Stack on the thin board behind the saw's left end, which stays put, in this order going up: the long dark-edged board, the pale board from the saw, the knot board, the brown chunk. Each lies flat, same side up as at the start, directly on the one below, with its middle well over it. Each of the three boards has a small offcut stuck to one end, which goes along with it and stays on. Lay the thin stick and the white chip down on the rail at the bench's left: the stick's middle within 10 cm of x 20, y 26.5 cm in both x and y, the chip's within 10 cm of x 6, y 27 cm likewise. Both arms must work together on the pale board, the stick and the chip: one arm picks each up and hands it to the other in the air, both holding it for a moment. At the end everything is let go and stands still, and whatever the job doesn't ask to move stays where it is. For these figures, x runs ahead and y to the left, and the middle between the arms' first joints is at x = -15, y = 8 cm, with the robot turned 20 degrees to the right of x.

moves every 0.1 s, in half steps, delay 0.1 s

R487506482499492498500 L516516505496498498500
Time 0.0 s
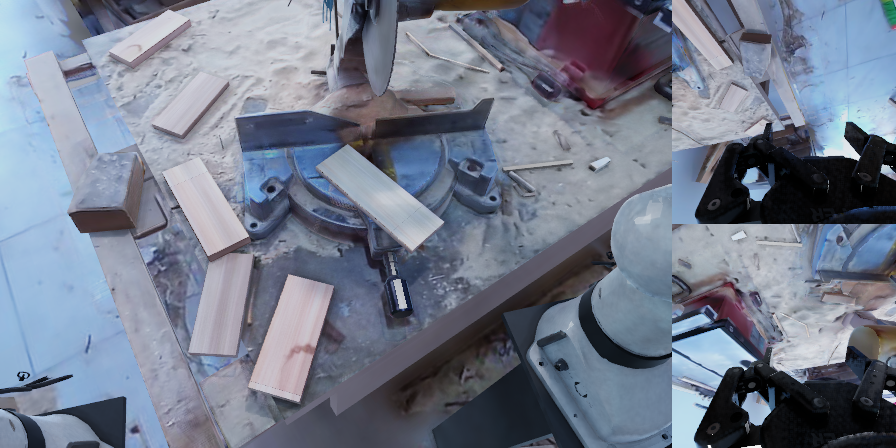C558 R590572391490587548402500480088e605531239 L374575342491588547402501479088e414532197

R475512466496486495500 L530532511493496497500
R464516447495482496500 L544546517490494497500
R463516445495480494500 L544546520492492496500
R463518445494478495500 L546546519490494497500
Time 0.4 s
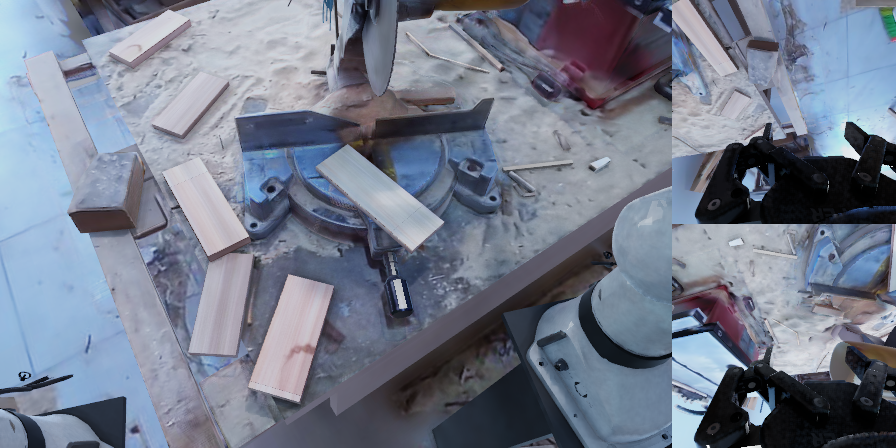C558 R584575382488589544405503467088e609536236 L382584344491591541403502474088e414528200

R461518447494480495500 L546546519490494497500
R463518448494480495500 L547546520491492494500
R461518447495480494500 L547546520491494494500
R460520448496478495500 L546546519490494497500
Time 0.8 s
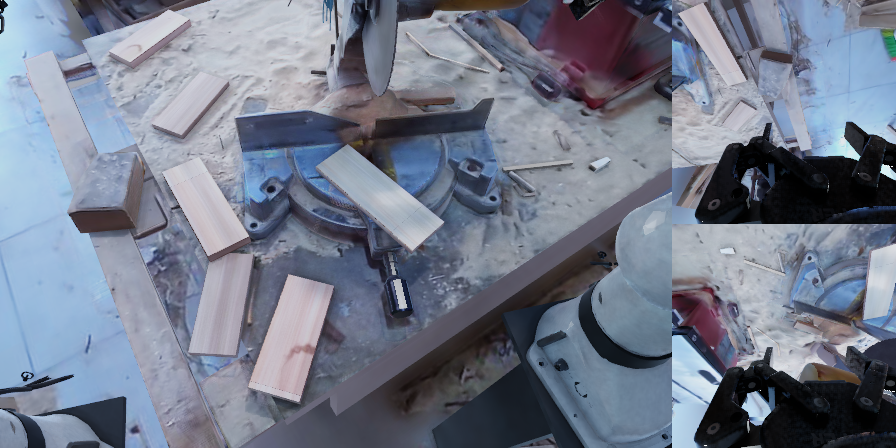C558 R576579371486591538412506453088e616544232 L391594348493594533405503470088e413522207

R458518449496478495500 L546546519490494497500
R458520452494480495500 L546546519492494496500
R456520453493480493500 L547546520491494494500
R453520455494478495500 L547546520490492497500
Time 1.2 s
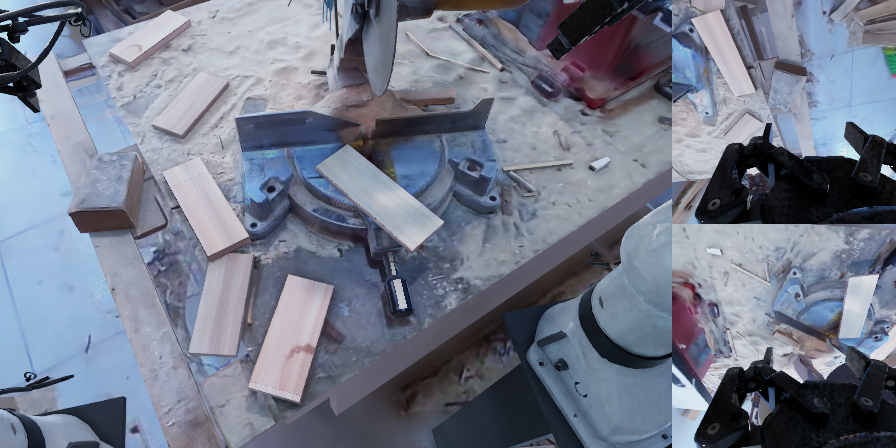C558 R568583362484593532420507441088e622549231 L400603350494596527406503466088e412515216

R453522455496478495500 L547546520490492497500
R454522457495480494500 L547546520490494497500
R454524457495480494500 L546544519491494494500
R451522459494480495500 L547544520491494494500
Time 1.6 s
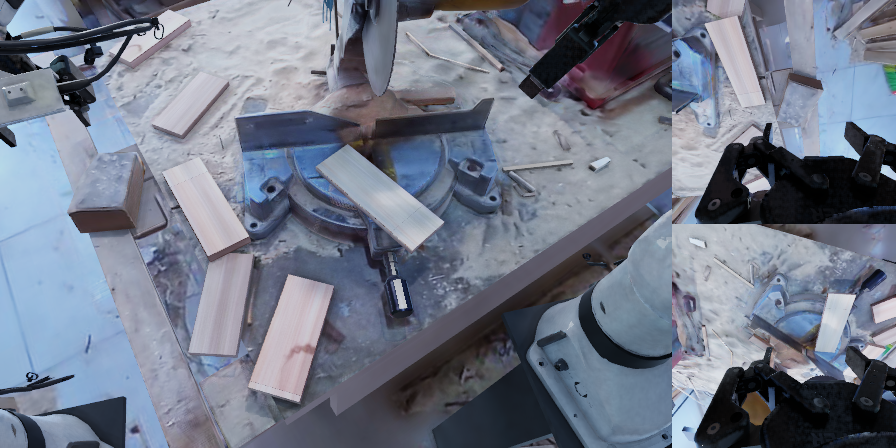C558 R558588352484595526432508427088e630550234 L411614354495598518408503460088e411509231

R449524460494480495500 L547546520489494495500
R447524464493478493500 L548548519490492497500
R447522467495478494500 L547546520492492496500
R446522470495480494500 L546546519491494494500
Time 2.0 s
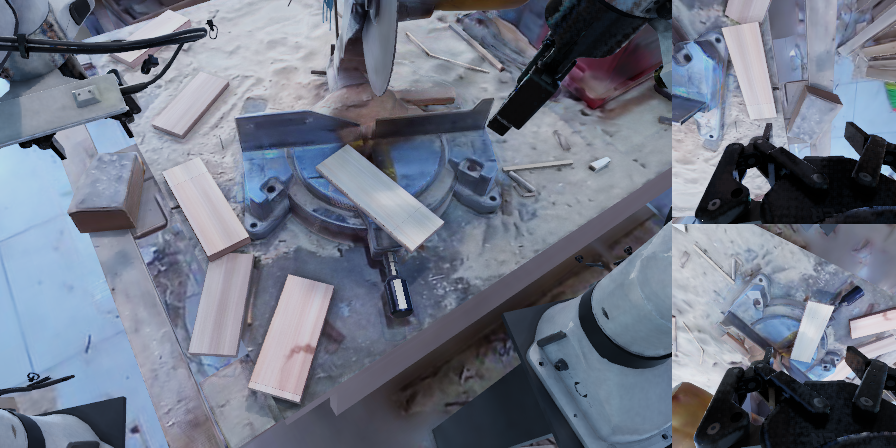C558 R547593344485597518445507417088e635545240 L420625358498599510411503455088e411505246

R447524467495480494500 L546546519489494495500
R445524468494480495500 L548546522489494495500
R443524472494480495500 L550546521490494497500
R445524471494480495500 L546546519492494496500
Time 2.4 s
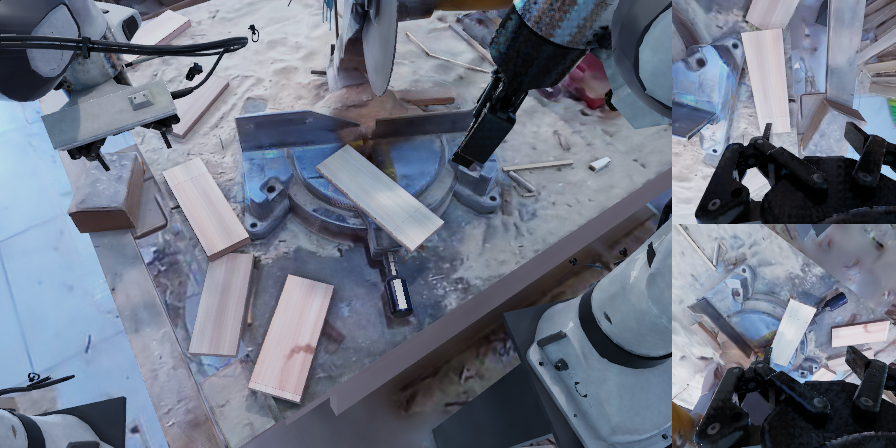C558 R537598338487598513457506410088e635536247 L429634361500600503412502452088e412504260

R445524471494480495500e474448536 L547548520492494496500
R445524471496478495500e469452535 L540552518489492495500
R446522473496480495500 L536552516489494495500
R465514483496490498500 L520532510494496499500
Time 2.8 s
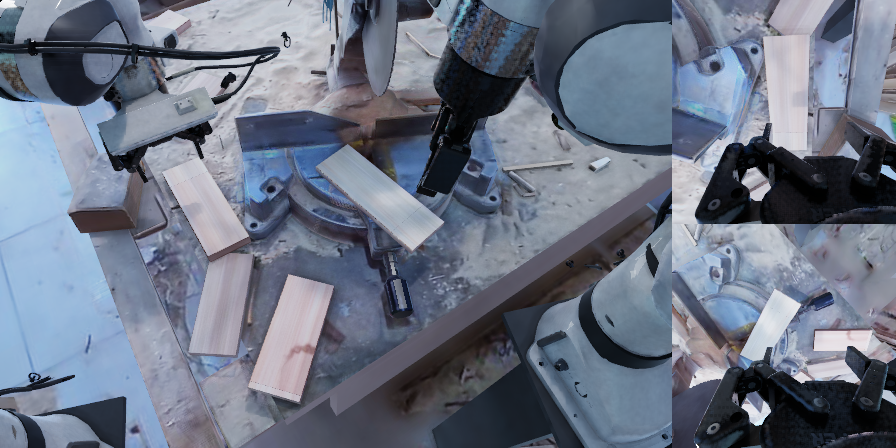C558 R525604331490599507474504404088e630525256 L439646364504600494415501447088e411506276

R472510486496490498500 L512528506
R474512484498488497500 L510528503
R466514480498490497500 L512538503
R475510489498492497500 L509530506
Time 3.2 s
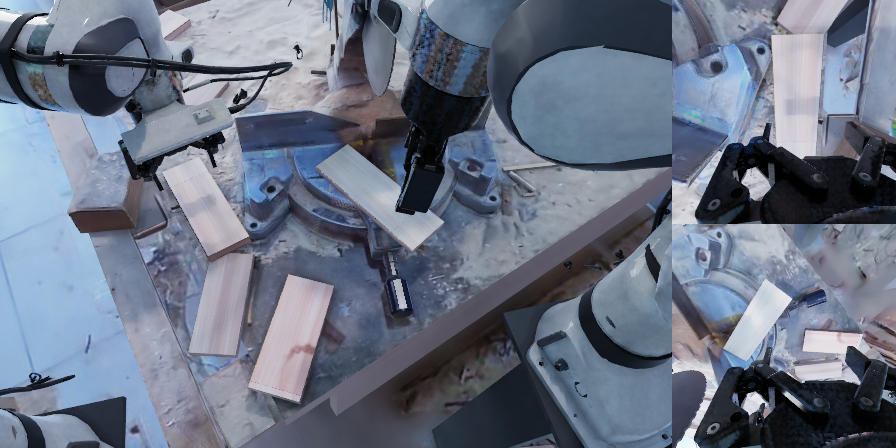C558 R519607327492600504481503402088e626520261 L441652364504600494416500446088e411508284

R481506491497494500500 L504518505
R486506491497494500500 L502516503
R486506491 L501518502
R487506492499496498500 L503516500
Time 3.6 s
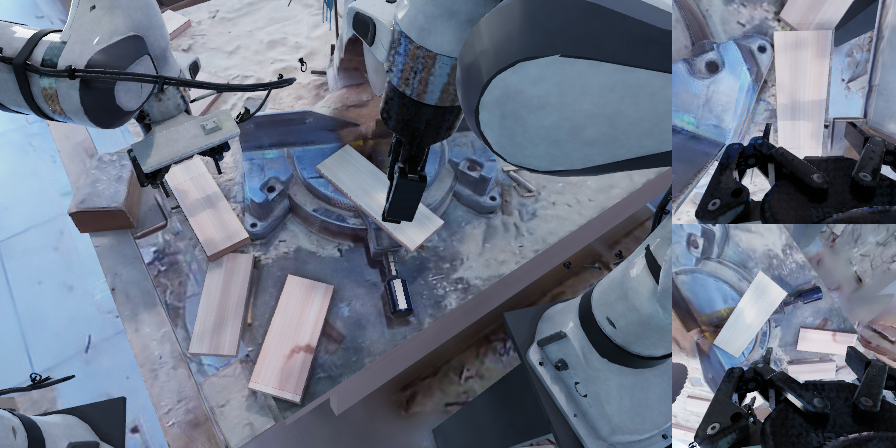C558 R517608326492600502485501401088e623516265 L442656365504600494416500446088e411509288

R487506492499494498500 L501514502
R485506493 L501514502
R486504495499496498500 L501514502
R494502495 L501506502
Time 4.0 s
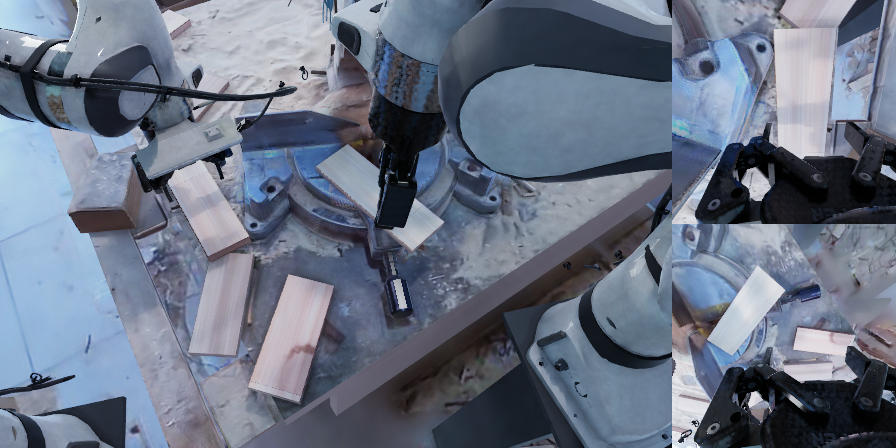C558 R514609325493600502489501401088e621515266 L442659365504600494416500446088e411510290

hold
hold
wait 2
L502520499500498497500
L504542495501498494500
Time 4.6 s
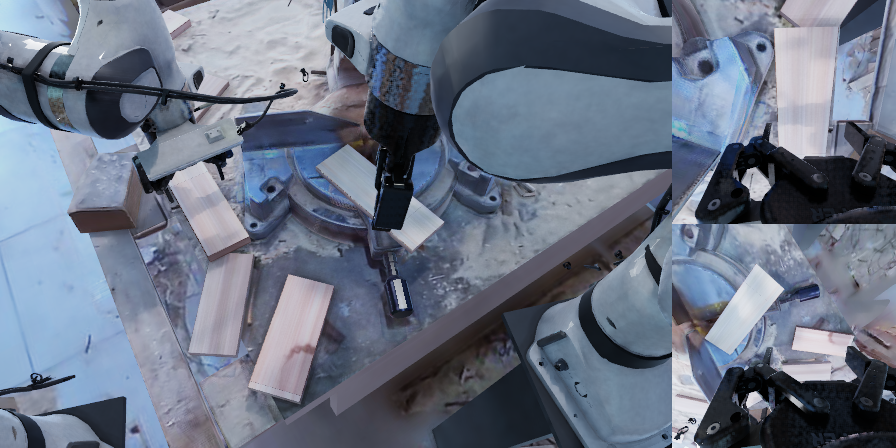C558 R514609324494600501489501401088e621514267 L442660365504600494416500446088e411511293

L505558494
L503554498
L503532500
L503520500
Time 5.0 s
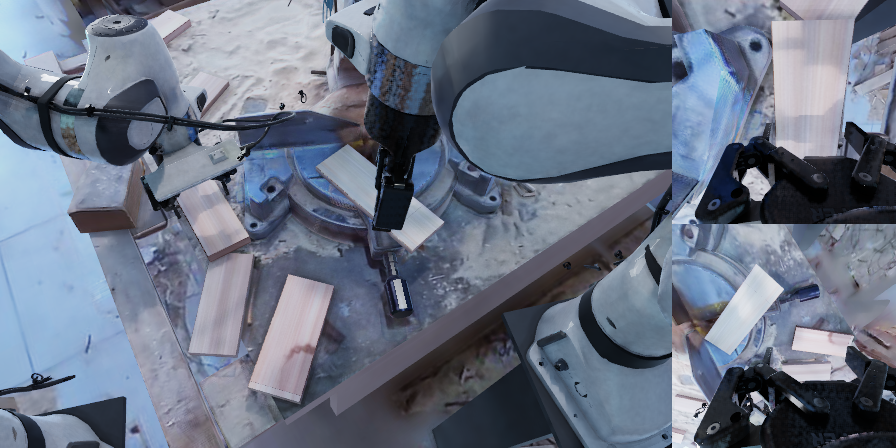C558 R514609324494600501489501401088e621514267 L443670363507600494416502445088e411515299

L501508502
hold
L500500503500500500460
L500502500500500500460
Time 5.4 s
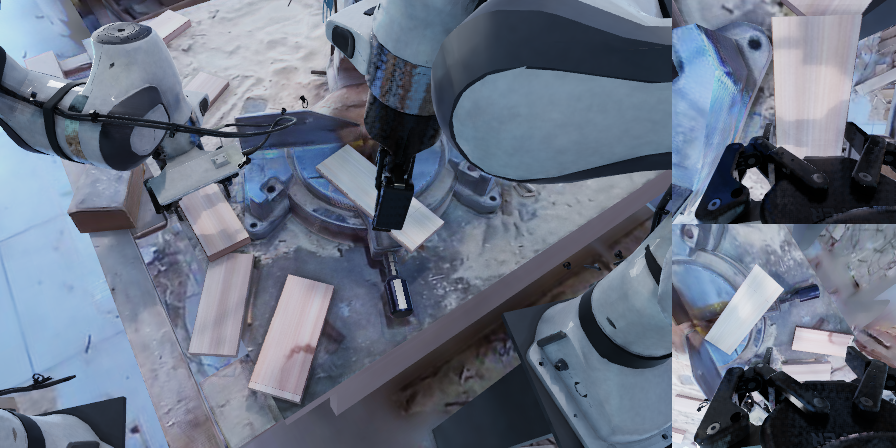C558 R514609324494600501489501401088e621514267 L443671364506600495416502445086e411516301

L500502500500500500460
L500502500500500500460
L500502500500500500460
L500502500500500500460
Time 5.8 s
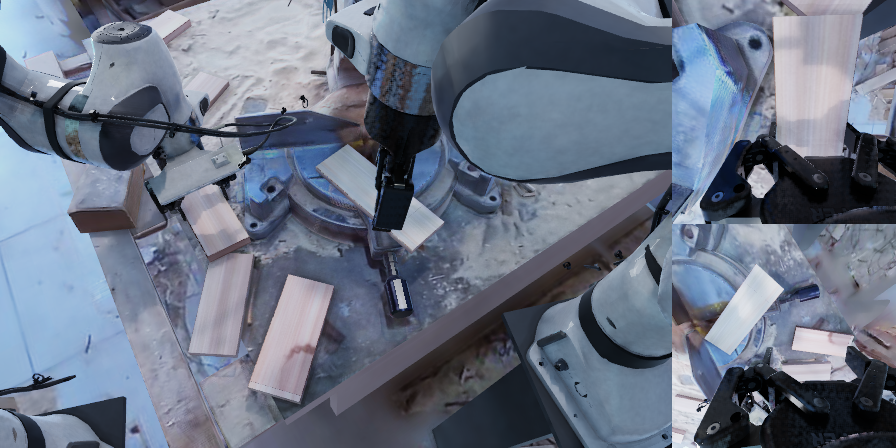C558 R514609324494600501489501401088e621514267 L443671364506600495416502445077e411515300

L500478500
L500454500
L499436498
L499438496
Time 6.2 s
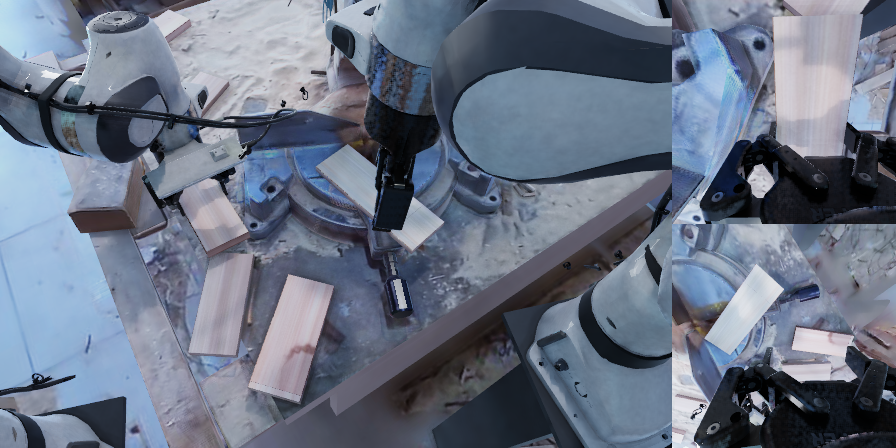C558 R514609324494600501489501401088e621514267 L443666364506600495416502445077e411514297

L499470496
L500492497
hold
hold
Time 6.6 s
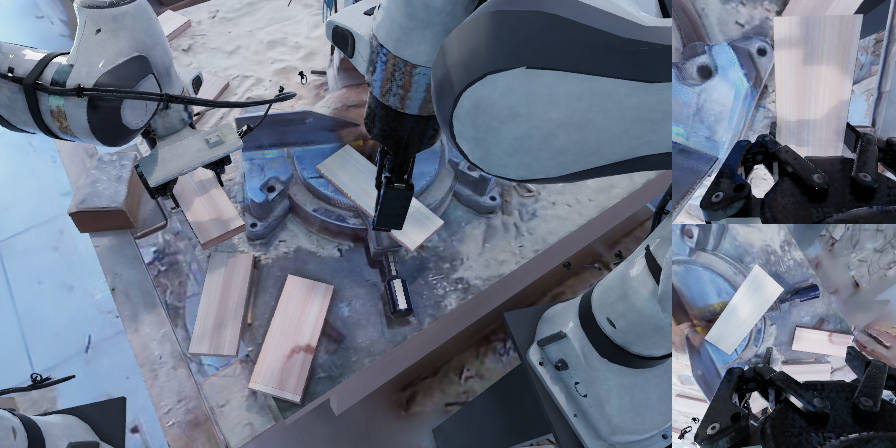C558 R514609324494600501489501401088e621514267 L443661363506600494416502445077e411511291

L501494502
L500496500
hold
hold
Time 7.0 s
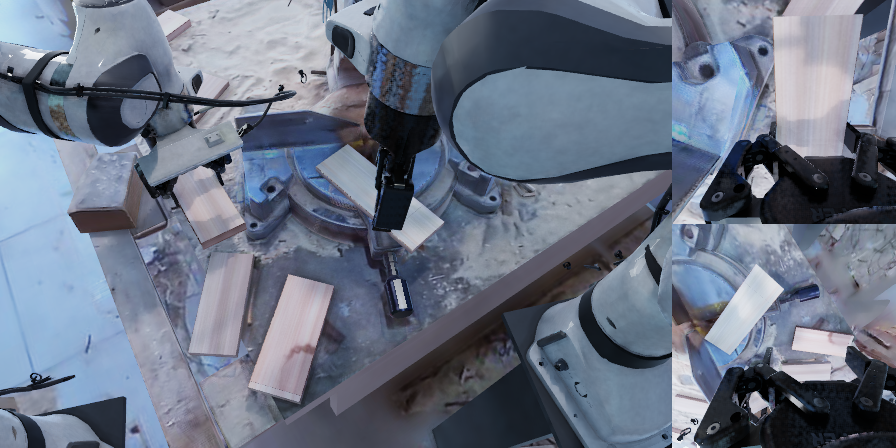C558 R514609324494600501489501401088e621514267 L443660364506600495416502445077e411510291

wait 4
L488490518501508502490
L477478536501516502490
L468472555501522502490
L468474558500524500490
R520506510498508501500 L475484560501524502490
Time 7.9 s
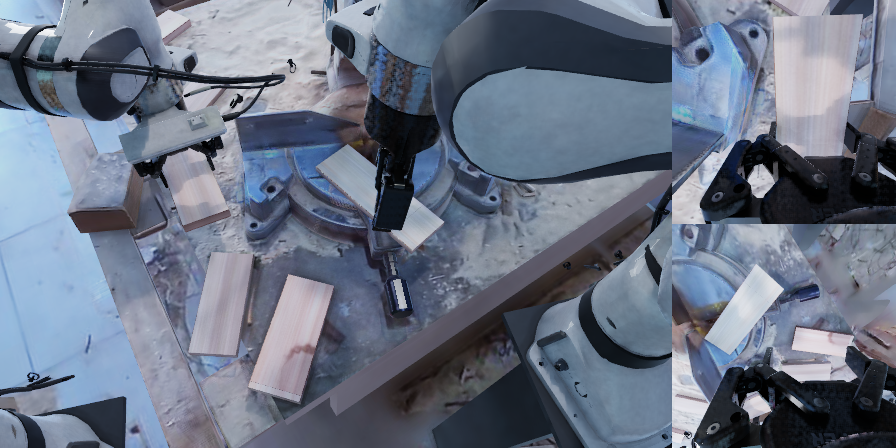C558 R514609324494600501489501401088e621515266 L438655371505600495410503457077e410511292

R541512520496516501500 L475490565501526502490
R560516528492522499500 L480496568501526502490
R560514528492522499500 L482498570500526500490
R554514530492524499500 L487504571501524502490
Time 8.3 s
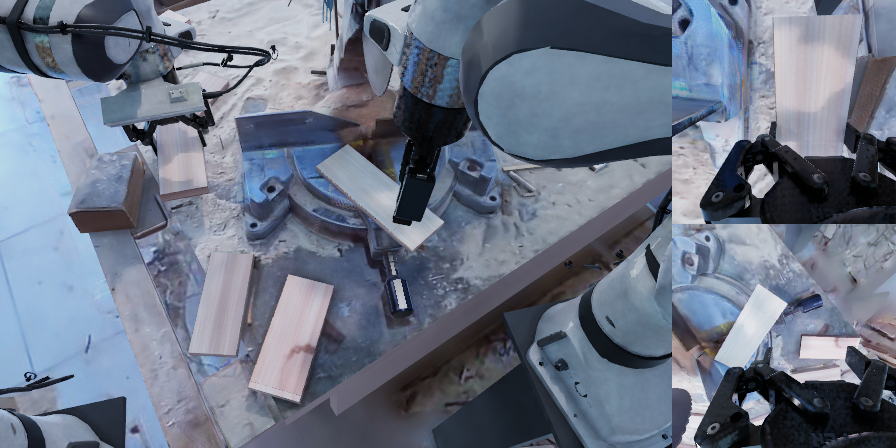C558 R524612329494600497475496403088e623517263 L433653386504600496402503478077e407514299

R549518531493528500500 L492510570501524502490
R540518528494532502500 L494514571501524502490
R530516525495536504500 L493514572501524502490
R522516524495538504500 L491512573501524502490
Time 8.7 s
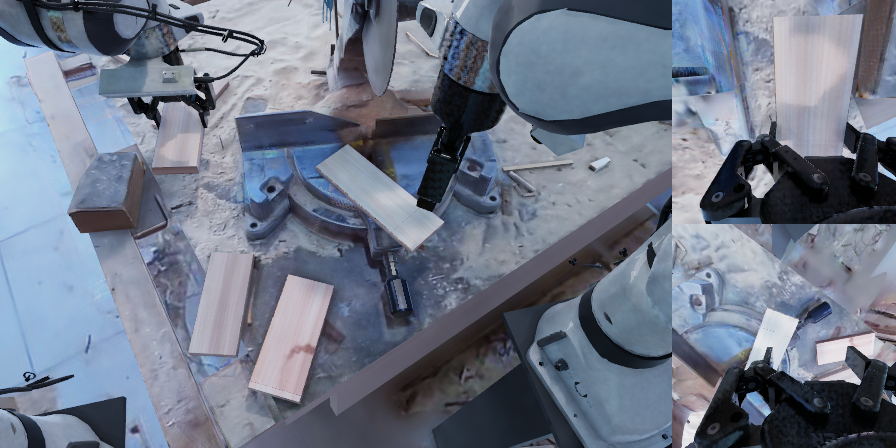C558 R533616335492599494452491413088e623519259 L431655401503600496400503497077e405521308

R518520524495538504500 L492512570501524502490
R509534526494528502500 L492512570501524502490
R502548526496518501500 L492512570501522502490
R488560524497514500500e441456545 L493514572501522502490
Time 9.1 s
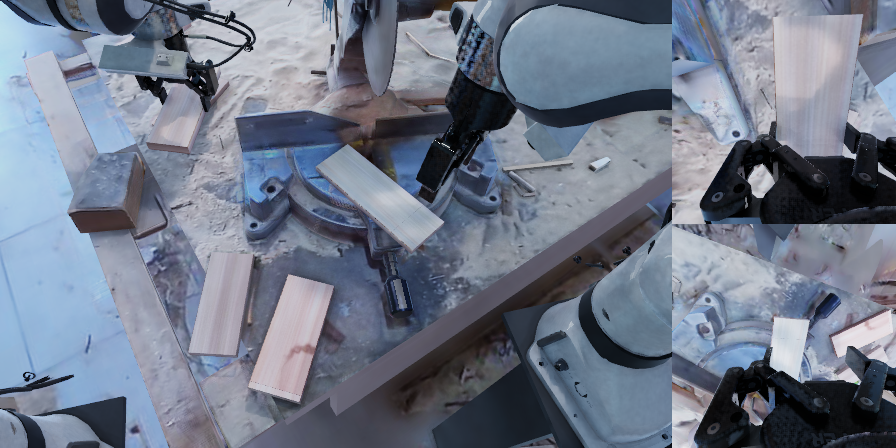C558 R535623340489599492434487426088e617517260 L430657415502600497401502515077e404529318

R482564523497510500500e432454556 L491514573501524502490
R478566521496508498500 L493514572501524502490
R479562522496508498500 L495512568501522502490
R485536516 L496508542501514502490
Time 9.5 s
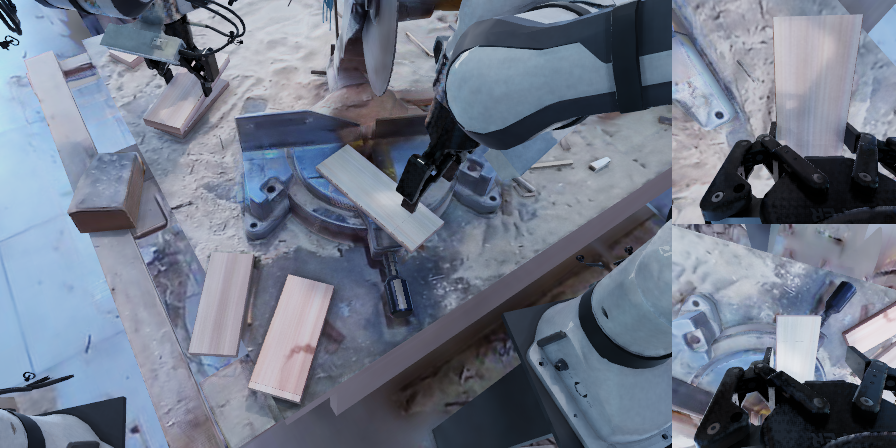C558 R532637344489599491429486431088e607510271 L428659430501600499405502532077e403539325

R490524510500504500500 L498516531501510502490
R490520507498504501500 L497522530501512502490
R491530509 L497526534501512502490
R491522509499502498500 L496522525500508503490
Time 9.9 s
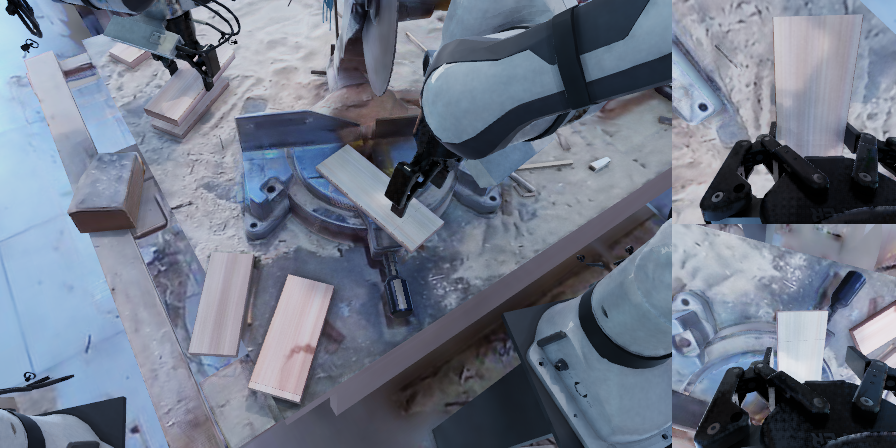C558 R530642345489599490427485433088e601506279 L428663436501600499408501540077e403545329

R496506505 L498516511
L501516504
L500522503
L499520506
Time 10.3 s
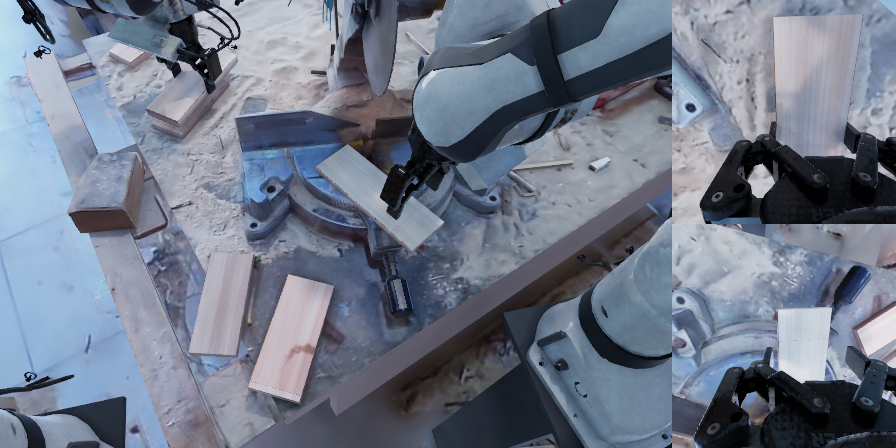C558 R530643346489599490427485433088e598505282 L428666437501600499409501541077e404549331

L499518506
L499516506
L498518504
L498512504
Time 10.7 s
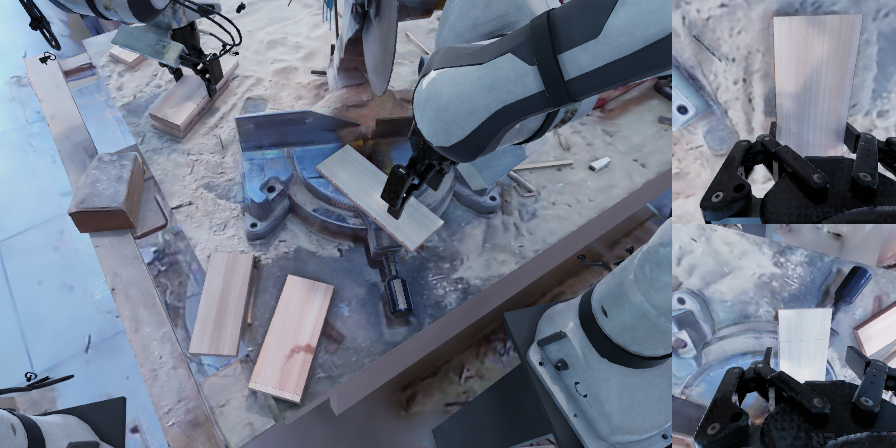C558 R530643346489599490427485433088e598505282 L428669437501600499409501541077e404551332

L498506504
L500502503
L498504501
L498504501
hold
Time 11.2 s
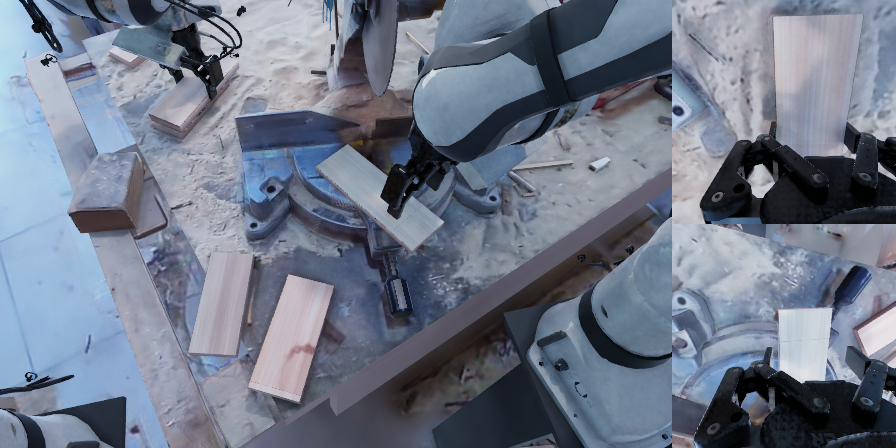C558 R530643346489599490427485433088e598505282 L428669437500600499409501541077e404551332

hold
hold
R496522498 L501502502500500500514
R492544496498502501500 L501502502500500500512
R489560495 L500502500500500500512
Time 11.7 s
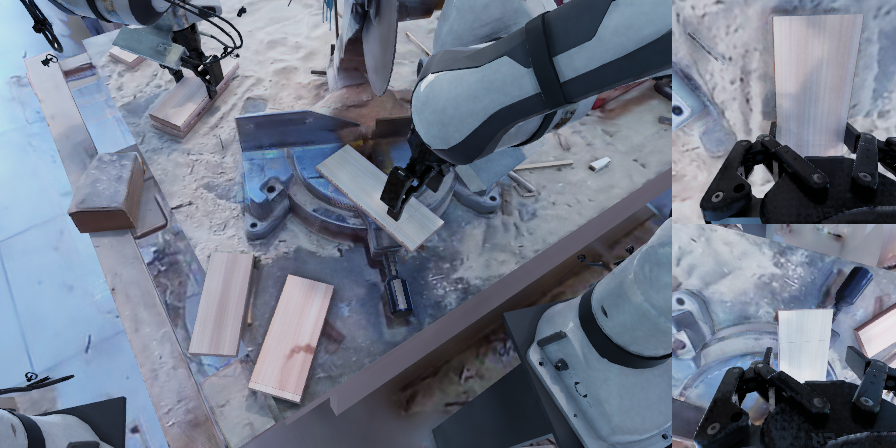C558 R530645346490599490427486434088e596505284 L428669438500600499409500541080e404551332

R490556497 L500500500500500500506
R492536496 L499474498
R493520497 L500454497
R496506498 L500436483
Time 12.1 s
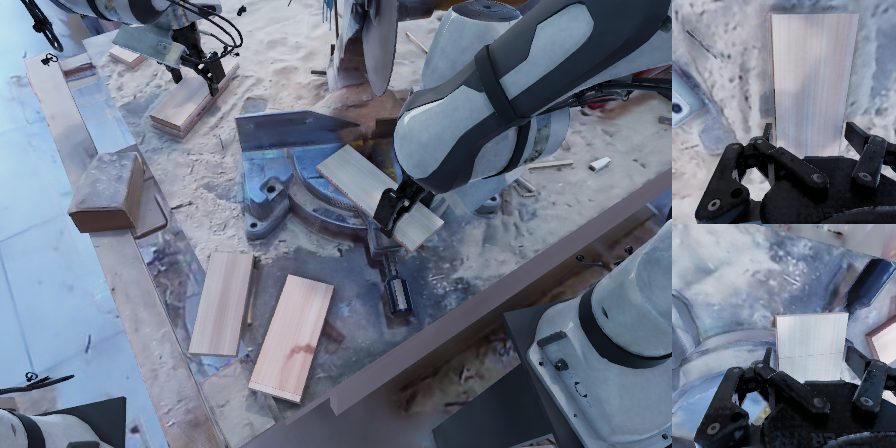C558 R528655345489599489426485434088e589504296 L427665438499600500409500541088e404549331

L499434471
L499448471
R500500500501500502460 L497460462
R500500500501500502460 L499470451
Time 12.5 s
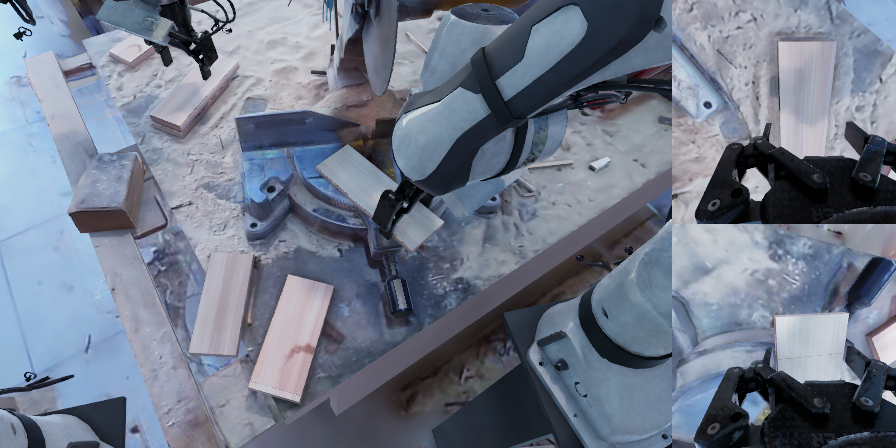C558 R528656345489599489426485434087e588504297 L427654434499600499409500541088e404540326

R502500499500500500460 L497468441
R500500500500500500460 L495464442
R500500500500500500460 L496470446
R500500500500500500460 L499476454
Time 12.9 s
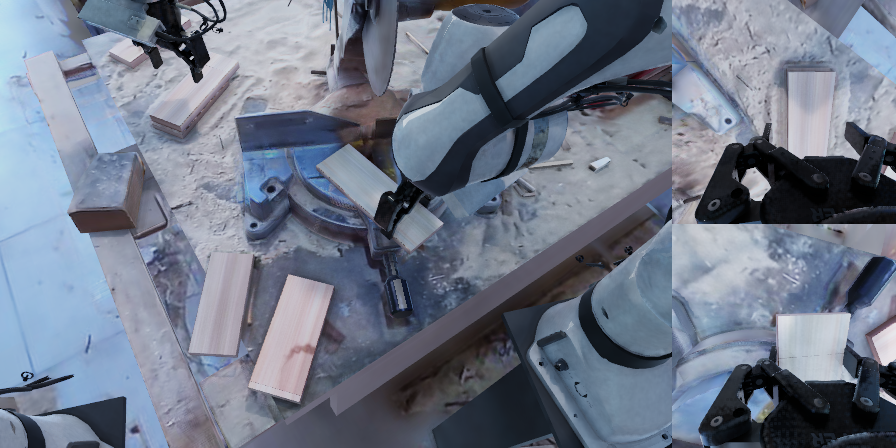C558 R528656345489599490426485434077e588504297 L426646422499600499409500541088e403529317

L500484466
R500486500 L498482467
R500470500 L499480464
R500468500 L498486474
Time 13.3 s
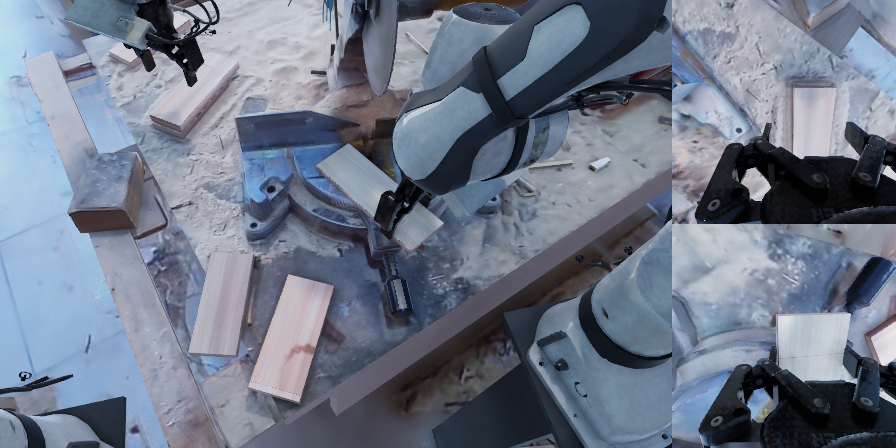C558 R527653345488599489426484434077e589504295 L425643415499600499409500541088e403524312

R503478500 L502496489
R504490502 L503506500
R501486504
R500486503e501504474
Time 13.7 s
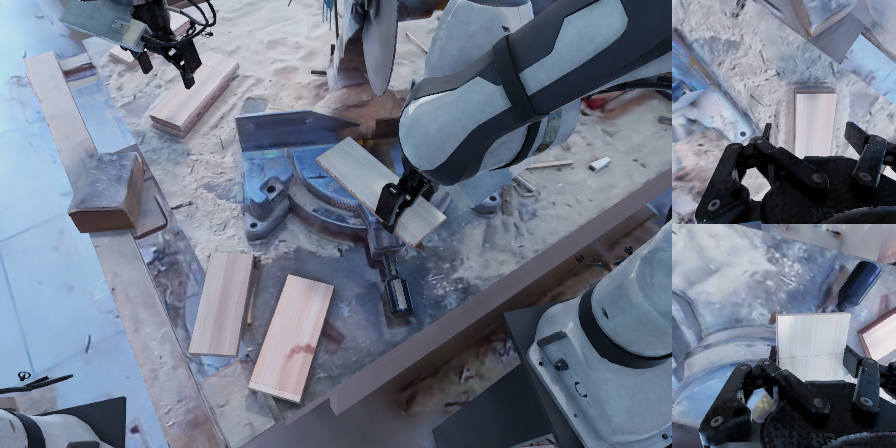C558 R528650344489599489426484434077e593504290 L425642414500600499409500541088e403522310

R501492502e497502482
hold
hold
hold
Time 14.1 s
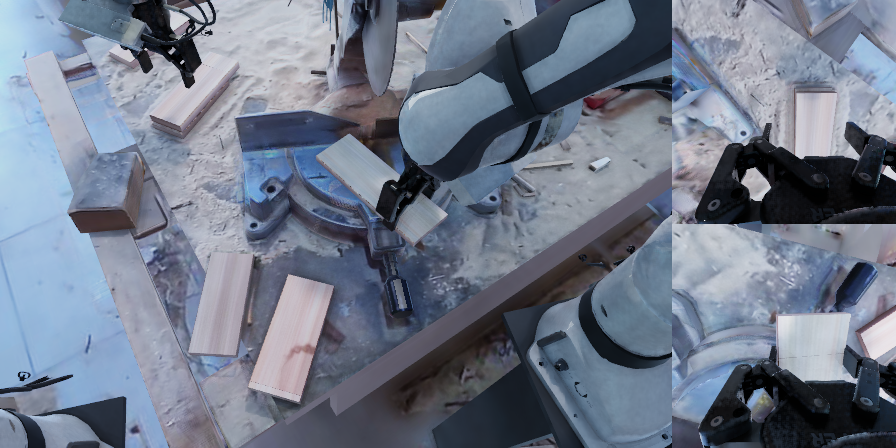C558 R528649345489599490426485434077e594505285 L426642414500600499409500541088e402521308

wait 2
R491490487508500494490 L503488483502512496500
R482482468517498490490 L504476468503526493500
R476472453525498484490 L503464453503532490500
R478470449527500483490 L506464451503536490500
R475464459519500492490 L509466451502536489500
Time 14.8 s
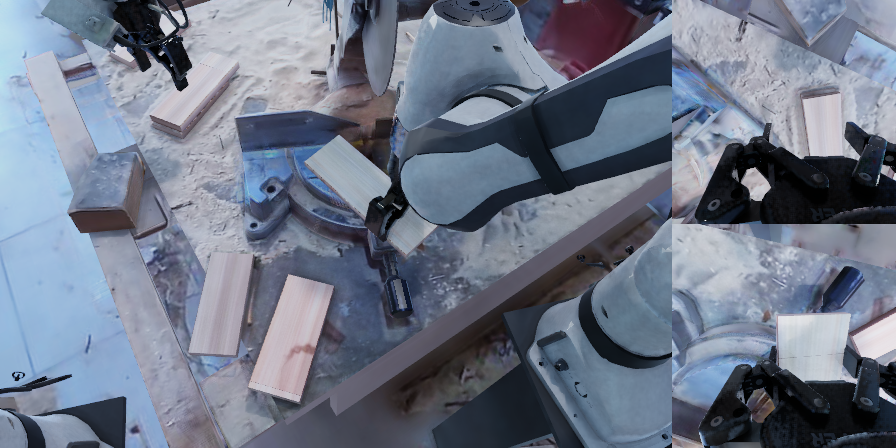C558 R523644337498600505427502432077e598507275 L427635406506600500421505562088e402516301

R471462459507500500490 L508466453503536490500
R472458461499500506490 L506468456503532490500
R469454461497500507490 L508472460501528492500
R471456467497500507490 L507480468501524494500
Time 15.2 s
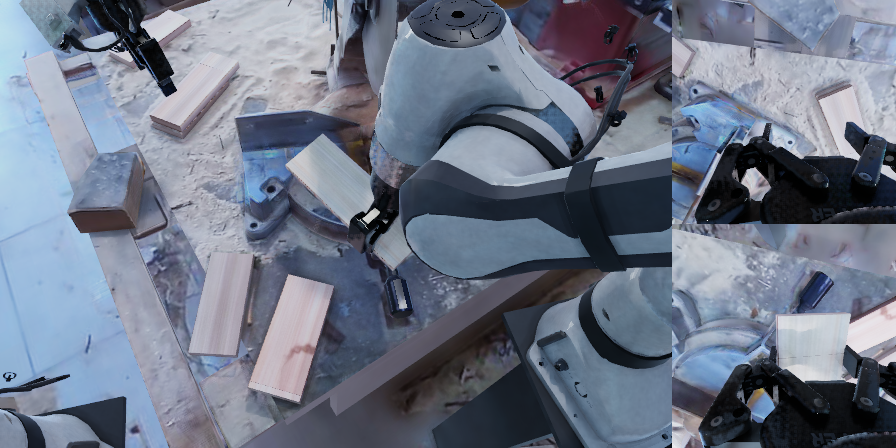C558 R516635329495600508427502432077e606511265 L428629396512599499440508579088e403510291

R471458469497500507490 L508478470501524494500
R463456470496500508490 L510476463501528492500
R470462475497498507490 L508478467501522492500
R465470483497498507490e501506492 L510476466503526493500
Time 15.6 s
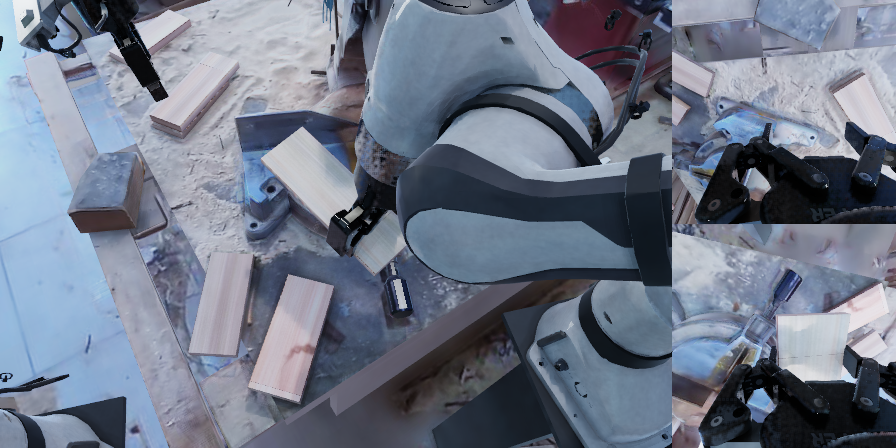C558 R510627323490599506428497431077e610513263 L430624390516599498454510588088e406508284

R456474487497500510490e489498498 L517476458501534492500
R439480495494494505490 L521470450502536489500
R436490504490490497490 L518470450503536490500
R436504521490492493490 L522474452503536490500
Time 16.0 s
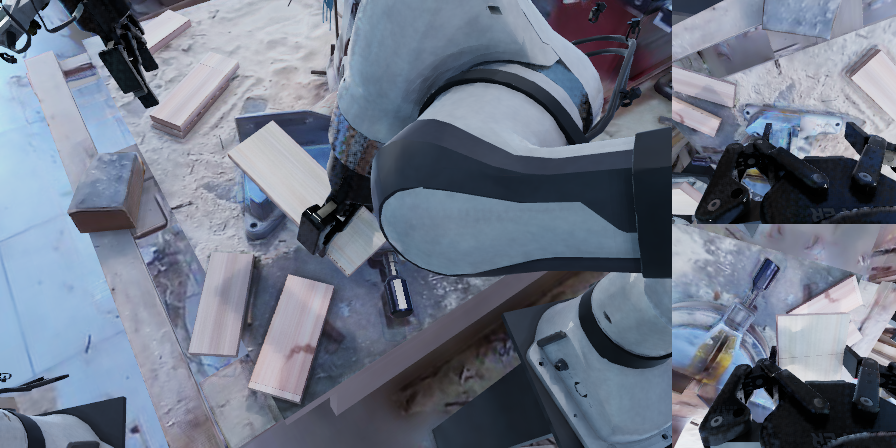C558 R499622321486599501431491428077e605511267 L434618379522597494482510598088e410505274

R437506526491492494490 L525474452503536490500
R442512522491490494490 L528474453503536490500
R443514524494492495490 L526476451503536490500
R441516531494492495490 L529478452500536490500
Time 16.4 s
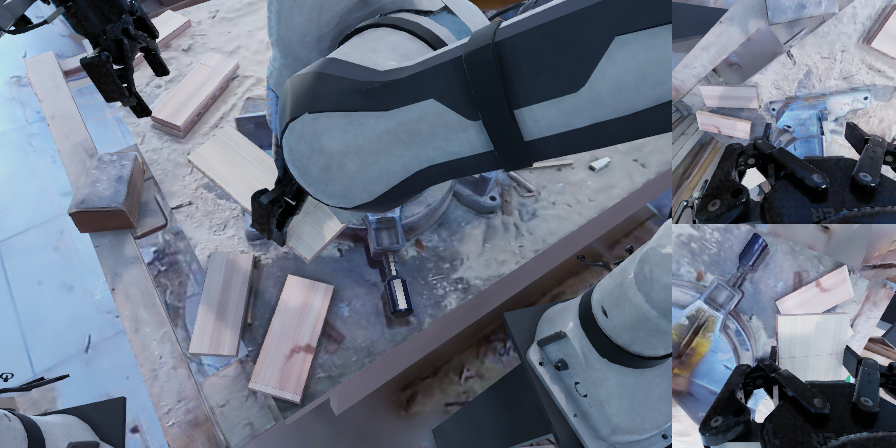C558 R486624326490599493435488425077e590506283 L439613369526596489511508599088e413504266

R441516528494492495490 L529478452500536490500
R448514523493494497490 L530478453503538490500
R456510522495494496490 L530478453503536490500
R477504509 L530482453503536490500
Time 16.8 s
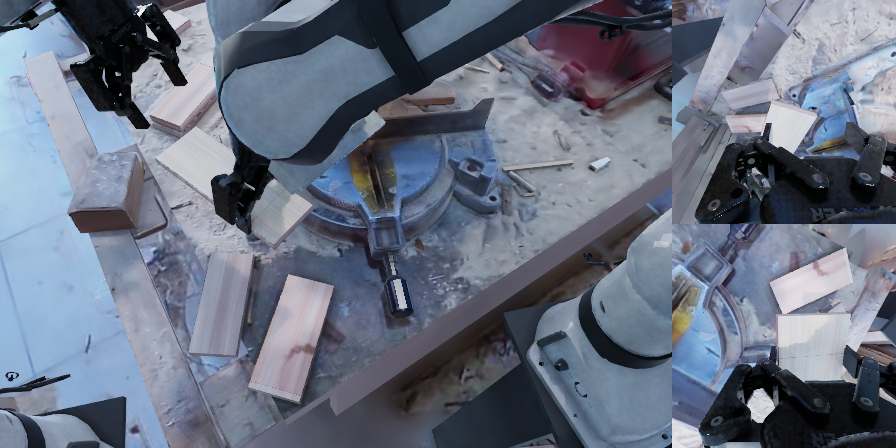C558 R477626331492599488439486422077e581505298 L445609360528594483536506593088e415504260

R492500499 L528484457503536490500
R503498498 L515492477501520494500
L515504479499512496500
L516512478499514496500
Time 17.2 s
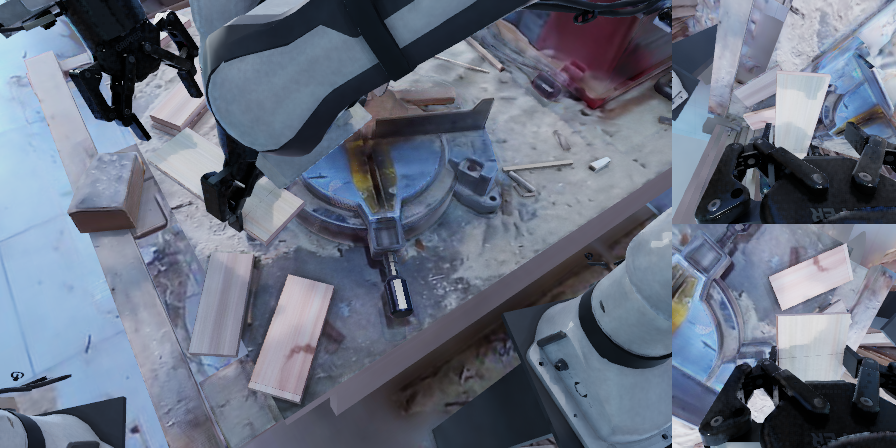C558 R475627331493599488440486422077e578505302 L450607352529593478556502583088e416504255

L520514476502514496500
L510506490503508498500
L505508496
L506514498
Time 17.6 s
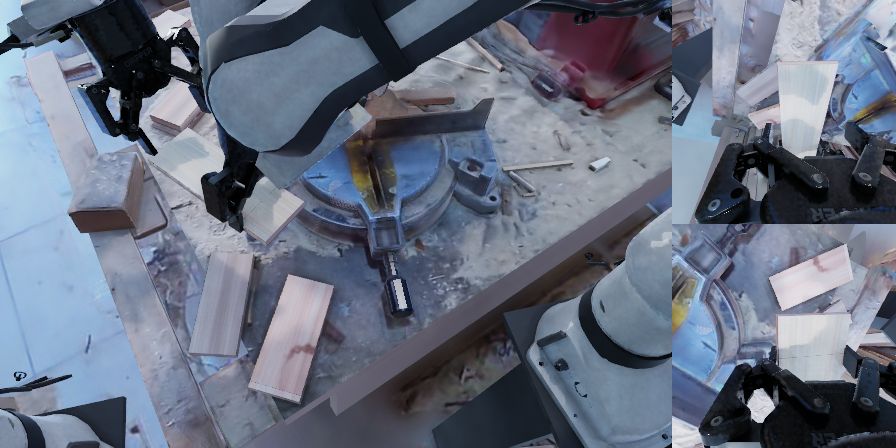C558 R475627331493599488440486422077e578505302 L452609348530592476561501579088e416504254

L508516497
L508514497
L506512498
L508512497
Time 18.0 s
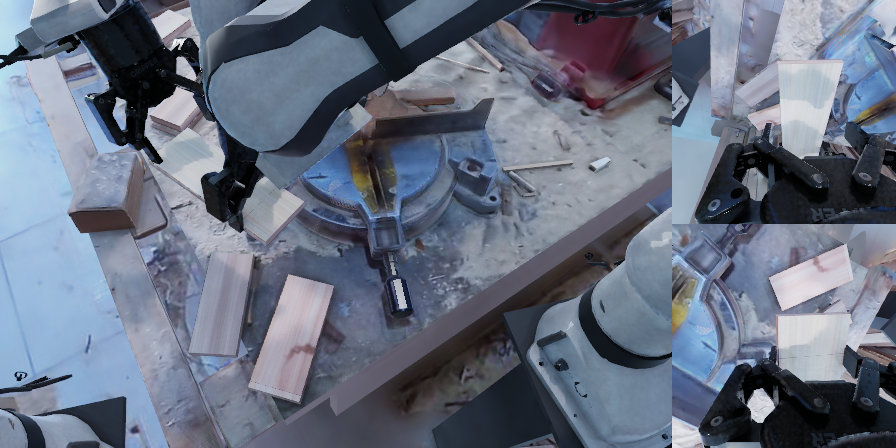C558 R475627331493599488439486422077e578505302 L453612347530592476561501579088e416504254

L509512499
L506506501
L502502503
hold
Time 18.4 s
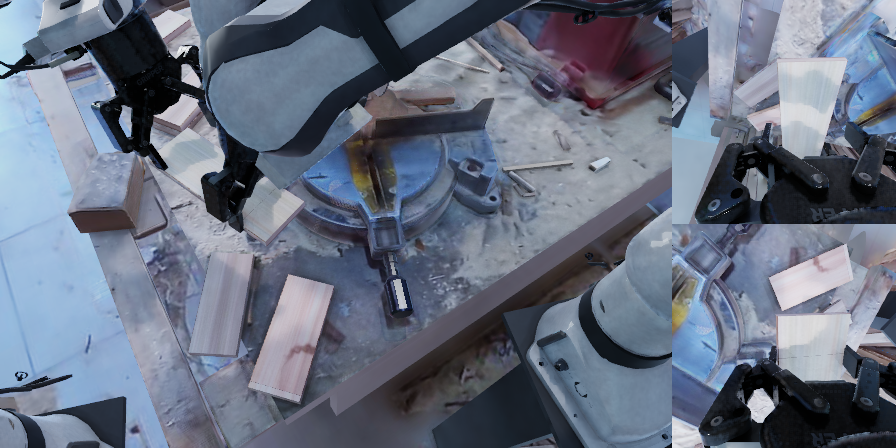C558 R475627331493599488439486422077e578505302 L454614347530592476562501579088e416504254

hold
hold
hold
hold
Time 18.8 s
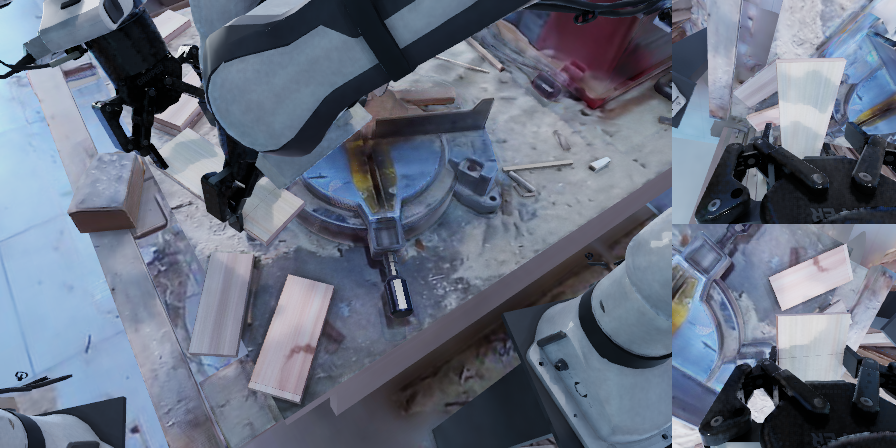C558 R475627331493599488439486422077e578505302 L455614347530592476561500579088e416504255

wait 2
L504518499499498498500
L509532499499496496500
L510532497
L506522495
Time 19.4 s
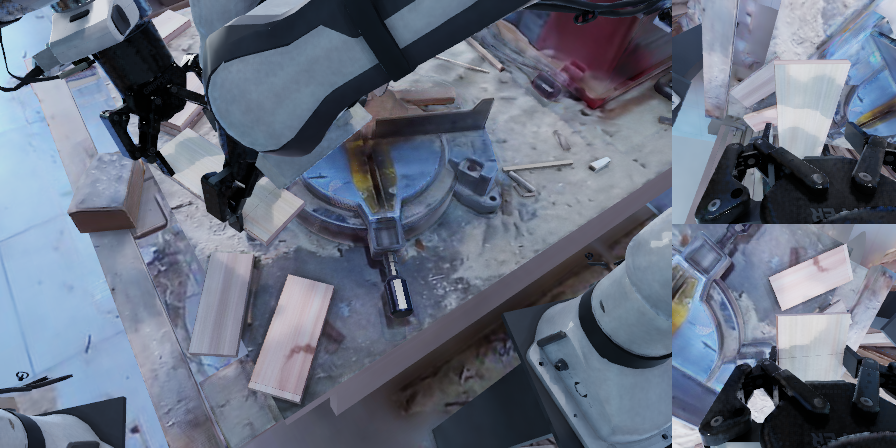C558 R475627331493599488439486422077e578505302 L456619347532592476560500580088e416504257

L508514494
L506518495
L505518496
L505514496
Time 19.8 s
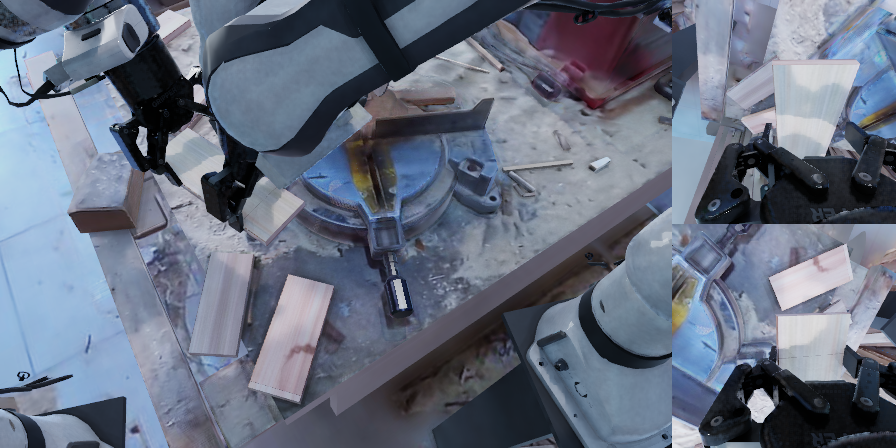C558 R475627331493599488439486422077e578505302 L457622346532592476560500580088e416504258

L505510496
L505510496
L503512498
L503508498
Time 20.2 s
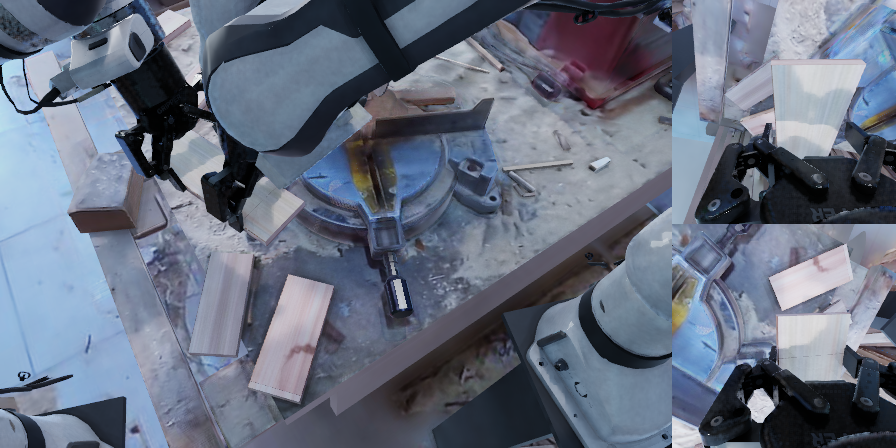C558 R475627331493599488439486422077e578505302 L458624345532592476560500580088e416504259

hold
L500500500500500500460
L499500498500500500460
L499500498500500500460
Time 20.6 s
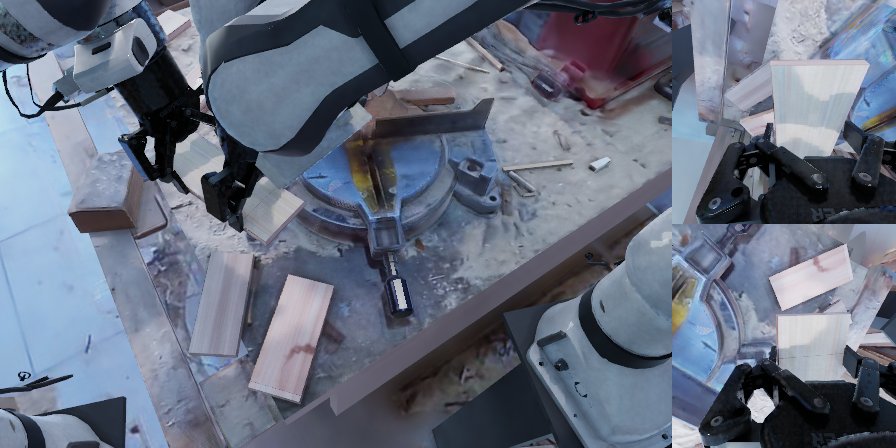C558 R475627331494599488439486422077e578505302 L458624345532592476560500580077e416504259

L500500500500500500460
L500500500500500500460
L500500500500500500460
hold
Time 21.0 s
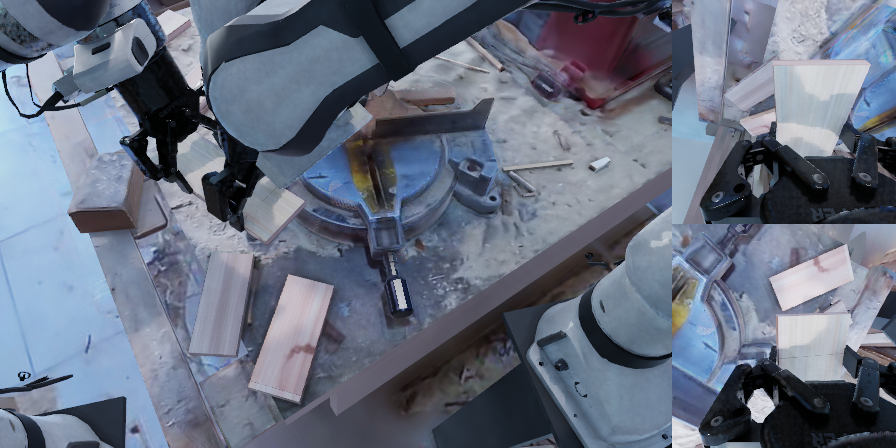C558 R475627332493599488439486422077e578505302 L458624345532592476560500580077e416504259

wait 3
R499500498500500500514
R499500498500500500511
R499500498500500500511
R502500499500502500506
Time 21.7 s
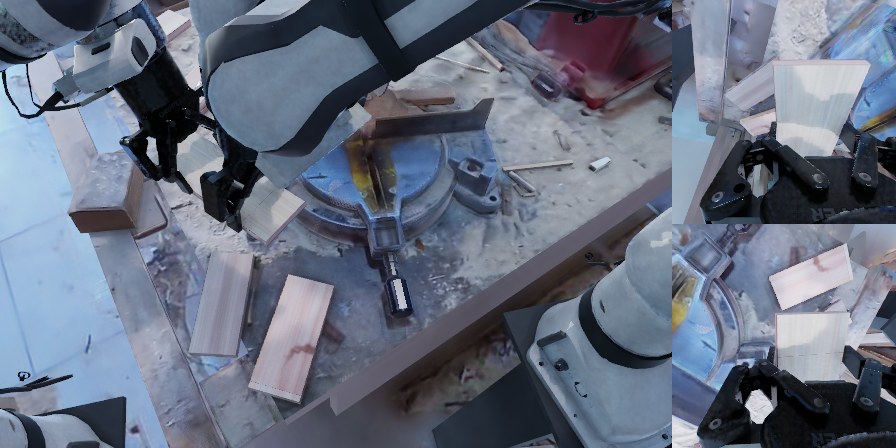C558 R474626331493599488440486421088e579505301 L458624345532592476560500580077e416504259

R509476506
R510448510
R527432503499494496500 L496500505500498500490
R543440494500490493500 L491500511500494500490
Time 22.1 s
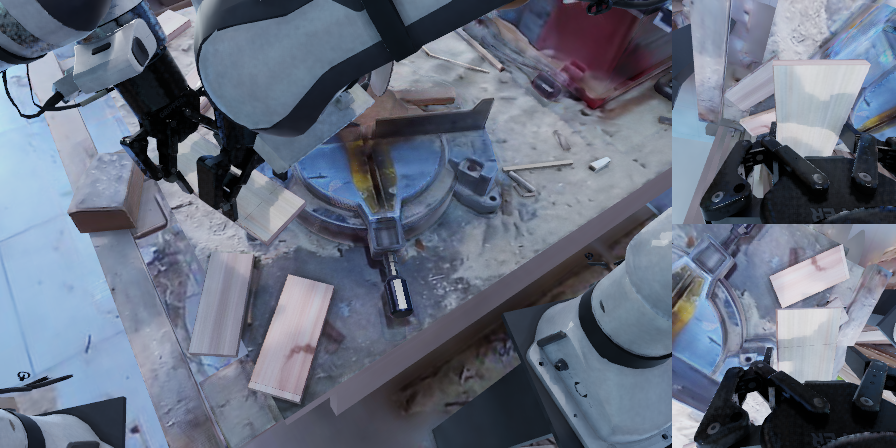C558 R476618332494599488441487421088e582505296 L458624345532592477559500580077e416504260

R538462495499494496500 L491500511500494500490
R543470491501490494500 L482498530499484498490
R558476485500486490500 L471496548500472500490
R567470484502486489500 L462496560500468500490
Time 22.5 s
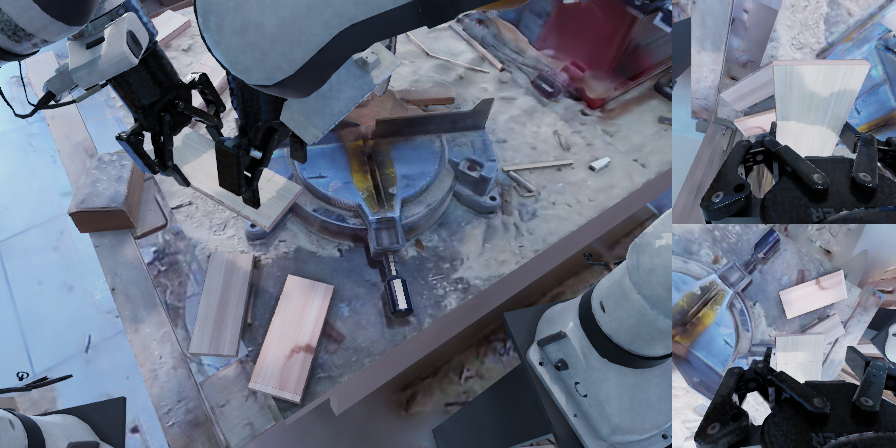C558 R486611330501599488447490416088e588505286 L454624352535592481548500588077e415504262

R566468482501484492500 L465496555500470500490
R564472483500484490500 L470496554500470500490
R565472485500486490500 L465496555500468500490
R564470486500486490500 L465496555498470501490
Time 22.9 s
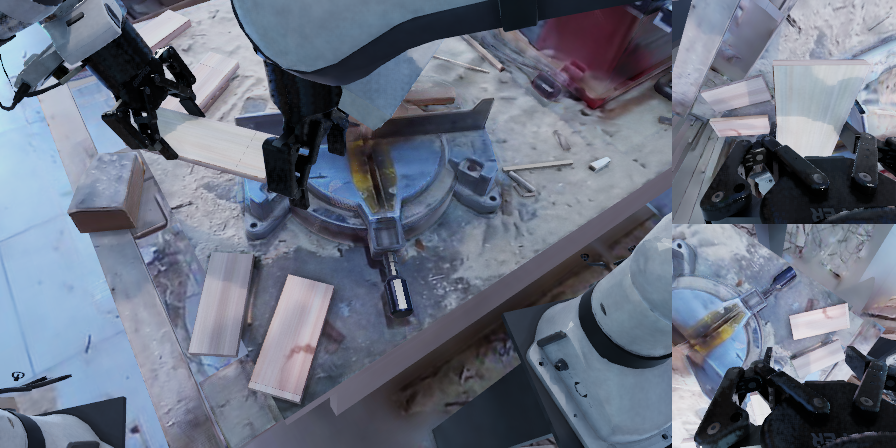C558 R499604327509599489457494410088e595507276 L446623364538592490525500597077e412504267

R565470485503484490500 L467496556498470501490
R568472488502484489500 L465498557500468500490
R567474491502484489500 L465500557500468500490
R570476498502484489500 L468502555500468500490
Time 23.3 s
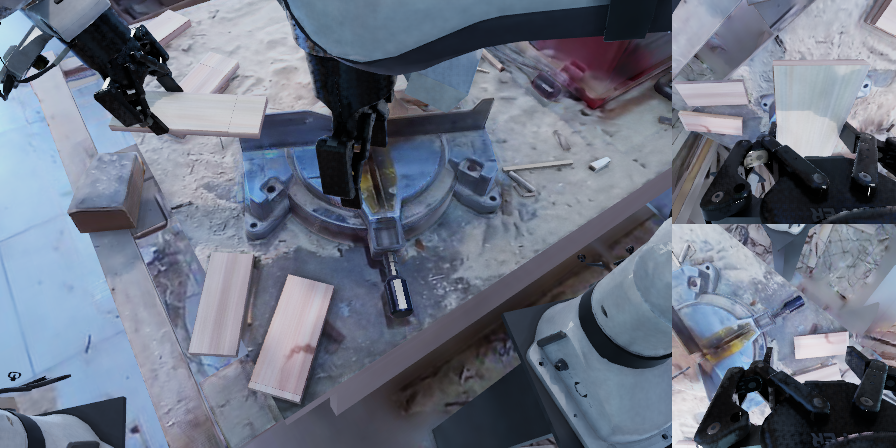C558 R513598324518598492468498405088e603510268 L438623376540592499501500600077e410505272

R572478500502484489500 L471504558500468500490
R574482503502484489500 L471512558498468501490
R570486508501484492500 L473516559498466501490
R571490516501484492500 L477520561498466501490
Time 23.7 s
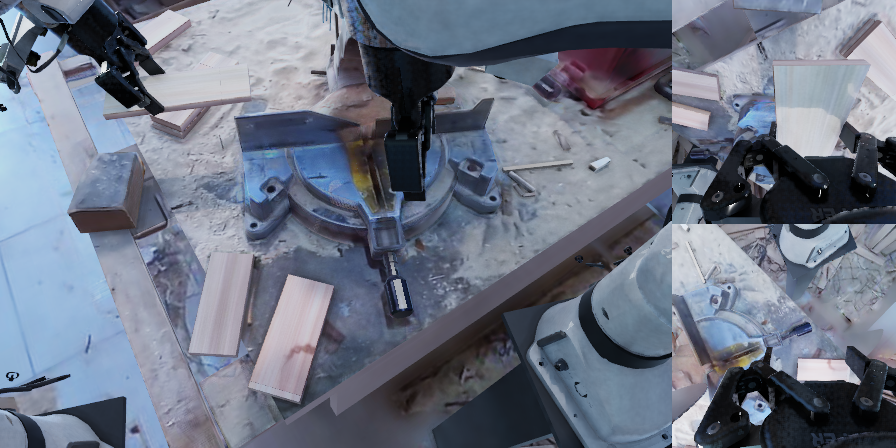C558 R527594324526597496480501402088e610513263 L432625388538592508475502597077e407506279

R572492517500484493500 L478526558501466502490
R571494523501484494500 L482532557501466502490
R570498526501486494500 L485534555501466502490
R568502530501486494500 L491538553498468501490
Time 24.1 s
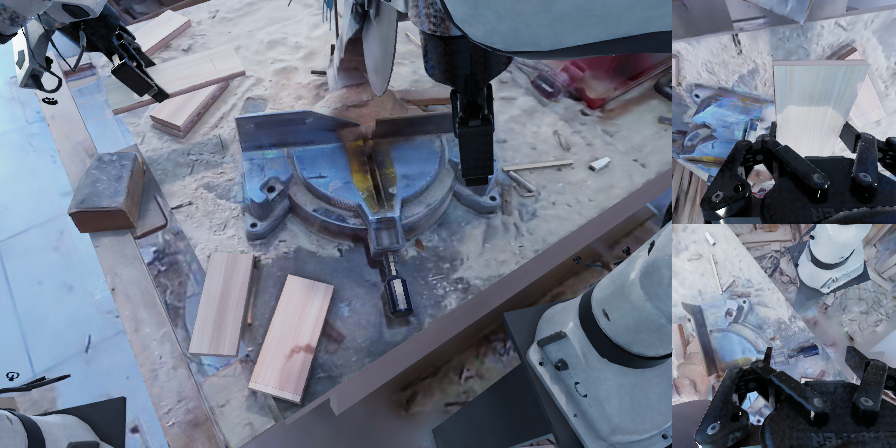C558 R542593329531595499492502400088e616517259 L428631400534592518450501587077e404509289

R565504532501486494500 L490540554498470501490
R565506535501486494500 L491542553498470501490
R565506532501486494500 L491542553501468502490
R563506533501486494500 L493542552501468502490
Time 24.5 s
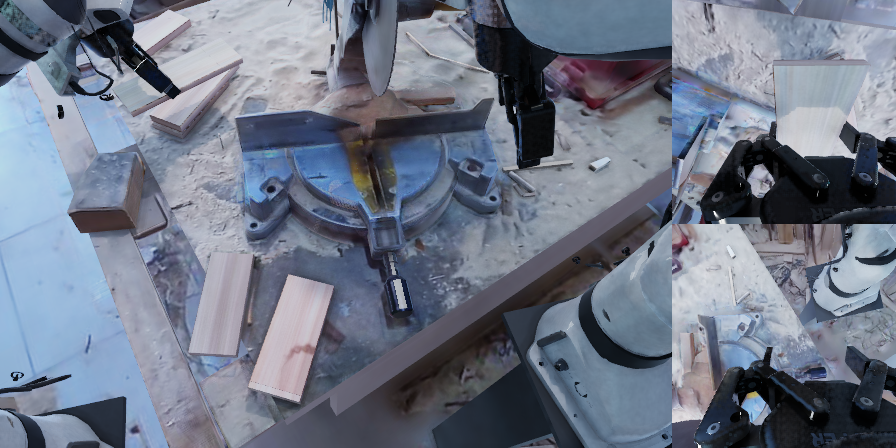C558 R555594336535594503503502400088e621521256 L426640411529592525431502572077e402515299

R563506536501486494500 L493542552501470502490
R563508536501486494500 L493542552500470503490
R563508536501486494500 L491542553500468503490
R562506534501488494500 L494542546498470501490
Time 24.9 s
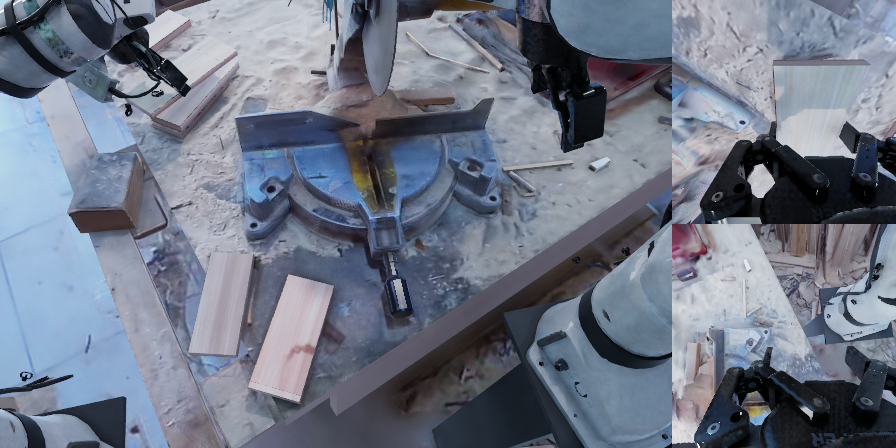C558 R568595343538592507514501401088e625524254 L424650421521593531416502553077e404521309

R554506530502490496500 L494538539500474500490
R539504524500492497500 L494528529501480502490
R529504516500492497500 L498524518501492502490
R525502514 L500526510
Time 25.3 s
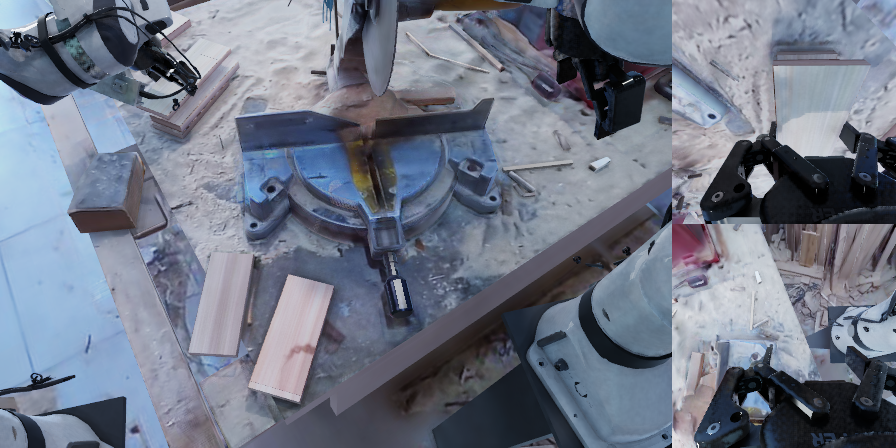C558 R576595348540591509521501402088e627527252 L424657427517593534409501541077e407527316

R521502512502496499500 L496524508
R517502510 L497518507500498500490
R515502507 L504512505
R515502507502498499500 L502512506
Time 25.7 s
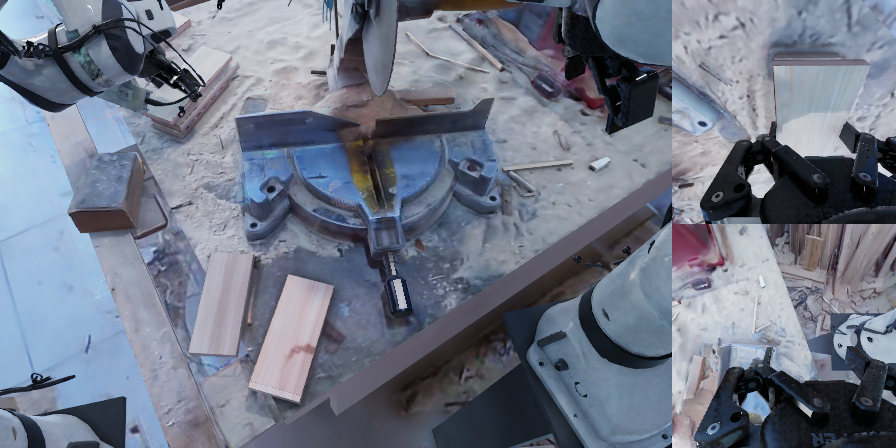C558 R579596349540591511523501403088e628528251 L423661428516593533409502540077e407530319

R512502506 L501510504
R505502504 L501510504
Re507498507 L501510502
Re507496510 L501510502
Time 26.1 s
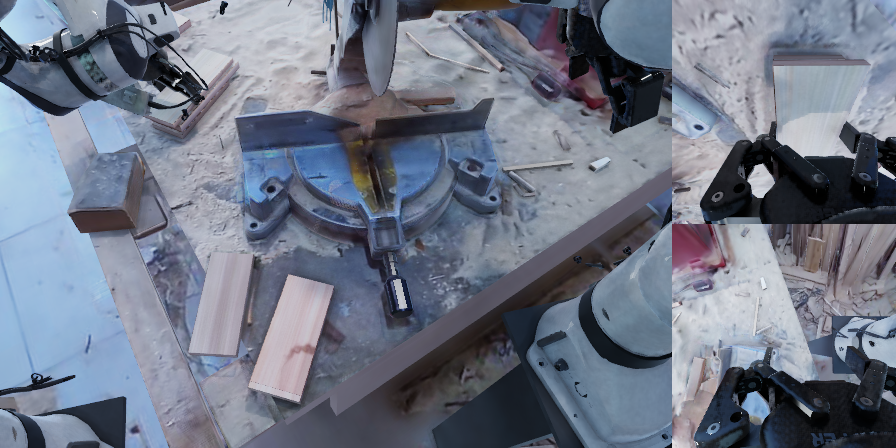C558 R580596350541591512524502403088e629528251 L423663428516593533408502540077e407531320

L501506502
L500500503
hold
hold
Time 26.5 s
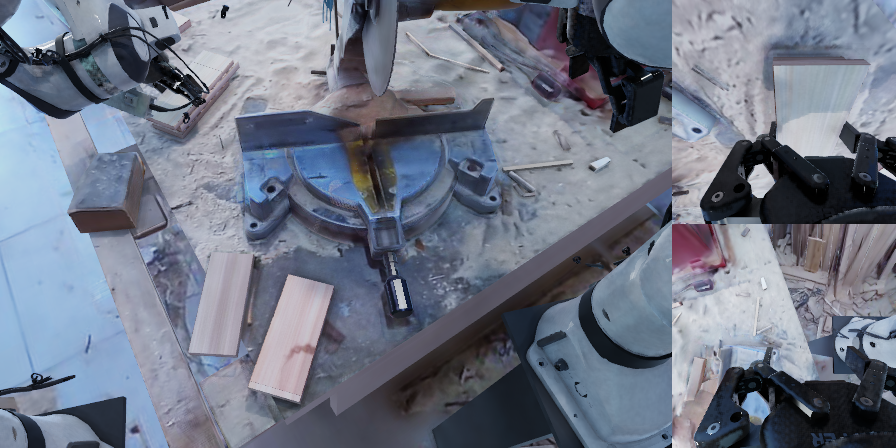C558 R581596350541591512524502403088e630528252 L423664429516593534408501540077e407532320

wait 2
R511514512497500507500 L501500502500500500514
R520530525495502514500 L501500502500500500512
R533544538496502518500 L502500499500500500512
R535544541497500520500 L502500499500500500506
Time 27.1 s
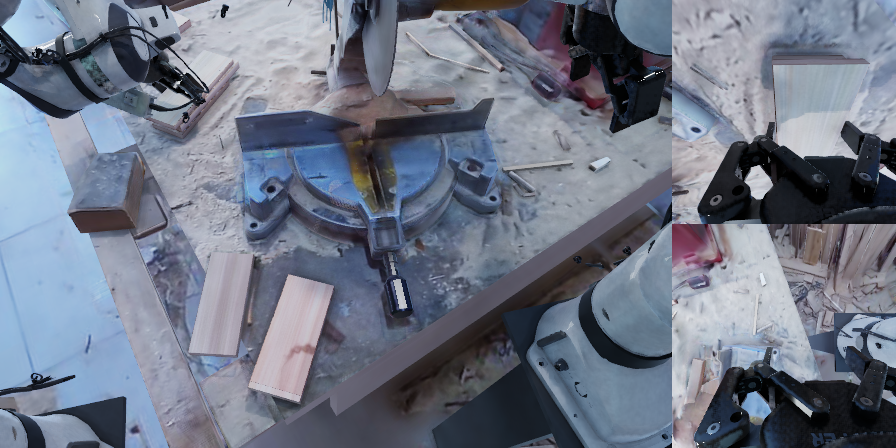C558 R584601355534594508522501402088e630528252 L423664429516593534408501540088e407532320

R534542540497500520500 L497476490
R534544540497502520500 L492452481
R531542539497502520500 L490438463
R529542541497502520500 L493444449
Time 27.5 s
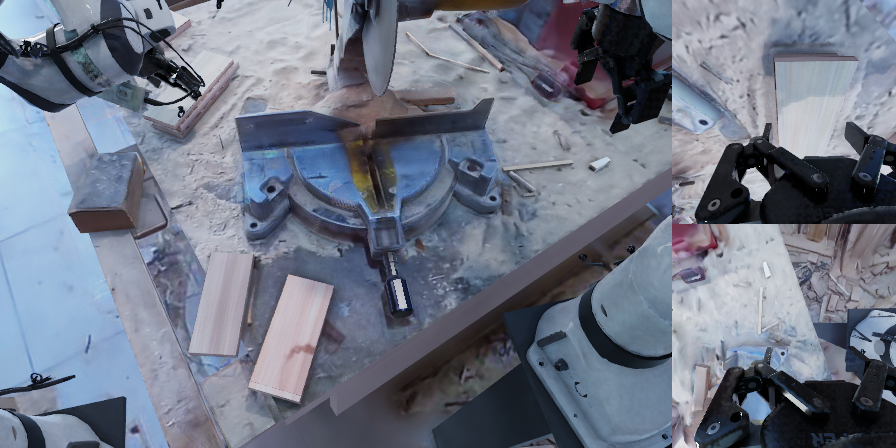C558 R591610362520598505520501402088e629527252 L422656426516593534409501540088e407527316

R522526526498500511500 L496468461
R520530528497500512500e503484525 L503482456497498502500
R522536534497502517500e505478534 L507492445494498502500
R530548545495502521500 L510490429492498503500
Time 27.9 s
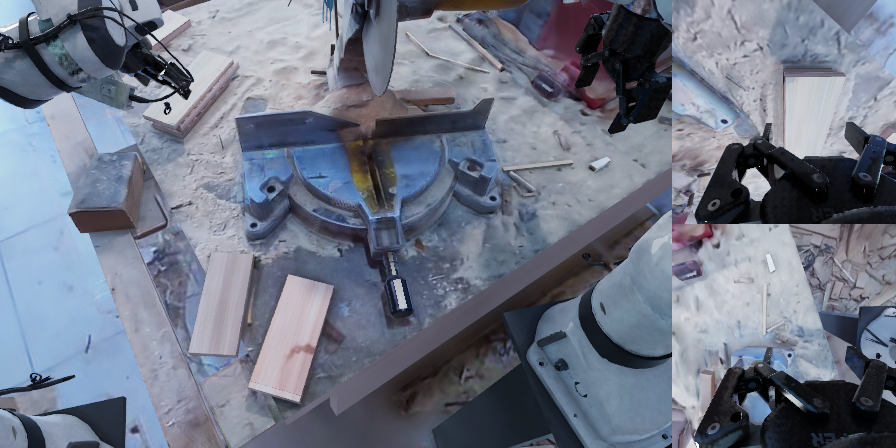C558 R596617369508600502519500402088e627522258 L422652416515594531408502540088e407520307

R526548543496502518500 L507488428495496504500
R525548541495502506500 L507494431495496504500
R525548541495502496500 L510496431495498504500
R516548543495502489500 L508492433495498504500
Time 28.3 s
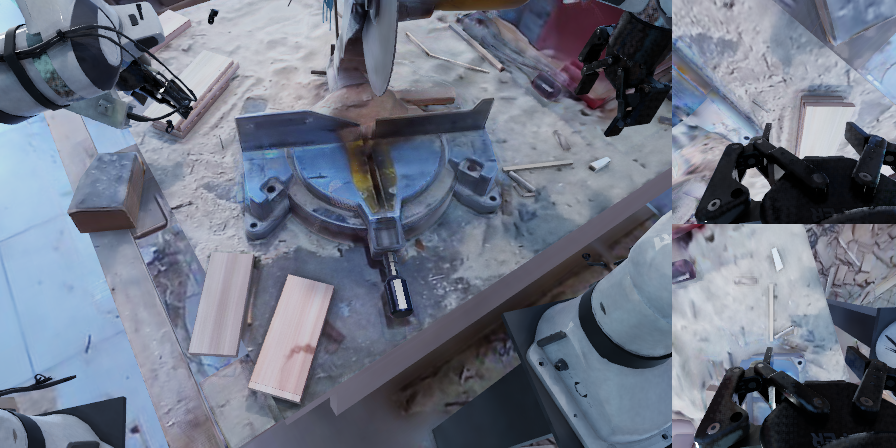C558 R601628377503600497517497401088e624514272 L425650401513595528408502538088e409514298

R516550543496502491500 L507490431495498504500
R518552542496502491500 L508492430494498502500
R516552540494502492500 L510494431494496502500
R514552539493502490500 L511494433494496502500
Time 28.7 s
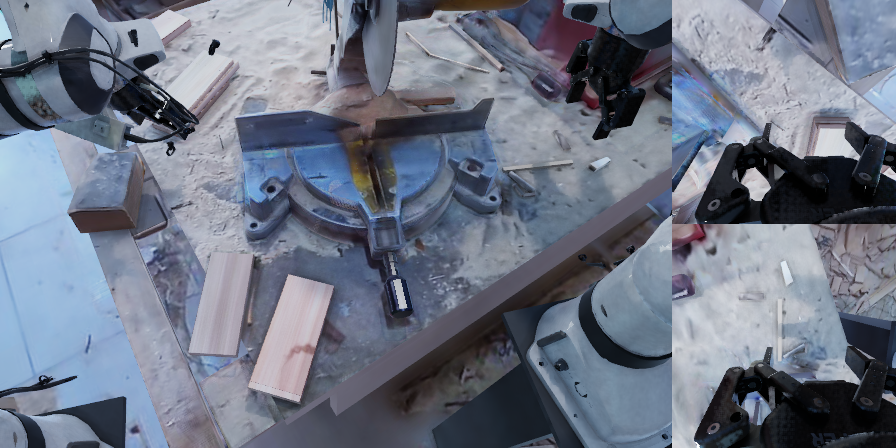C558 R605639384511599493515491402088e615506293 L427649387511596524407502536088e410509289

R511554539494504492500 L515494432
R508558531496502495500 L518496433495498504500
R506562523498500497500 L518498433495496504500
R502558513 L522498435494496502500
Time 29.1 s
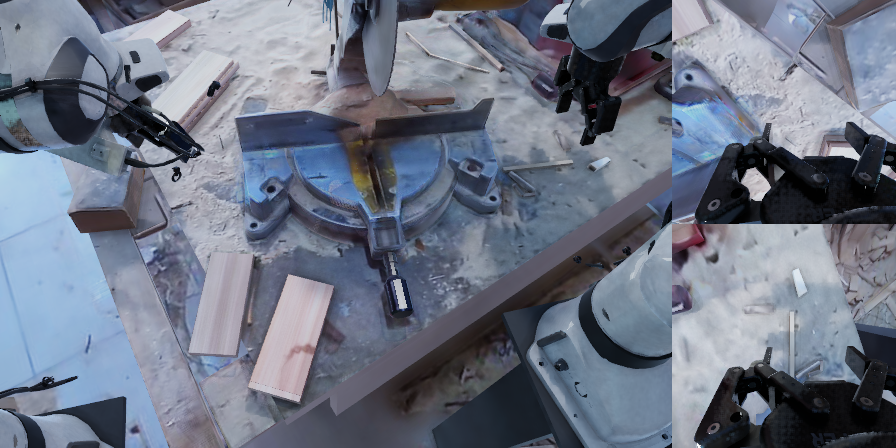C558 R608652390517598489513486402088e603505313 L431648373509598520406501534088e410506279

R499552508 L523496436494498502500
R496526505 L528498436494498502500
R498506501 L532500438495498504500
R498494501 L532502438495498504500
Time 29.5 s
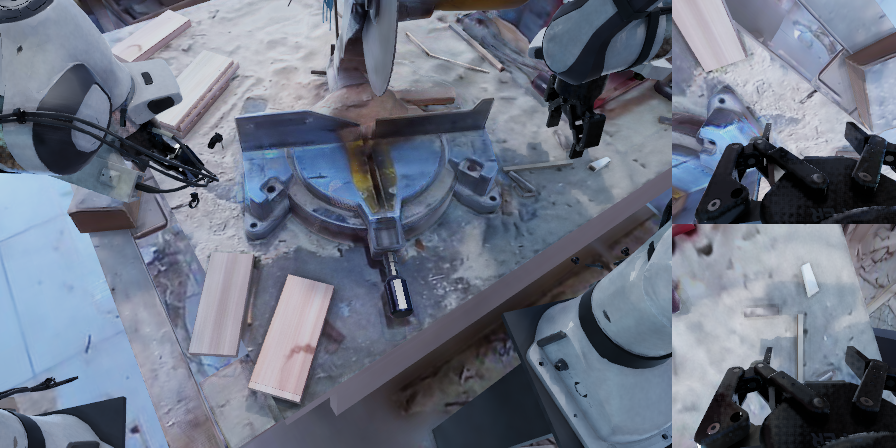C558 R608658391517598489513486402088e596506322 L436648360508598516406502533088e410504271

L534500441494496502500
L535500443494496502500
L538502443
L541504444497498502500
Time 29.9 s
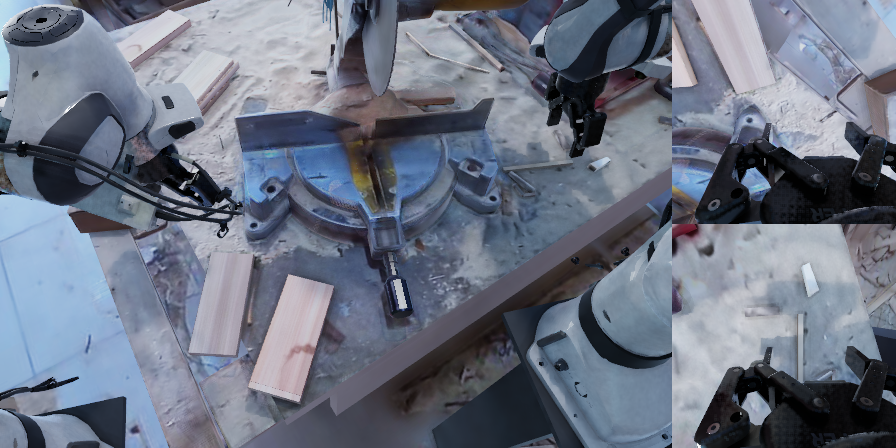C558 R608658391517598489513486402088e597506321 L444649348506599512405502531088e411504264

L539504445494496502500
L540504446494496502500
L541504448494498502500
L541506444496498501500
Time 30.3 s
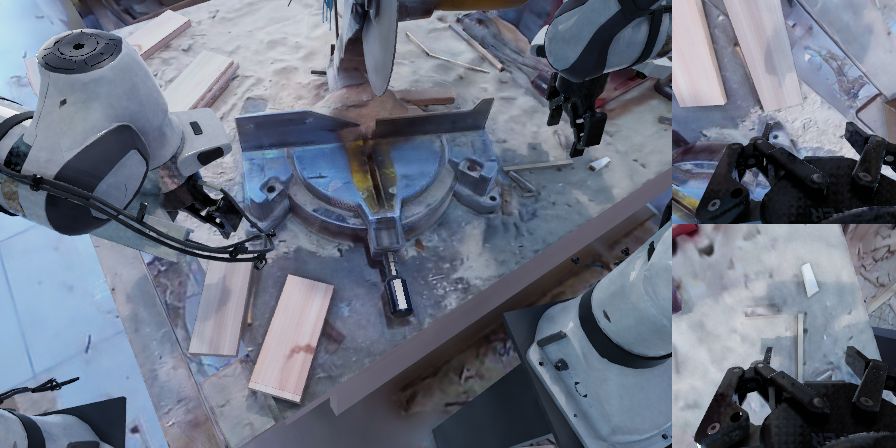C558 R608658391516598489513487402088e597506321 L453650337504600508405501530088e412504259

L540504446494498502500
L539504445494496502500
L540502446494496502500
L543504447496498501500
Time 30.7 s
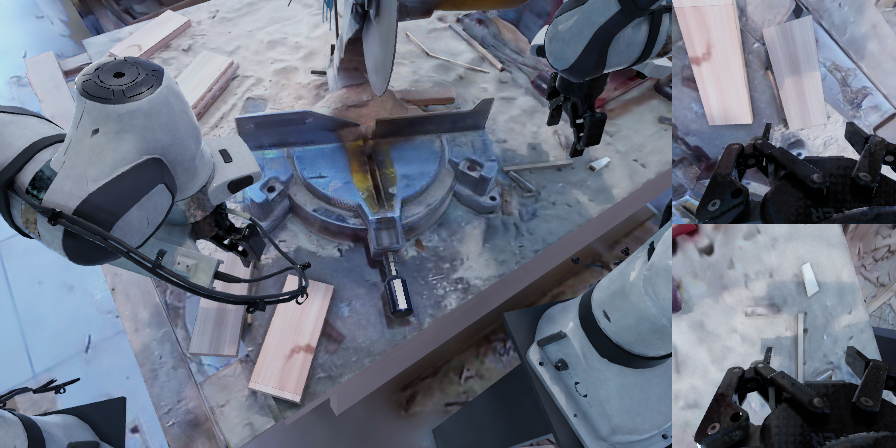C558 R608658391516598489513487402088e597506321 L461651325502600504404501528088e413504256

L540506446497498502500
L541510448495496504500
L544512451494496502500
L550516456
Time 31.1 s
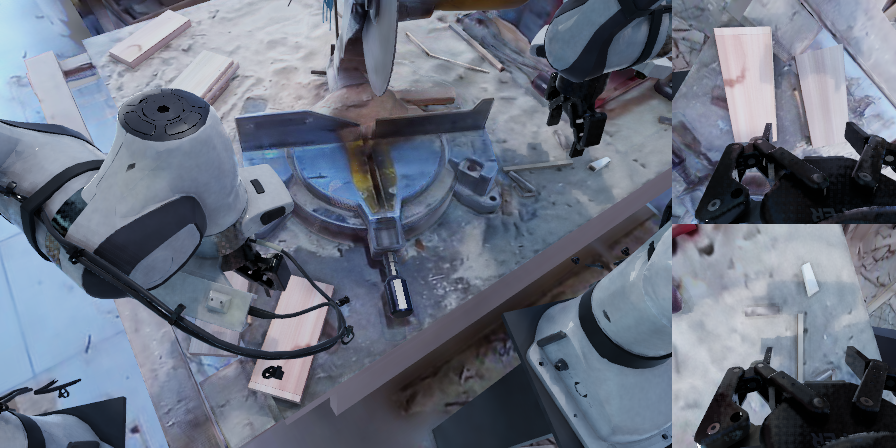C558 R608658391516598489513487402088e597506321 L470653315501600500404500526088e415504255

L548520460496498501500
L528514477
L524514485
L522514486
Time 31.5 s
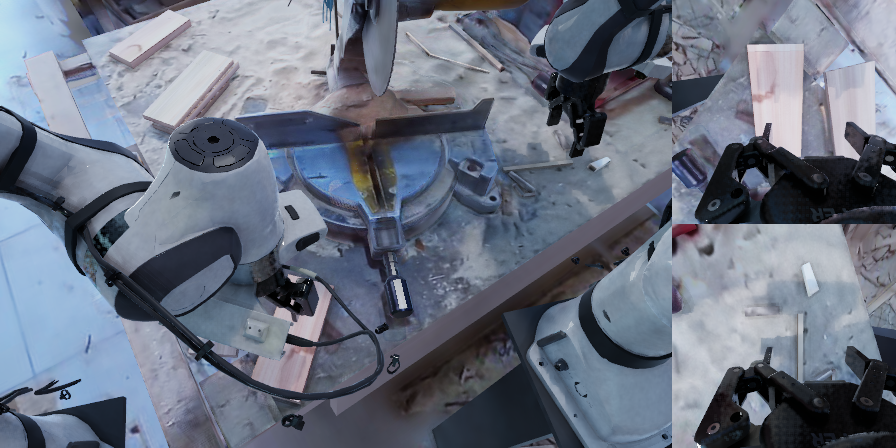C558 R608658391516598489513487402088e597506321 L477656309500600498403501526088e419504260

L530518481
L522512489
L515510494
L513508493
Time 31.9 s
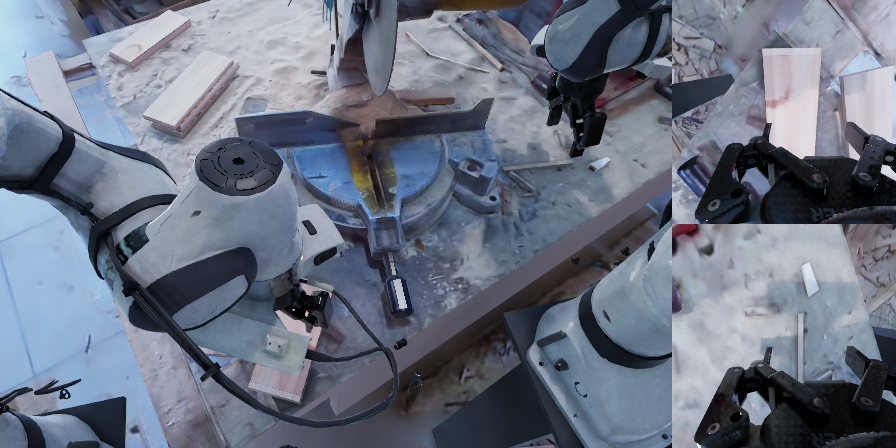C558 R608658391516598489513487402088e597506321 L482658306500600498403501526088e421505264

L513510493
L510508497
L510508497
L512508496
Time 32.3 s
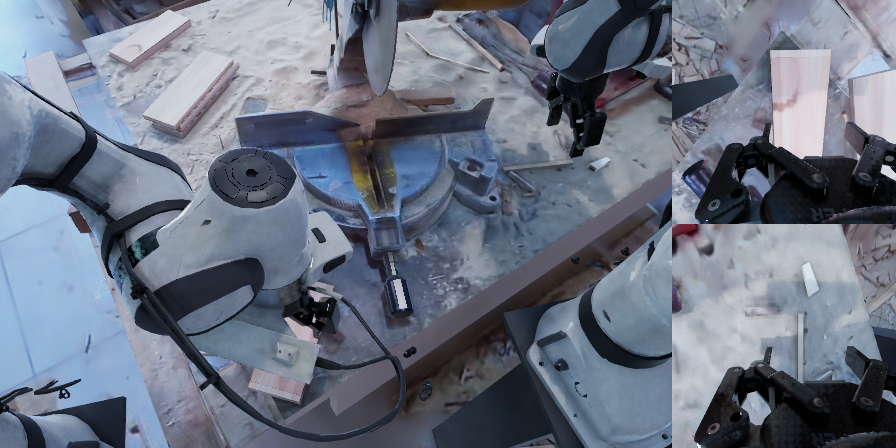C558 R608658391516598489513487402088e597506321 L485660304500600498403501526088e423506267

L509506496
L503504498
hold
hold
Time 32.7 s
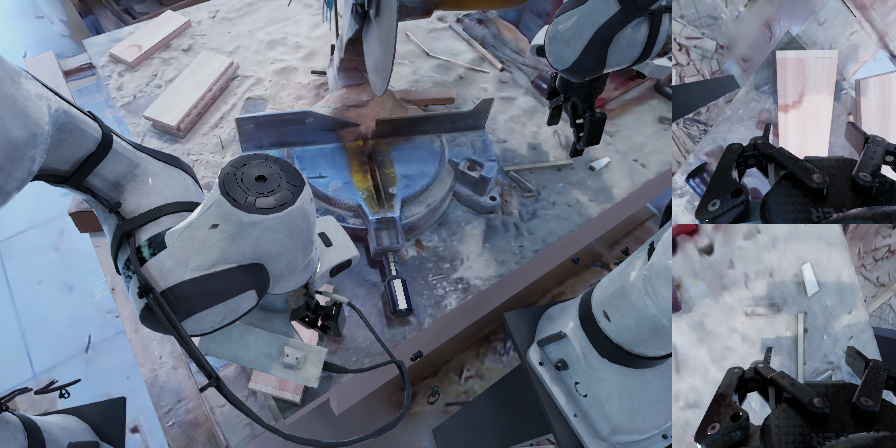C558 R608658391516598489513487402088e596506322 L486661304500600498403501526088e424506270

hold
R502516499501500502460 L498522504
R504532499501500502460 L497542507
R509548499500500500460 L500558507
R507550500499500498460 L503554508
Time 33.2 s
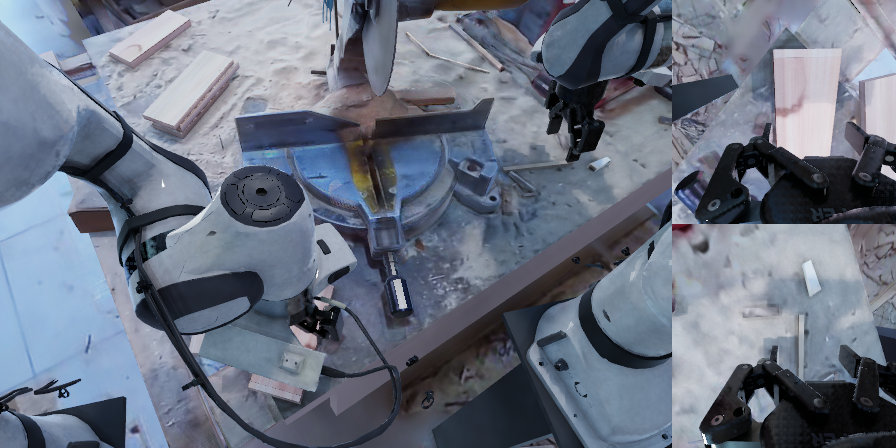C558 R609662391515598489513487402071e594507325 L485667304500600498403501526088e426508275

R504540499500500500468 L502534503
R506532501500500500477 L503518500
R503520500500500500487 L500504503
R503514500
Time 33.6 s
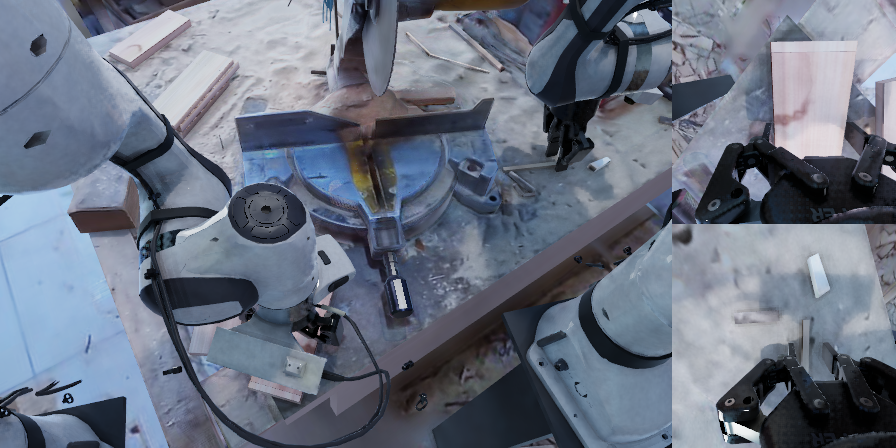C558 R610670390516598489513487402036e588511333 L486673304500600498403501526088e430512285

R500506503 L501502502502500499460
L501502502502500499460
R501502502500498500466 L500502500500500500460
R501502502500498500466 L499502498500500500460
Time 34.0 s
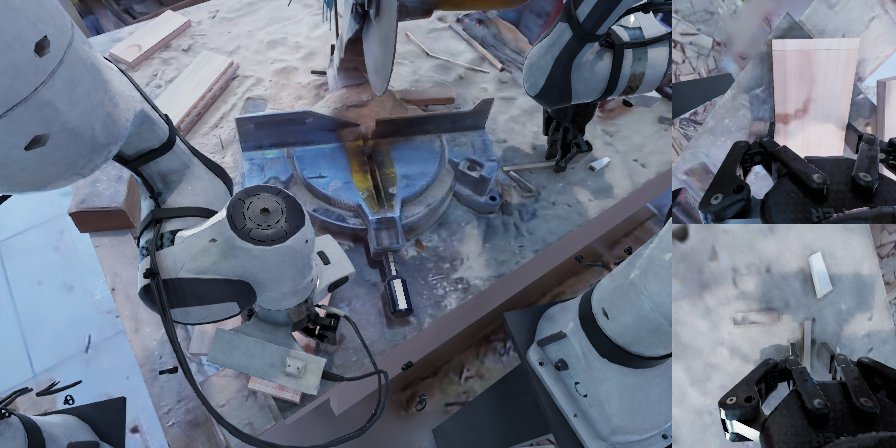C558 R610671390516598489513487402032e587512335 L486673305501600499403501526080e431512285

R500502500500500500468 L499502498500500500460
R502502499500500500478 L499502498500500500460
R500502500500500500487 L499480498
R500500500500500500493 L499460498
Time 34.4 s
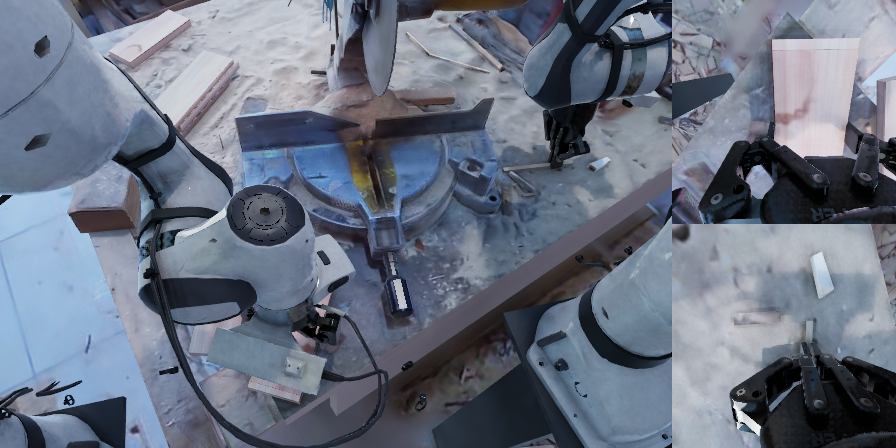C558 R610671390516598489513487402007e587512335 L486673304501600498403501525080e429511282

R500500500500500500493 L497444502
R500500500500500500493 L497446502
R500484500 L499472498
R500472500 L500492500
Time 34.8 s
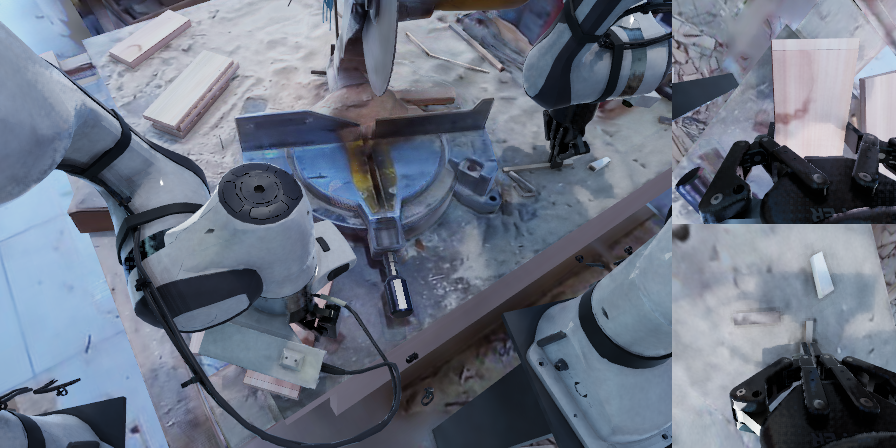C558 R610671390516598489513487402007e588511334 L486663304501600499403501526080e425507274

R500464500
R500476497 L502500506
R500484497 L502496506
R500484500 L501496504
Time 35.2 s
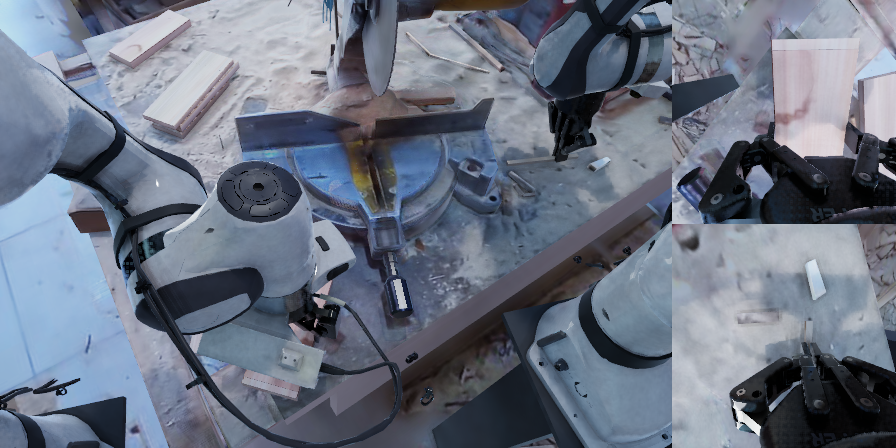C558 R610666390516598489513487402007e591509329 L486664304501600499403501526080e425507273

R498480501
R502480499
R500482500
R499482498
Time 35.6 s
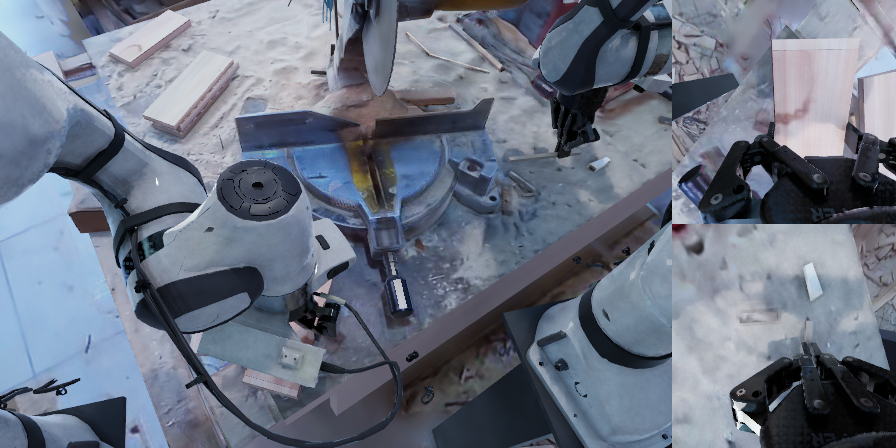C558 R610663390515598489513487402007e593508326 L486664305501600499403501526080e425507273

R499488498
R502494499
hold
hold
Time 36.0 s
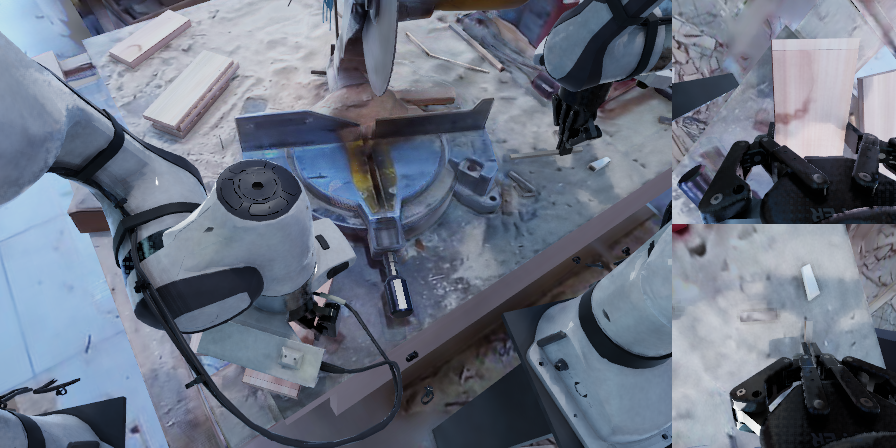C558 R610662390515598489513487402007e596507323 L486664305501600499403501526080e424506271

hold
R506474498 L487478502
R511448495 L474458504
R518410487 L454434511
R524392482 L448428513
R519404482 L457448519
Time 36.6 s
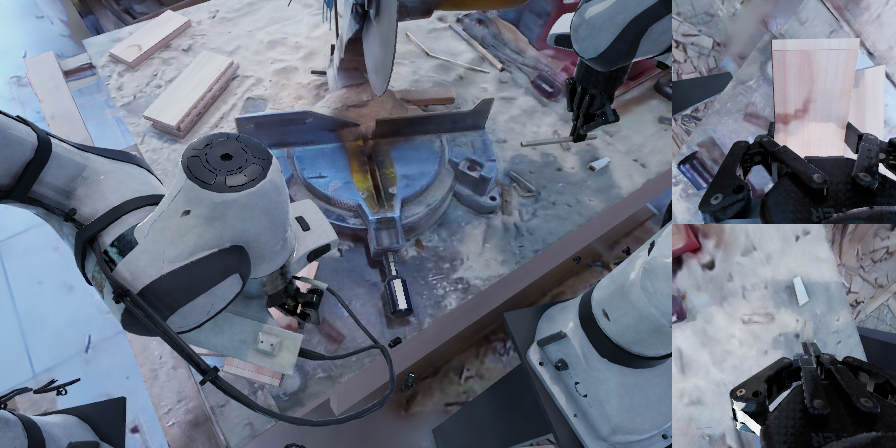C558 R613646389515598489513487402007e607505308 L477652307500600500403501525080e418504255

R507424483 L468470521
R501436484 L475486520
R502456489 L483488515
R496454481 L483488517500502500490
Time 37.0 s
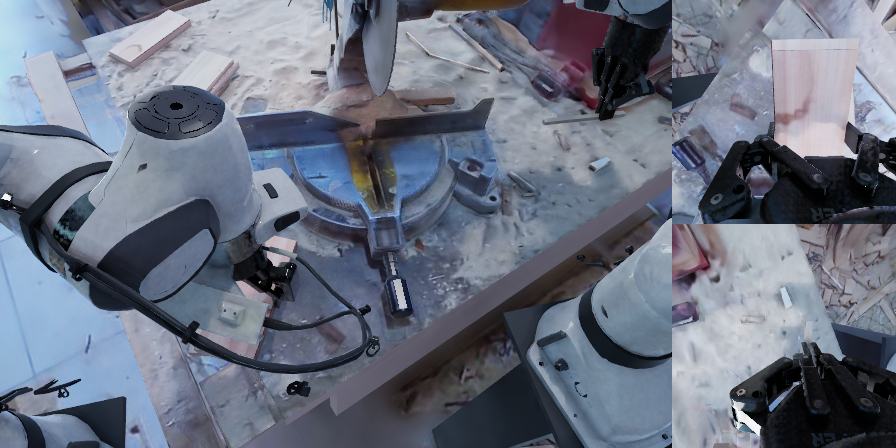C558 R614632386515598489513487402007e617507290 L471647312501600499403501525080e412504246

R485452472500504500493 L480492524
R477434468 L470490534
R489458478 L481492521
R480472475502508503493 L481494528500504500490
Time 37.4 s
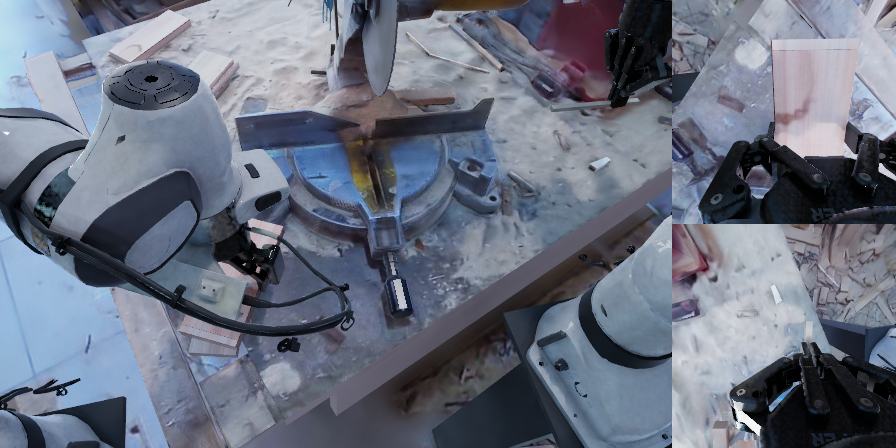C558 R611621381515598489511488401007e622511279 L466645317501600499403501526080e411504246

R464470467505512504493 L472496543
R472470471504508502493 L475498538
R474476467501508502493 L479500535
R462482468501510504493 L476498542500504500490
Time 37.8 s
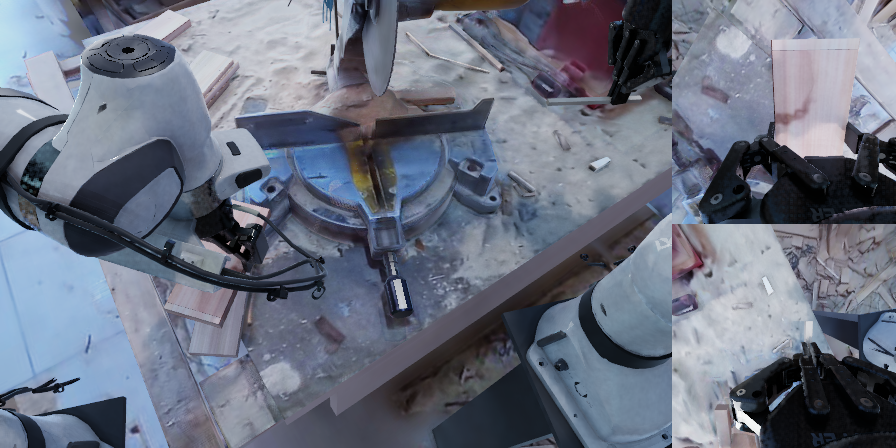C558 R605617375512599490504490401007e625515269 L461645324500600499404501528080e412504248

R444474459505510504493 L459498559
R446474453505510504493 L461500558
R447482454502510503493 L467500556
R445482458502510503493 L465498557500504500490
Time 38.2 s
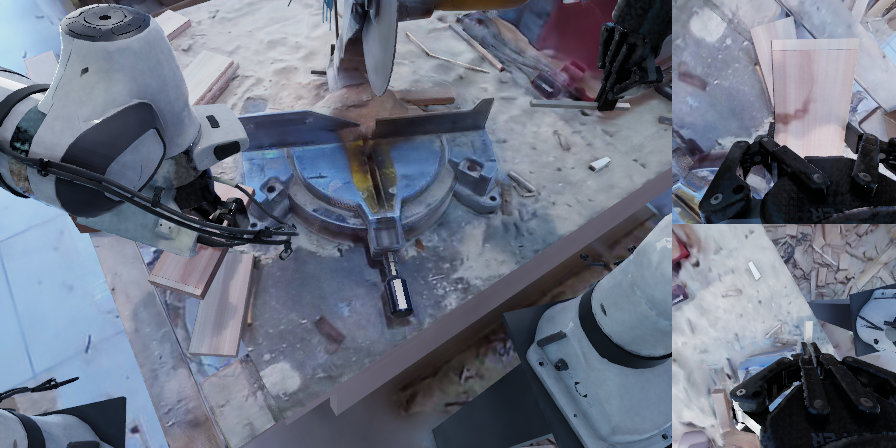C558 R594612366509599492497493400007e628520261 L453644336500600500404500529080e412504254

R445480458502510503493 L462500557
R446482455502510503493 L464498556
R446482455504510502493 L464498556499502498490
R445484458504512502493 L464500556
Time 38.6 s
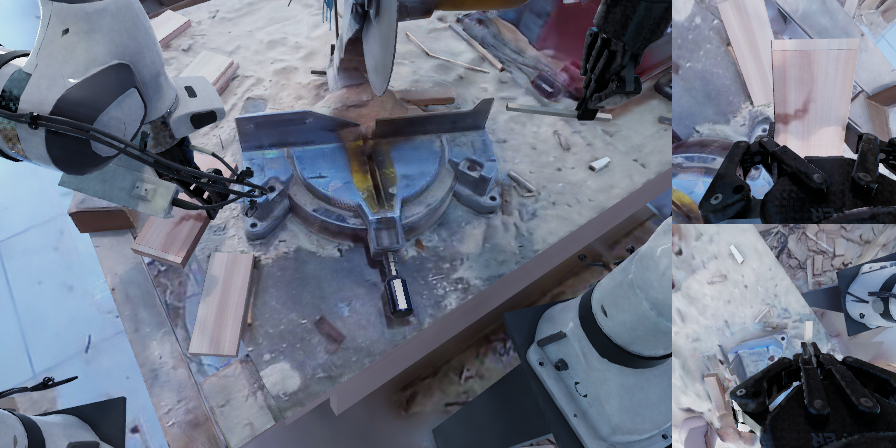C558 R582608358506600494490495401007e631526256 L444644347501600500405501531080e412504262

R444486457504512505493 L466502559500504500490
R444488457504510505493 L469500559
R442492458502510503493 L471502563
R442496458504510502493 L471504563497502500490
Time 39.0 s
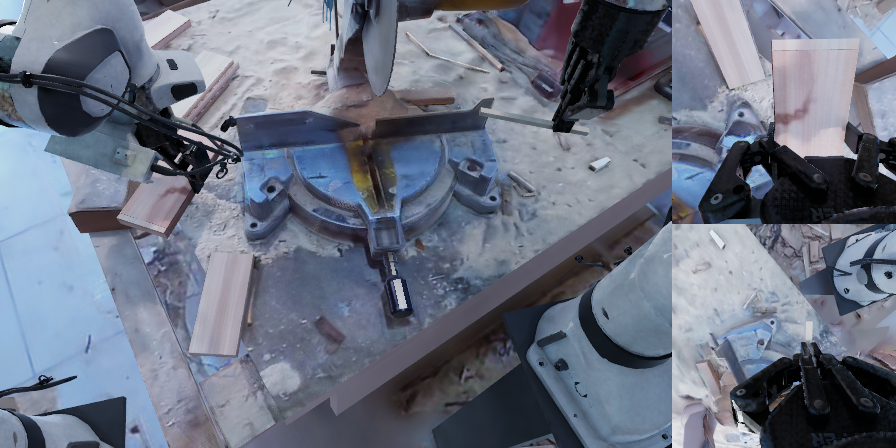C558 R570606350503600496482497402007e634530252 L437643360501600500405500532080e411505271

R442498461503512500493 L475506565
R442500461503514500493 L478504565500504500490
R440504462501514502493 L481504566
R440506465501514502493 L482506564
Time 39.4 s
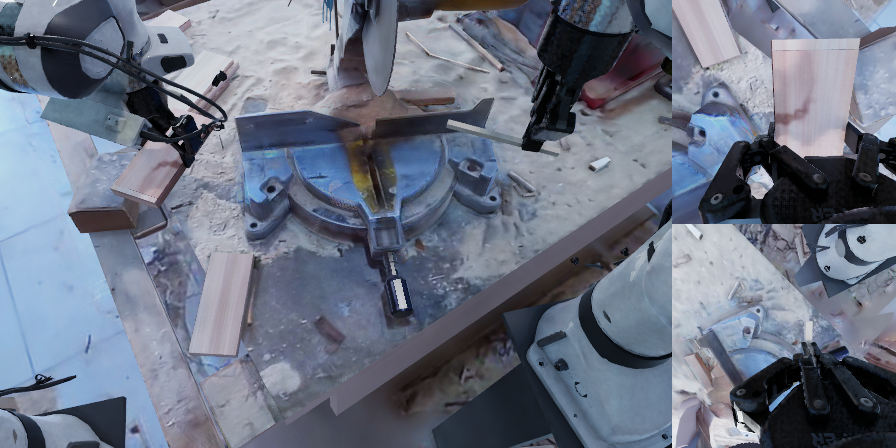C558 R558606341502600497472498404007e635531253 L432644373501600500406501534080e410507282

R440510465502516499493 L486508567497502500490
R438512466502516499493 L488510568
R438512466502514499493 L490510569498504501490
R438514466500514500493 L493512569
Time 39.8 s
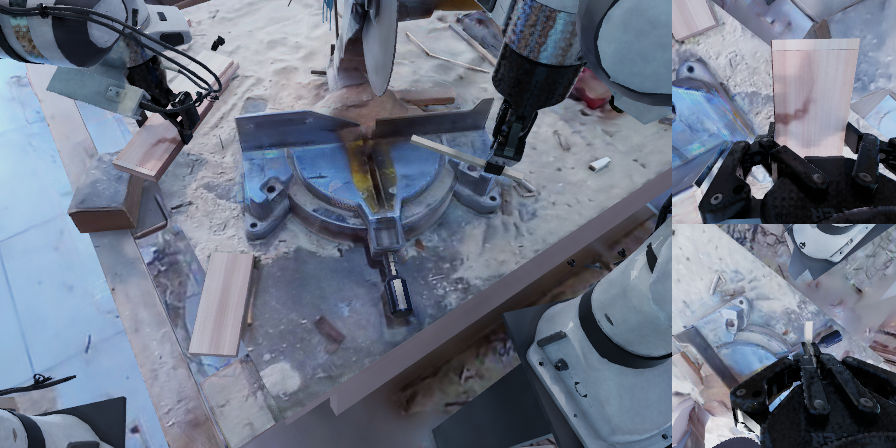C558 R547608335502600498463499407007e634528255 L429646385501600499406501535080e409511291

R438516466500514500493 L498512568
R439516467503514500493 L496512570500502500490
R439516467503514500493 L495512568
R438516466502514499493 L495512568499502498490
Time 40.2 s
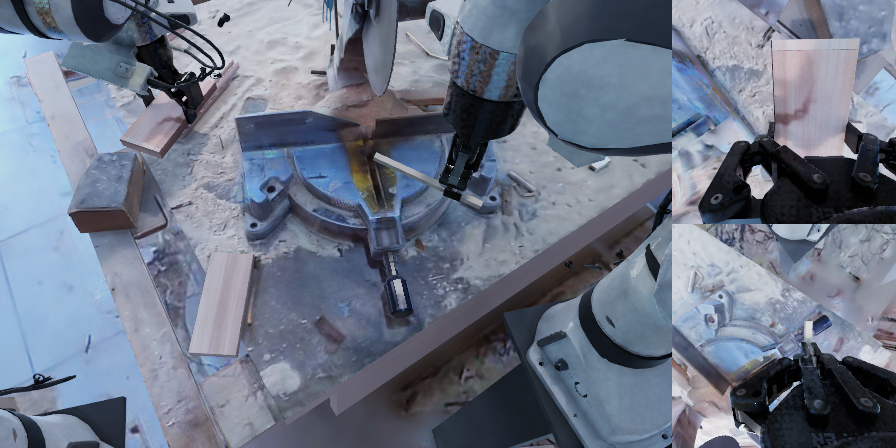C558 R535612328502600499453500412007e630522260 L428648399500600500407500536080e409516302

R445514471500514500493 L496512570499504498490
R451512476500512500493 L496512570
R476504488500506500493 L498512568
R494502495 L498512568498502501490
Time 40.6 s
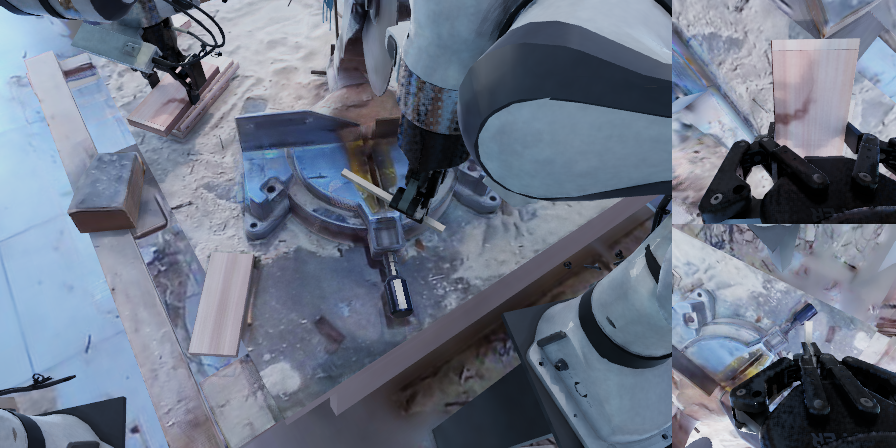C558 R524615322503600499445501416007e624517263 L427650415501600500407501538080e408525313

L496512570
L496512567498504501490
L499508540
L501516529
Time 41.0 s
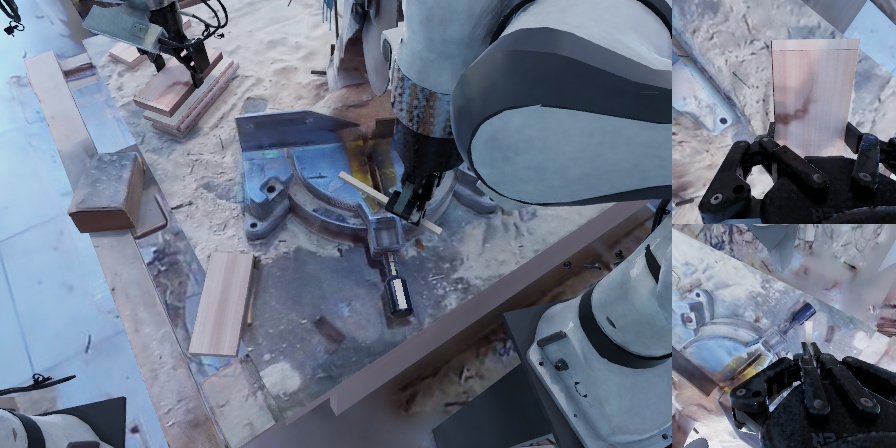C558 R524615322503600499445501416007e623517263 L426652428501600499408501540080e408534321

L499522526
L498528531
L499520523
L503514510
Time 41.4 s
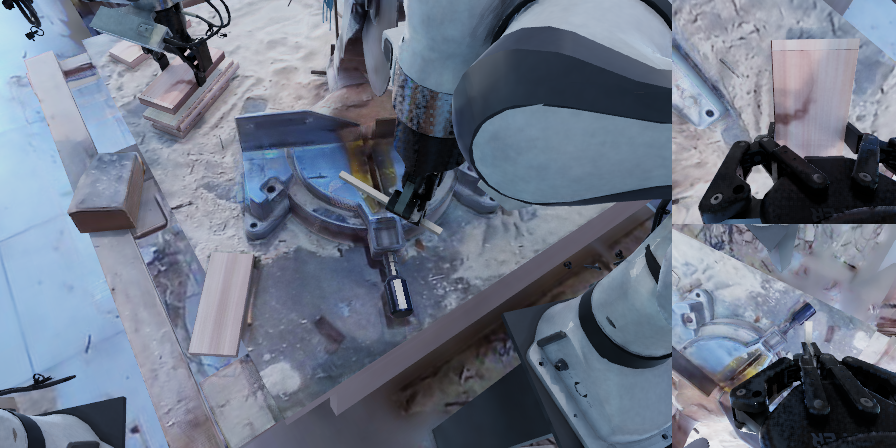C558 R524615322503600499445501417007e623517263 L426657432501600499408501540080e409539325

L502516503
L501522502
Re497504490 L501520504
Re496504488 L501516504
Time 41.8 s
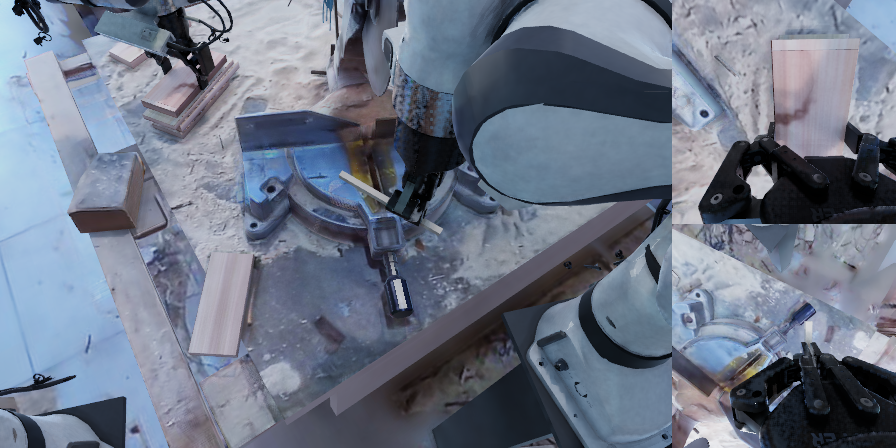C558 R524615322503600499445500417007e623517263 L426660433501600498408501540080e409541327

L501516504
L501516504
L502510503
L502504503
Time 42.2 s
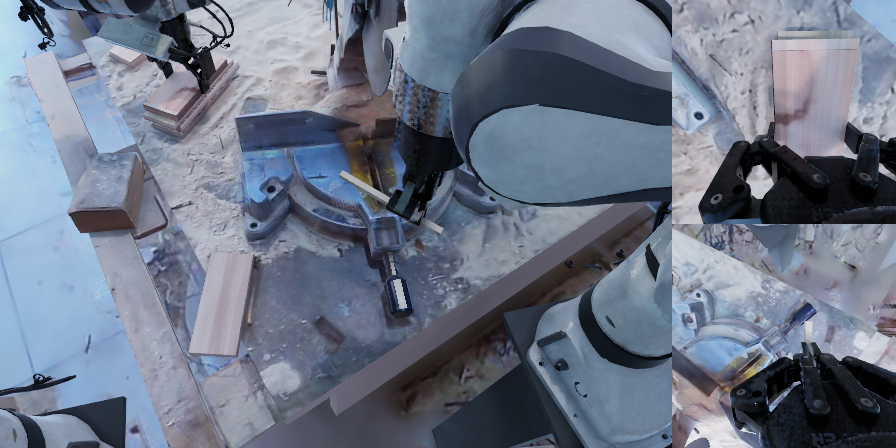C558 R525615322503600499445501416007e622518262 L426662433501600498408501540080e409542328

hold
hold
hold
R480506502501500502493 L500502500500502500514
R459514505501502504493 L500500500500500500509
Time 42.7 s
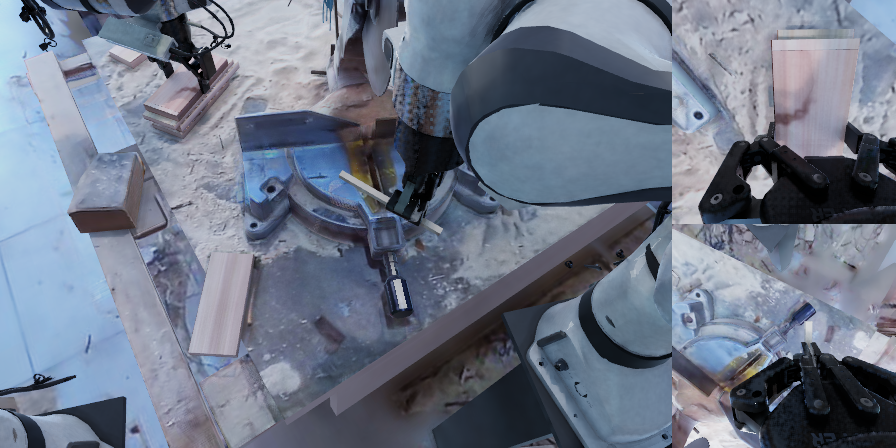C558 R523615322502600499445501416007e620516263 L426662433501600499409501540080e409542328

R440522506500502507493 L498500501500500500509
R440524509499502506493
R438524510500502507493 L502474499
R437524508500502507493 L502446499
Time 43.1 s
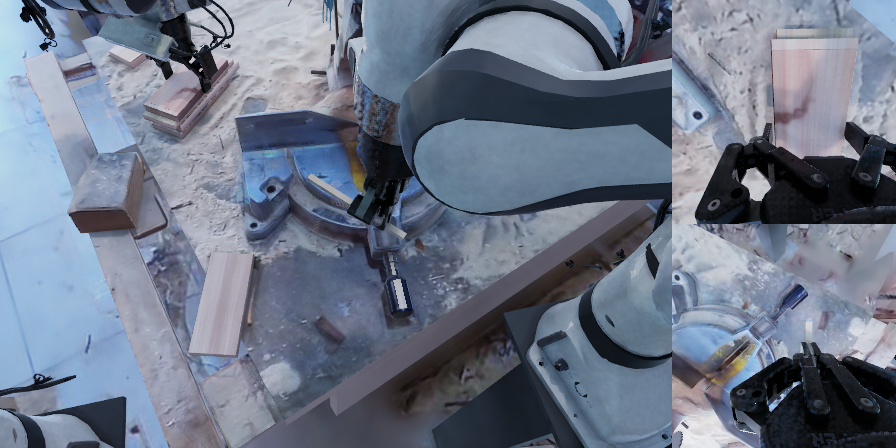C558 R511619323498600499444497417007e612511269 L426661433501600499408501540088e409541326

R444522508500502507493 L500428480497494500500
R449520507 L500436463494488499500
R463512507501502504493 L500462466496490498500
R457516509501502504493 L500472458493484497500
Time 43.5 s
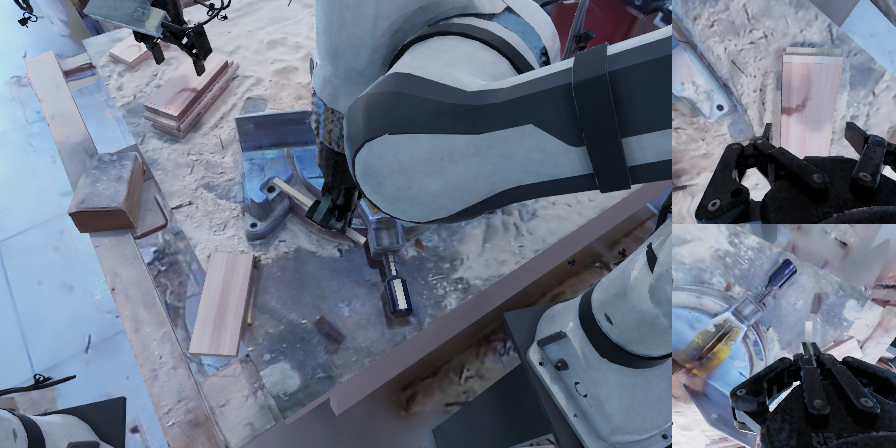C558 R500623324493600498443495418007e601507277 L426647429501600497406502535088e409533321

R448520510502502506493 L498476442490476497500
R435526510500502507493 L498470432488476497500
R437524511500502507493 L498468432489476495500
R441522511501502504493 L498472435490476497500
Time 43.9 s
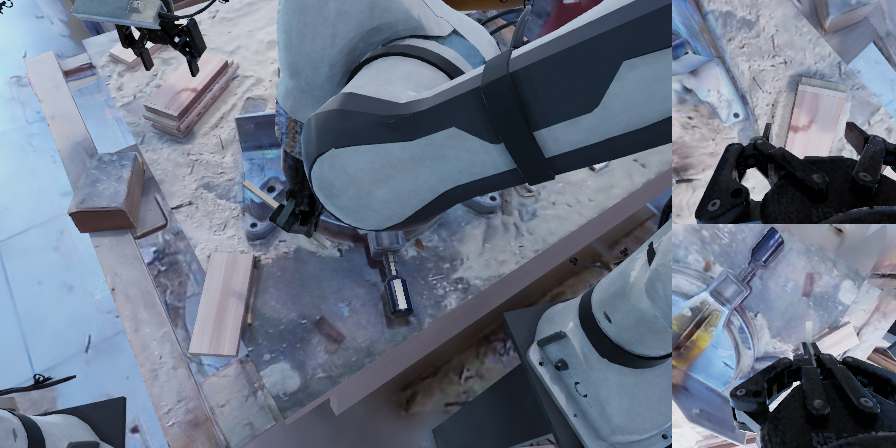C558 R488628326488599498442491419007e592505286 L426641416505599489402507517088e408526314

R439522507501502504493 L499474434490476497500
R438524510500502507493 L501472433489476498500
R441524513500502507493 L499472434488474497500
R447520509502502506493 L498472432490474497500
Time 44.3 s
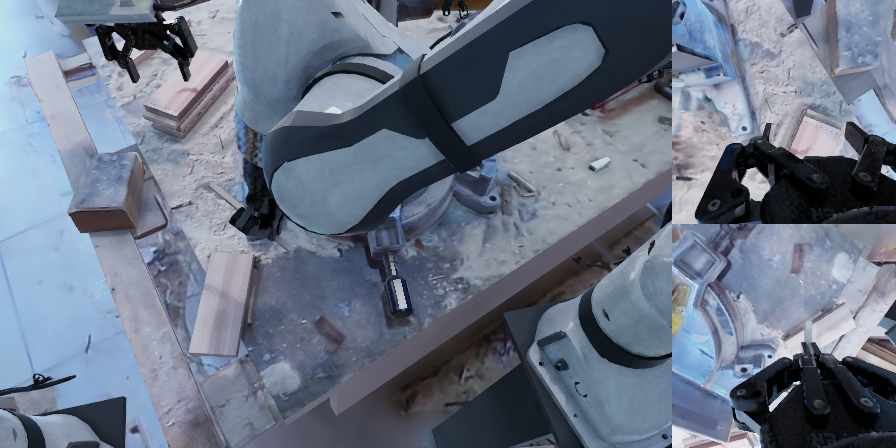C558 R476633327484599498441488420007e582505297 L426636403509598482400509497088e408519306

R451516508 L498472432490476497500
R475508506 L501472433490476497500
R494502505 L505472435489476495500
R504496502 L508472435489474495500
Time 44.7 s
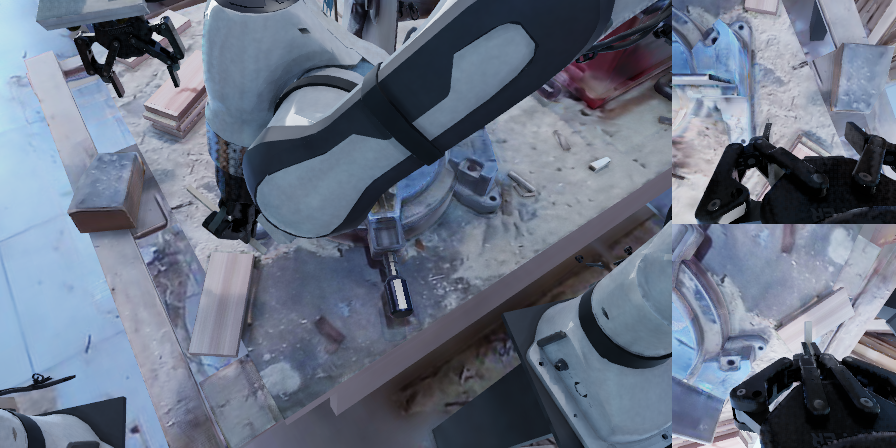C558 R469635328482598498441488420007e576506304 L426629390515596477403510478088e407513296

R503498500 L509472434489474498500
L513472436489476498500
L519474437488474497500
L523472436489474495500
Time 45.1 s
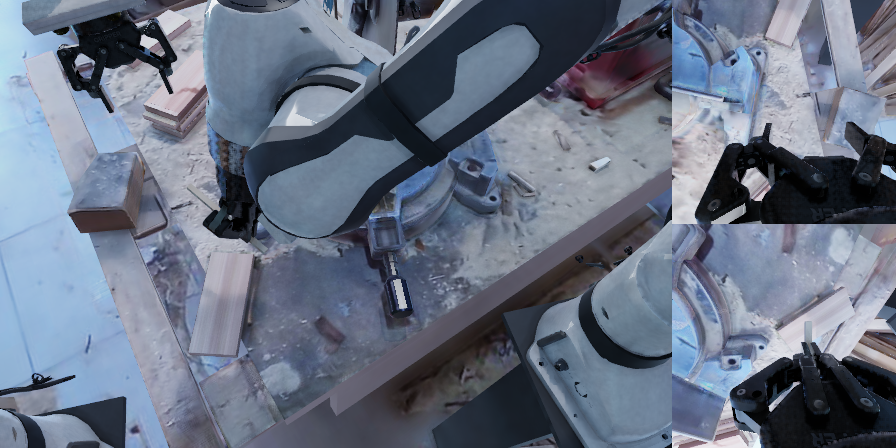C558 R470634328482598498441488420007e576506304 L428624378521594473409509461088e407509287

L524472438490476497500
L528472440490474497500
L532474442489474498500
L535478443489476498500
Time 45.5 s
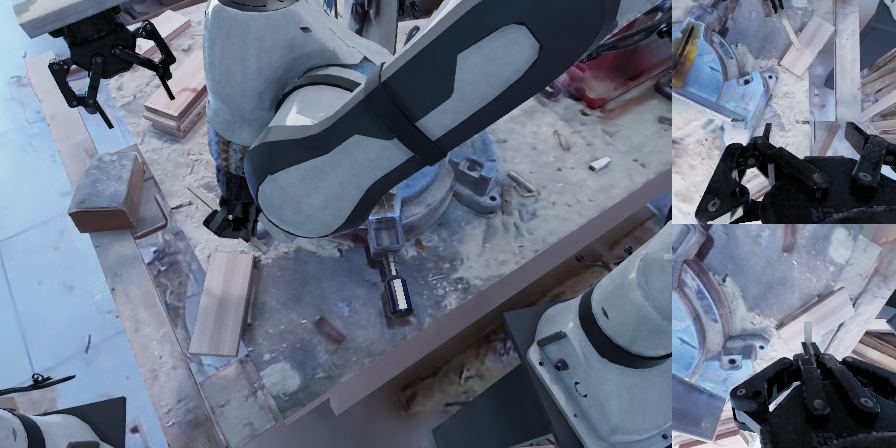C558 R470634328482598498441488420007e576506304 L435617364530591470420507441088e407505275

L536476444490476497500
L538476443490474497500
L535478445490476497500
L523488466494486499500
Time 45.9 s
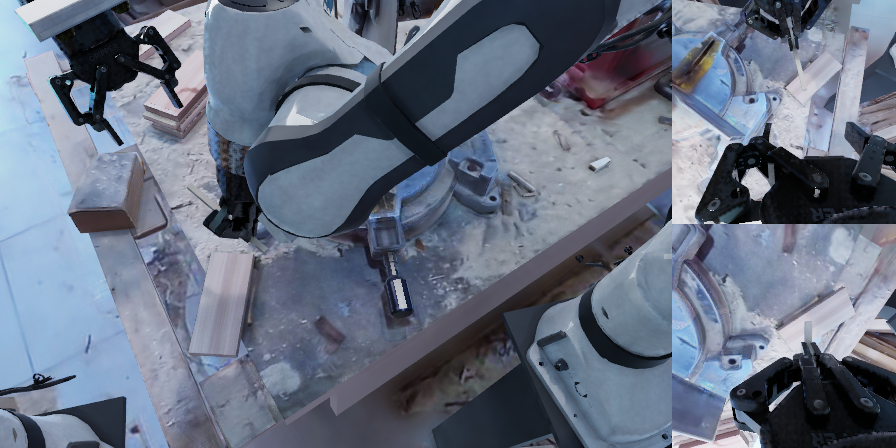C558 R470634328482598498441488420007e576506304 L442612353537588469432503426088e408504265

L518504474496490498500
L520512473494488499500
L525514470494490499500
L519506479498492501500
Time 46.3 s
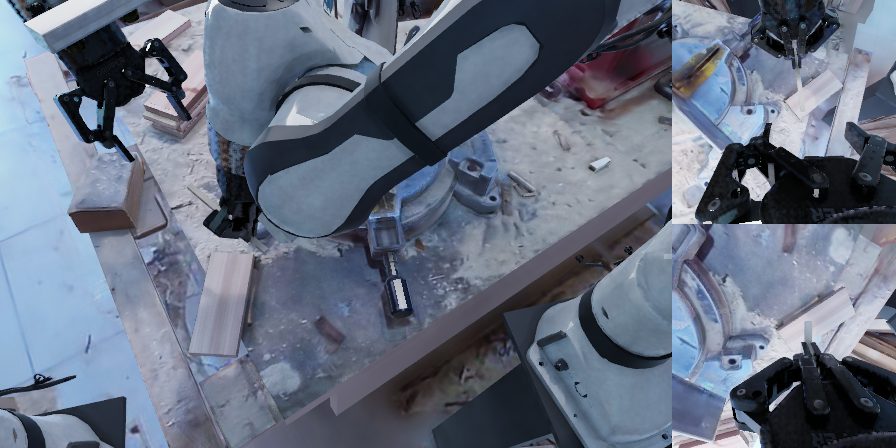C558 R470634328482598498441488420007e576506304 L447613348540586469438501422088e408503261

L511510487
L506516491
L509516491
L508514494
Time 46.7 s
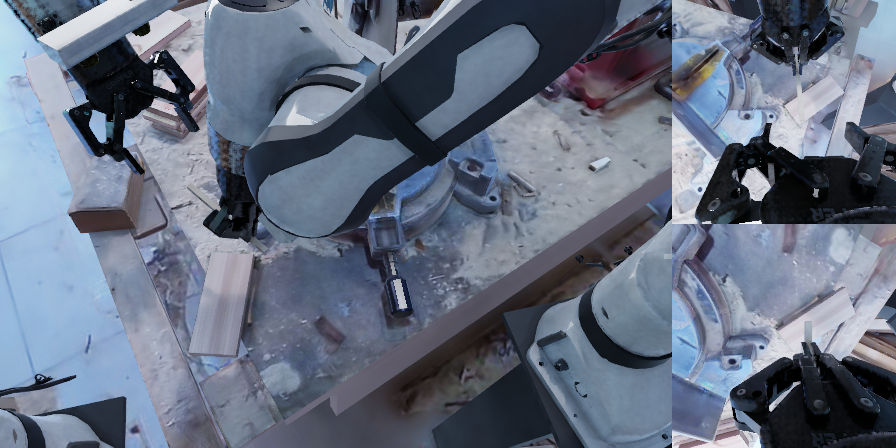C558 R470634328482598498441488420007e577506304 L449615346540586469439500420088e408503259

L506514495
L506514495
L508514494
L505508496
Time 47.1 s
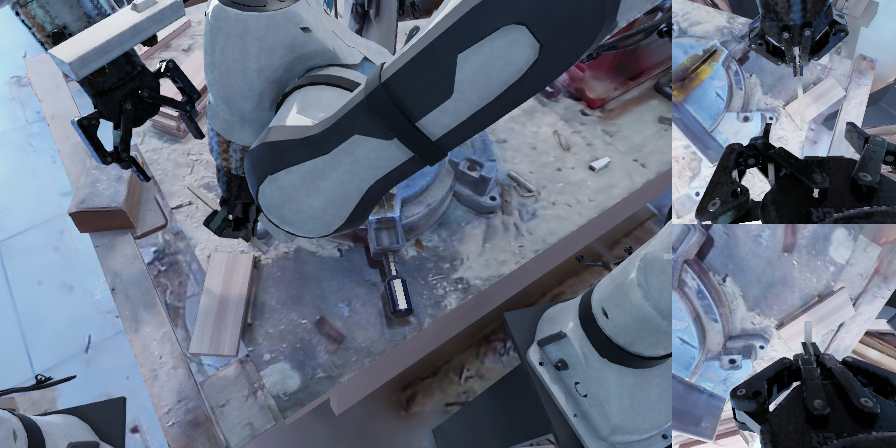C558 R470634328482598498441488420007e577506304 L450617345540586469439500420088e409503259

L502504499
hold
hold
L502514496502500499460
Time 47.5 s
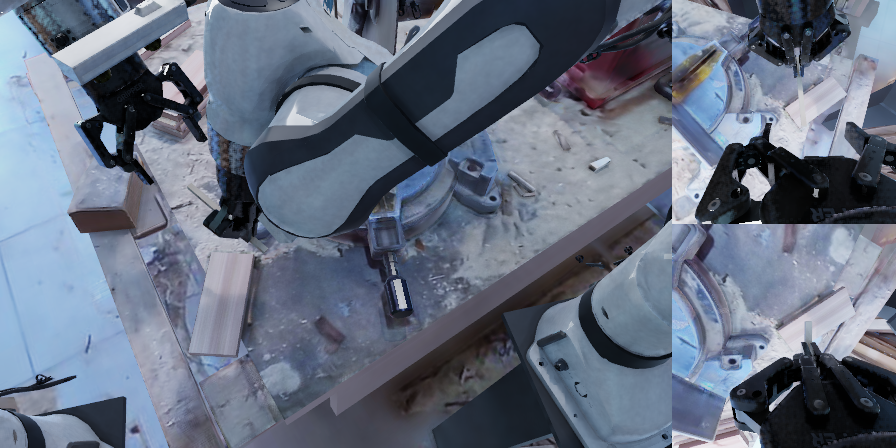C558 R470634328482598498441488420007e577506304 L450618344540586469439500420088e409503259

L506526491502500499460
L510532490502500499460
L511524492502500499460
L508518494500500500467
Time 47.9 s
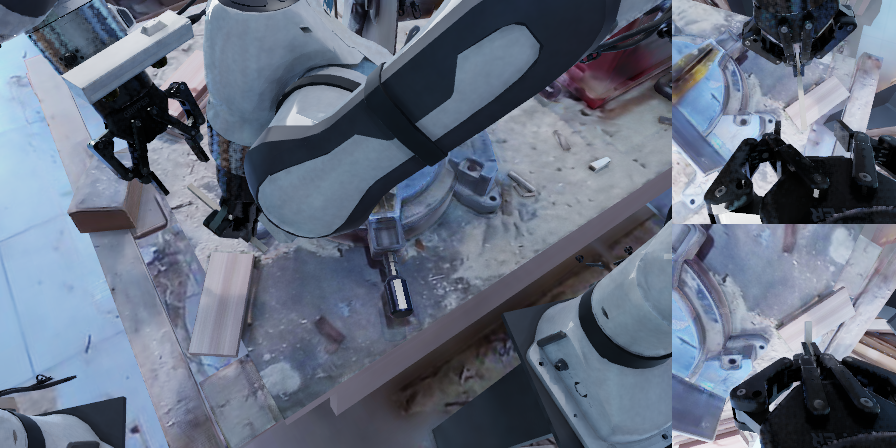C558 R470634328482598498441488420007e577506304 L452623343541586470439502420059e409503260

L505516494500500500476
L508514497500500500485
L508512497500500500494
L505510496
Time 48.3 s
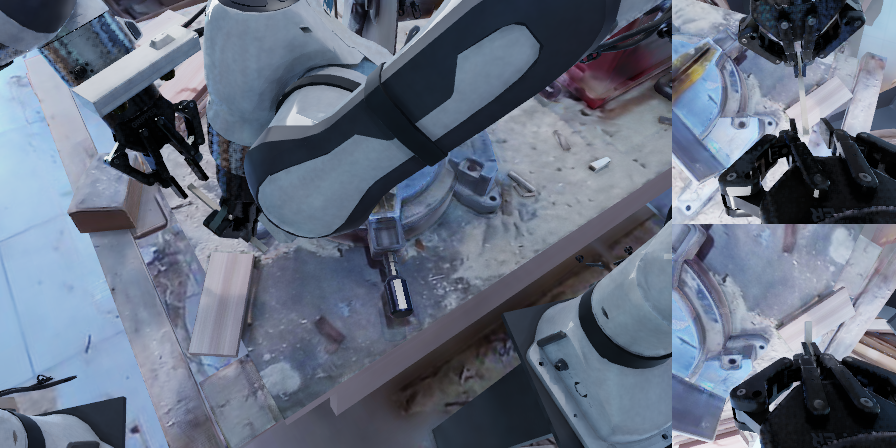C558 R470634328482598498441488420007e577506304 L453626342541586470439501420034e409503261

L505510496
L505510496
L503508498
hold
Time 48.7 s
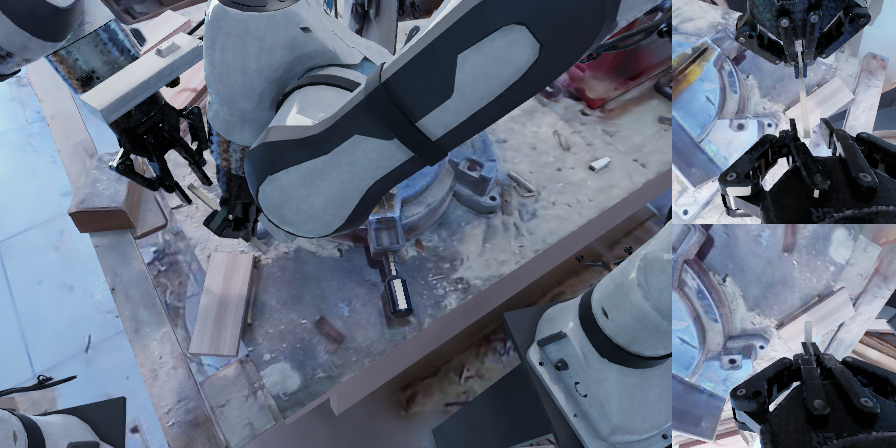C558 R470634328482598498441488420007e577506304 L454627341541586470439501420034e409503262

L500500500502500499466
L502500499502500499466
L502500499500500500469
L500500500500500500478
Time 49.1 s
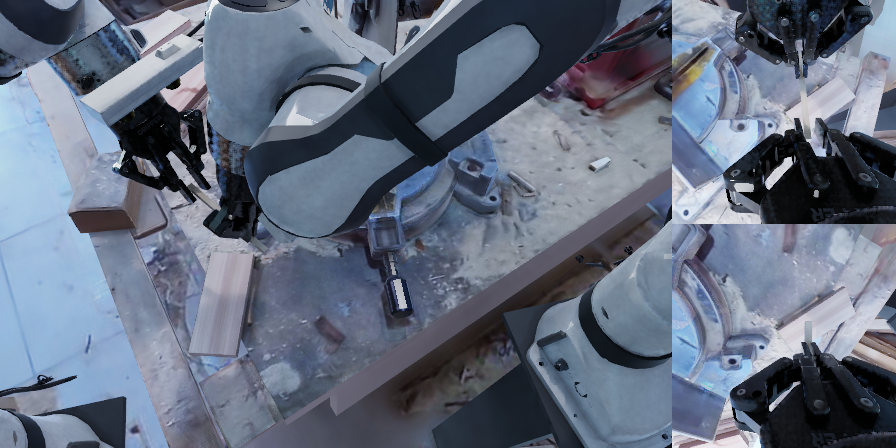C558 R470634328482598498441488420007e577506304 L454627341541586470439502420014e409503262

L500500500500500500487
L500500500500500500493
L500500500500500500493
L500500500500500500493
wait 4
R500500500498500501540
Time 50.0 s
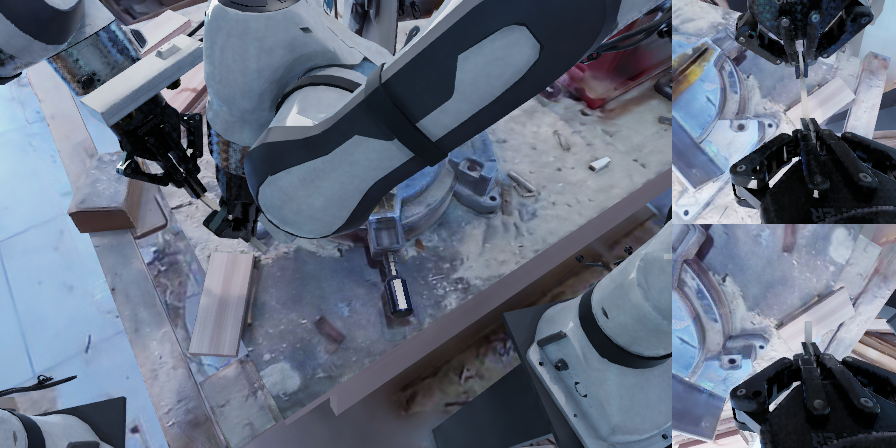C558 R470634328482598498441488420007e577506304 L454627341541586471439502420008e409503262

R502500499498500501540
R502500499498500501540
R499498498501500502540
R503472498501500502540
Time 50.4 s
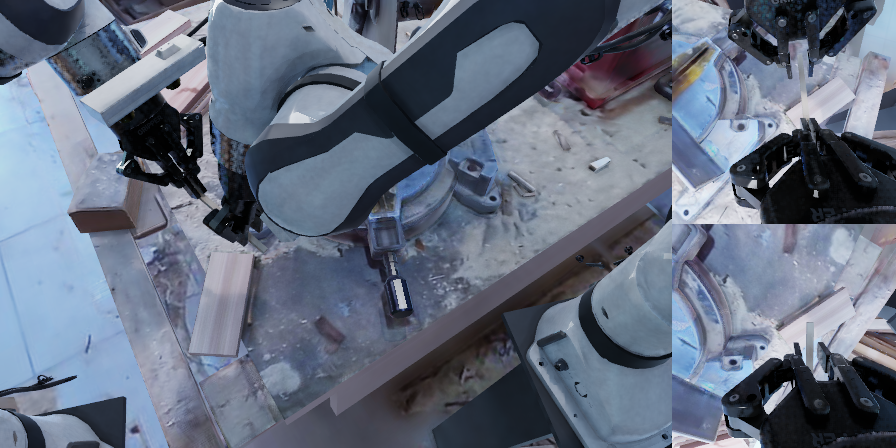C558 R470634328482598498441488420035e578505302 L454627341541586471440502420008e409503262

R512448499500500500540
R539446496500496497540 L482512488496504498493
R558462495501492494536 L465524479495508496493
R568484498500492493527 L448534473494512495493
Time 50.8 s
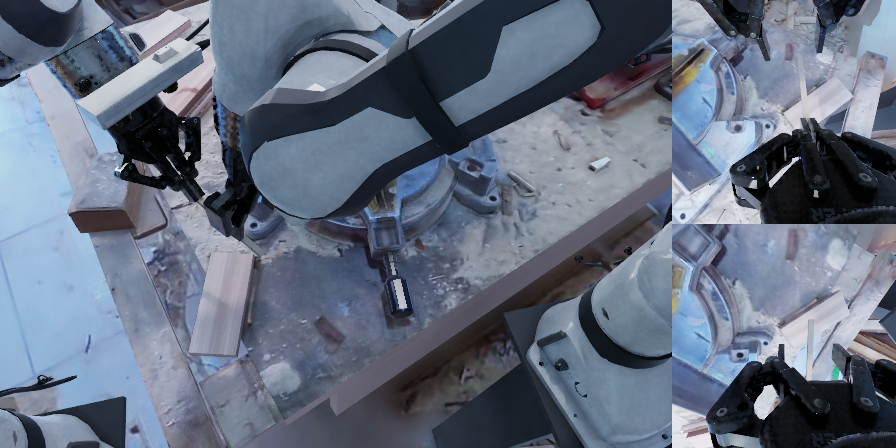C558 R477625328484599499443490418070e585505292 L451630339542585467437501422008e409503263

R568488498500492493518 L448532473493512493493
R565490495500492493509 L448532473493512493493
R568490495501492494500 L447534474493512493493
R568490495501492494500 L448538476493512493493
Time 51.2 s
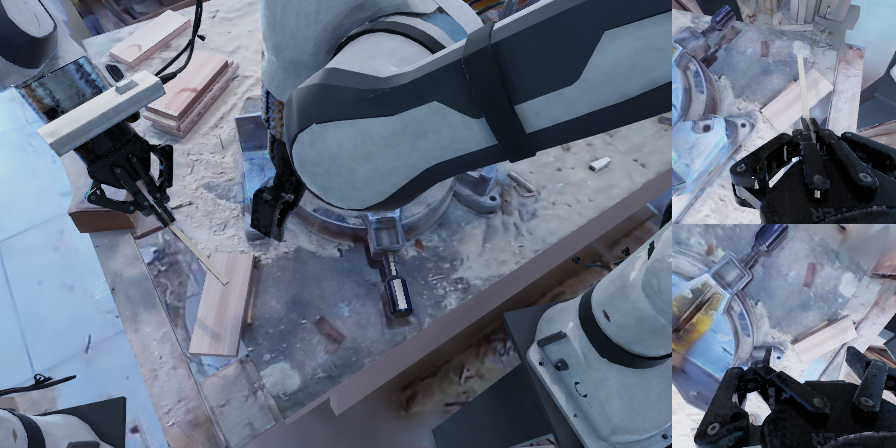C558 R491623328489599499447494415088e595505282 L440637333542581459430500428008e407504269

R566488496501492494500 L450540479493514493493
R566490496501492494500 L451544486493514493493
R566490496500492493500 L453546490491512494493
R569488500500492493500 L453548497491512494493
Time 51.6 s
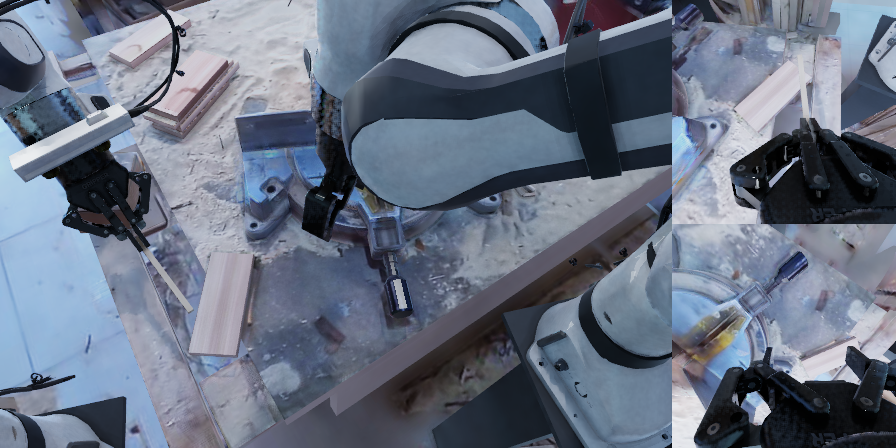C558 R506621327495600500452497412088e606509273 L429647328542576451424500435008e405507280

R567486504501492494500 L454550498493512493493
R567486508503492493500 L457550502493512493493
R569488510501492492500 L456552500493512493493
R565486515499490496500 L464556501494510495493
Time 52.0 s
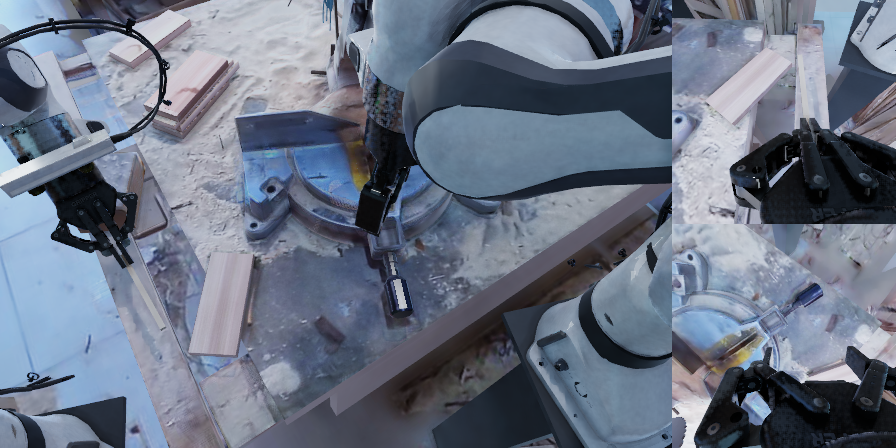C558 R518619329499600501457500410088e614513266 L421656327541572444419500442008e403511293

R563486519500488500500 L472560503495508496493
R564486520500488500500 L485558503
R562486522500488500500 L495554504
R559482527498488501500 L501528504
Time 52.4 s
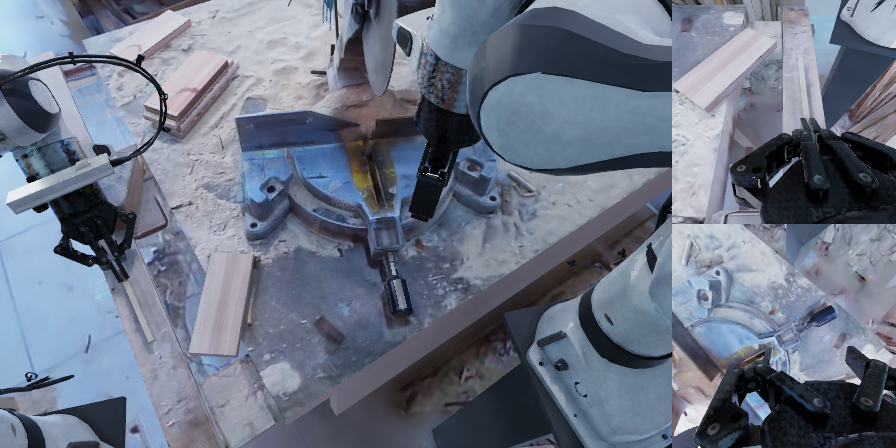C558 R531616333500600501464501407088e623519260 L416669327539569439416500446007e401519305

R561484533500488500500 L502508503
R561484533500488500500 L501494504
R559484531500488500500 L501496502
R561484533500488500500
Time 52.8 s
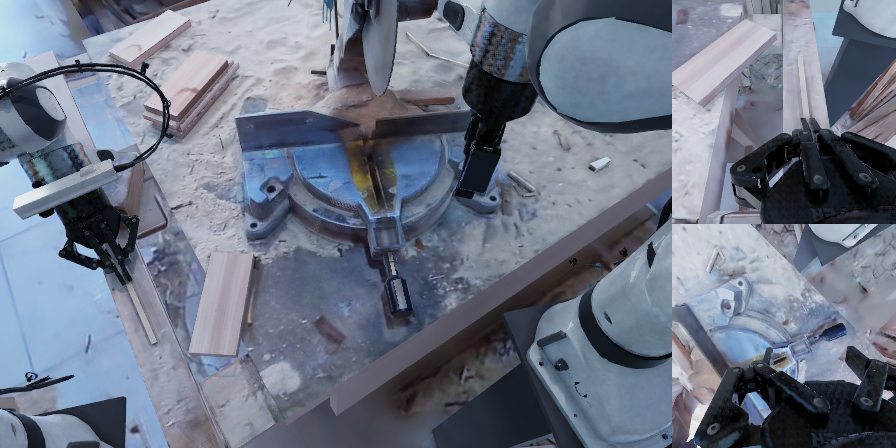C558 R545612340500600501474501404088e629525255 L416671328539569440416500446007e400520308

R558484532500490500500
R534490520500494500500
R528492514500494500500
R529492516499492498500e492506489
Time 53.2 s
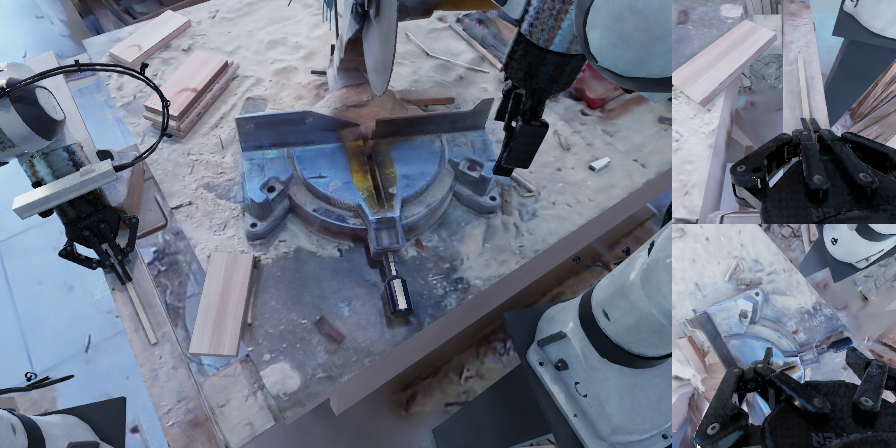C558 R553610344500600501479501402088e630528251 L416671328539569440416500445007e400520308

R536490519498494501500e491508484
R528490514
R519494509500496500500
R515496507
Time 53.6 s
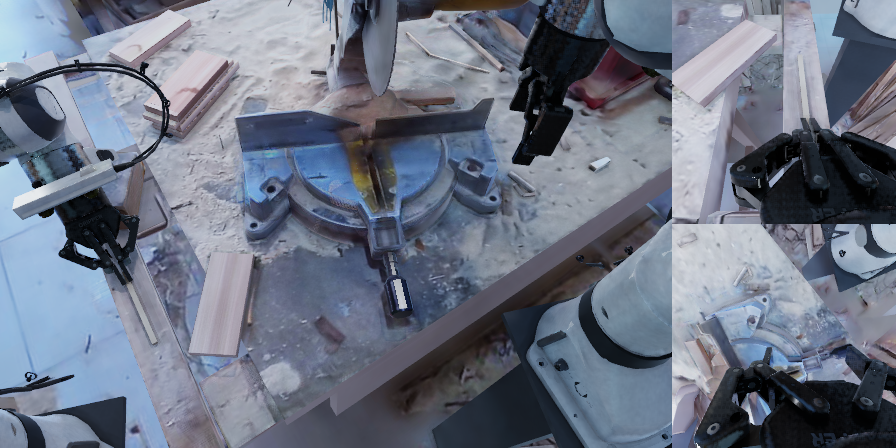C558 R559608347500600501483501402088e628530249 L416671328540569440416500445007e400520308

R514496509500496500500
R514494509
R515494507
R515494507500496500500
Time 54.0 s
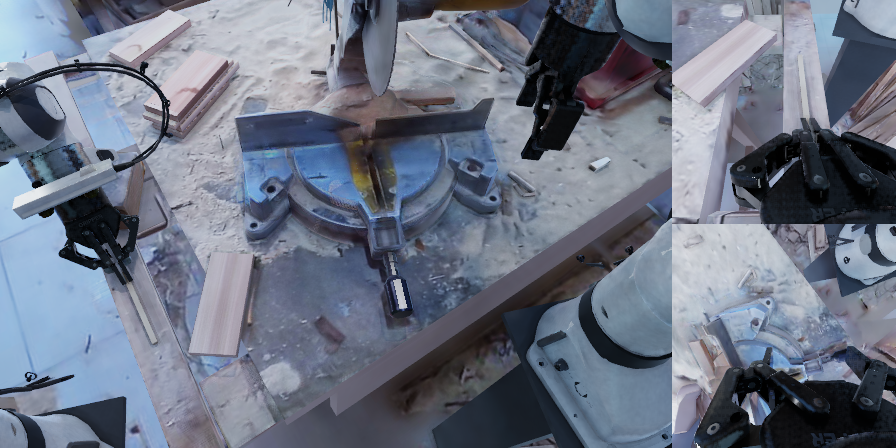C558 R562608349500600501484501401088e629530249 L416671328540569440416500445007e400520308

R512496506
R507498503
hold
hold
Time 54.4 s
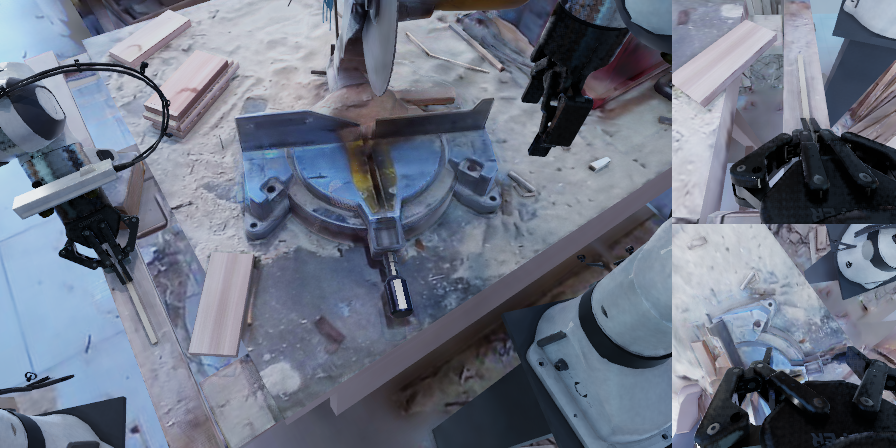C558 R563607350499600501486501401088e628530249 L416671328540569440416500445007e400520308

hold
R519506513499496498500 L500500500500500500540
R538514525499494498500 L500500500500500500540
R550522535500492500500 L500500500500500500540
R550524538501490502500 L500500500500500500540
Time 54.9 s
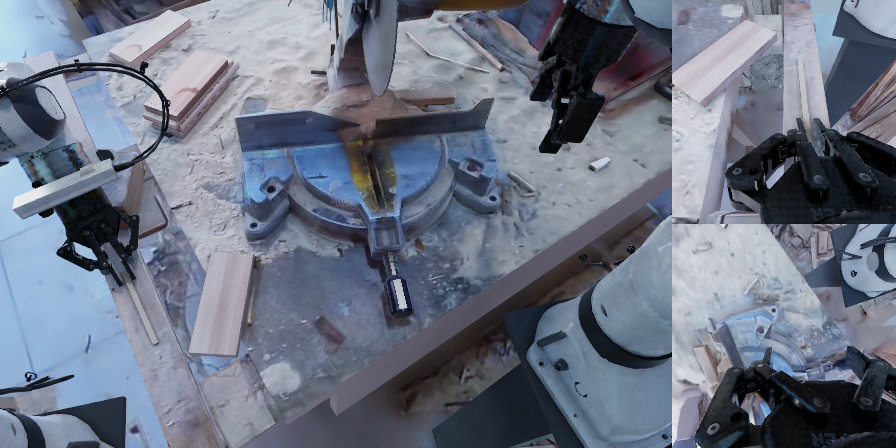C558 R570610354500600501490501401088e627529249 L416671328540569440416500445027e400520307

R551524537500490500500 L496474505500500500540
R553522539500490500500 L494448509500500500540
R550522538500490500500 L490436527507508503540
R550522535500490500500 L486444539514514505536
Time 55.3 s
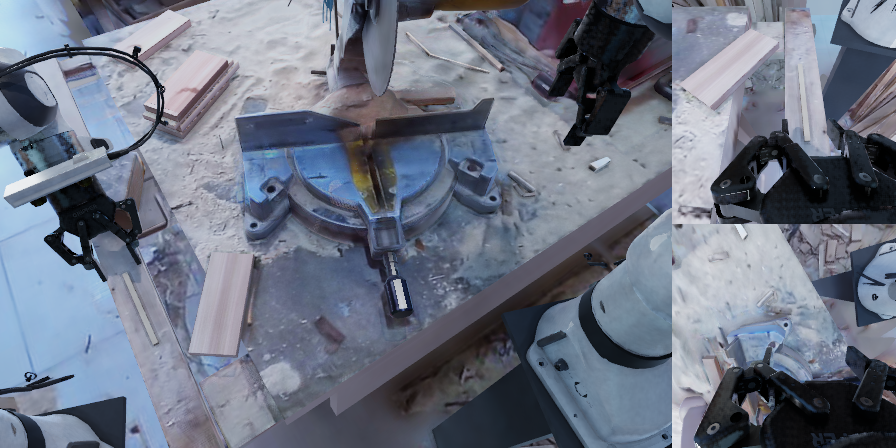C558 R581614361500600501497501400088e624526251 L415662331539571441415502447060e401517303

R532514524500494500500 L495472528510510503528
R533514525500494500500 L495478531511510505520
R543520528500490500500 L488480545517516507511
R557530535500490500500 L489466560523520508500
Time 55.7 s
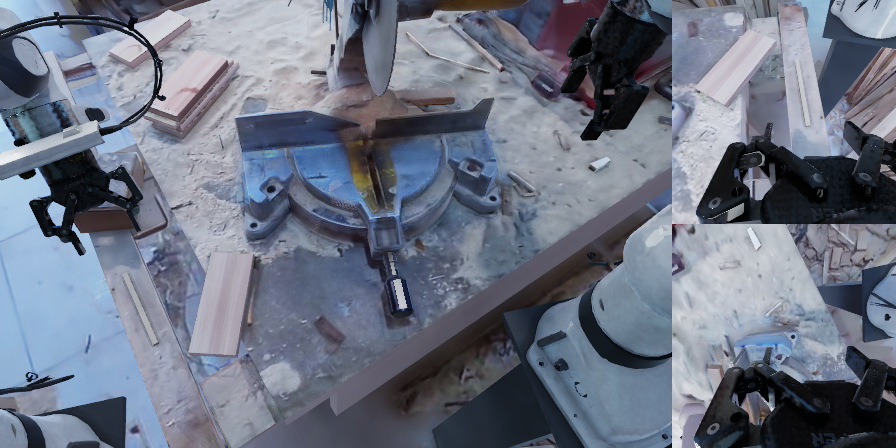C558 R589618366500600501504501400088e622522255 L413656340530578446410504456088e402513297

R555530535500490500500 L493464555520518508500
R552526531500488500500e503476538 L487474554522518506500
R554528530500488503500e506478543 L486478559522520506500
R555532529499486506500 L486480559522520506500
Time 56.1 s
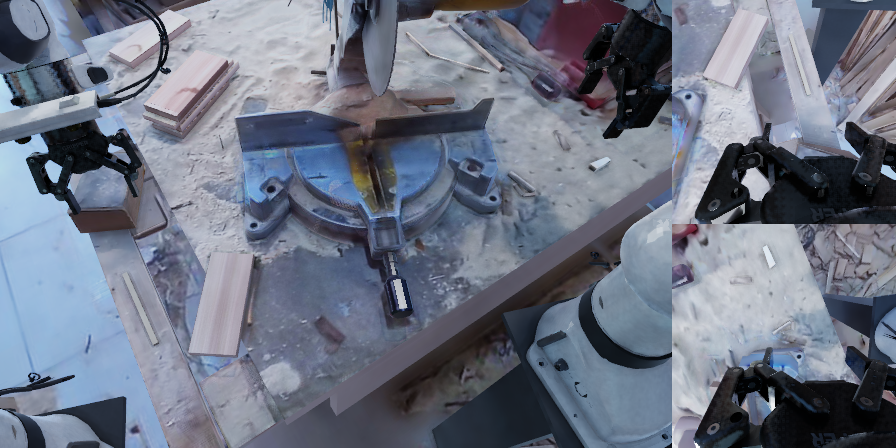C558 R601624373500600500512500401088e620517262 L411649352519588456405506469088e404511292

R554534527499484506500 L483484562521520509500
R556534526498486504500 L480492561523520508500
R555534525499486506500 L480496561523520508500
R554534523497484507500 L476502562522520506500
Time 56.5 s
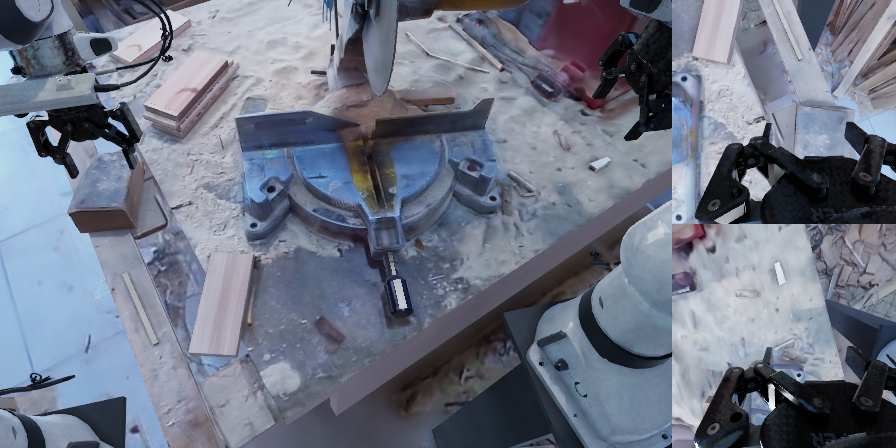C558 R613631377496600499523500403088e621513271 L407647366509595469401504485088e405510291

R552536521497484507500 L474506563522520506500
R552536521499484506500 L474514563522518506500
R552538521499484506500 L473518562521518509500
R551540520497486507500 L475516555517518507500
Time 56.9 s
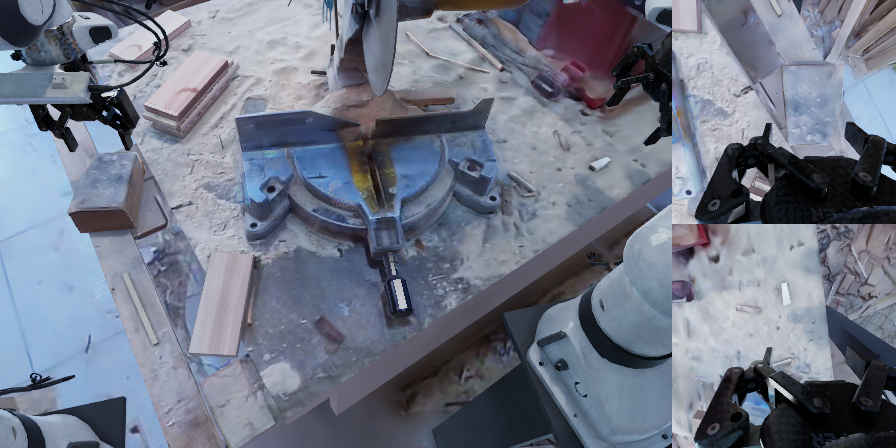C558 R624638381492600497535500406088e621509284 L402648379500599485400500499088e404511293

R551538523497486507500 L480514547516516505500
R543544526499484506500e499490584 L487510527510508503500
R536546526501486504500 L496504505
R520532518501492502500
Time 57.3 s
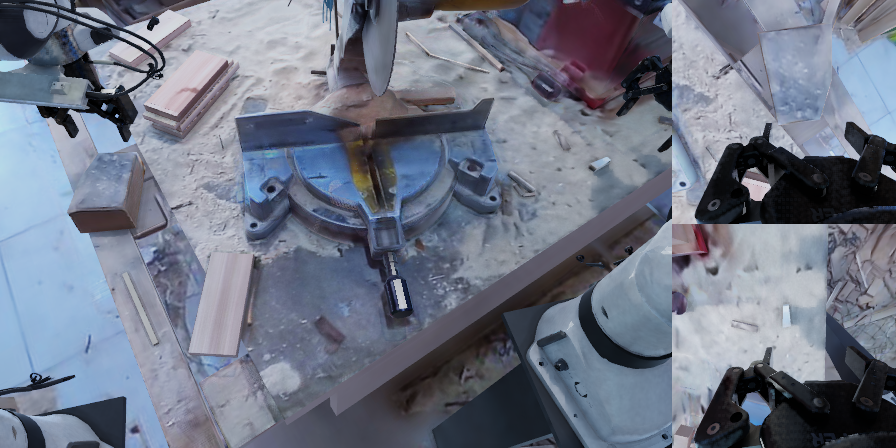C558 R634647385488599495545501411088e620507298 L399650385497600492400498505088e404512296

R511528519502498496500
R504530519504500492500
R507536520505500489500
R503528515504500492500
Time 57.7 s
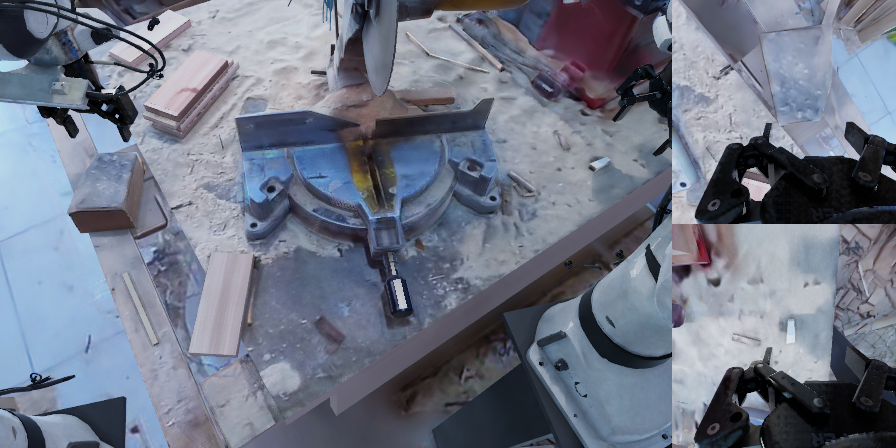C558 R635653388493600496546500411088e614506310 L399650385497600492400498506088e404512296

R504520512504500495500
R503516508
R500514510502500496500
R499516508502502496500e563510489
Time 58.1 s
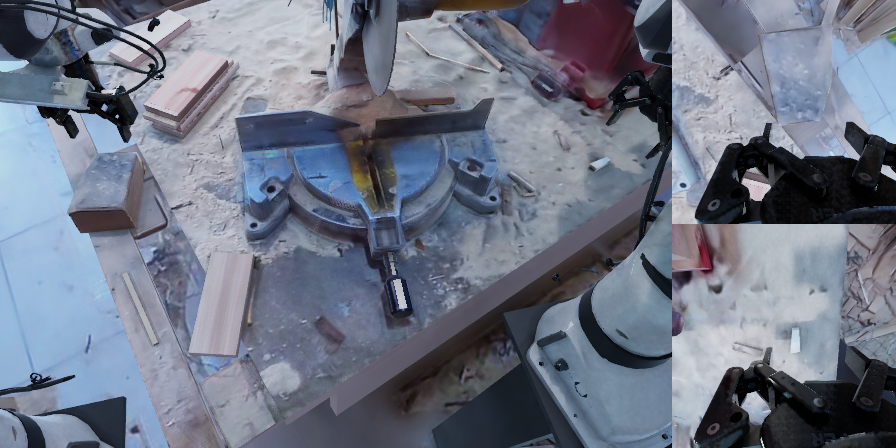C558 R635656390497600498547500412088e609506318 L399650385497600492400498506088e404512295

R502520506e572512490
R506514508503500498500
R501504512
R497502507
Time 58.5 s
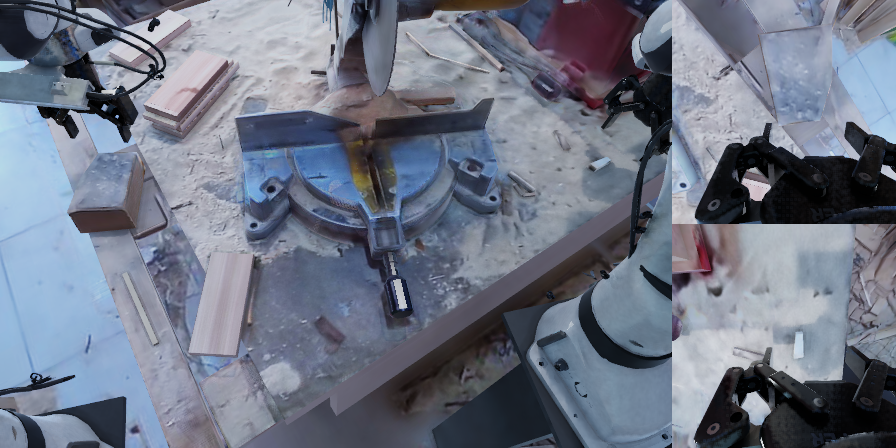C558 R635659391498600499546500411088e617508317 L399650385497600492400498506088e404512295

hold
R502500503
R501498504
hold
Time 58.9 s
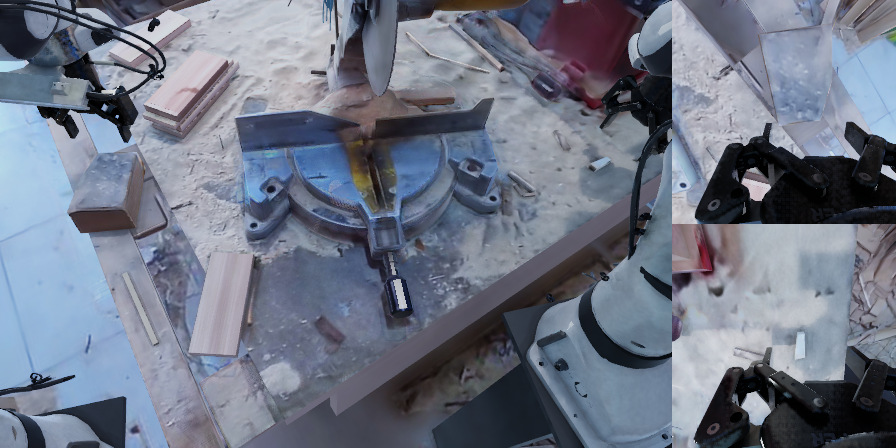C558 R636660391498600500546501411088e617508317 L399650385497600492400498506088e404512295

hold
hold
hold
R502512503496500508460 L500522500
R504526505493500515460 L499542498
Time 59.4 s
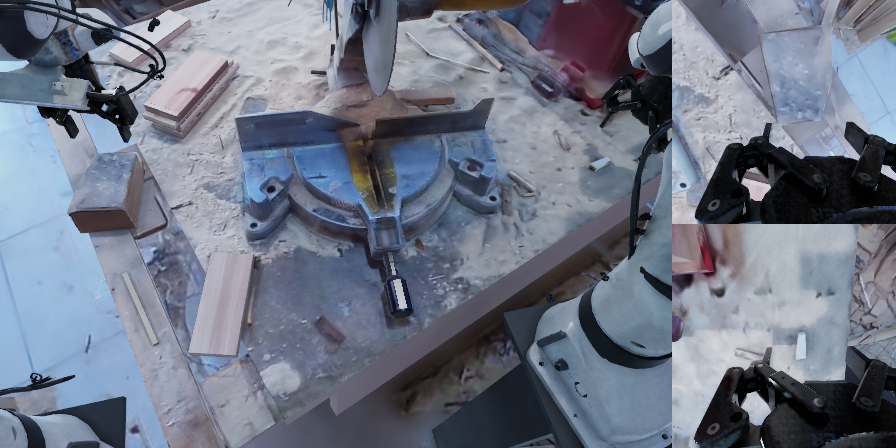C558 R635660392497600499546501411086e621510318 L399651385497600492400498506088e404513297

R505540504492500516460 L499562498
R507544503494500512464 L500562500500502500500
R498536501495500504473 L500560497
R498528501497500500483 L500560497
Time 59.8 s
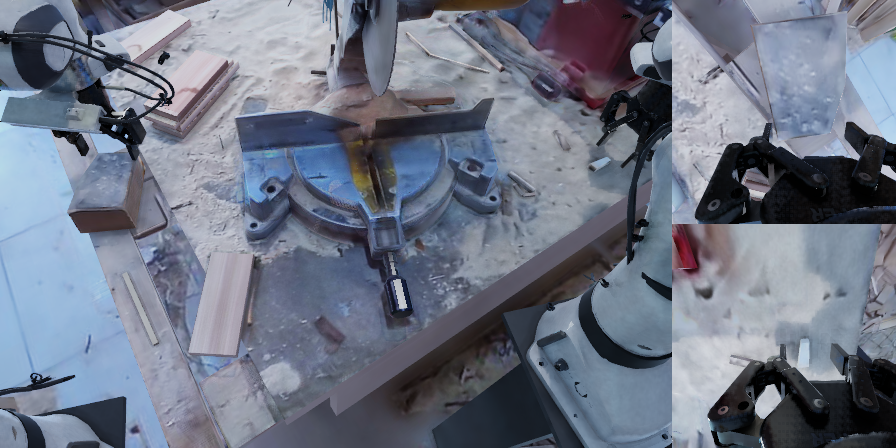C558 R635668392487599495546501411053e634515319 L399662384497600491400498506088e404516303

R502518499500500497492 L500548493
R500514500 L499534491
R502508499 L498516487
L499512486
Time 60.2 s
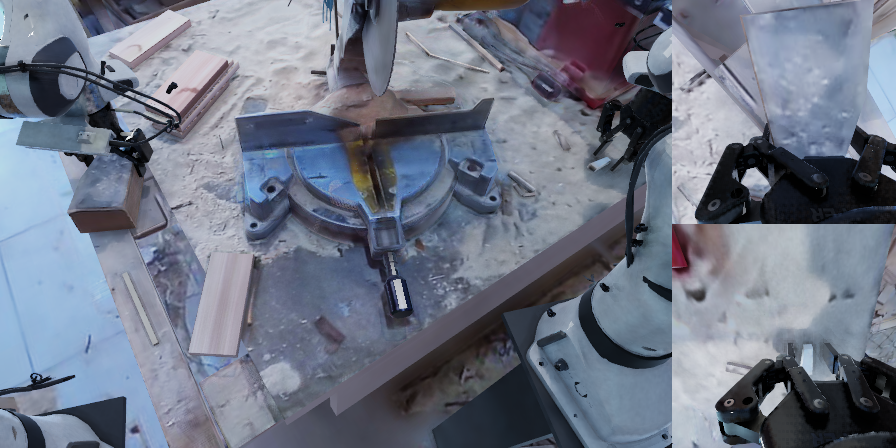C558 R635672392488599494546501411040e637517322 L399671381497600492400498507088e404520308

R501500502500500500460 L499506491
R503500500500500500460
R503500500500500500462 L498498501500500500460
R500500500500500500472 L500500500500500500460
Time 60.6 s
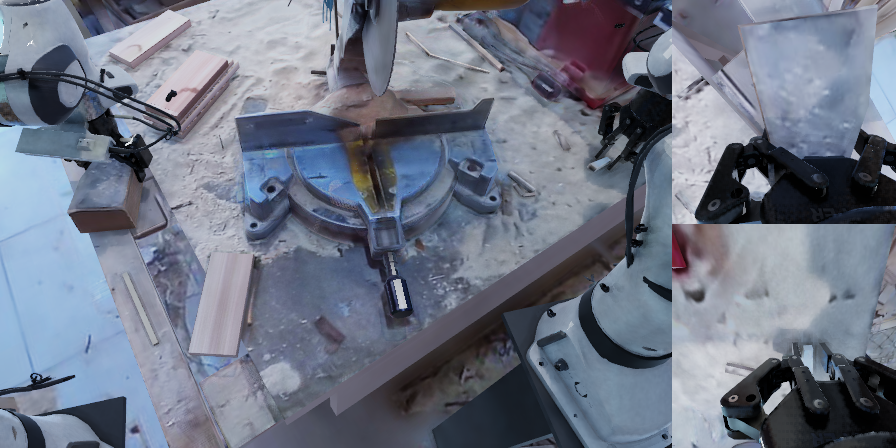C558 R635672392488599495546501411019e637518322 L399672380497600492400498507086e404520307

R500500500500500500481 L500500500499500498460
R500500500500500500489 L500500500499500498460
R500500500500500500489 L500500500499500498460
R500500500500500500489 L500500500500500500460
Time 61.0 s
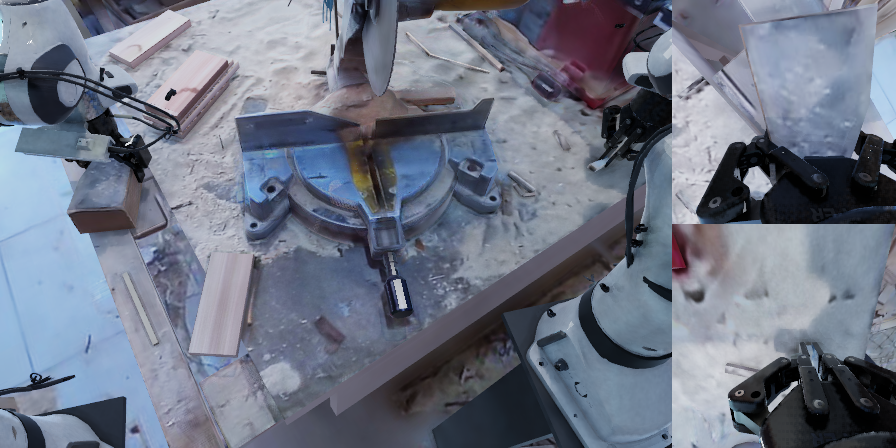C558 R635672392488599495546501411011e636517321 L399672380497600492400498507085e404520307

R503478500 L500494500
R505456504 L500486500
R507444500 L500476500
R503452498e469476471 L502472499
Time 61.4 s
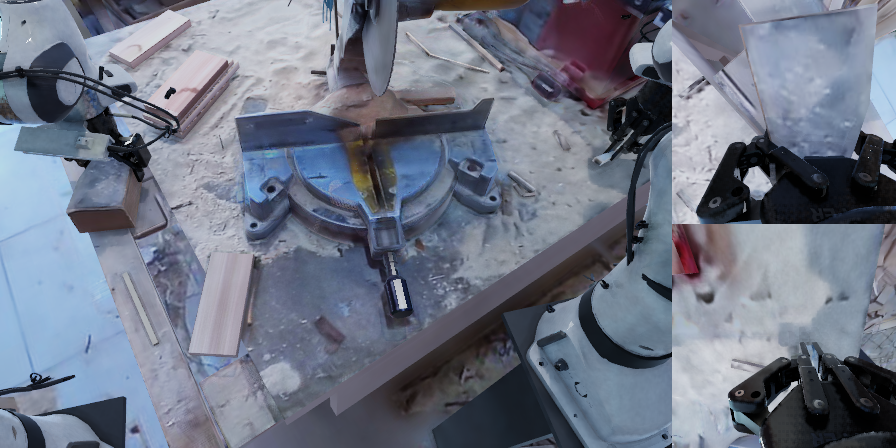C558 R637665393488599495546501411011e634515319 L399670380497600492400498507085e404519307

R499474498e488490479 L502482499
R500490497 L502480499
L500476500
R494500499 L502470499
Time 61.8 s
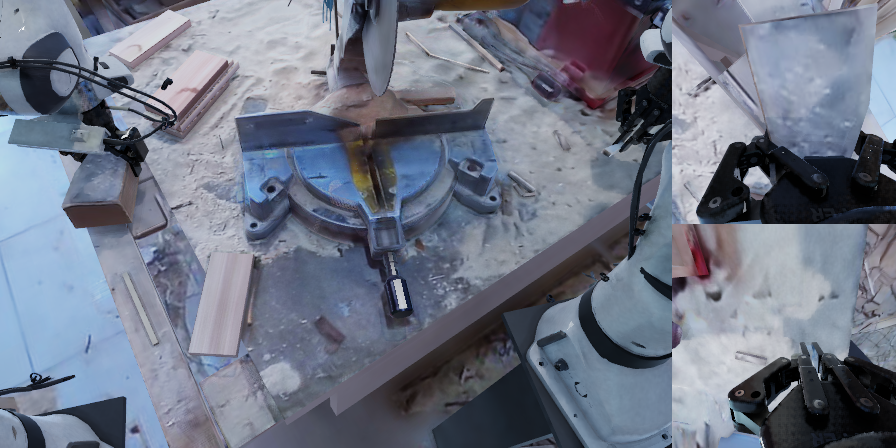C558 R637661393488599495546501411011e630513316 L399666381497600492400498507085e404517304

R499500498 L502478499
L502484499
L500484500
L502480499
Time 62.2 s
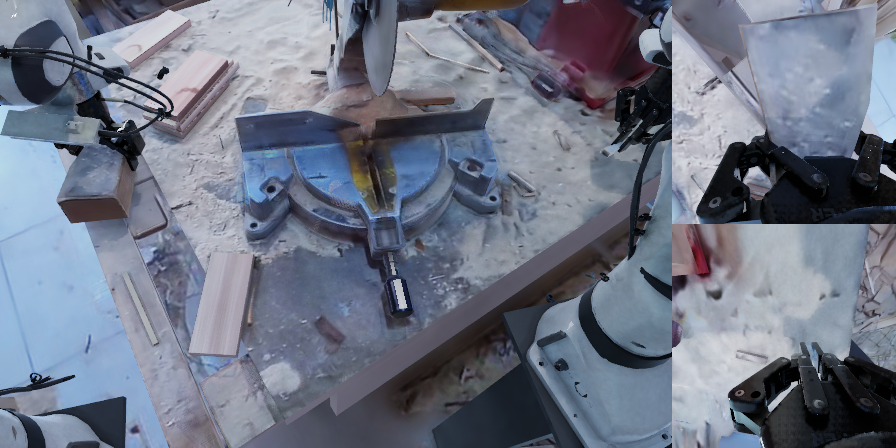C558 R637661393488599495546501411011e630513316 L399663380497600492400498507085e404516301

L502480499
L502484499
L500490500
L500496500
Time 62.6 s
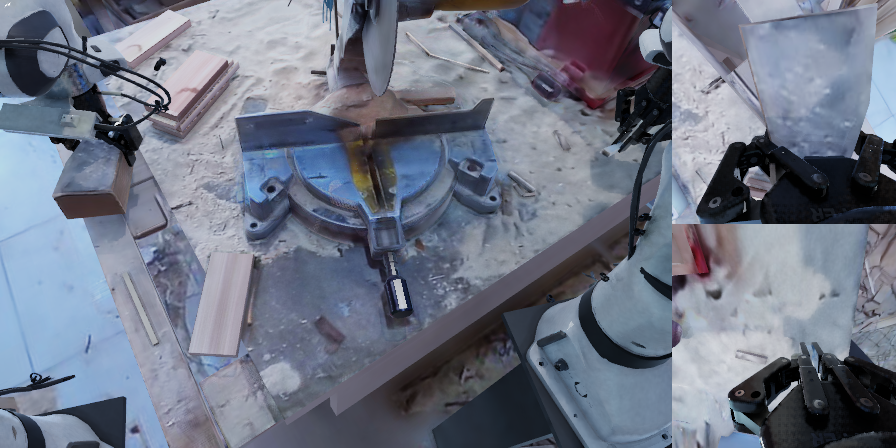C558 R637661393488599495546501411011e629512315 L399660380497600492400498507085e404514299

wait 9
R491480494499504498490 L507478503
R482462488500510497490 L512458506
R479452488502510496490 L520444518
R472458481499510496490 L513470515
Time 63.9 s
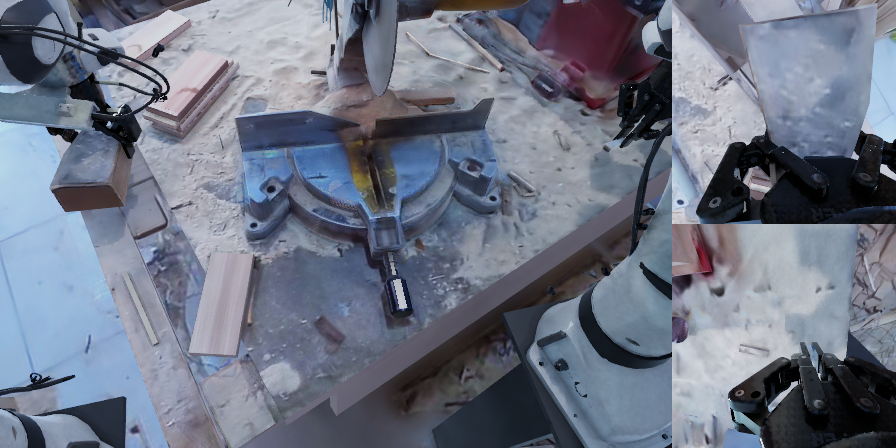C558 R634655391490599496541500409011e623509312 L401652382497600492400498507085e404513296

R461440476500518497490e516494399 L515476521498502501490
R453430470501522494490e550506365 L517482530500506500490
R451418474504522492490e550512350 L523476542500512500490
R460428475503520490490e524514376 L520488538497512500490
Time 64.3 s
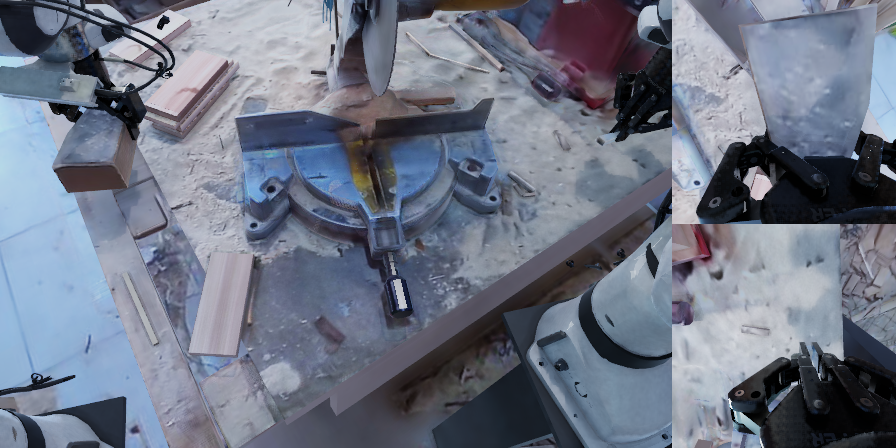C558 R626647388490599497532500405011e620507301 L404648387497600492401498511085e405512296

R460450475501516492490 L520500545497512500490
R459462480500514493490 L524500557500514500490
R458458479501514494490 L530502562500514500490
R458458476502516496490 L528502559498514501490
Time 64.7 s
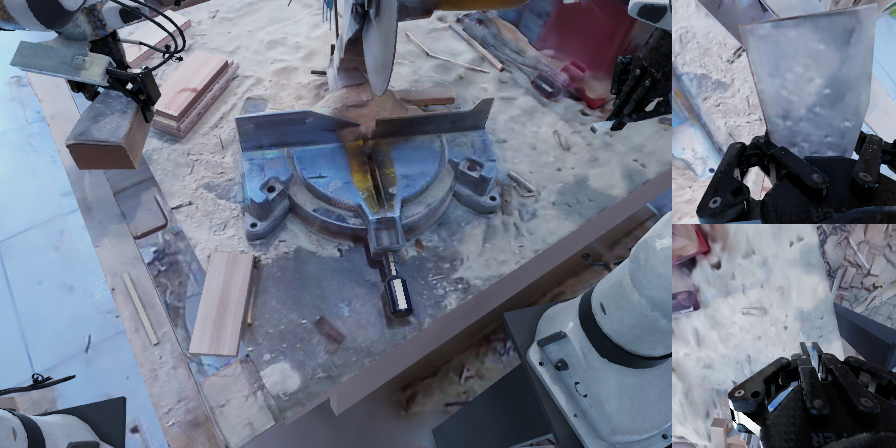C558 R616635382495600498518499402011e623510280 L411647398497600492402499522085e406517303

R459462478501514494490 L526502560498514501490
R455464478503514493490 L526500560500514500490
R456462480501514494490 L528502559500514500490
R456460477502514496490 L526502560500514500490
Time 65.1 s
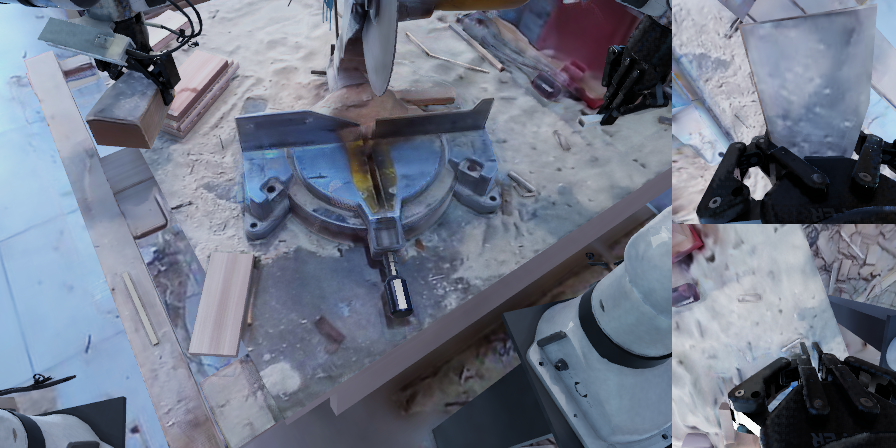C558 R606628378498600500508500400011e623514270 L417647410497600493405500532085e408523311

R463464480502514496490 L527502562498516501490
R467470485502512496490 L527502562497516500490
R483486490500506497490 L526500560498514501490
R494492499 L526500560500514500490
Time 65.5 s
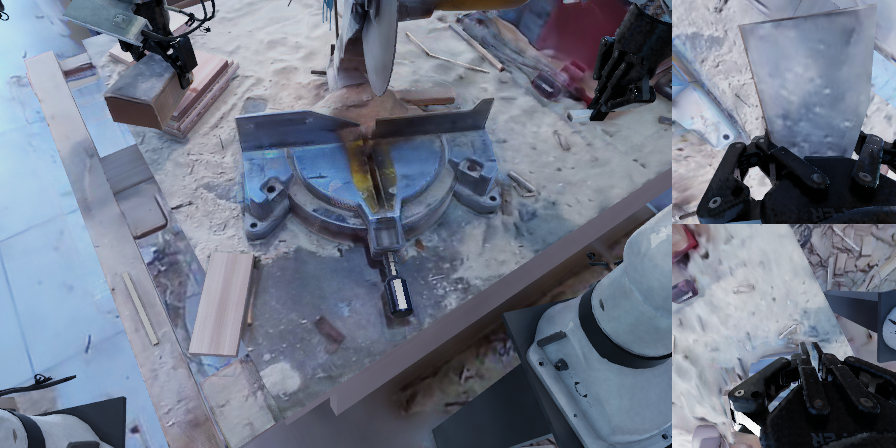C558 R599622374501600501501501400011e623517263 L422647423497600492410501543085e409531319

R501496502 L528502559500514500490
R502496503 L527502557498514501490
R502496503e516506501 L514502537498508501490
R502496503e516506501 L512506531498506501490
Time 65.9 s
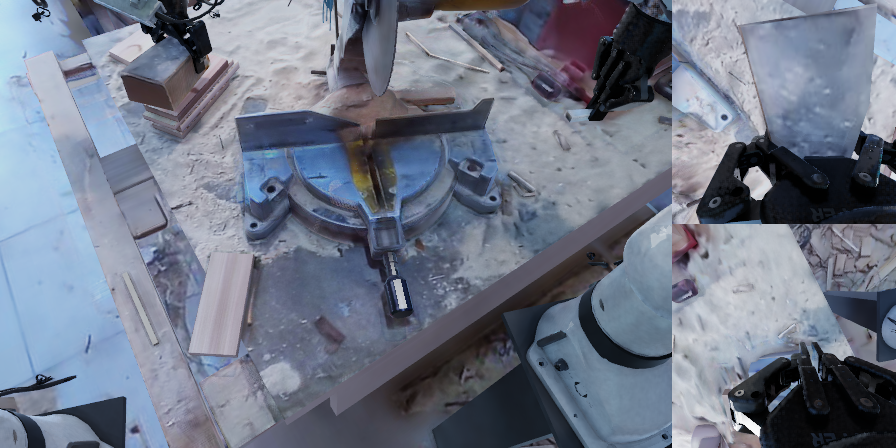C558 R599622374501600501500501400011e623517263 L428648433497600492414501551085e411540326

L511510529500508500490
L515514534500510500490
L512512523500506503490
L504510512
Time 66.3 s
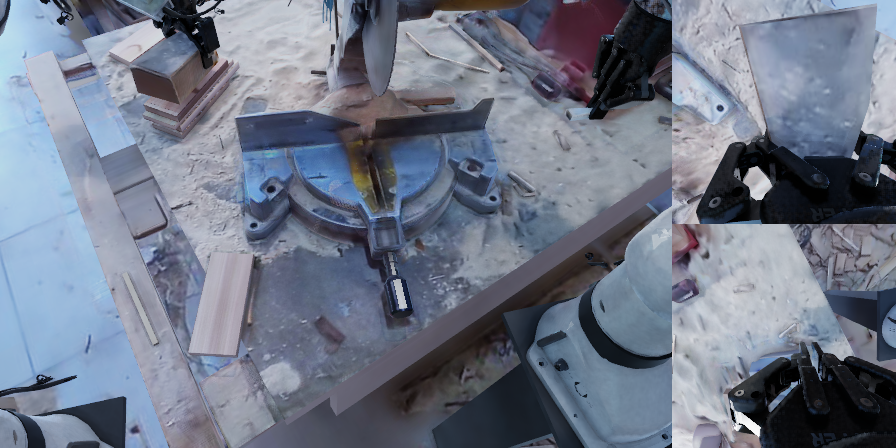C558 R599622374501600501500501400011e625518263 L430650438497600493417502556085e412546329

L502512506
L498518504
L500518507
L500516507
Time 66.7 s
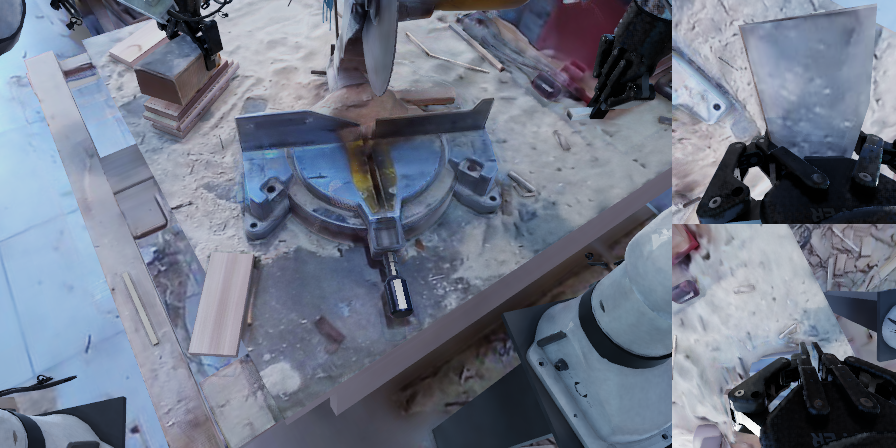C558 R600622374501600501500501400011e625518263 L431652439497600492417502556085e413548331

L502516506
L501514504
Re513504501 L500508503
Re513504501 L498502504
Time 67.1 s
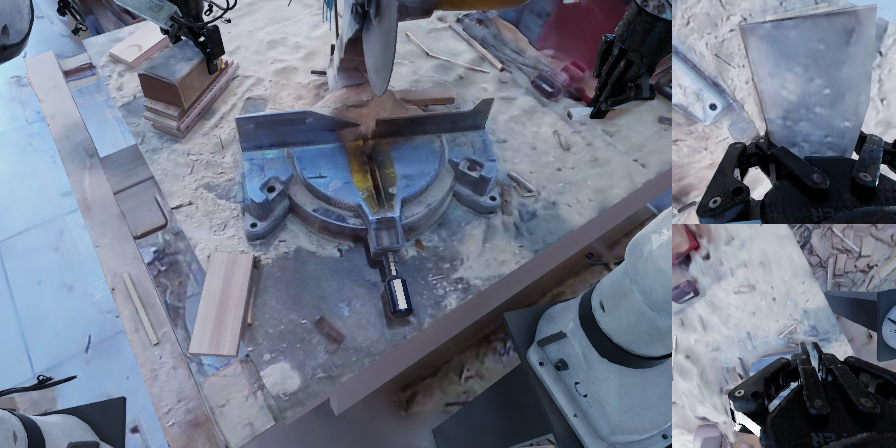C558 R600622374501600501500501400011e625518263 L431654439497600492417502556085e413550331

hold
hold
hold
hold
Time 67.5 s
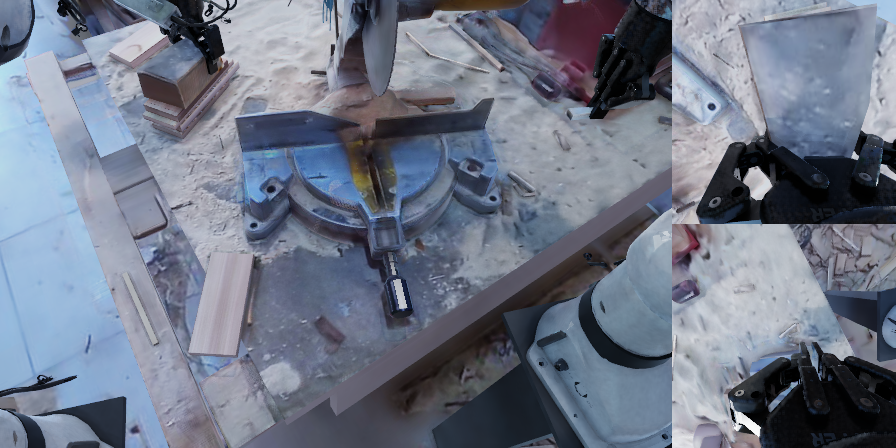C558 R599622374501600501500501400011e626519263 L431654439496600492417501556085e413550331

hold
hold
hold
hold
R482494488500506500490 L500498500500500500514
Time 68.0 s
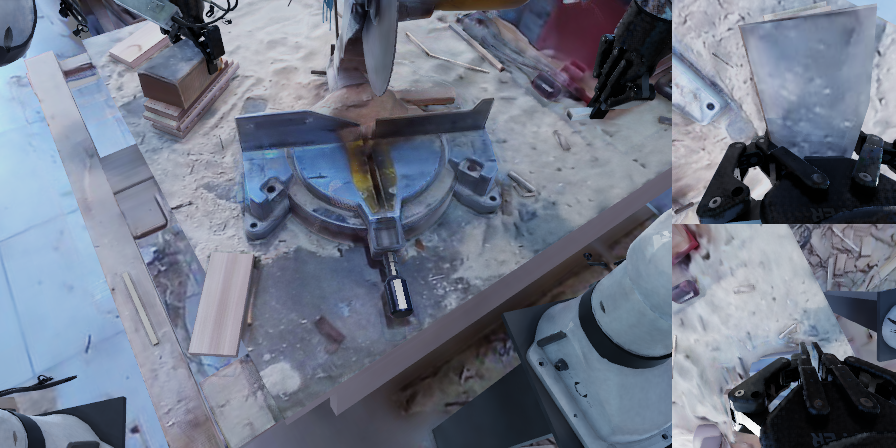C558 R600622374501600501500501400011e626519262 L431655440496600493417501556085e413550332

R465486476500510500490
R449478463500512500490
R445476461500514503490
R443478462500514503490 L505482504
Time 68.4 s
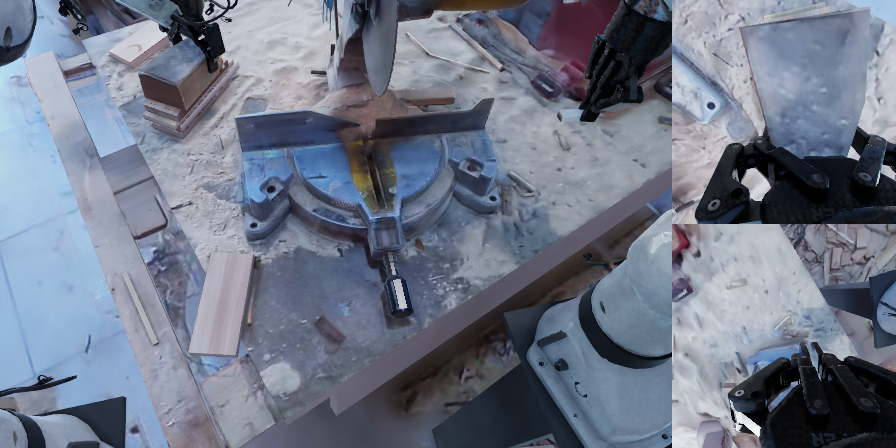C558 R591618368501600501491501400011e627522258 L431654440496600493417501556088e413550331

R443478462500514500490 L510460510
R449480463500512500490 L511436509
R454482467500512500490 L511430505
R465488476500510500490 L510448503
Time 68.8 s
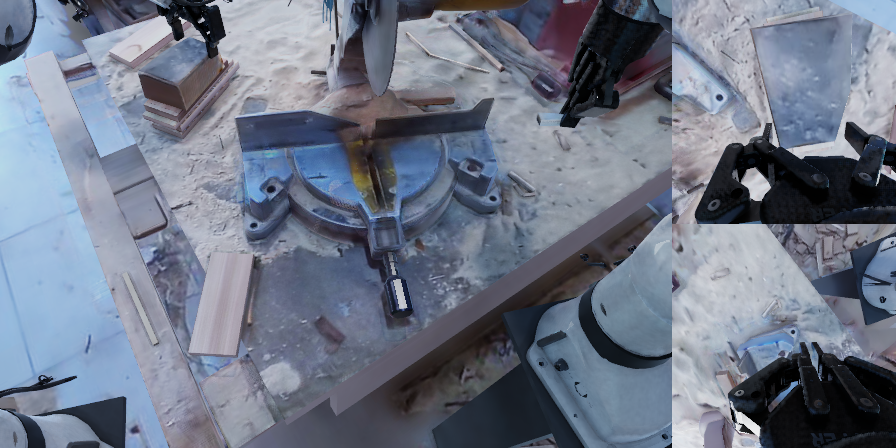C558 R580614362501600501481501402011e630526254 L432642442495600493417500556088e414548330

R458488473500510500490 L505466476493488497500
R448486466500512503490e523516498 L502480452489476495500
R441484459501514502490e526516498 L495480439489474495500
R441488459500514500490 L493480436490476497500
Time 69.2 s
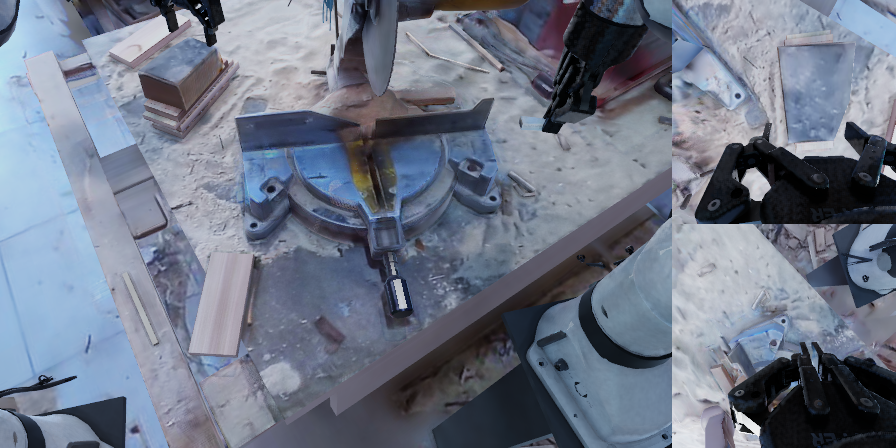C558 R571611355500600501472501404011e632528253 L433636434499599486410505544088e413542327

R442494461500514500490 L496486434489476498500
R441496463498514501490 L498488435490476497500
R441498463500510500490 L496486436490476497500
R440500465500508500490 L494486437490476497500
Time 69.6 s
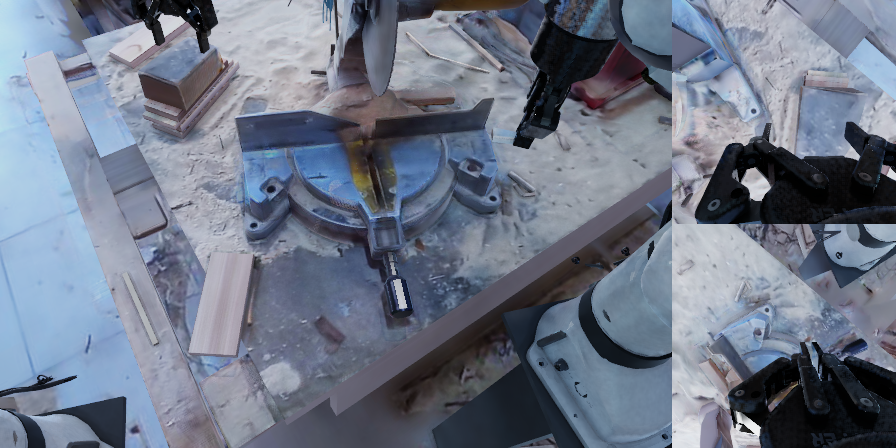C558 R559610347501600500463501407011e634528255 L432633420503598479404508526088e411533320

R438504466500510500490 L497486438490476497500
R439506467498510501490 L498486435490476497500
R439510467500508500490 L495486435490476497500
R439512467501508502490 L496486436489476495500
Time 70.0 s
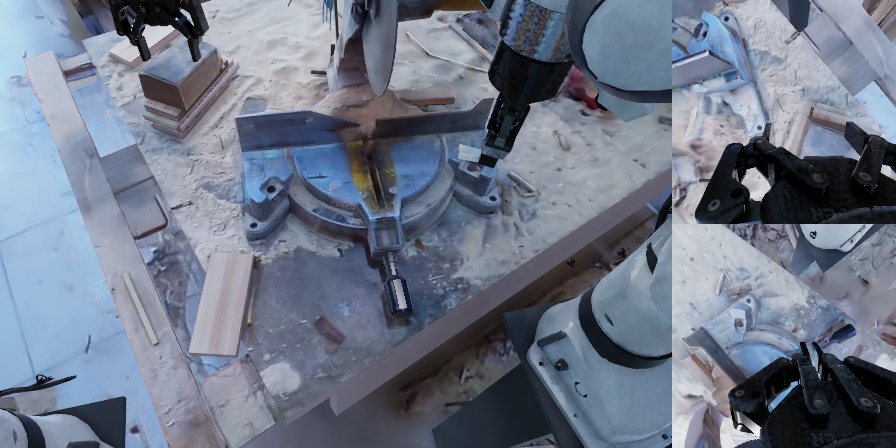C558 R548611341501600500458500409011e633525259 L431630409508596473401511509088e410526314

R439516467501510502490 L497486438489476495500
R441516466500510500490 L496486436490476497500
R439516470500510500490 L498484435492476499500
R436514472498510501490 L500484436490476497500
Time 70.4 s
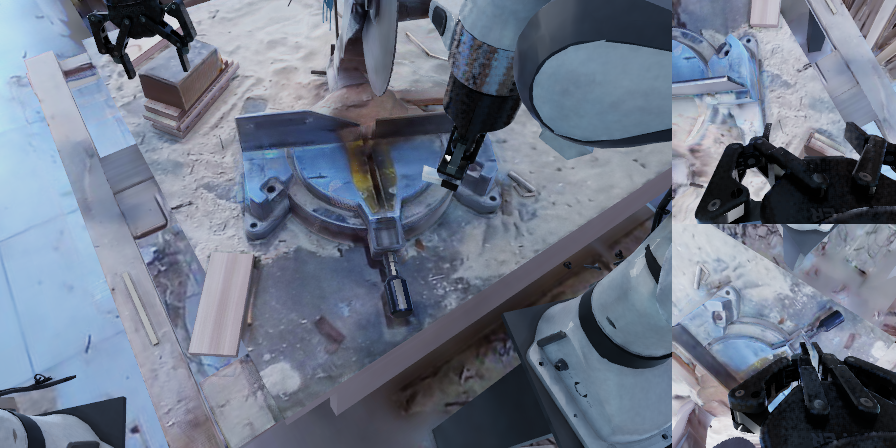C558 R534615334501600501451501413011e628519265 L430626394516593467402512488088e408518305

R438516476500508503490 L504486438490476497500
R438518478500508500490 L506488436490476497500
R434518481502506503490 L510488436490476497500
R432518485503504508490 L513486436490474497500
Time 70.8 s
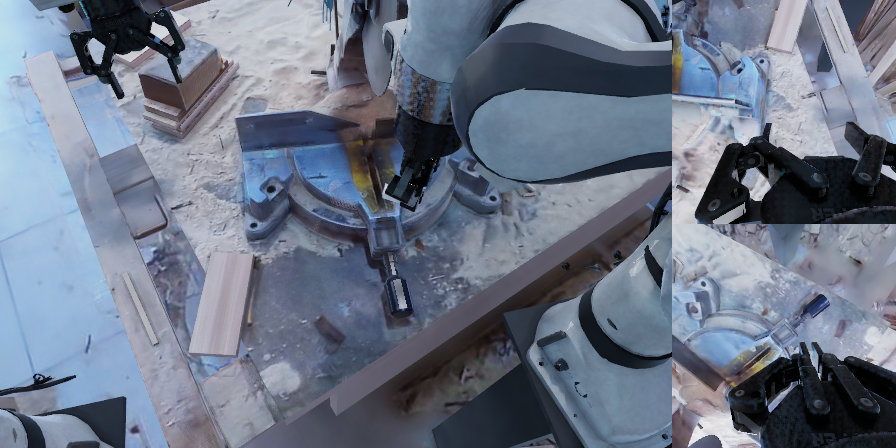C558 R521619329500600501446501416011e619512271 L431623381523590464406512469088e407513296

R436518490505502511490 L517488438490474497500
R437520491507502510490 L523490439490474497500
R432518495505502511490 L527490441490474497500
R432518498505500511490 L528492443490476497500
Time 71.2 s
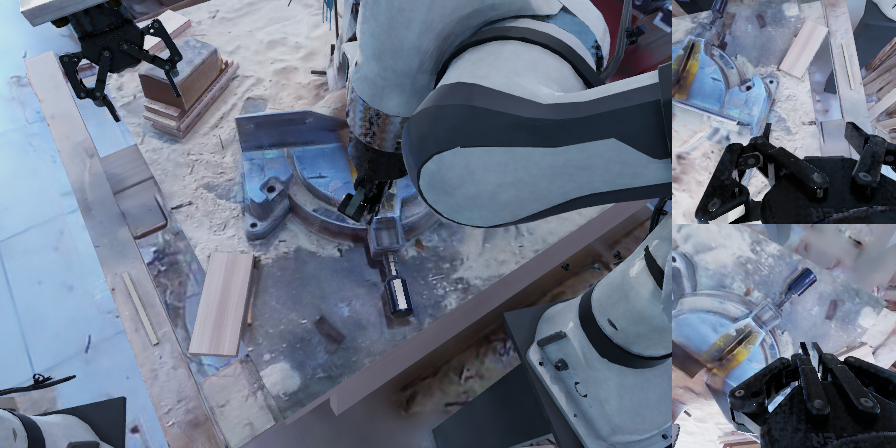C558 R507623327493600505445500417011e610508276 L435620368532587462414510450088e407508286

R435520502505500511490 L532492445490476497500
R435520502507500510490 L536494447490476497500
R433520506507500510490 L539494447492476499500
R433518506507502510490 L537494446492476499500
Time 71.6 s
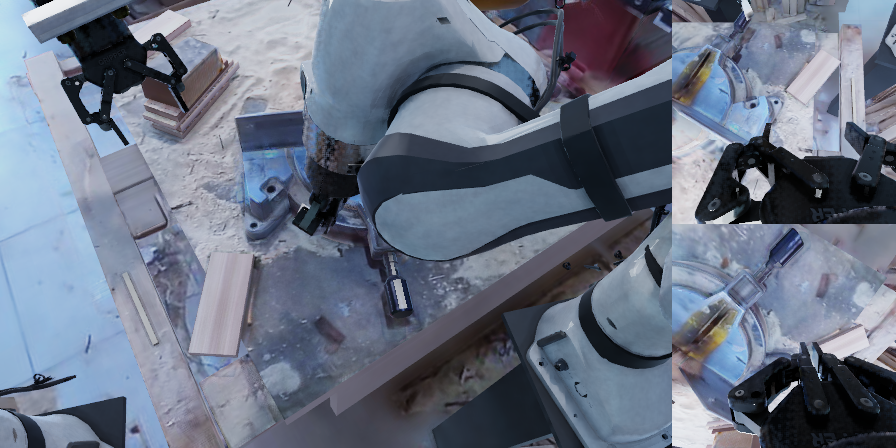C558 R495627327486599508445499416011e601505282 L441618358539583461423507436088e407506277

R435518505507502510490 L537494446493476497500
R434518504507500510490 L536494447492474496500
R435520505508500511490 L537498449490474497500
R439520507507500510490 L536502454492476499500
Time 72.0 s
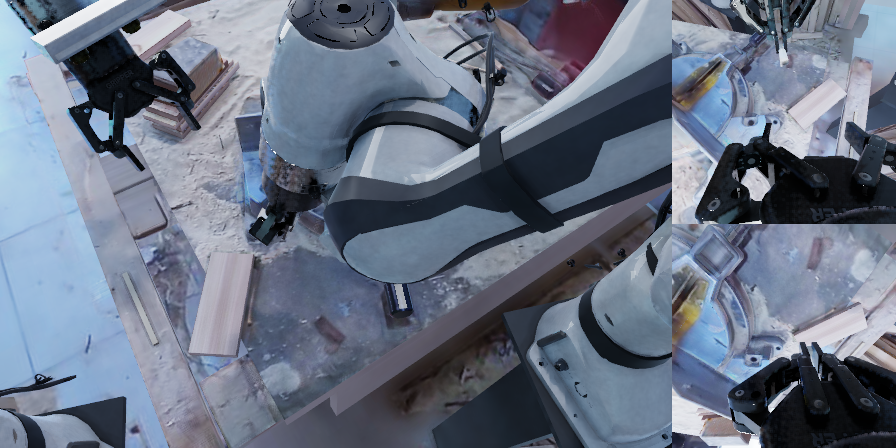C558 R479631328478597513445499416011e588504290 L450616346549579464438502421088e408504266

R462512505505500506490 L524502472496486501500
R471506504504502505490 L521510478497492500500
R475502503 L520516480497492500500
R473508500502500503490 L522520476499492498500
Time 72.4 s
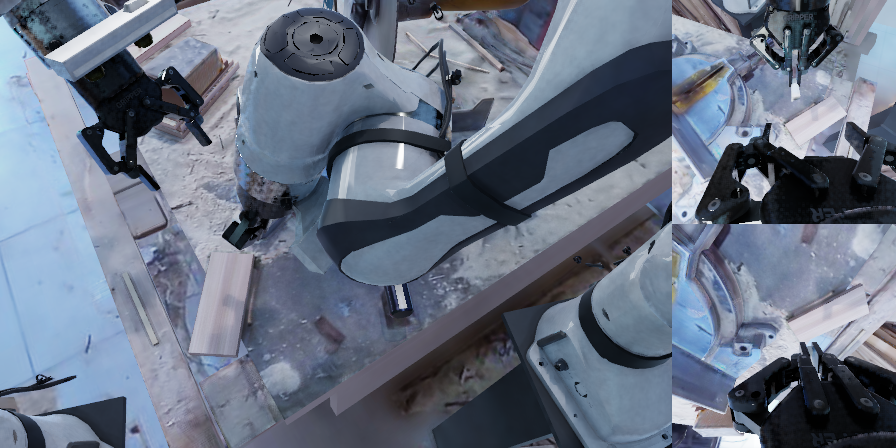C558 R473633328475595516445499417011e581505296 L454617341552578465444499417088e408503261

R479506505502500503490 L517512483
R491502504 L512510489
L511514495
L511514495
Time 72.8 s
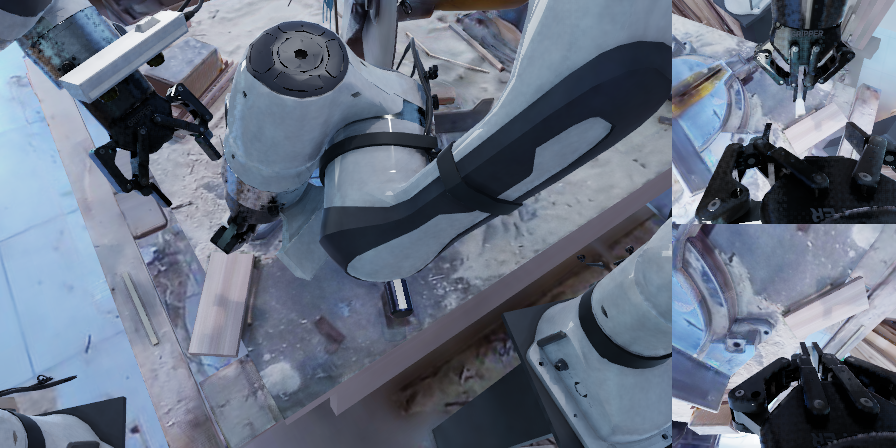C558 R469635328473595516445499417011e578505300 L457620337553578466447499416088e408503259

L509514496
L508512497
L509514496
L508510497
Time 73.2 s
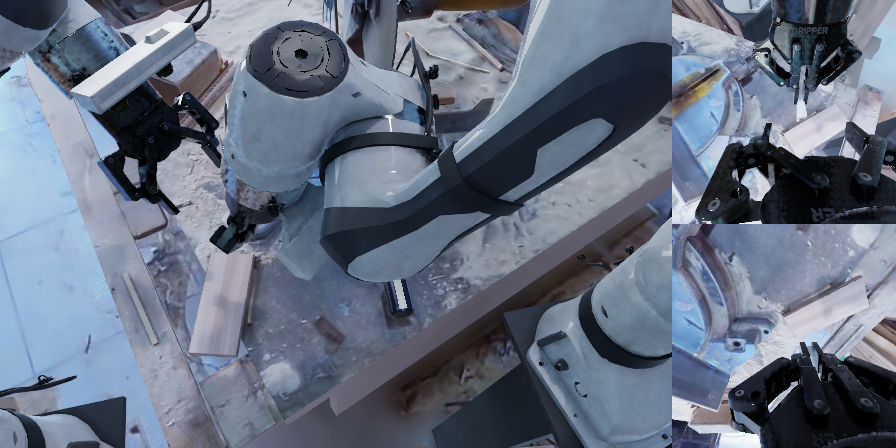C558 R469634328473595517445499417011e579505300 L459622336553578466447499415088e409503260

L503506498
hold
hold
hold
L506514498500500500460
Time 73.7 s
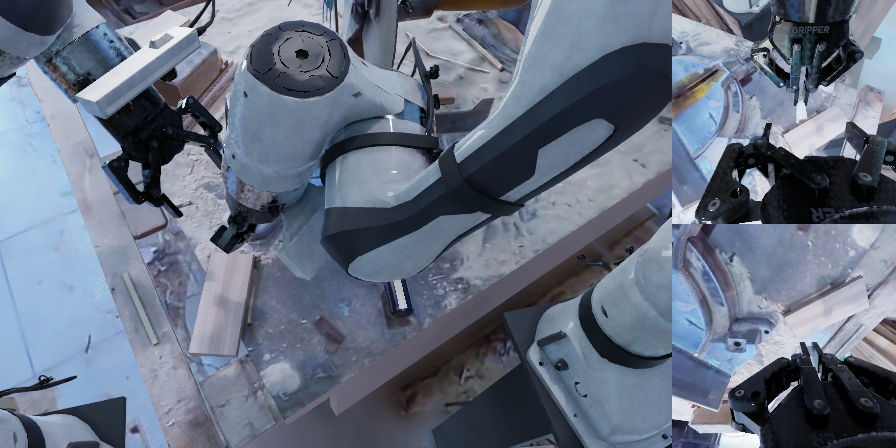C558 R469634329473595517445499417011e579505300 L460623336553578466447499415088e409503260

L513524493500500500460
L517530493500500500460
L515524494500498500460
L511518495500500500467
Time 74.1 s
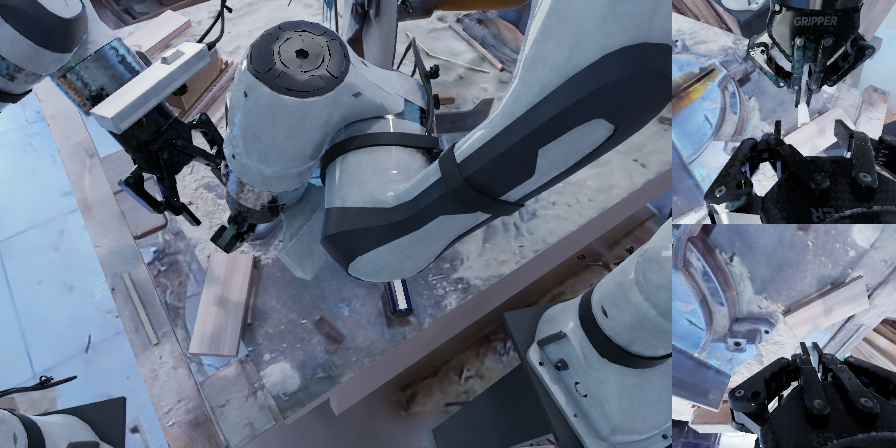C558 R469634329473595517445499417011e579505300 L462628334553578466447499415059e409503262

L509514496502500499476
L509512496502500499485
L508512497500500500494
L508512497
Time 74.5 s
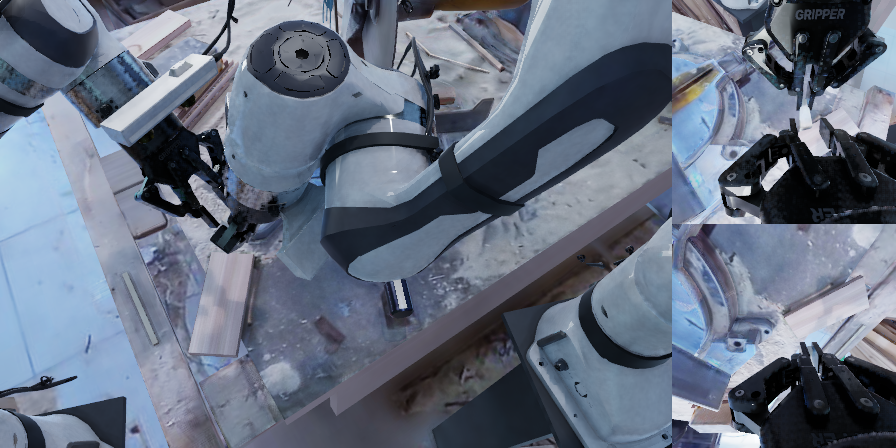C558 R469634329473595517445499417011e579505300 L464630333553577466447499415034e410504263

L507510500
L508508497
L504504499
L502504499
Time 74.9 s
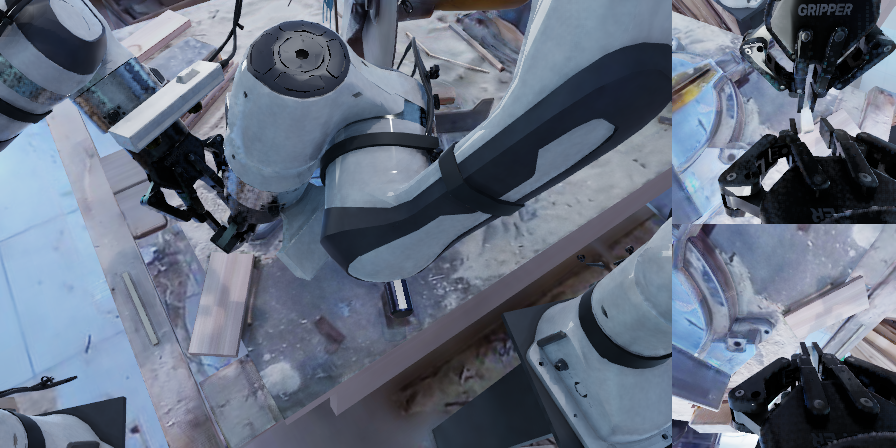C558 R469634329473595517445499417011e579505300 L465632332553577466447499415034e410504264

L501502502500500500466
L500502500500500500466
L500502500500500500469
L501502502500500500478
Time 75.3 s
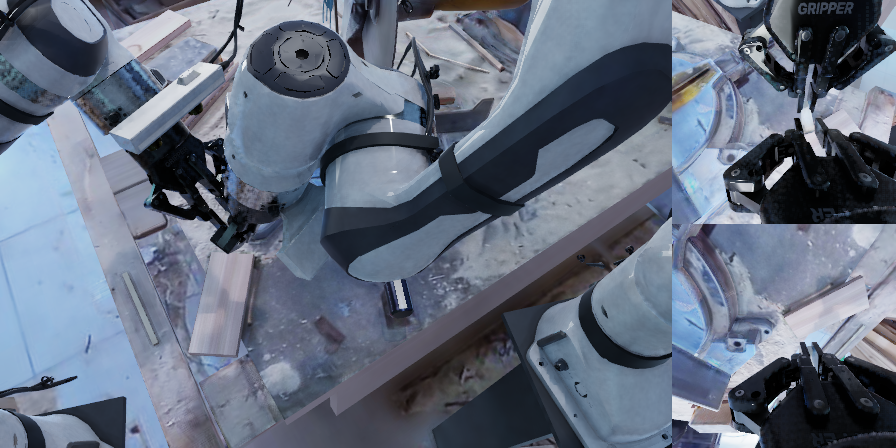C558 R469634328473595517445499417011e579505300 L465632333553577466447499415015e410504264

L500502500500500500485
L500502500500500500485
L500502500500500500485
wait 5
R498498501500500500540
R498498501500500500540
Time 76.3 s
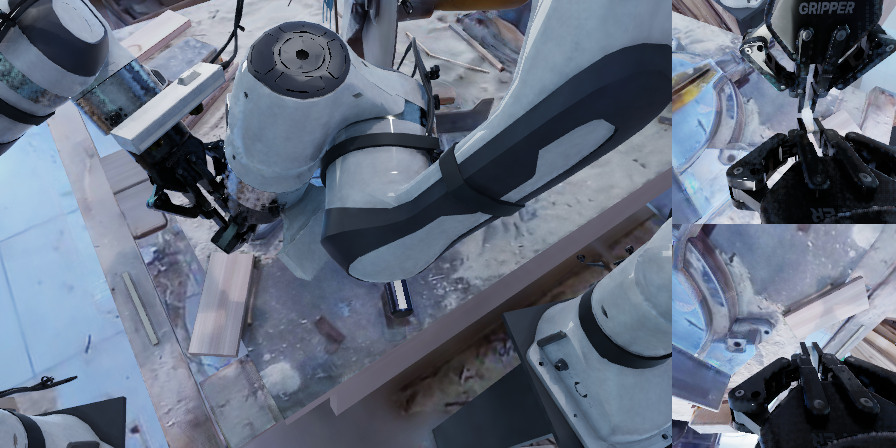C558 R470634328473595517445499417011e579505300 L465632333553577466447499415015e410504265

R498498501500500500540
R503502498500500500540 L502494499
R508480494500500500540 L503494500
R513458491500500500540 L502496499
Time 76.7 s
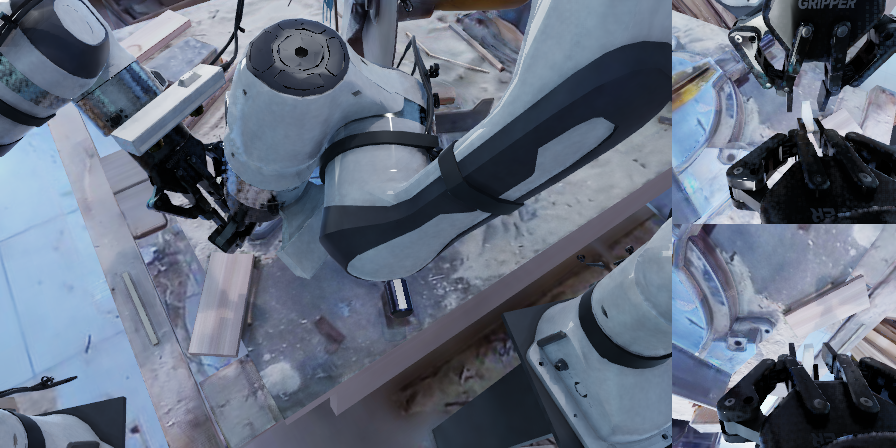C558 R470633329473595517445499417047e581505297 L465632333553578466447499415015e410504265

R531442485499498498540 L482504488499504498490
R544446483496496495532 L463508480498508497490
R531470492496498495524 L465508483498506497490
R533478494496498495515 L462508481498508497490
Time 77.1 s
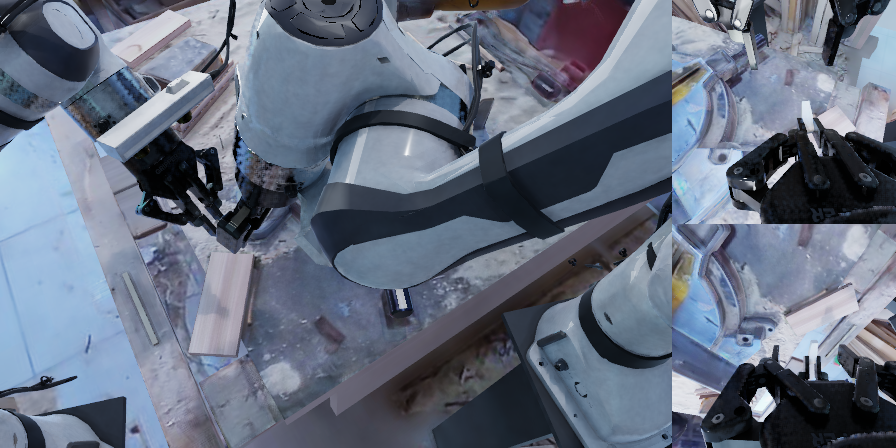C558 R476622326475595516446500416082e592505286 L460634330553576463444499417015e409504265

R543482491495494494506 L455514471498514497490
R559470489494494492500 L440520462496516495490
R558468485496496491500 L445522461496516495490
R555474487494494492500 L455528458495516496490
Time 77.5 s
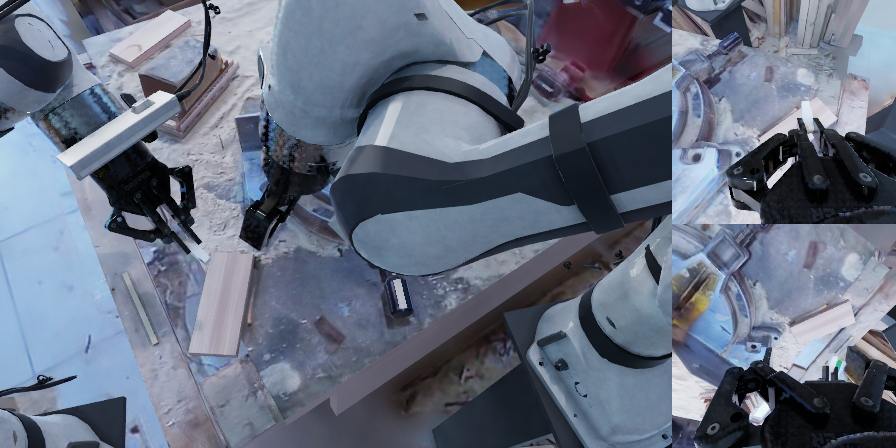C558 R486617324480597513449501414088e602506280 L450637322551574455435499424015e408504266

R555476490494494492500 L458532456495516496490
R550478491495496494500 L464536454496516495490
R542478490497496492500 L470536452496516495490
R521490495 L476540450496516495490
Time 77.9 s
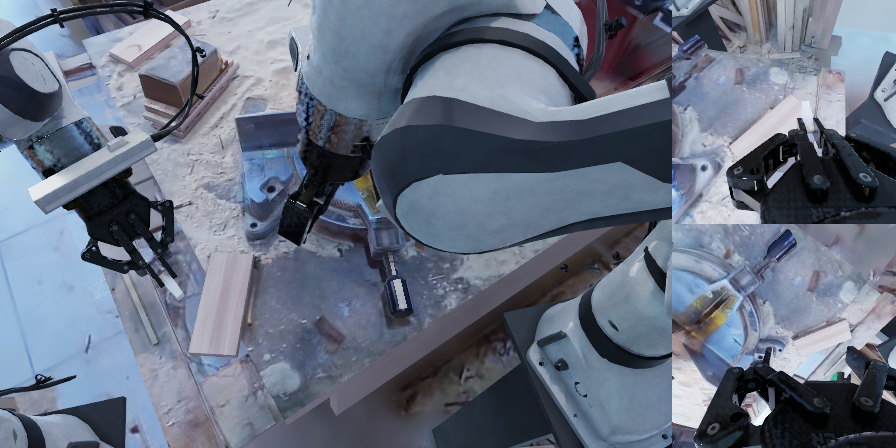C558 R497612322485598509452501412088e611508276 L443644312547570447426499433015e408504271

R506498498 L481544450496514495490
R497504500 L486544451496514495490
L491544450498514497490
L494544450498514497490
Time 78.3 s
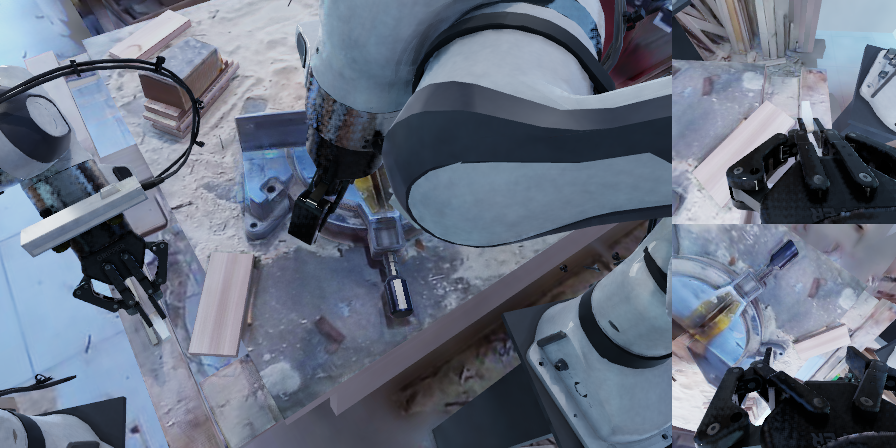C558 R498612322486599509452501412088e613509275 L439653301543567440419499441015e408506278

L495544452498514497490
L496528474498508497490
L499528486499504498490
L499530486499504498490
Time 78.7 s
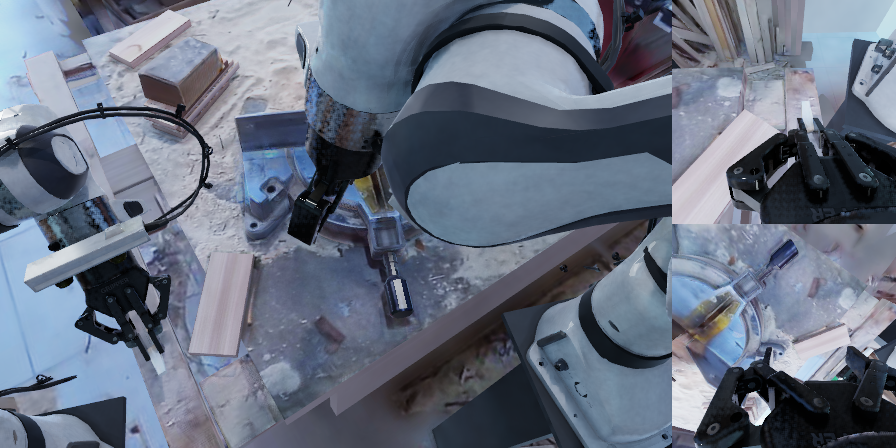C558 R497612322486599509452501412088e613509275 L438660294540565435415500447015e409508285

L499536481499506498490
L499526488
L502518499
L502518499
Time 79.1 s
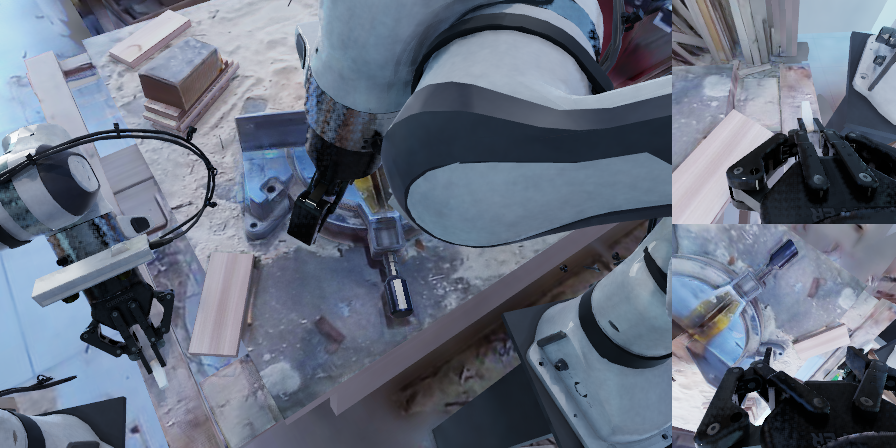C558 R497612322486599509452501412088e613509275 L438665291538565434414500450015e410511292

L502520499
L501518502
L501514502
L502514499
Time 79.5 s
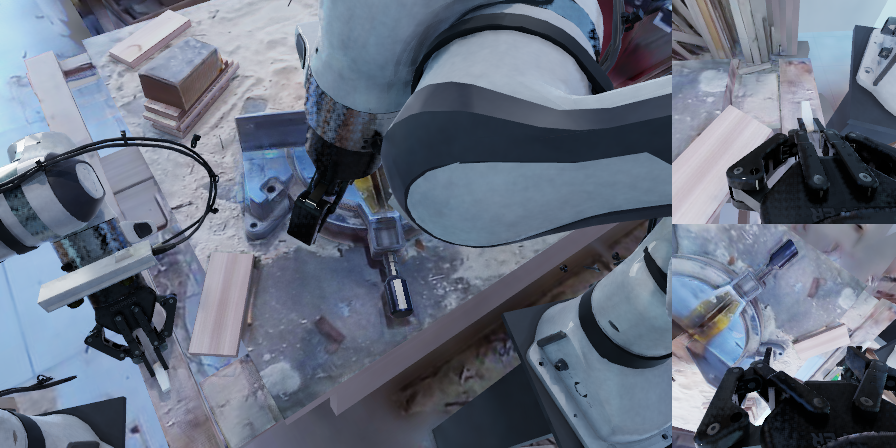C558 R497612322486599509452501412088e613509275 L438669291538564434414500450015e410512295

L502514499
L501510502
L502504503
hold
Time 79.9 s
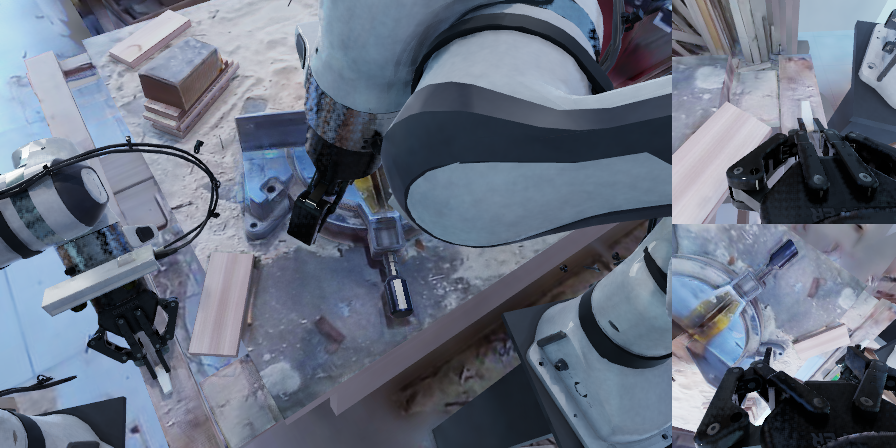C558 R497612322486599509452501412088e613509275 L438671291538564434414500450015e410514298

hold
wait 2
L500500500500500500521
L500500500500500500521
L500500500500500500521
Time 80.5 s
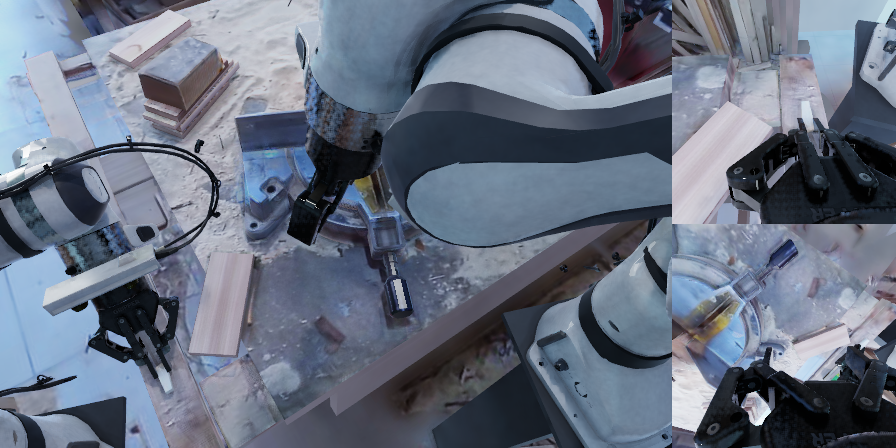C558 R497612322486599509452501412088e613509275 L438671291539565434414500450024e410513297

L498500501500500500513
L496472508
L492446513
L481416531508502504540
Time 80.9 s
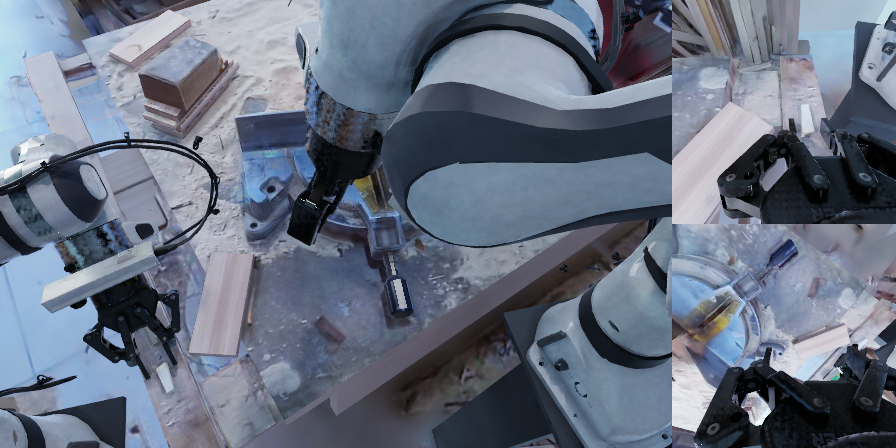C558 R497612322486599509452501412088e613509275 L438666293539565434414500450037e409511290

L470410547516504508540
L463412561524506512540
L459420566525508514540
L459426569526508516532
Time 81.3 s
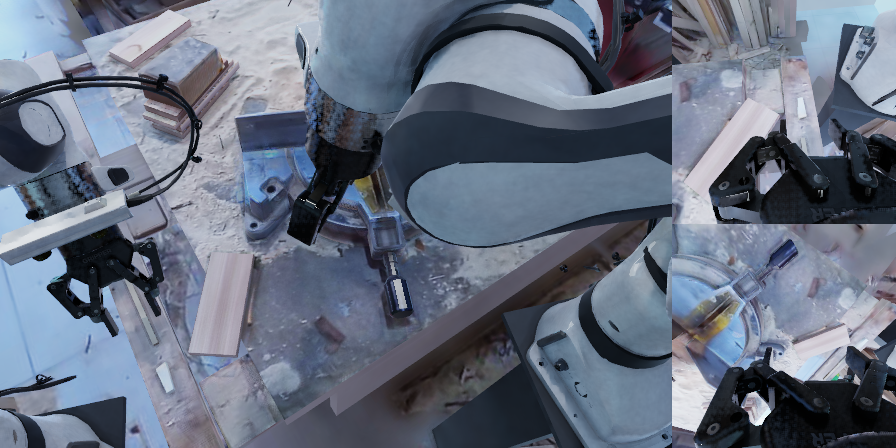C558 R497612322486599509452501412088e613509275 L431648306531578445411502454065e407504265

L457424570526508516524
L457424570528508514515
L459426569528506514507
L467444553521504512500
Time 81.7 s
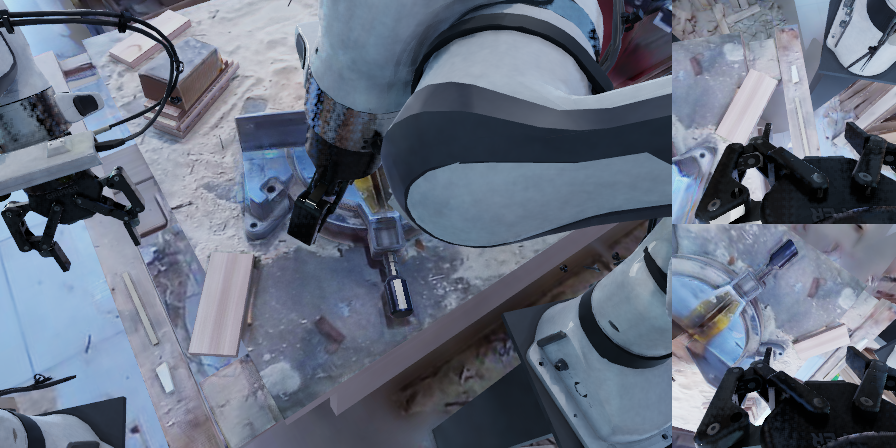C558 R497612322486599509452501412088e613509275 L424634320521589460409503459088e407504249

L475458538514504509500
L487482517505502506500
L494494505
L498502497
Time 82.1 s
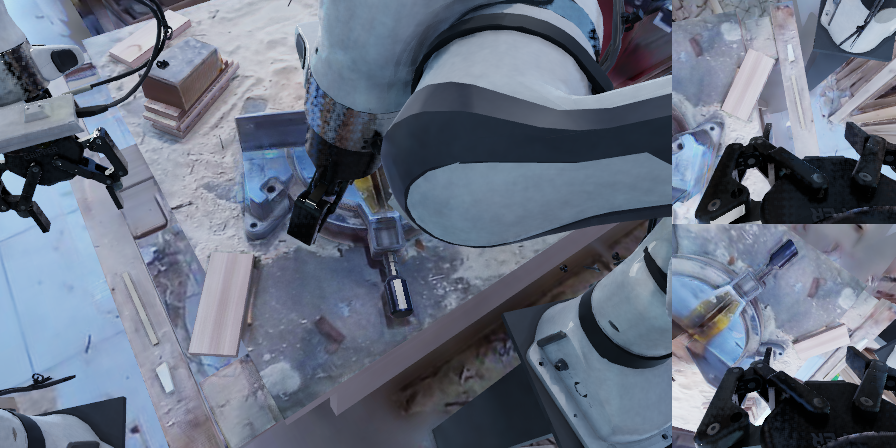C558 R497612322486599509452501412088e613509275 L421626327515594468408501461088e407505243

L494502499
L496502501
L496502501
hold
hold
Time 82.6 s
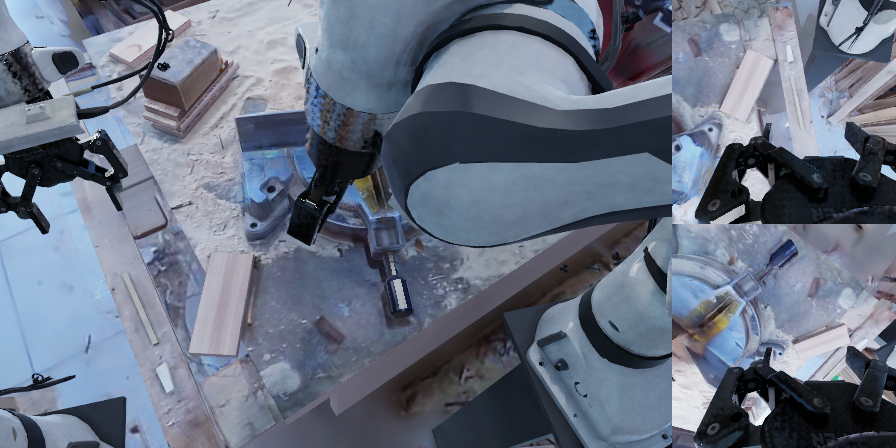C558 R497612322486599509452501412088e613509275 L420627327515593468408501461088e407505243

hold
hold
hold
hold
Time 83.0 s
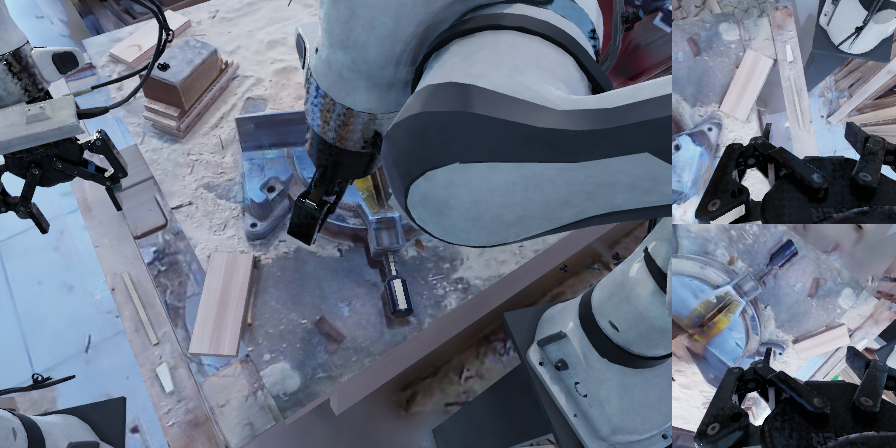C558 R497612322486599509452501412088e613509275 L420627327514594468408501461088e407505243

hold
hold
hold
hold
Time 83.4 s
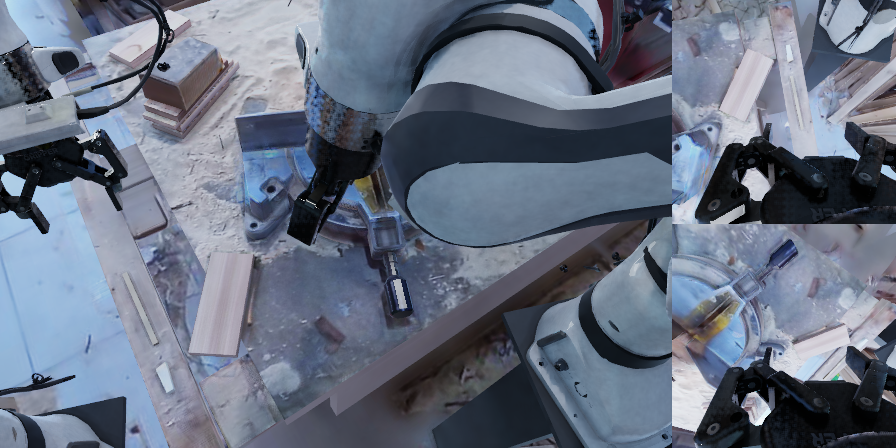C558 R497612322486599509452501412088e613509275 L420627327514594468408501461088e407505243

hold
hold
hold
hold
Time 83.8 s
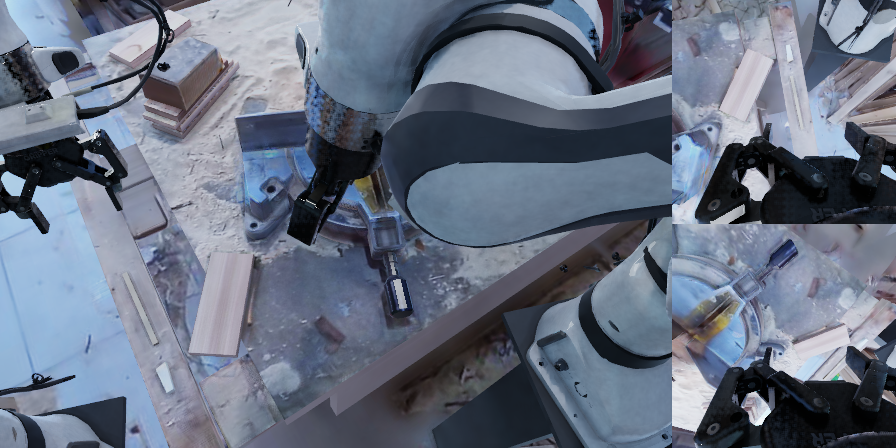C558 R497612322486599509452501412088e613509275 L420627327514594468408501461088e407505243

done
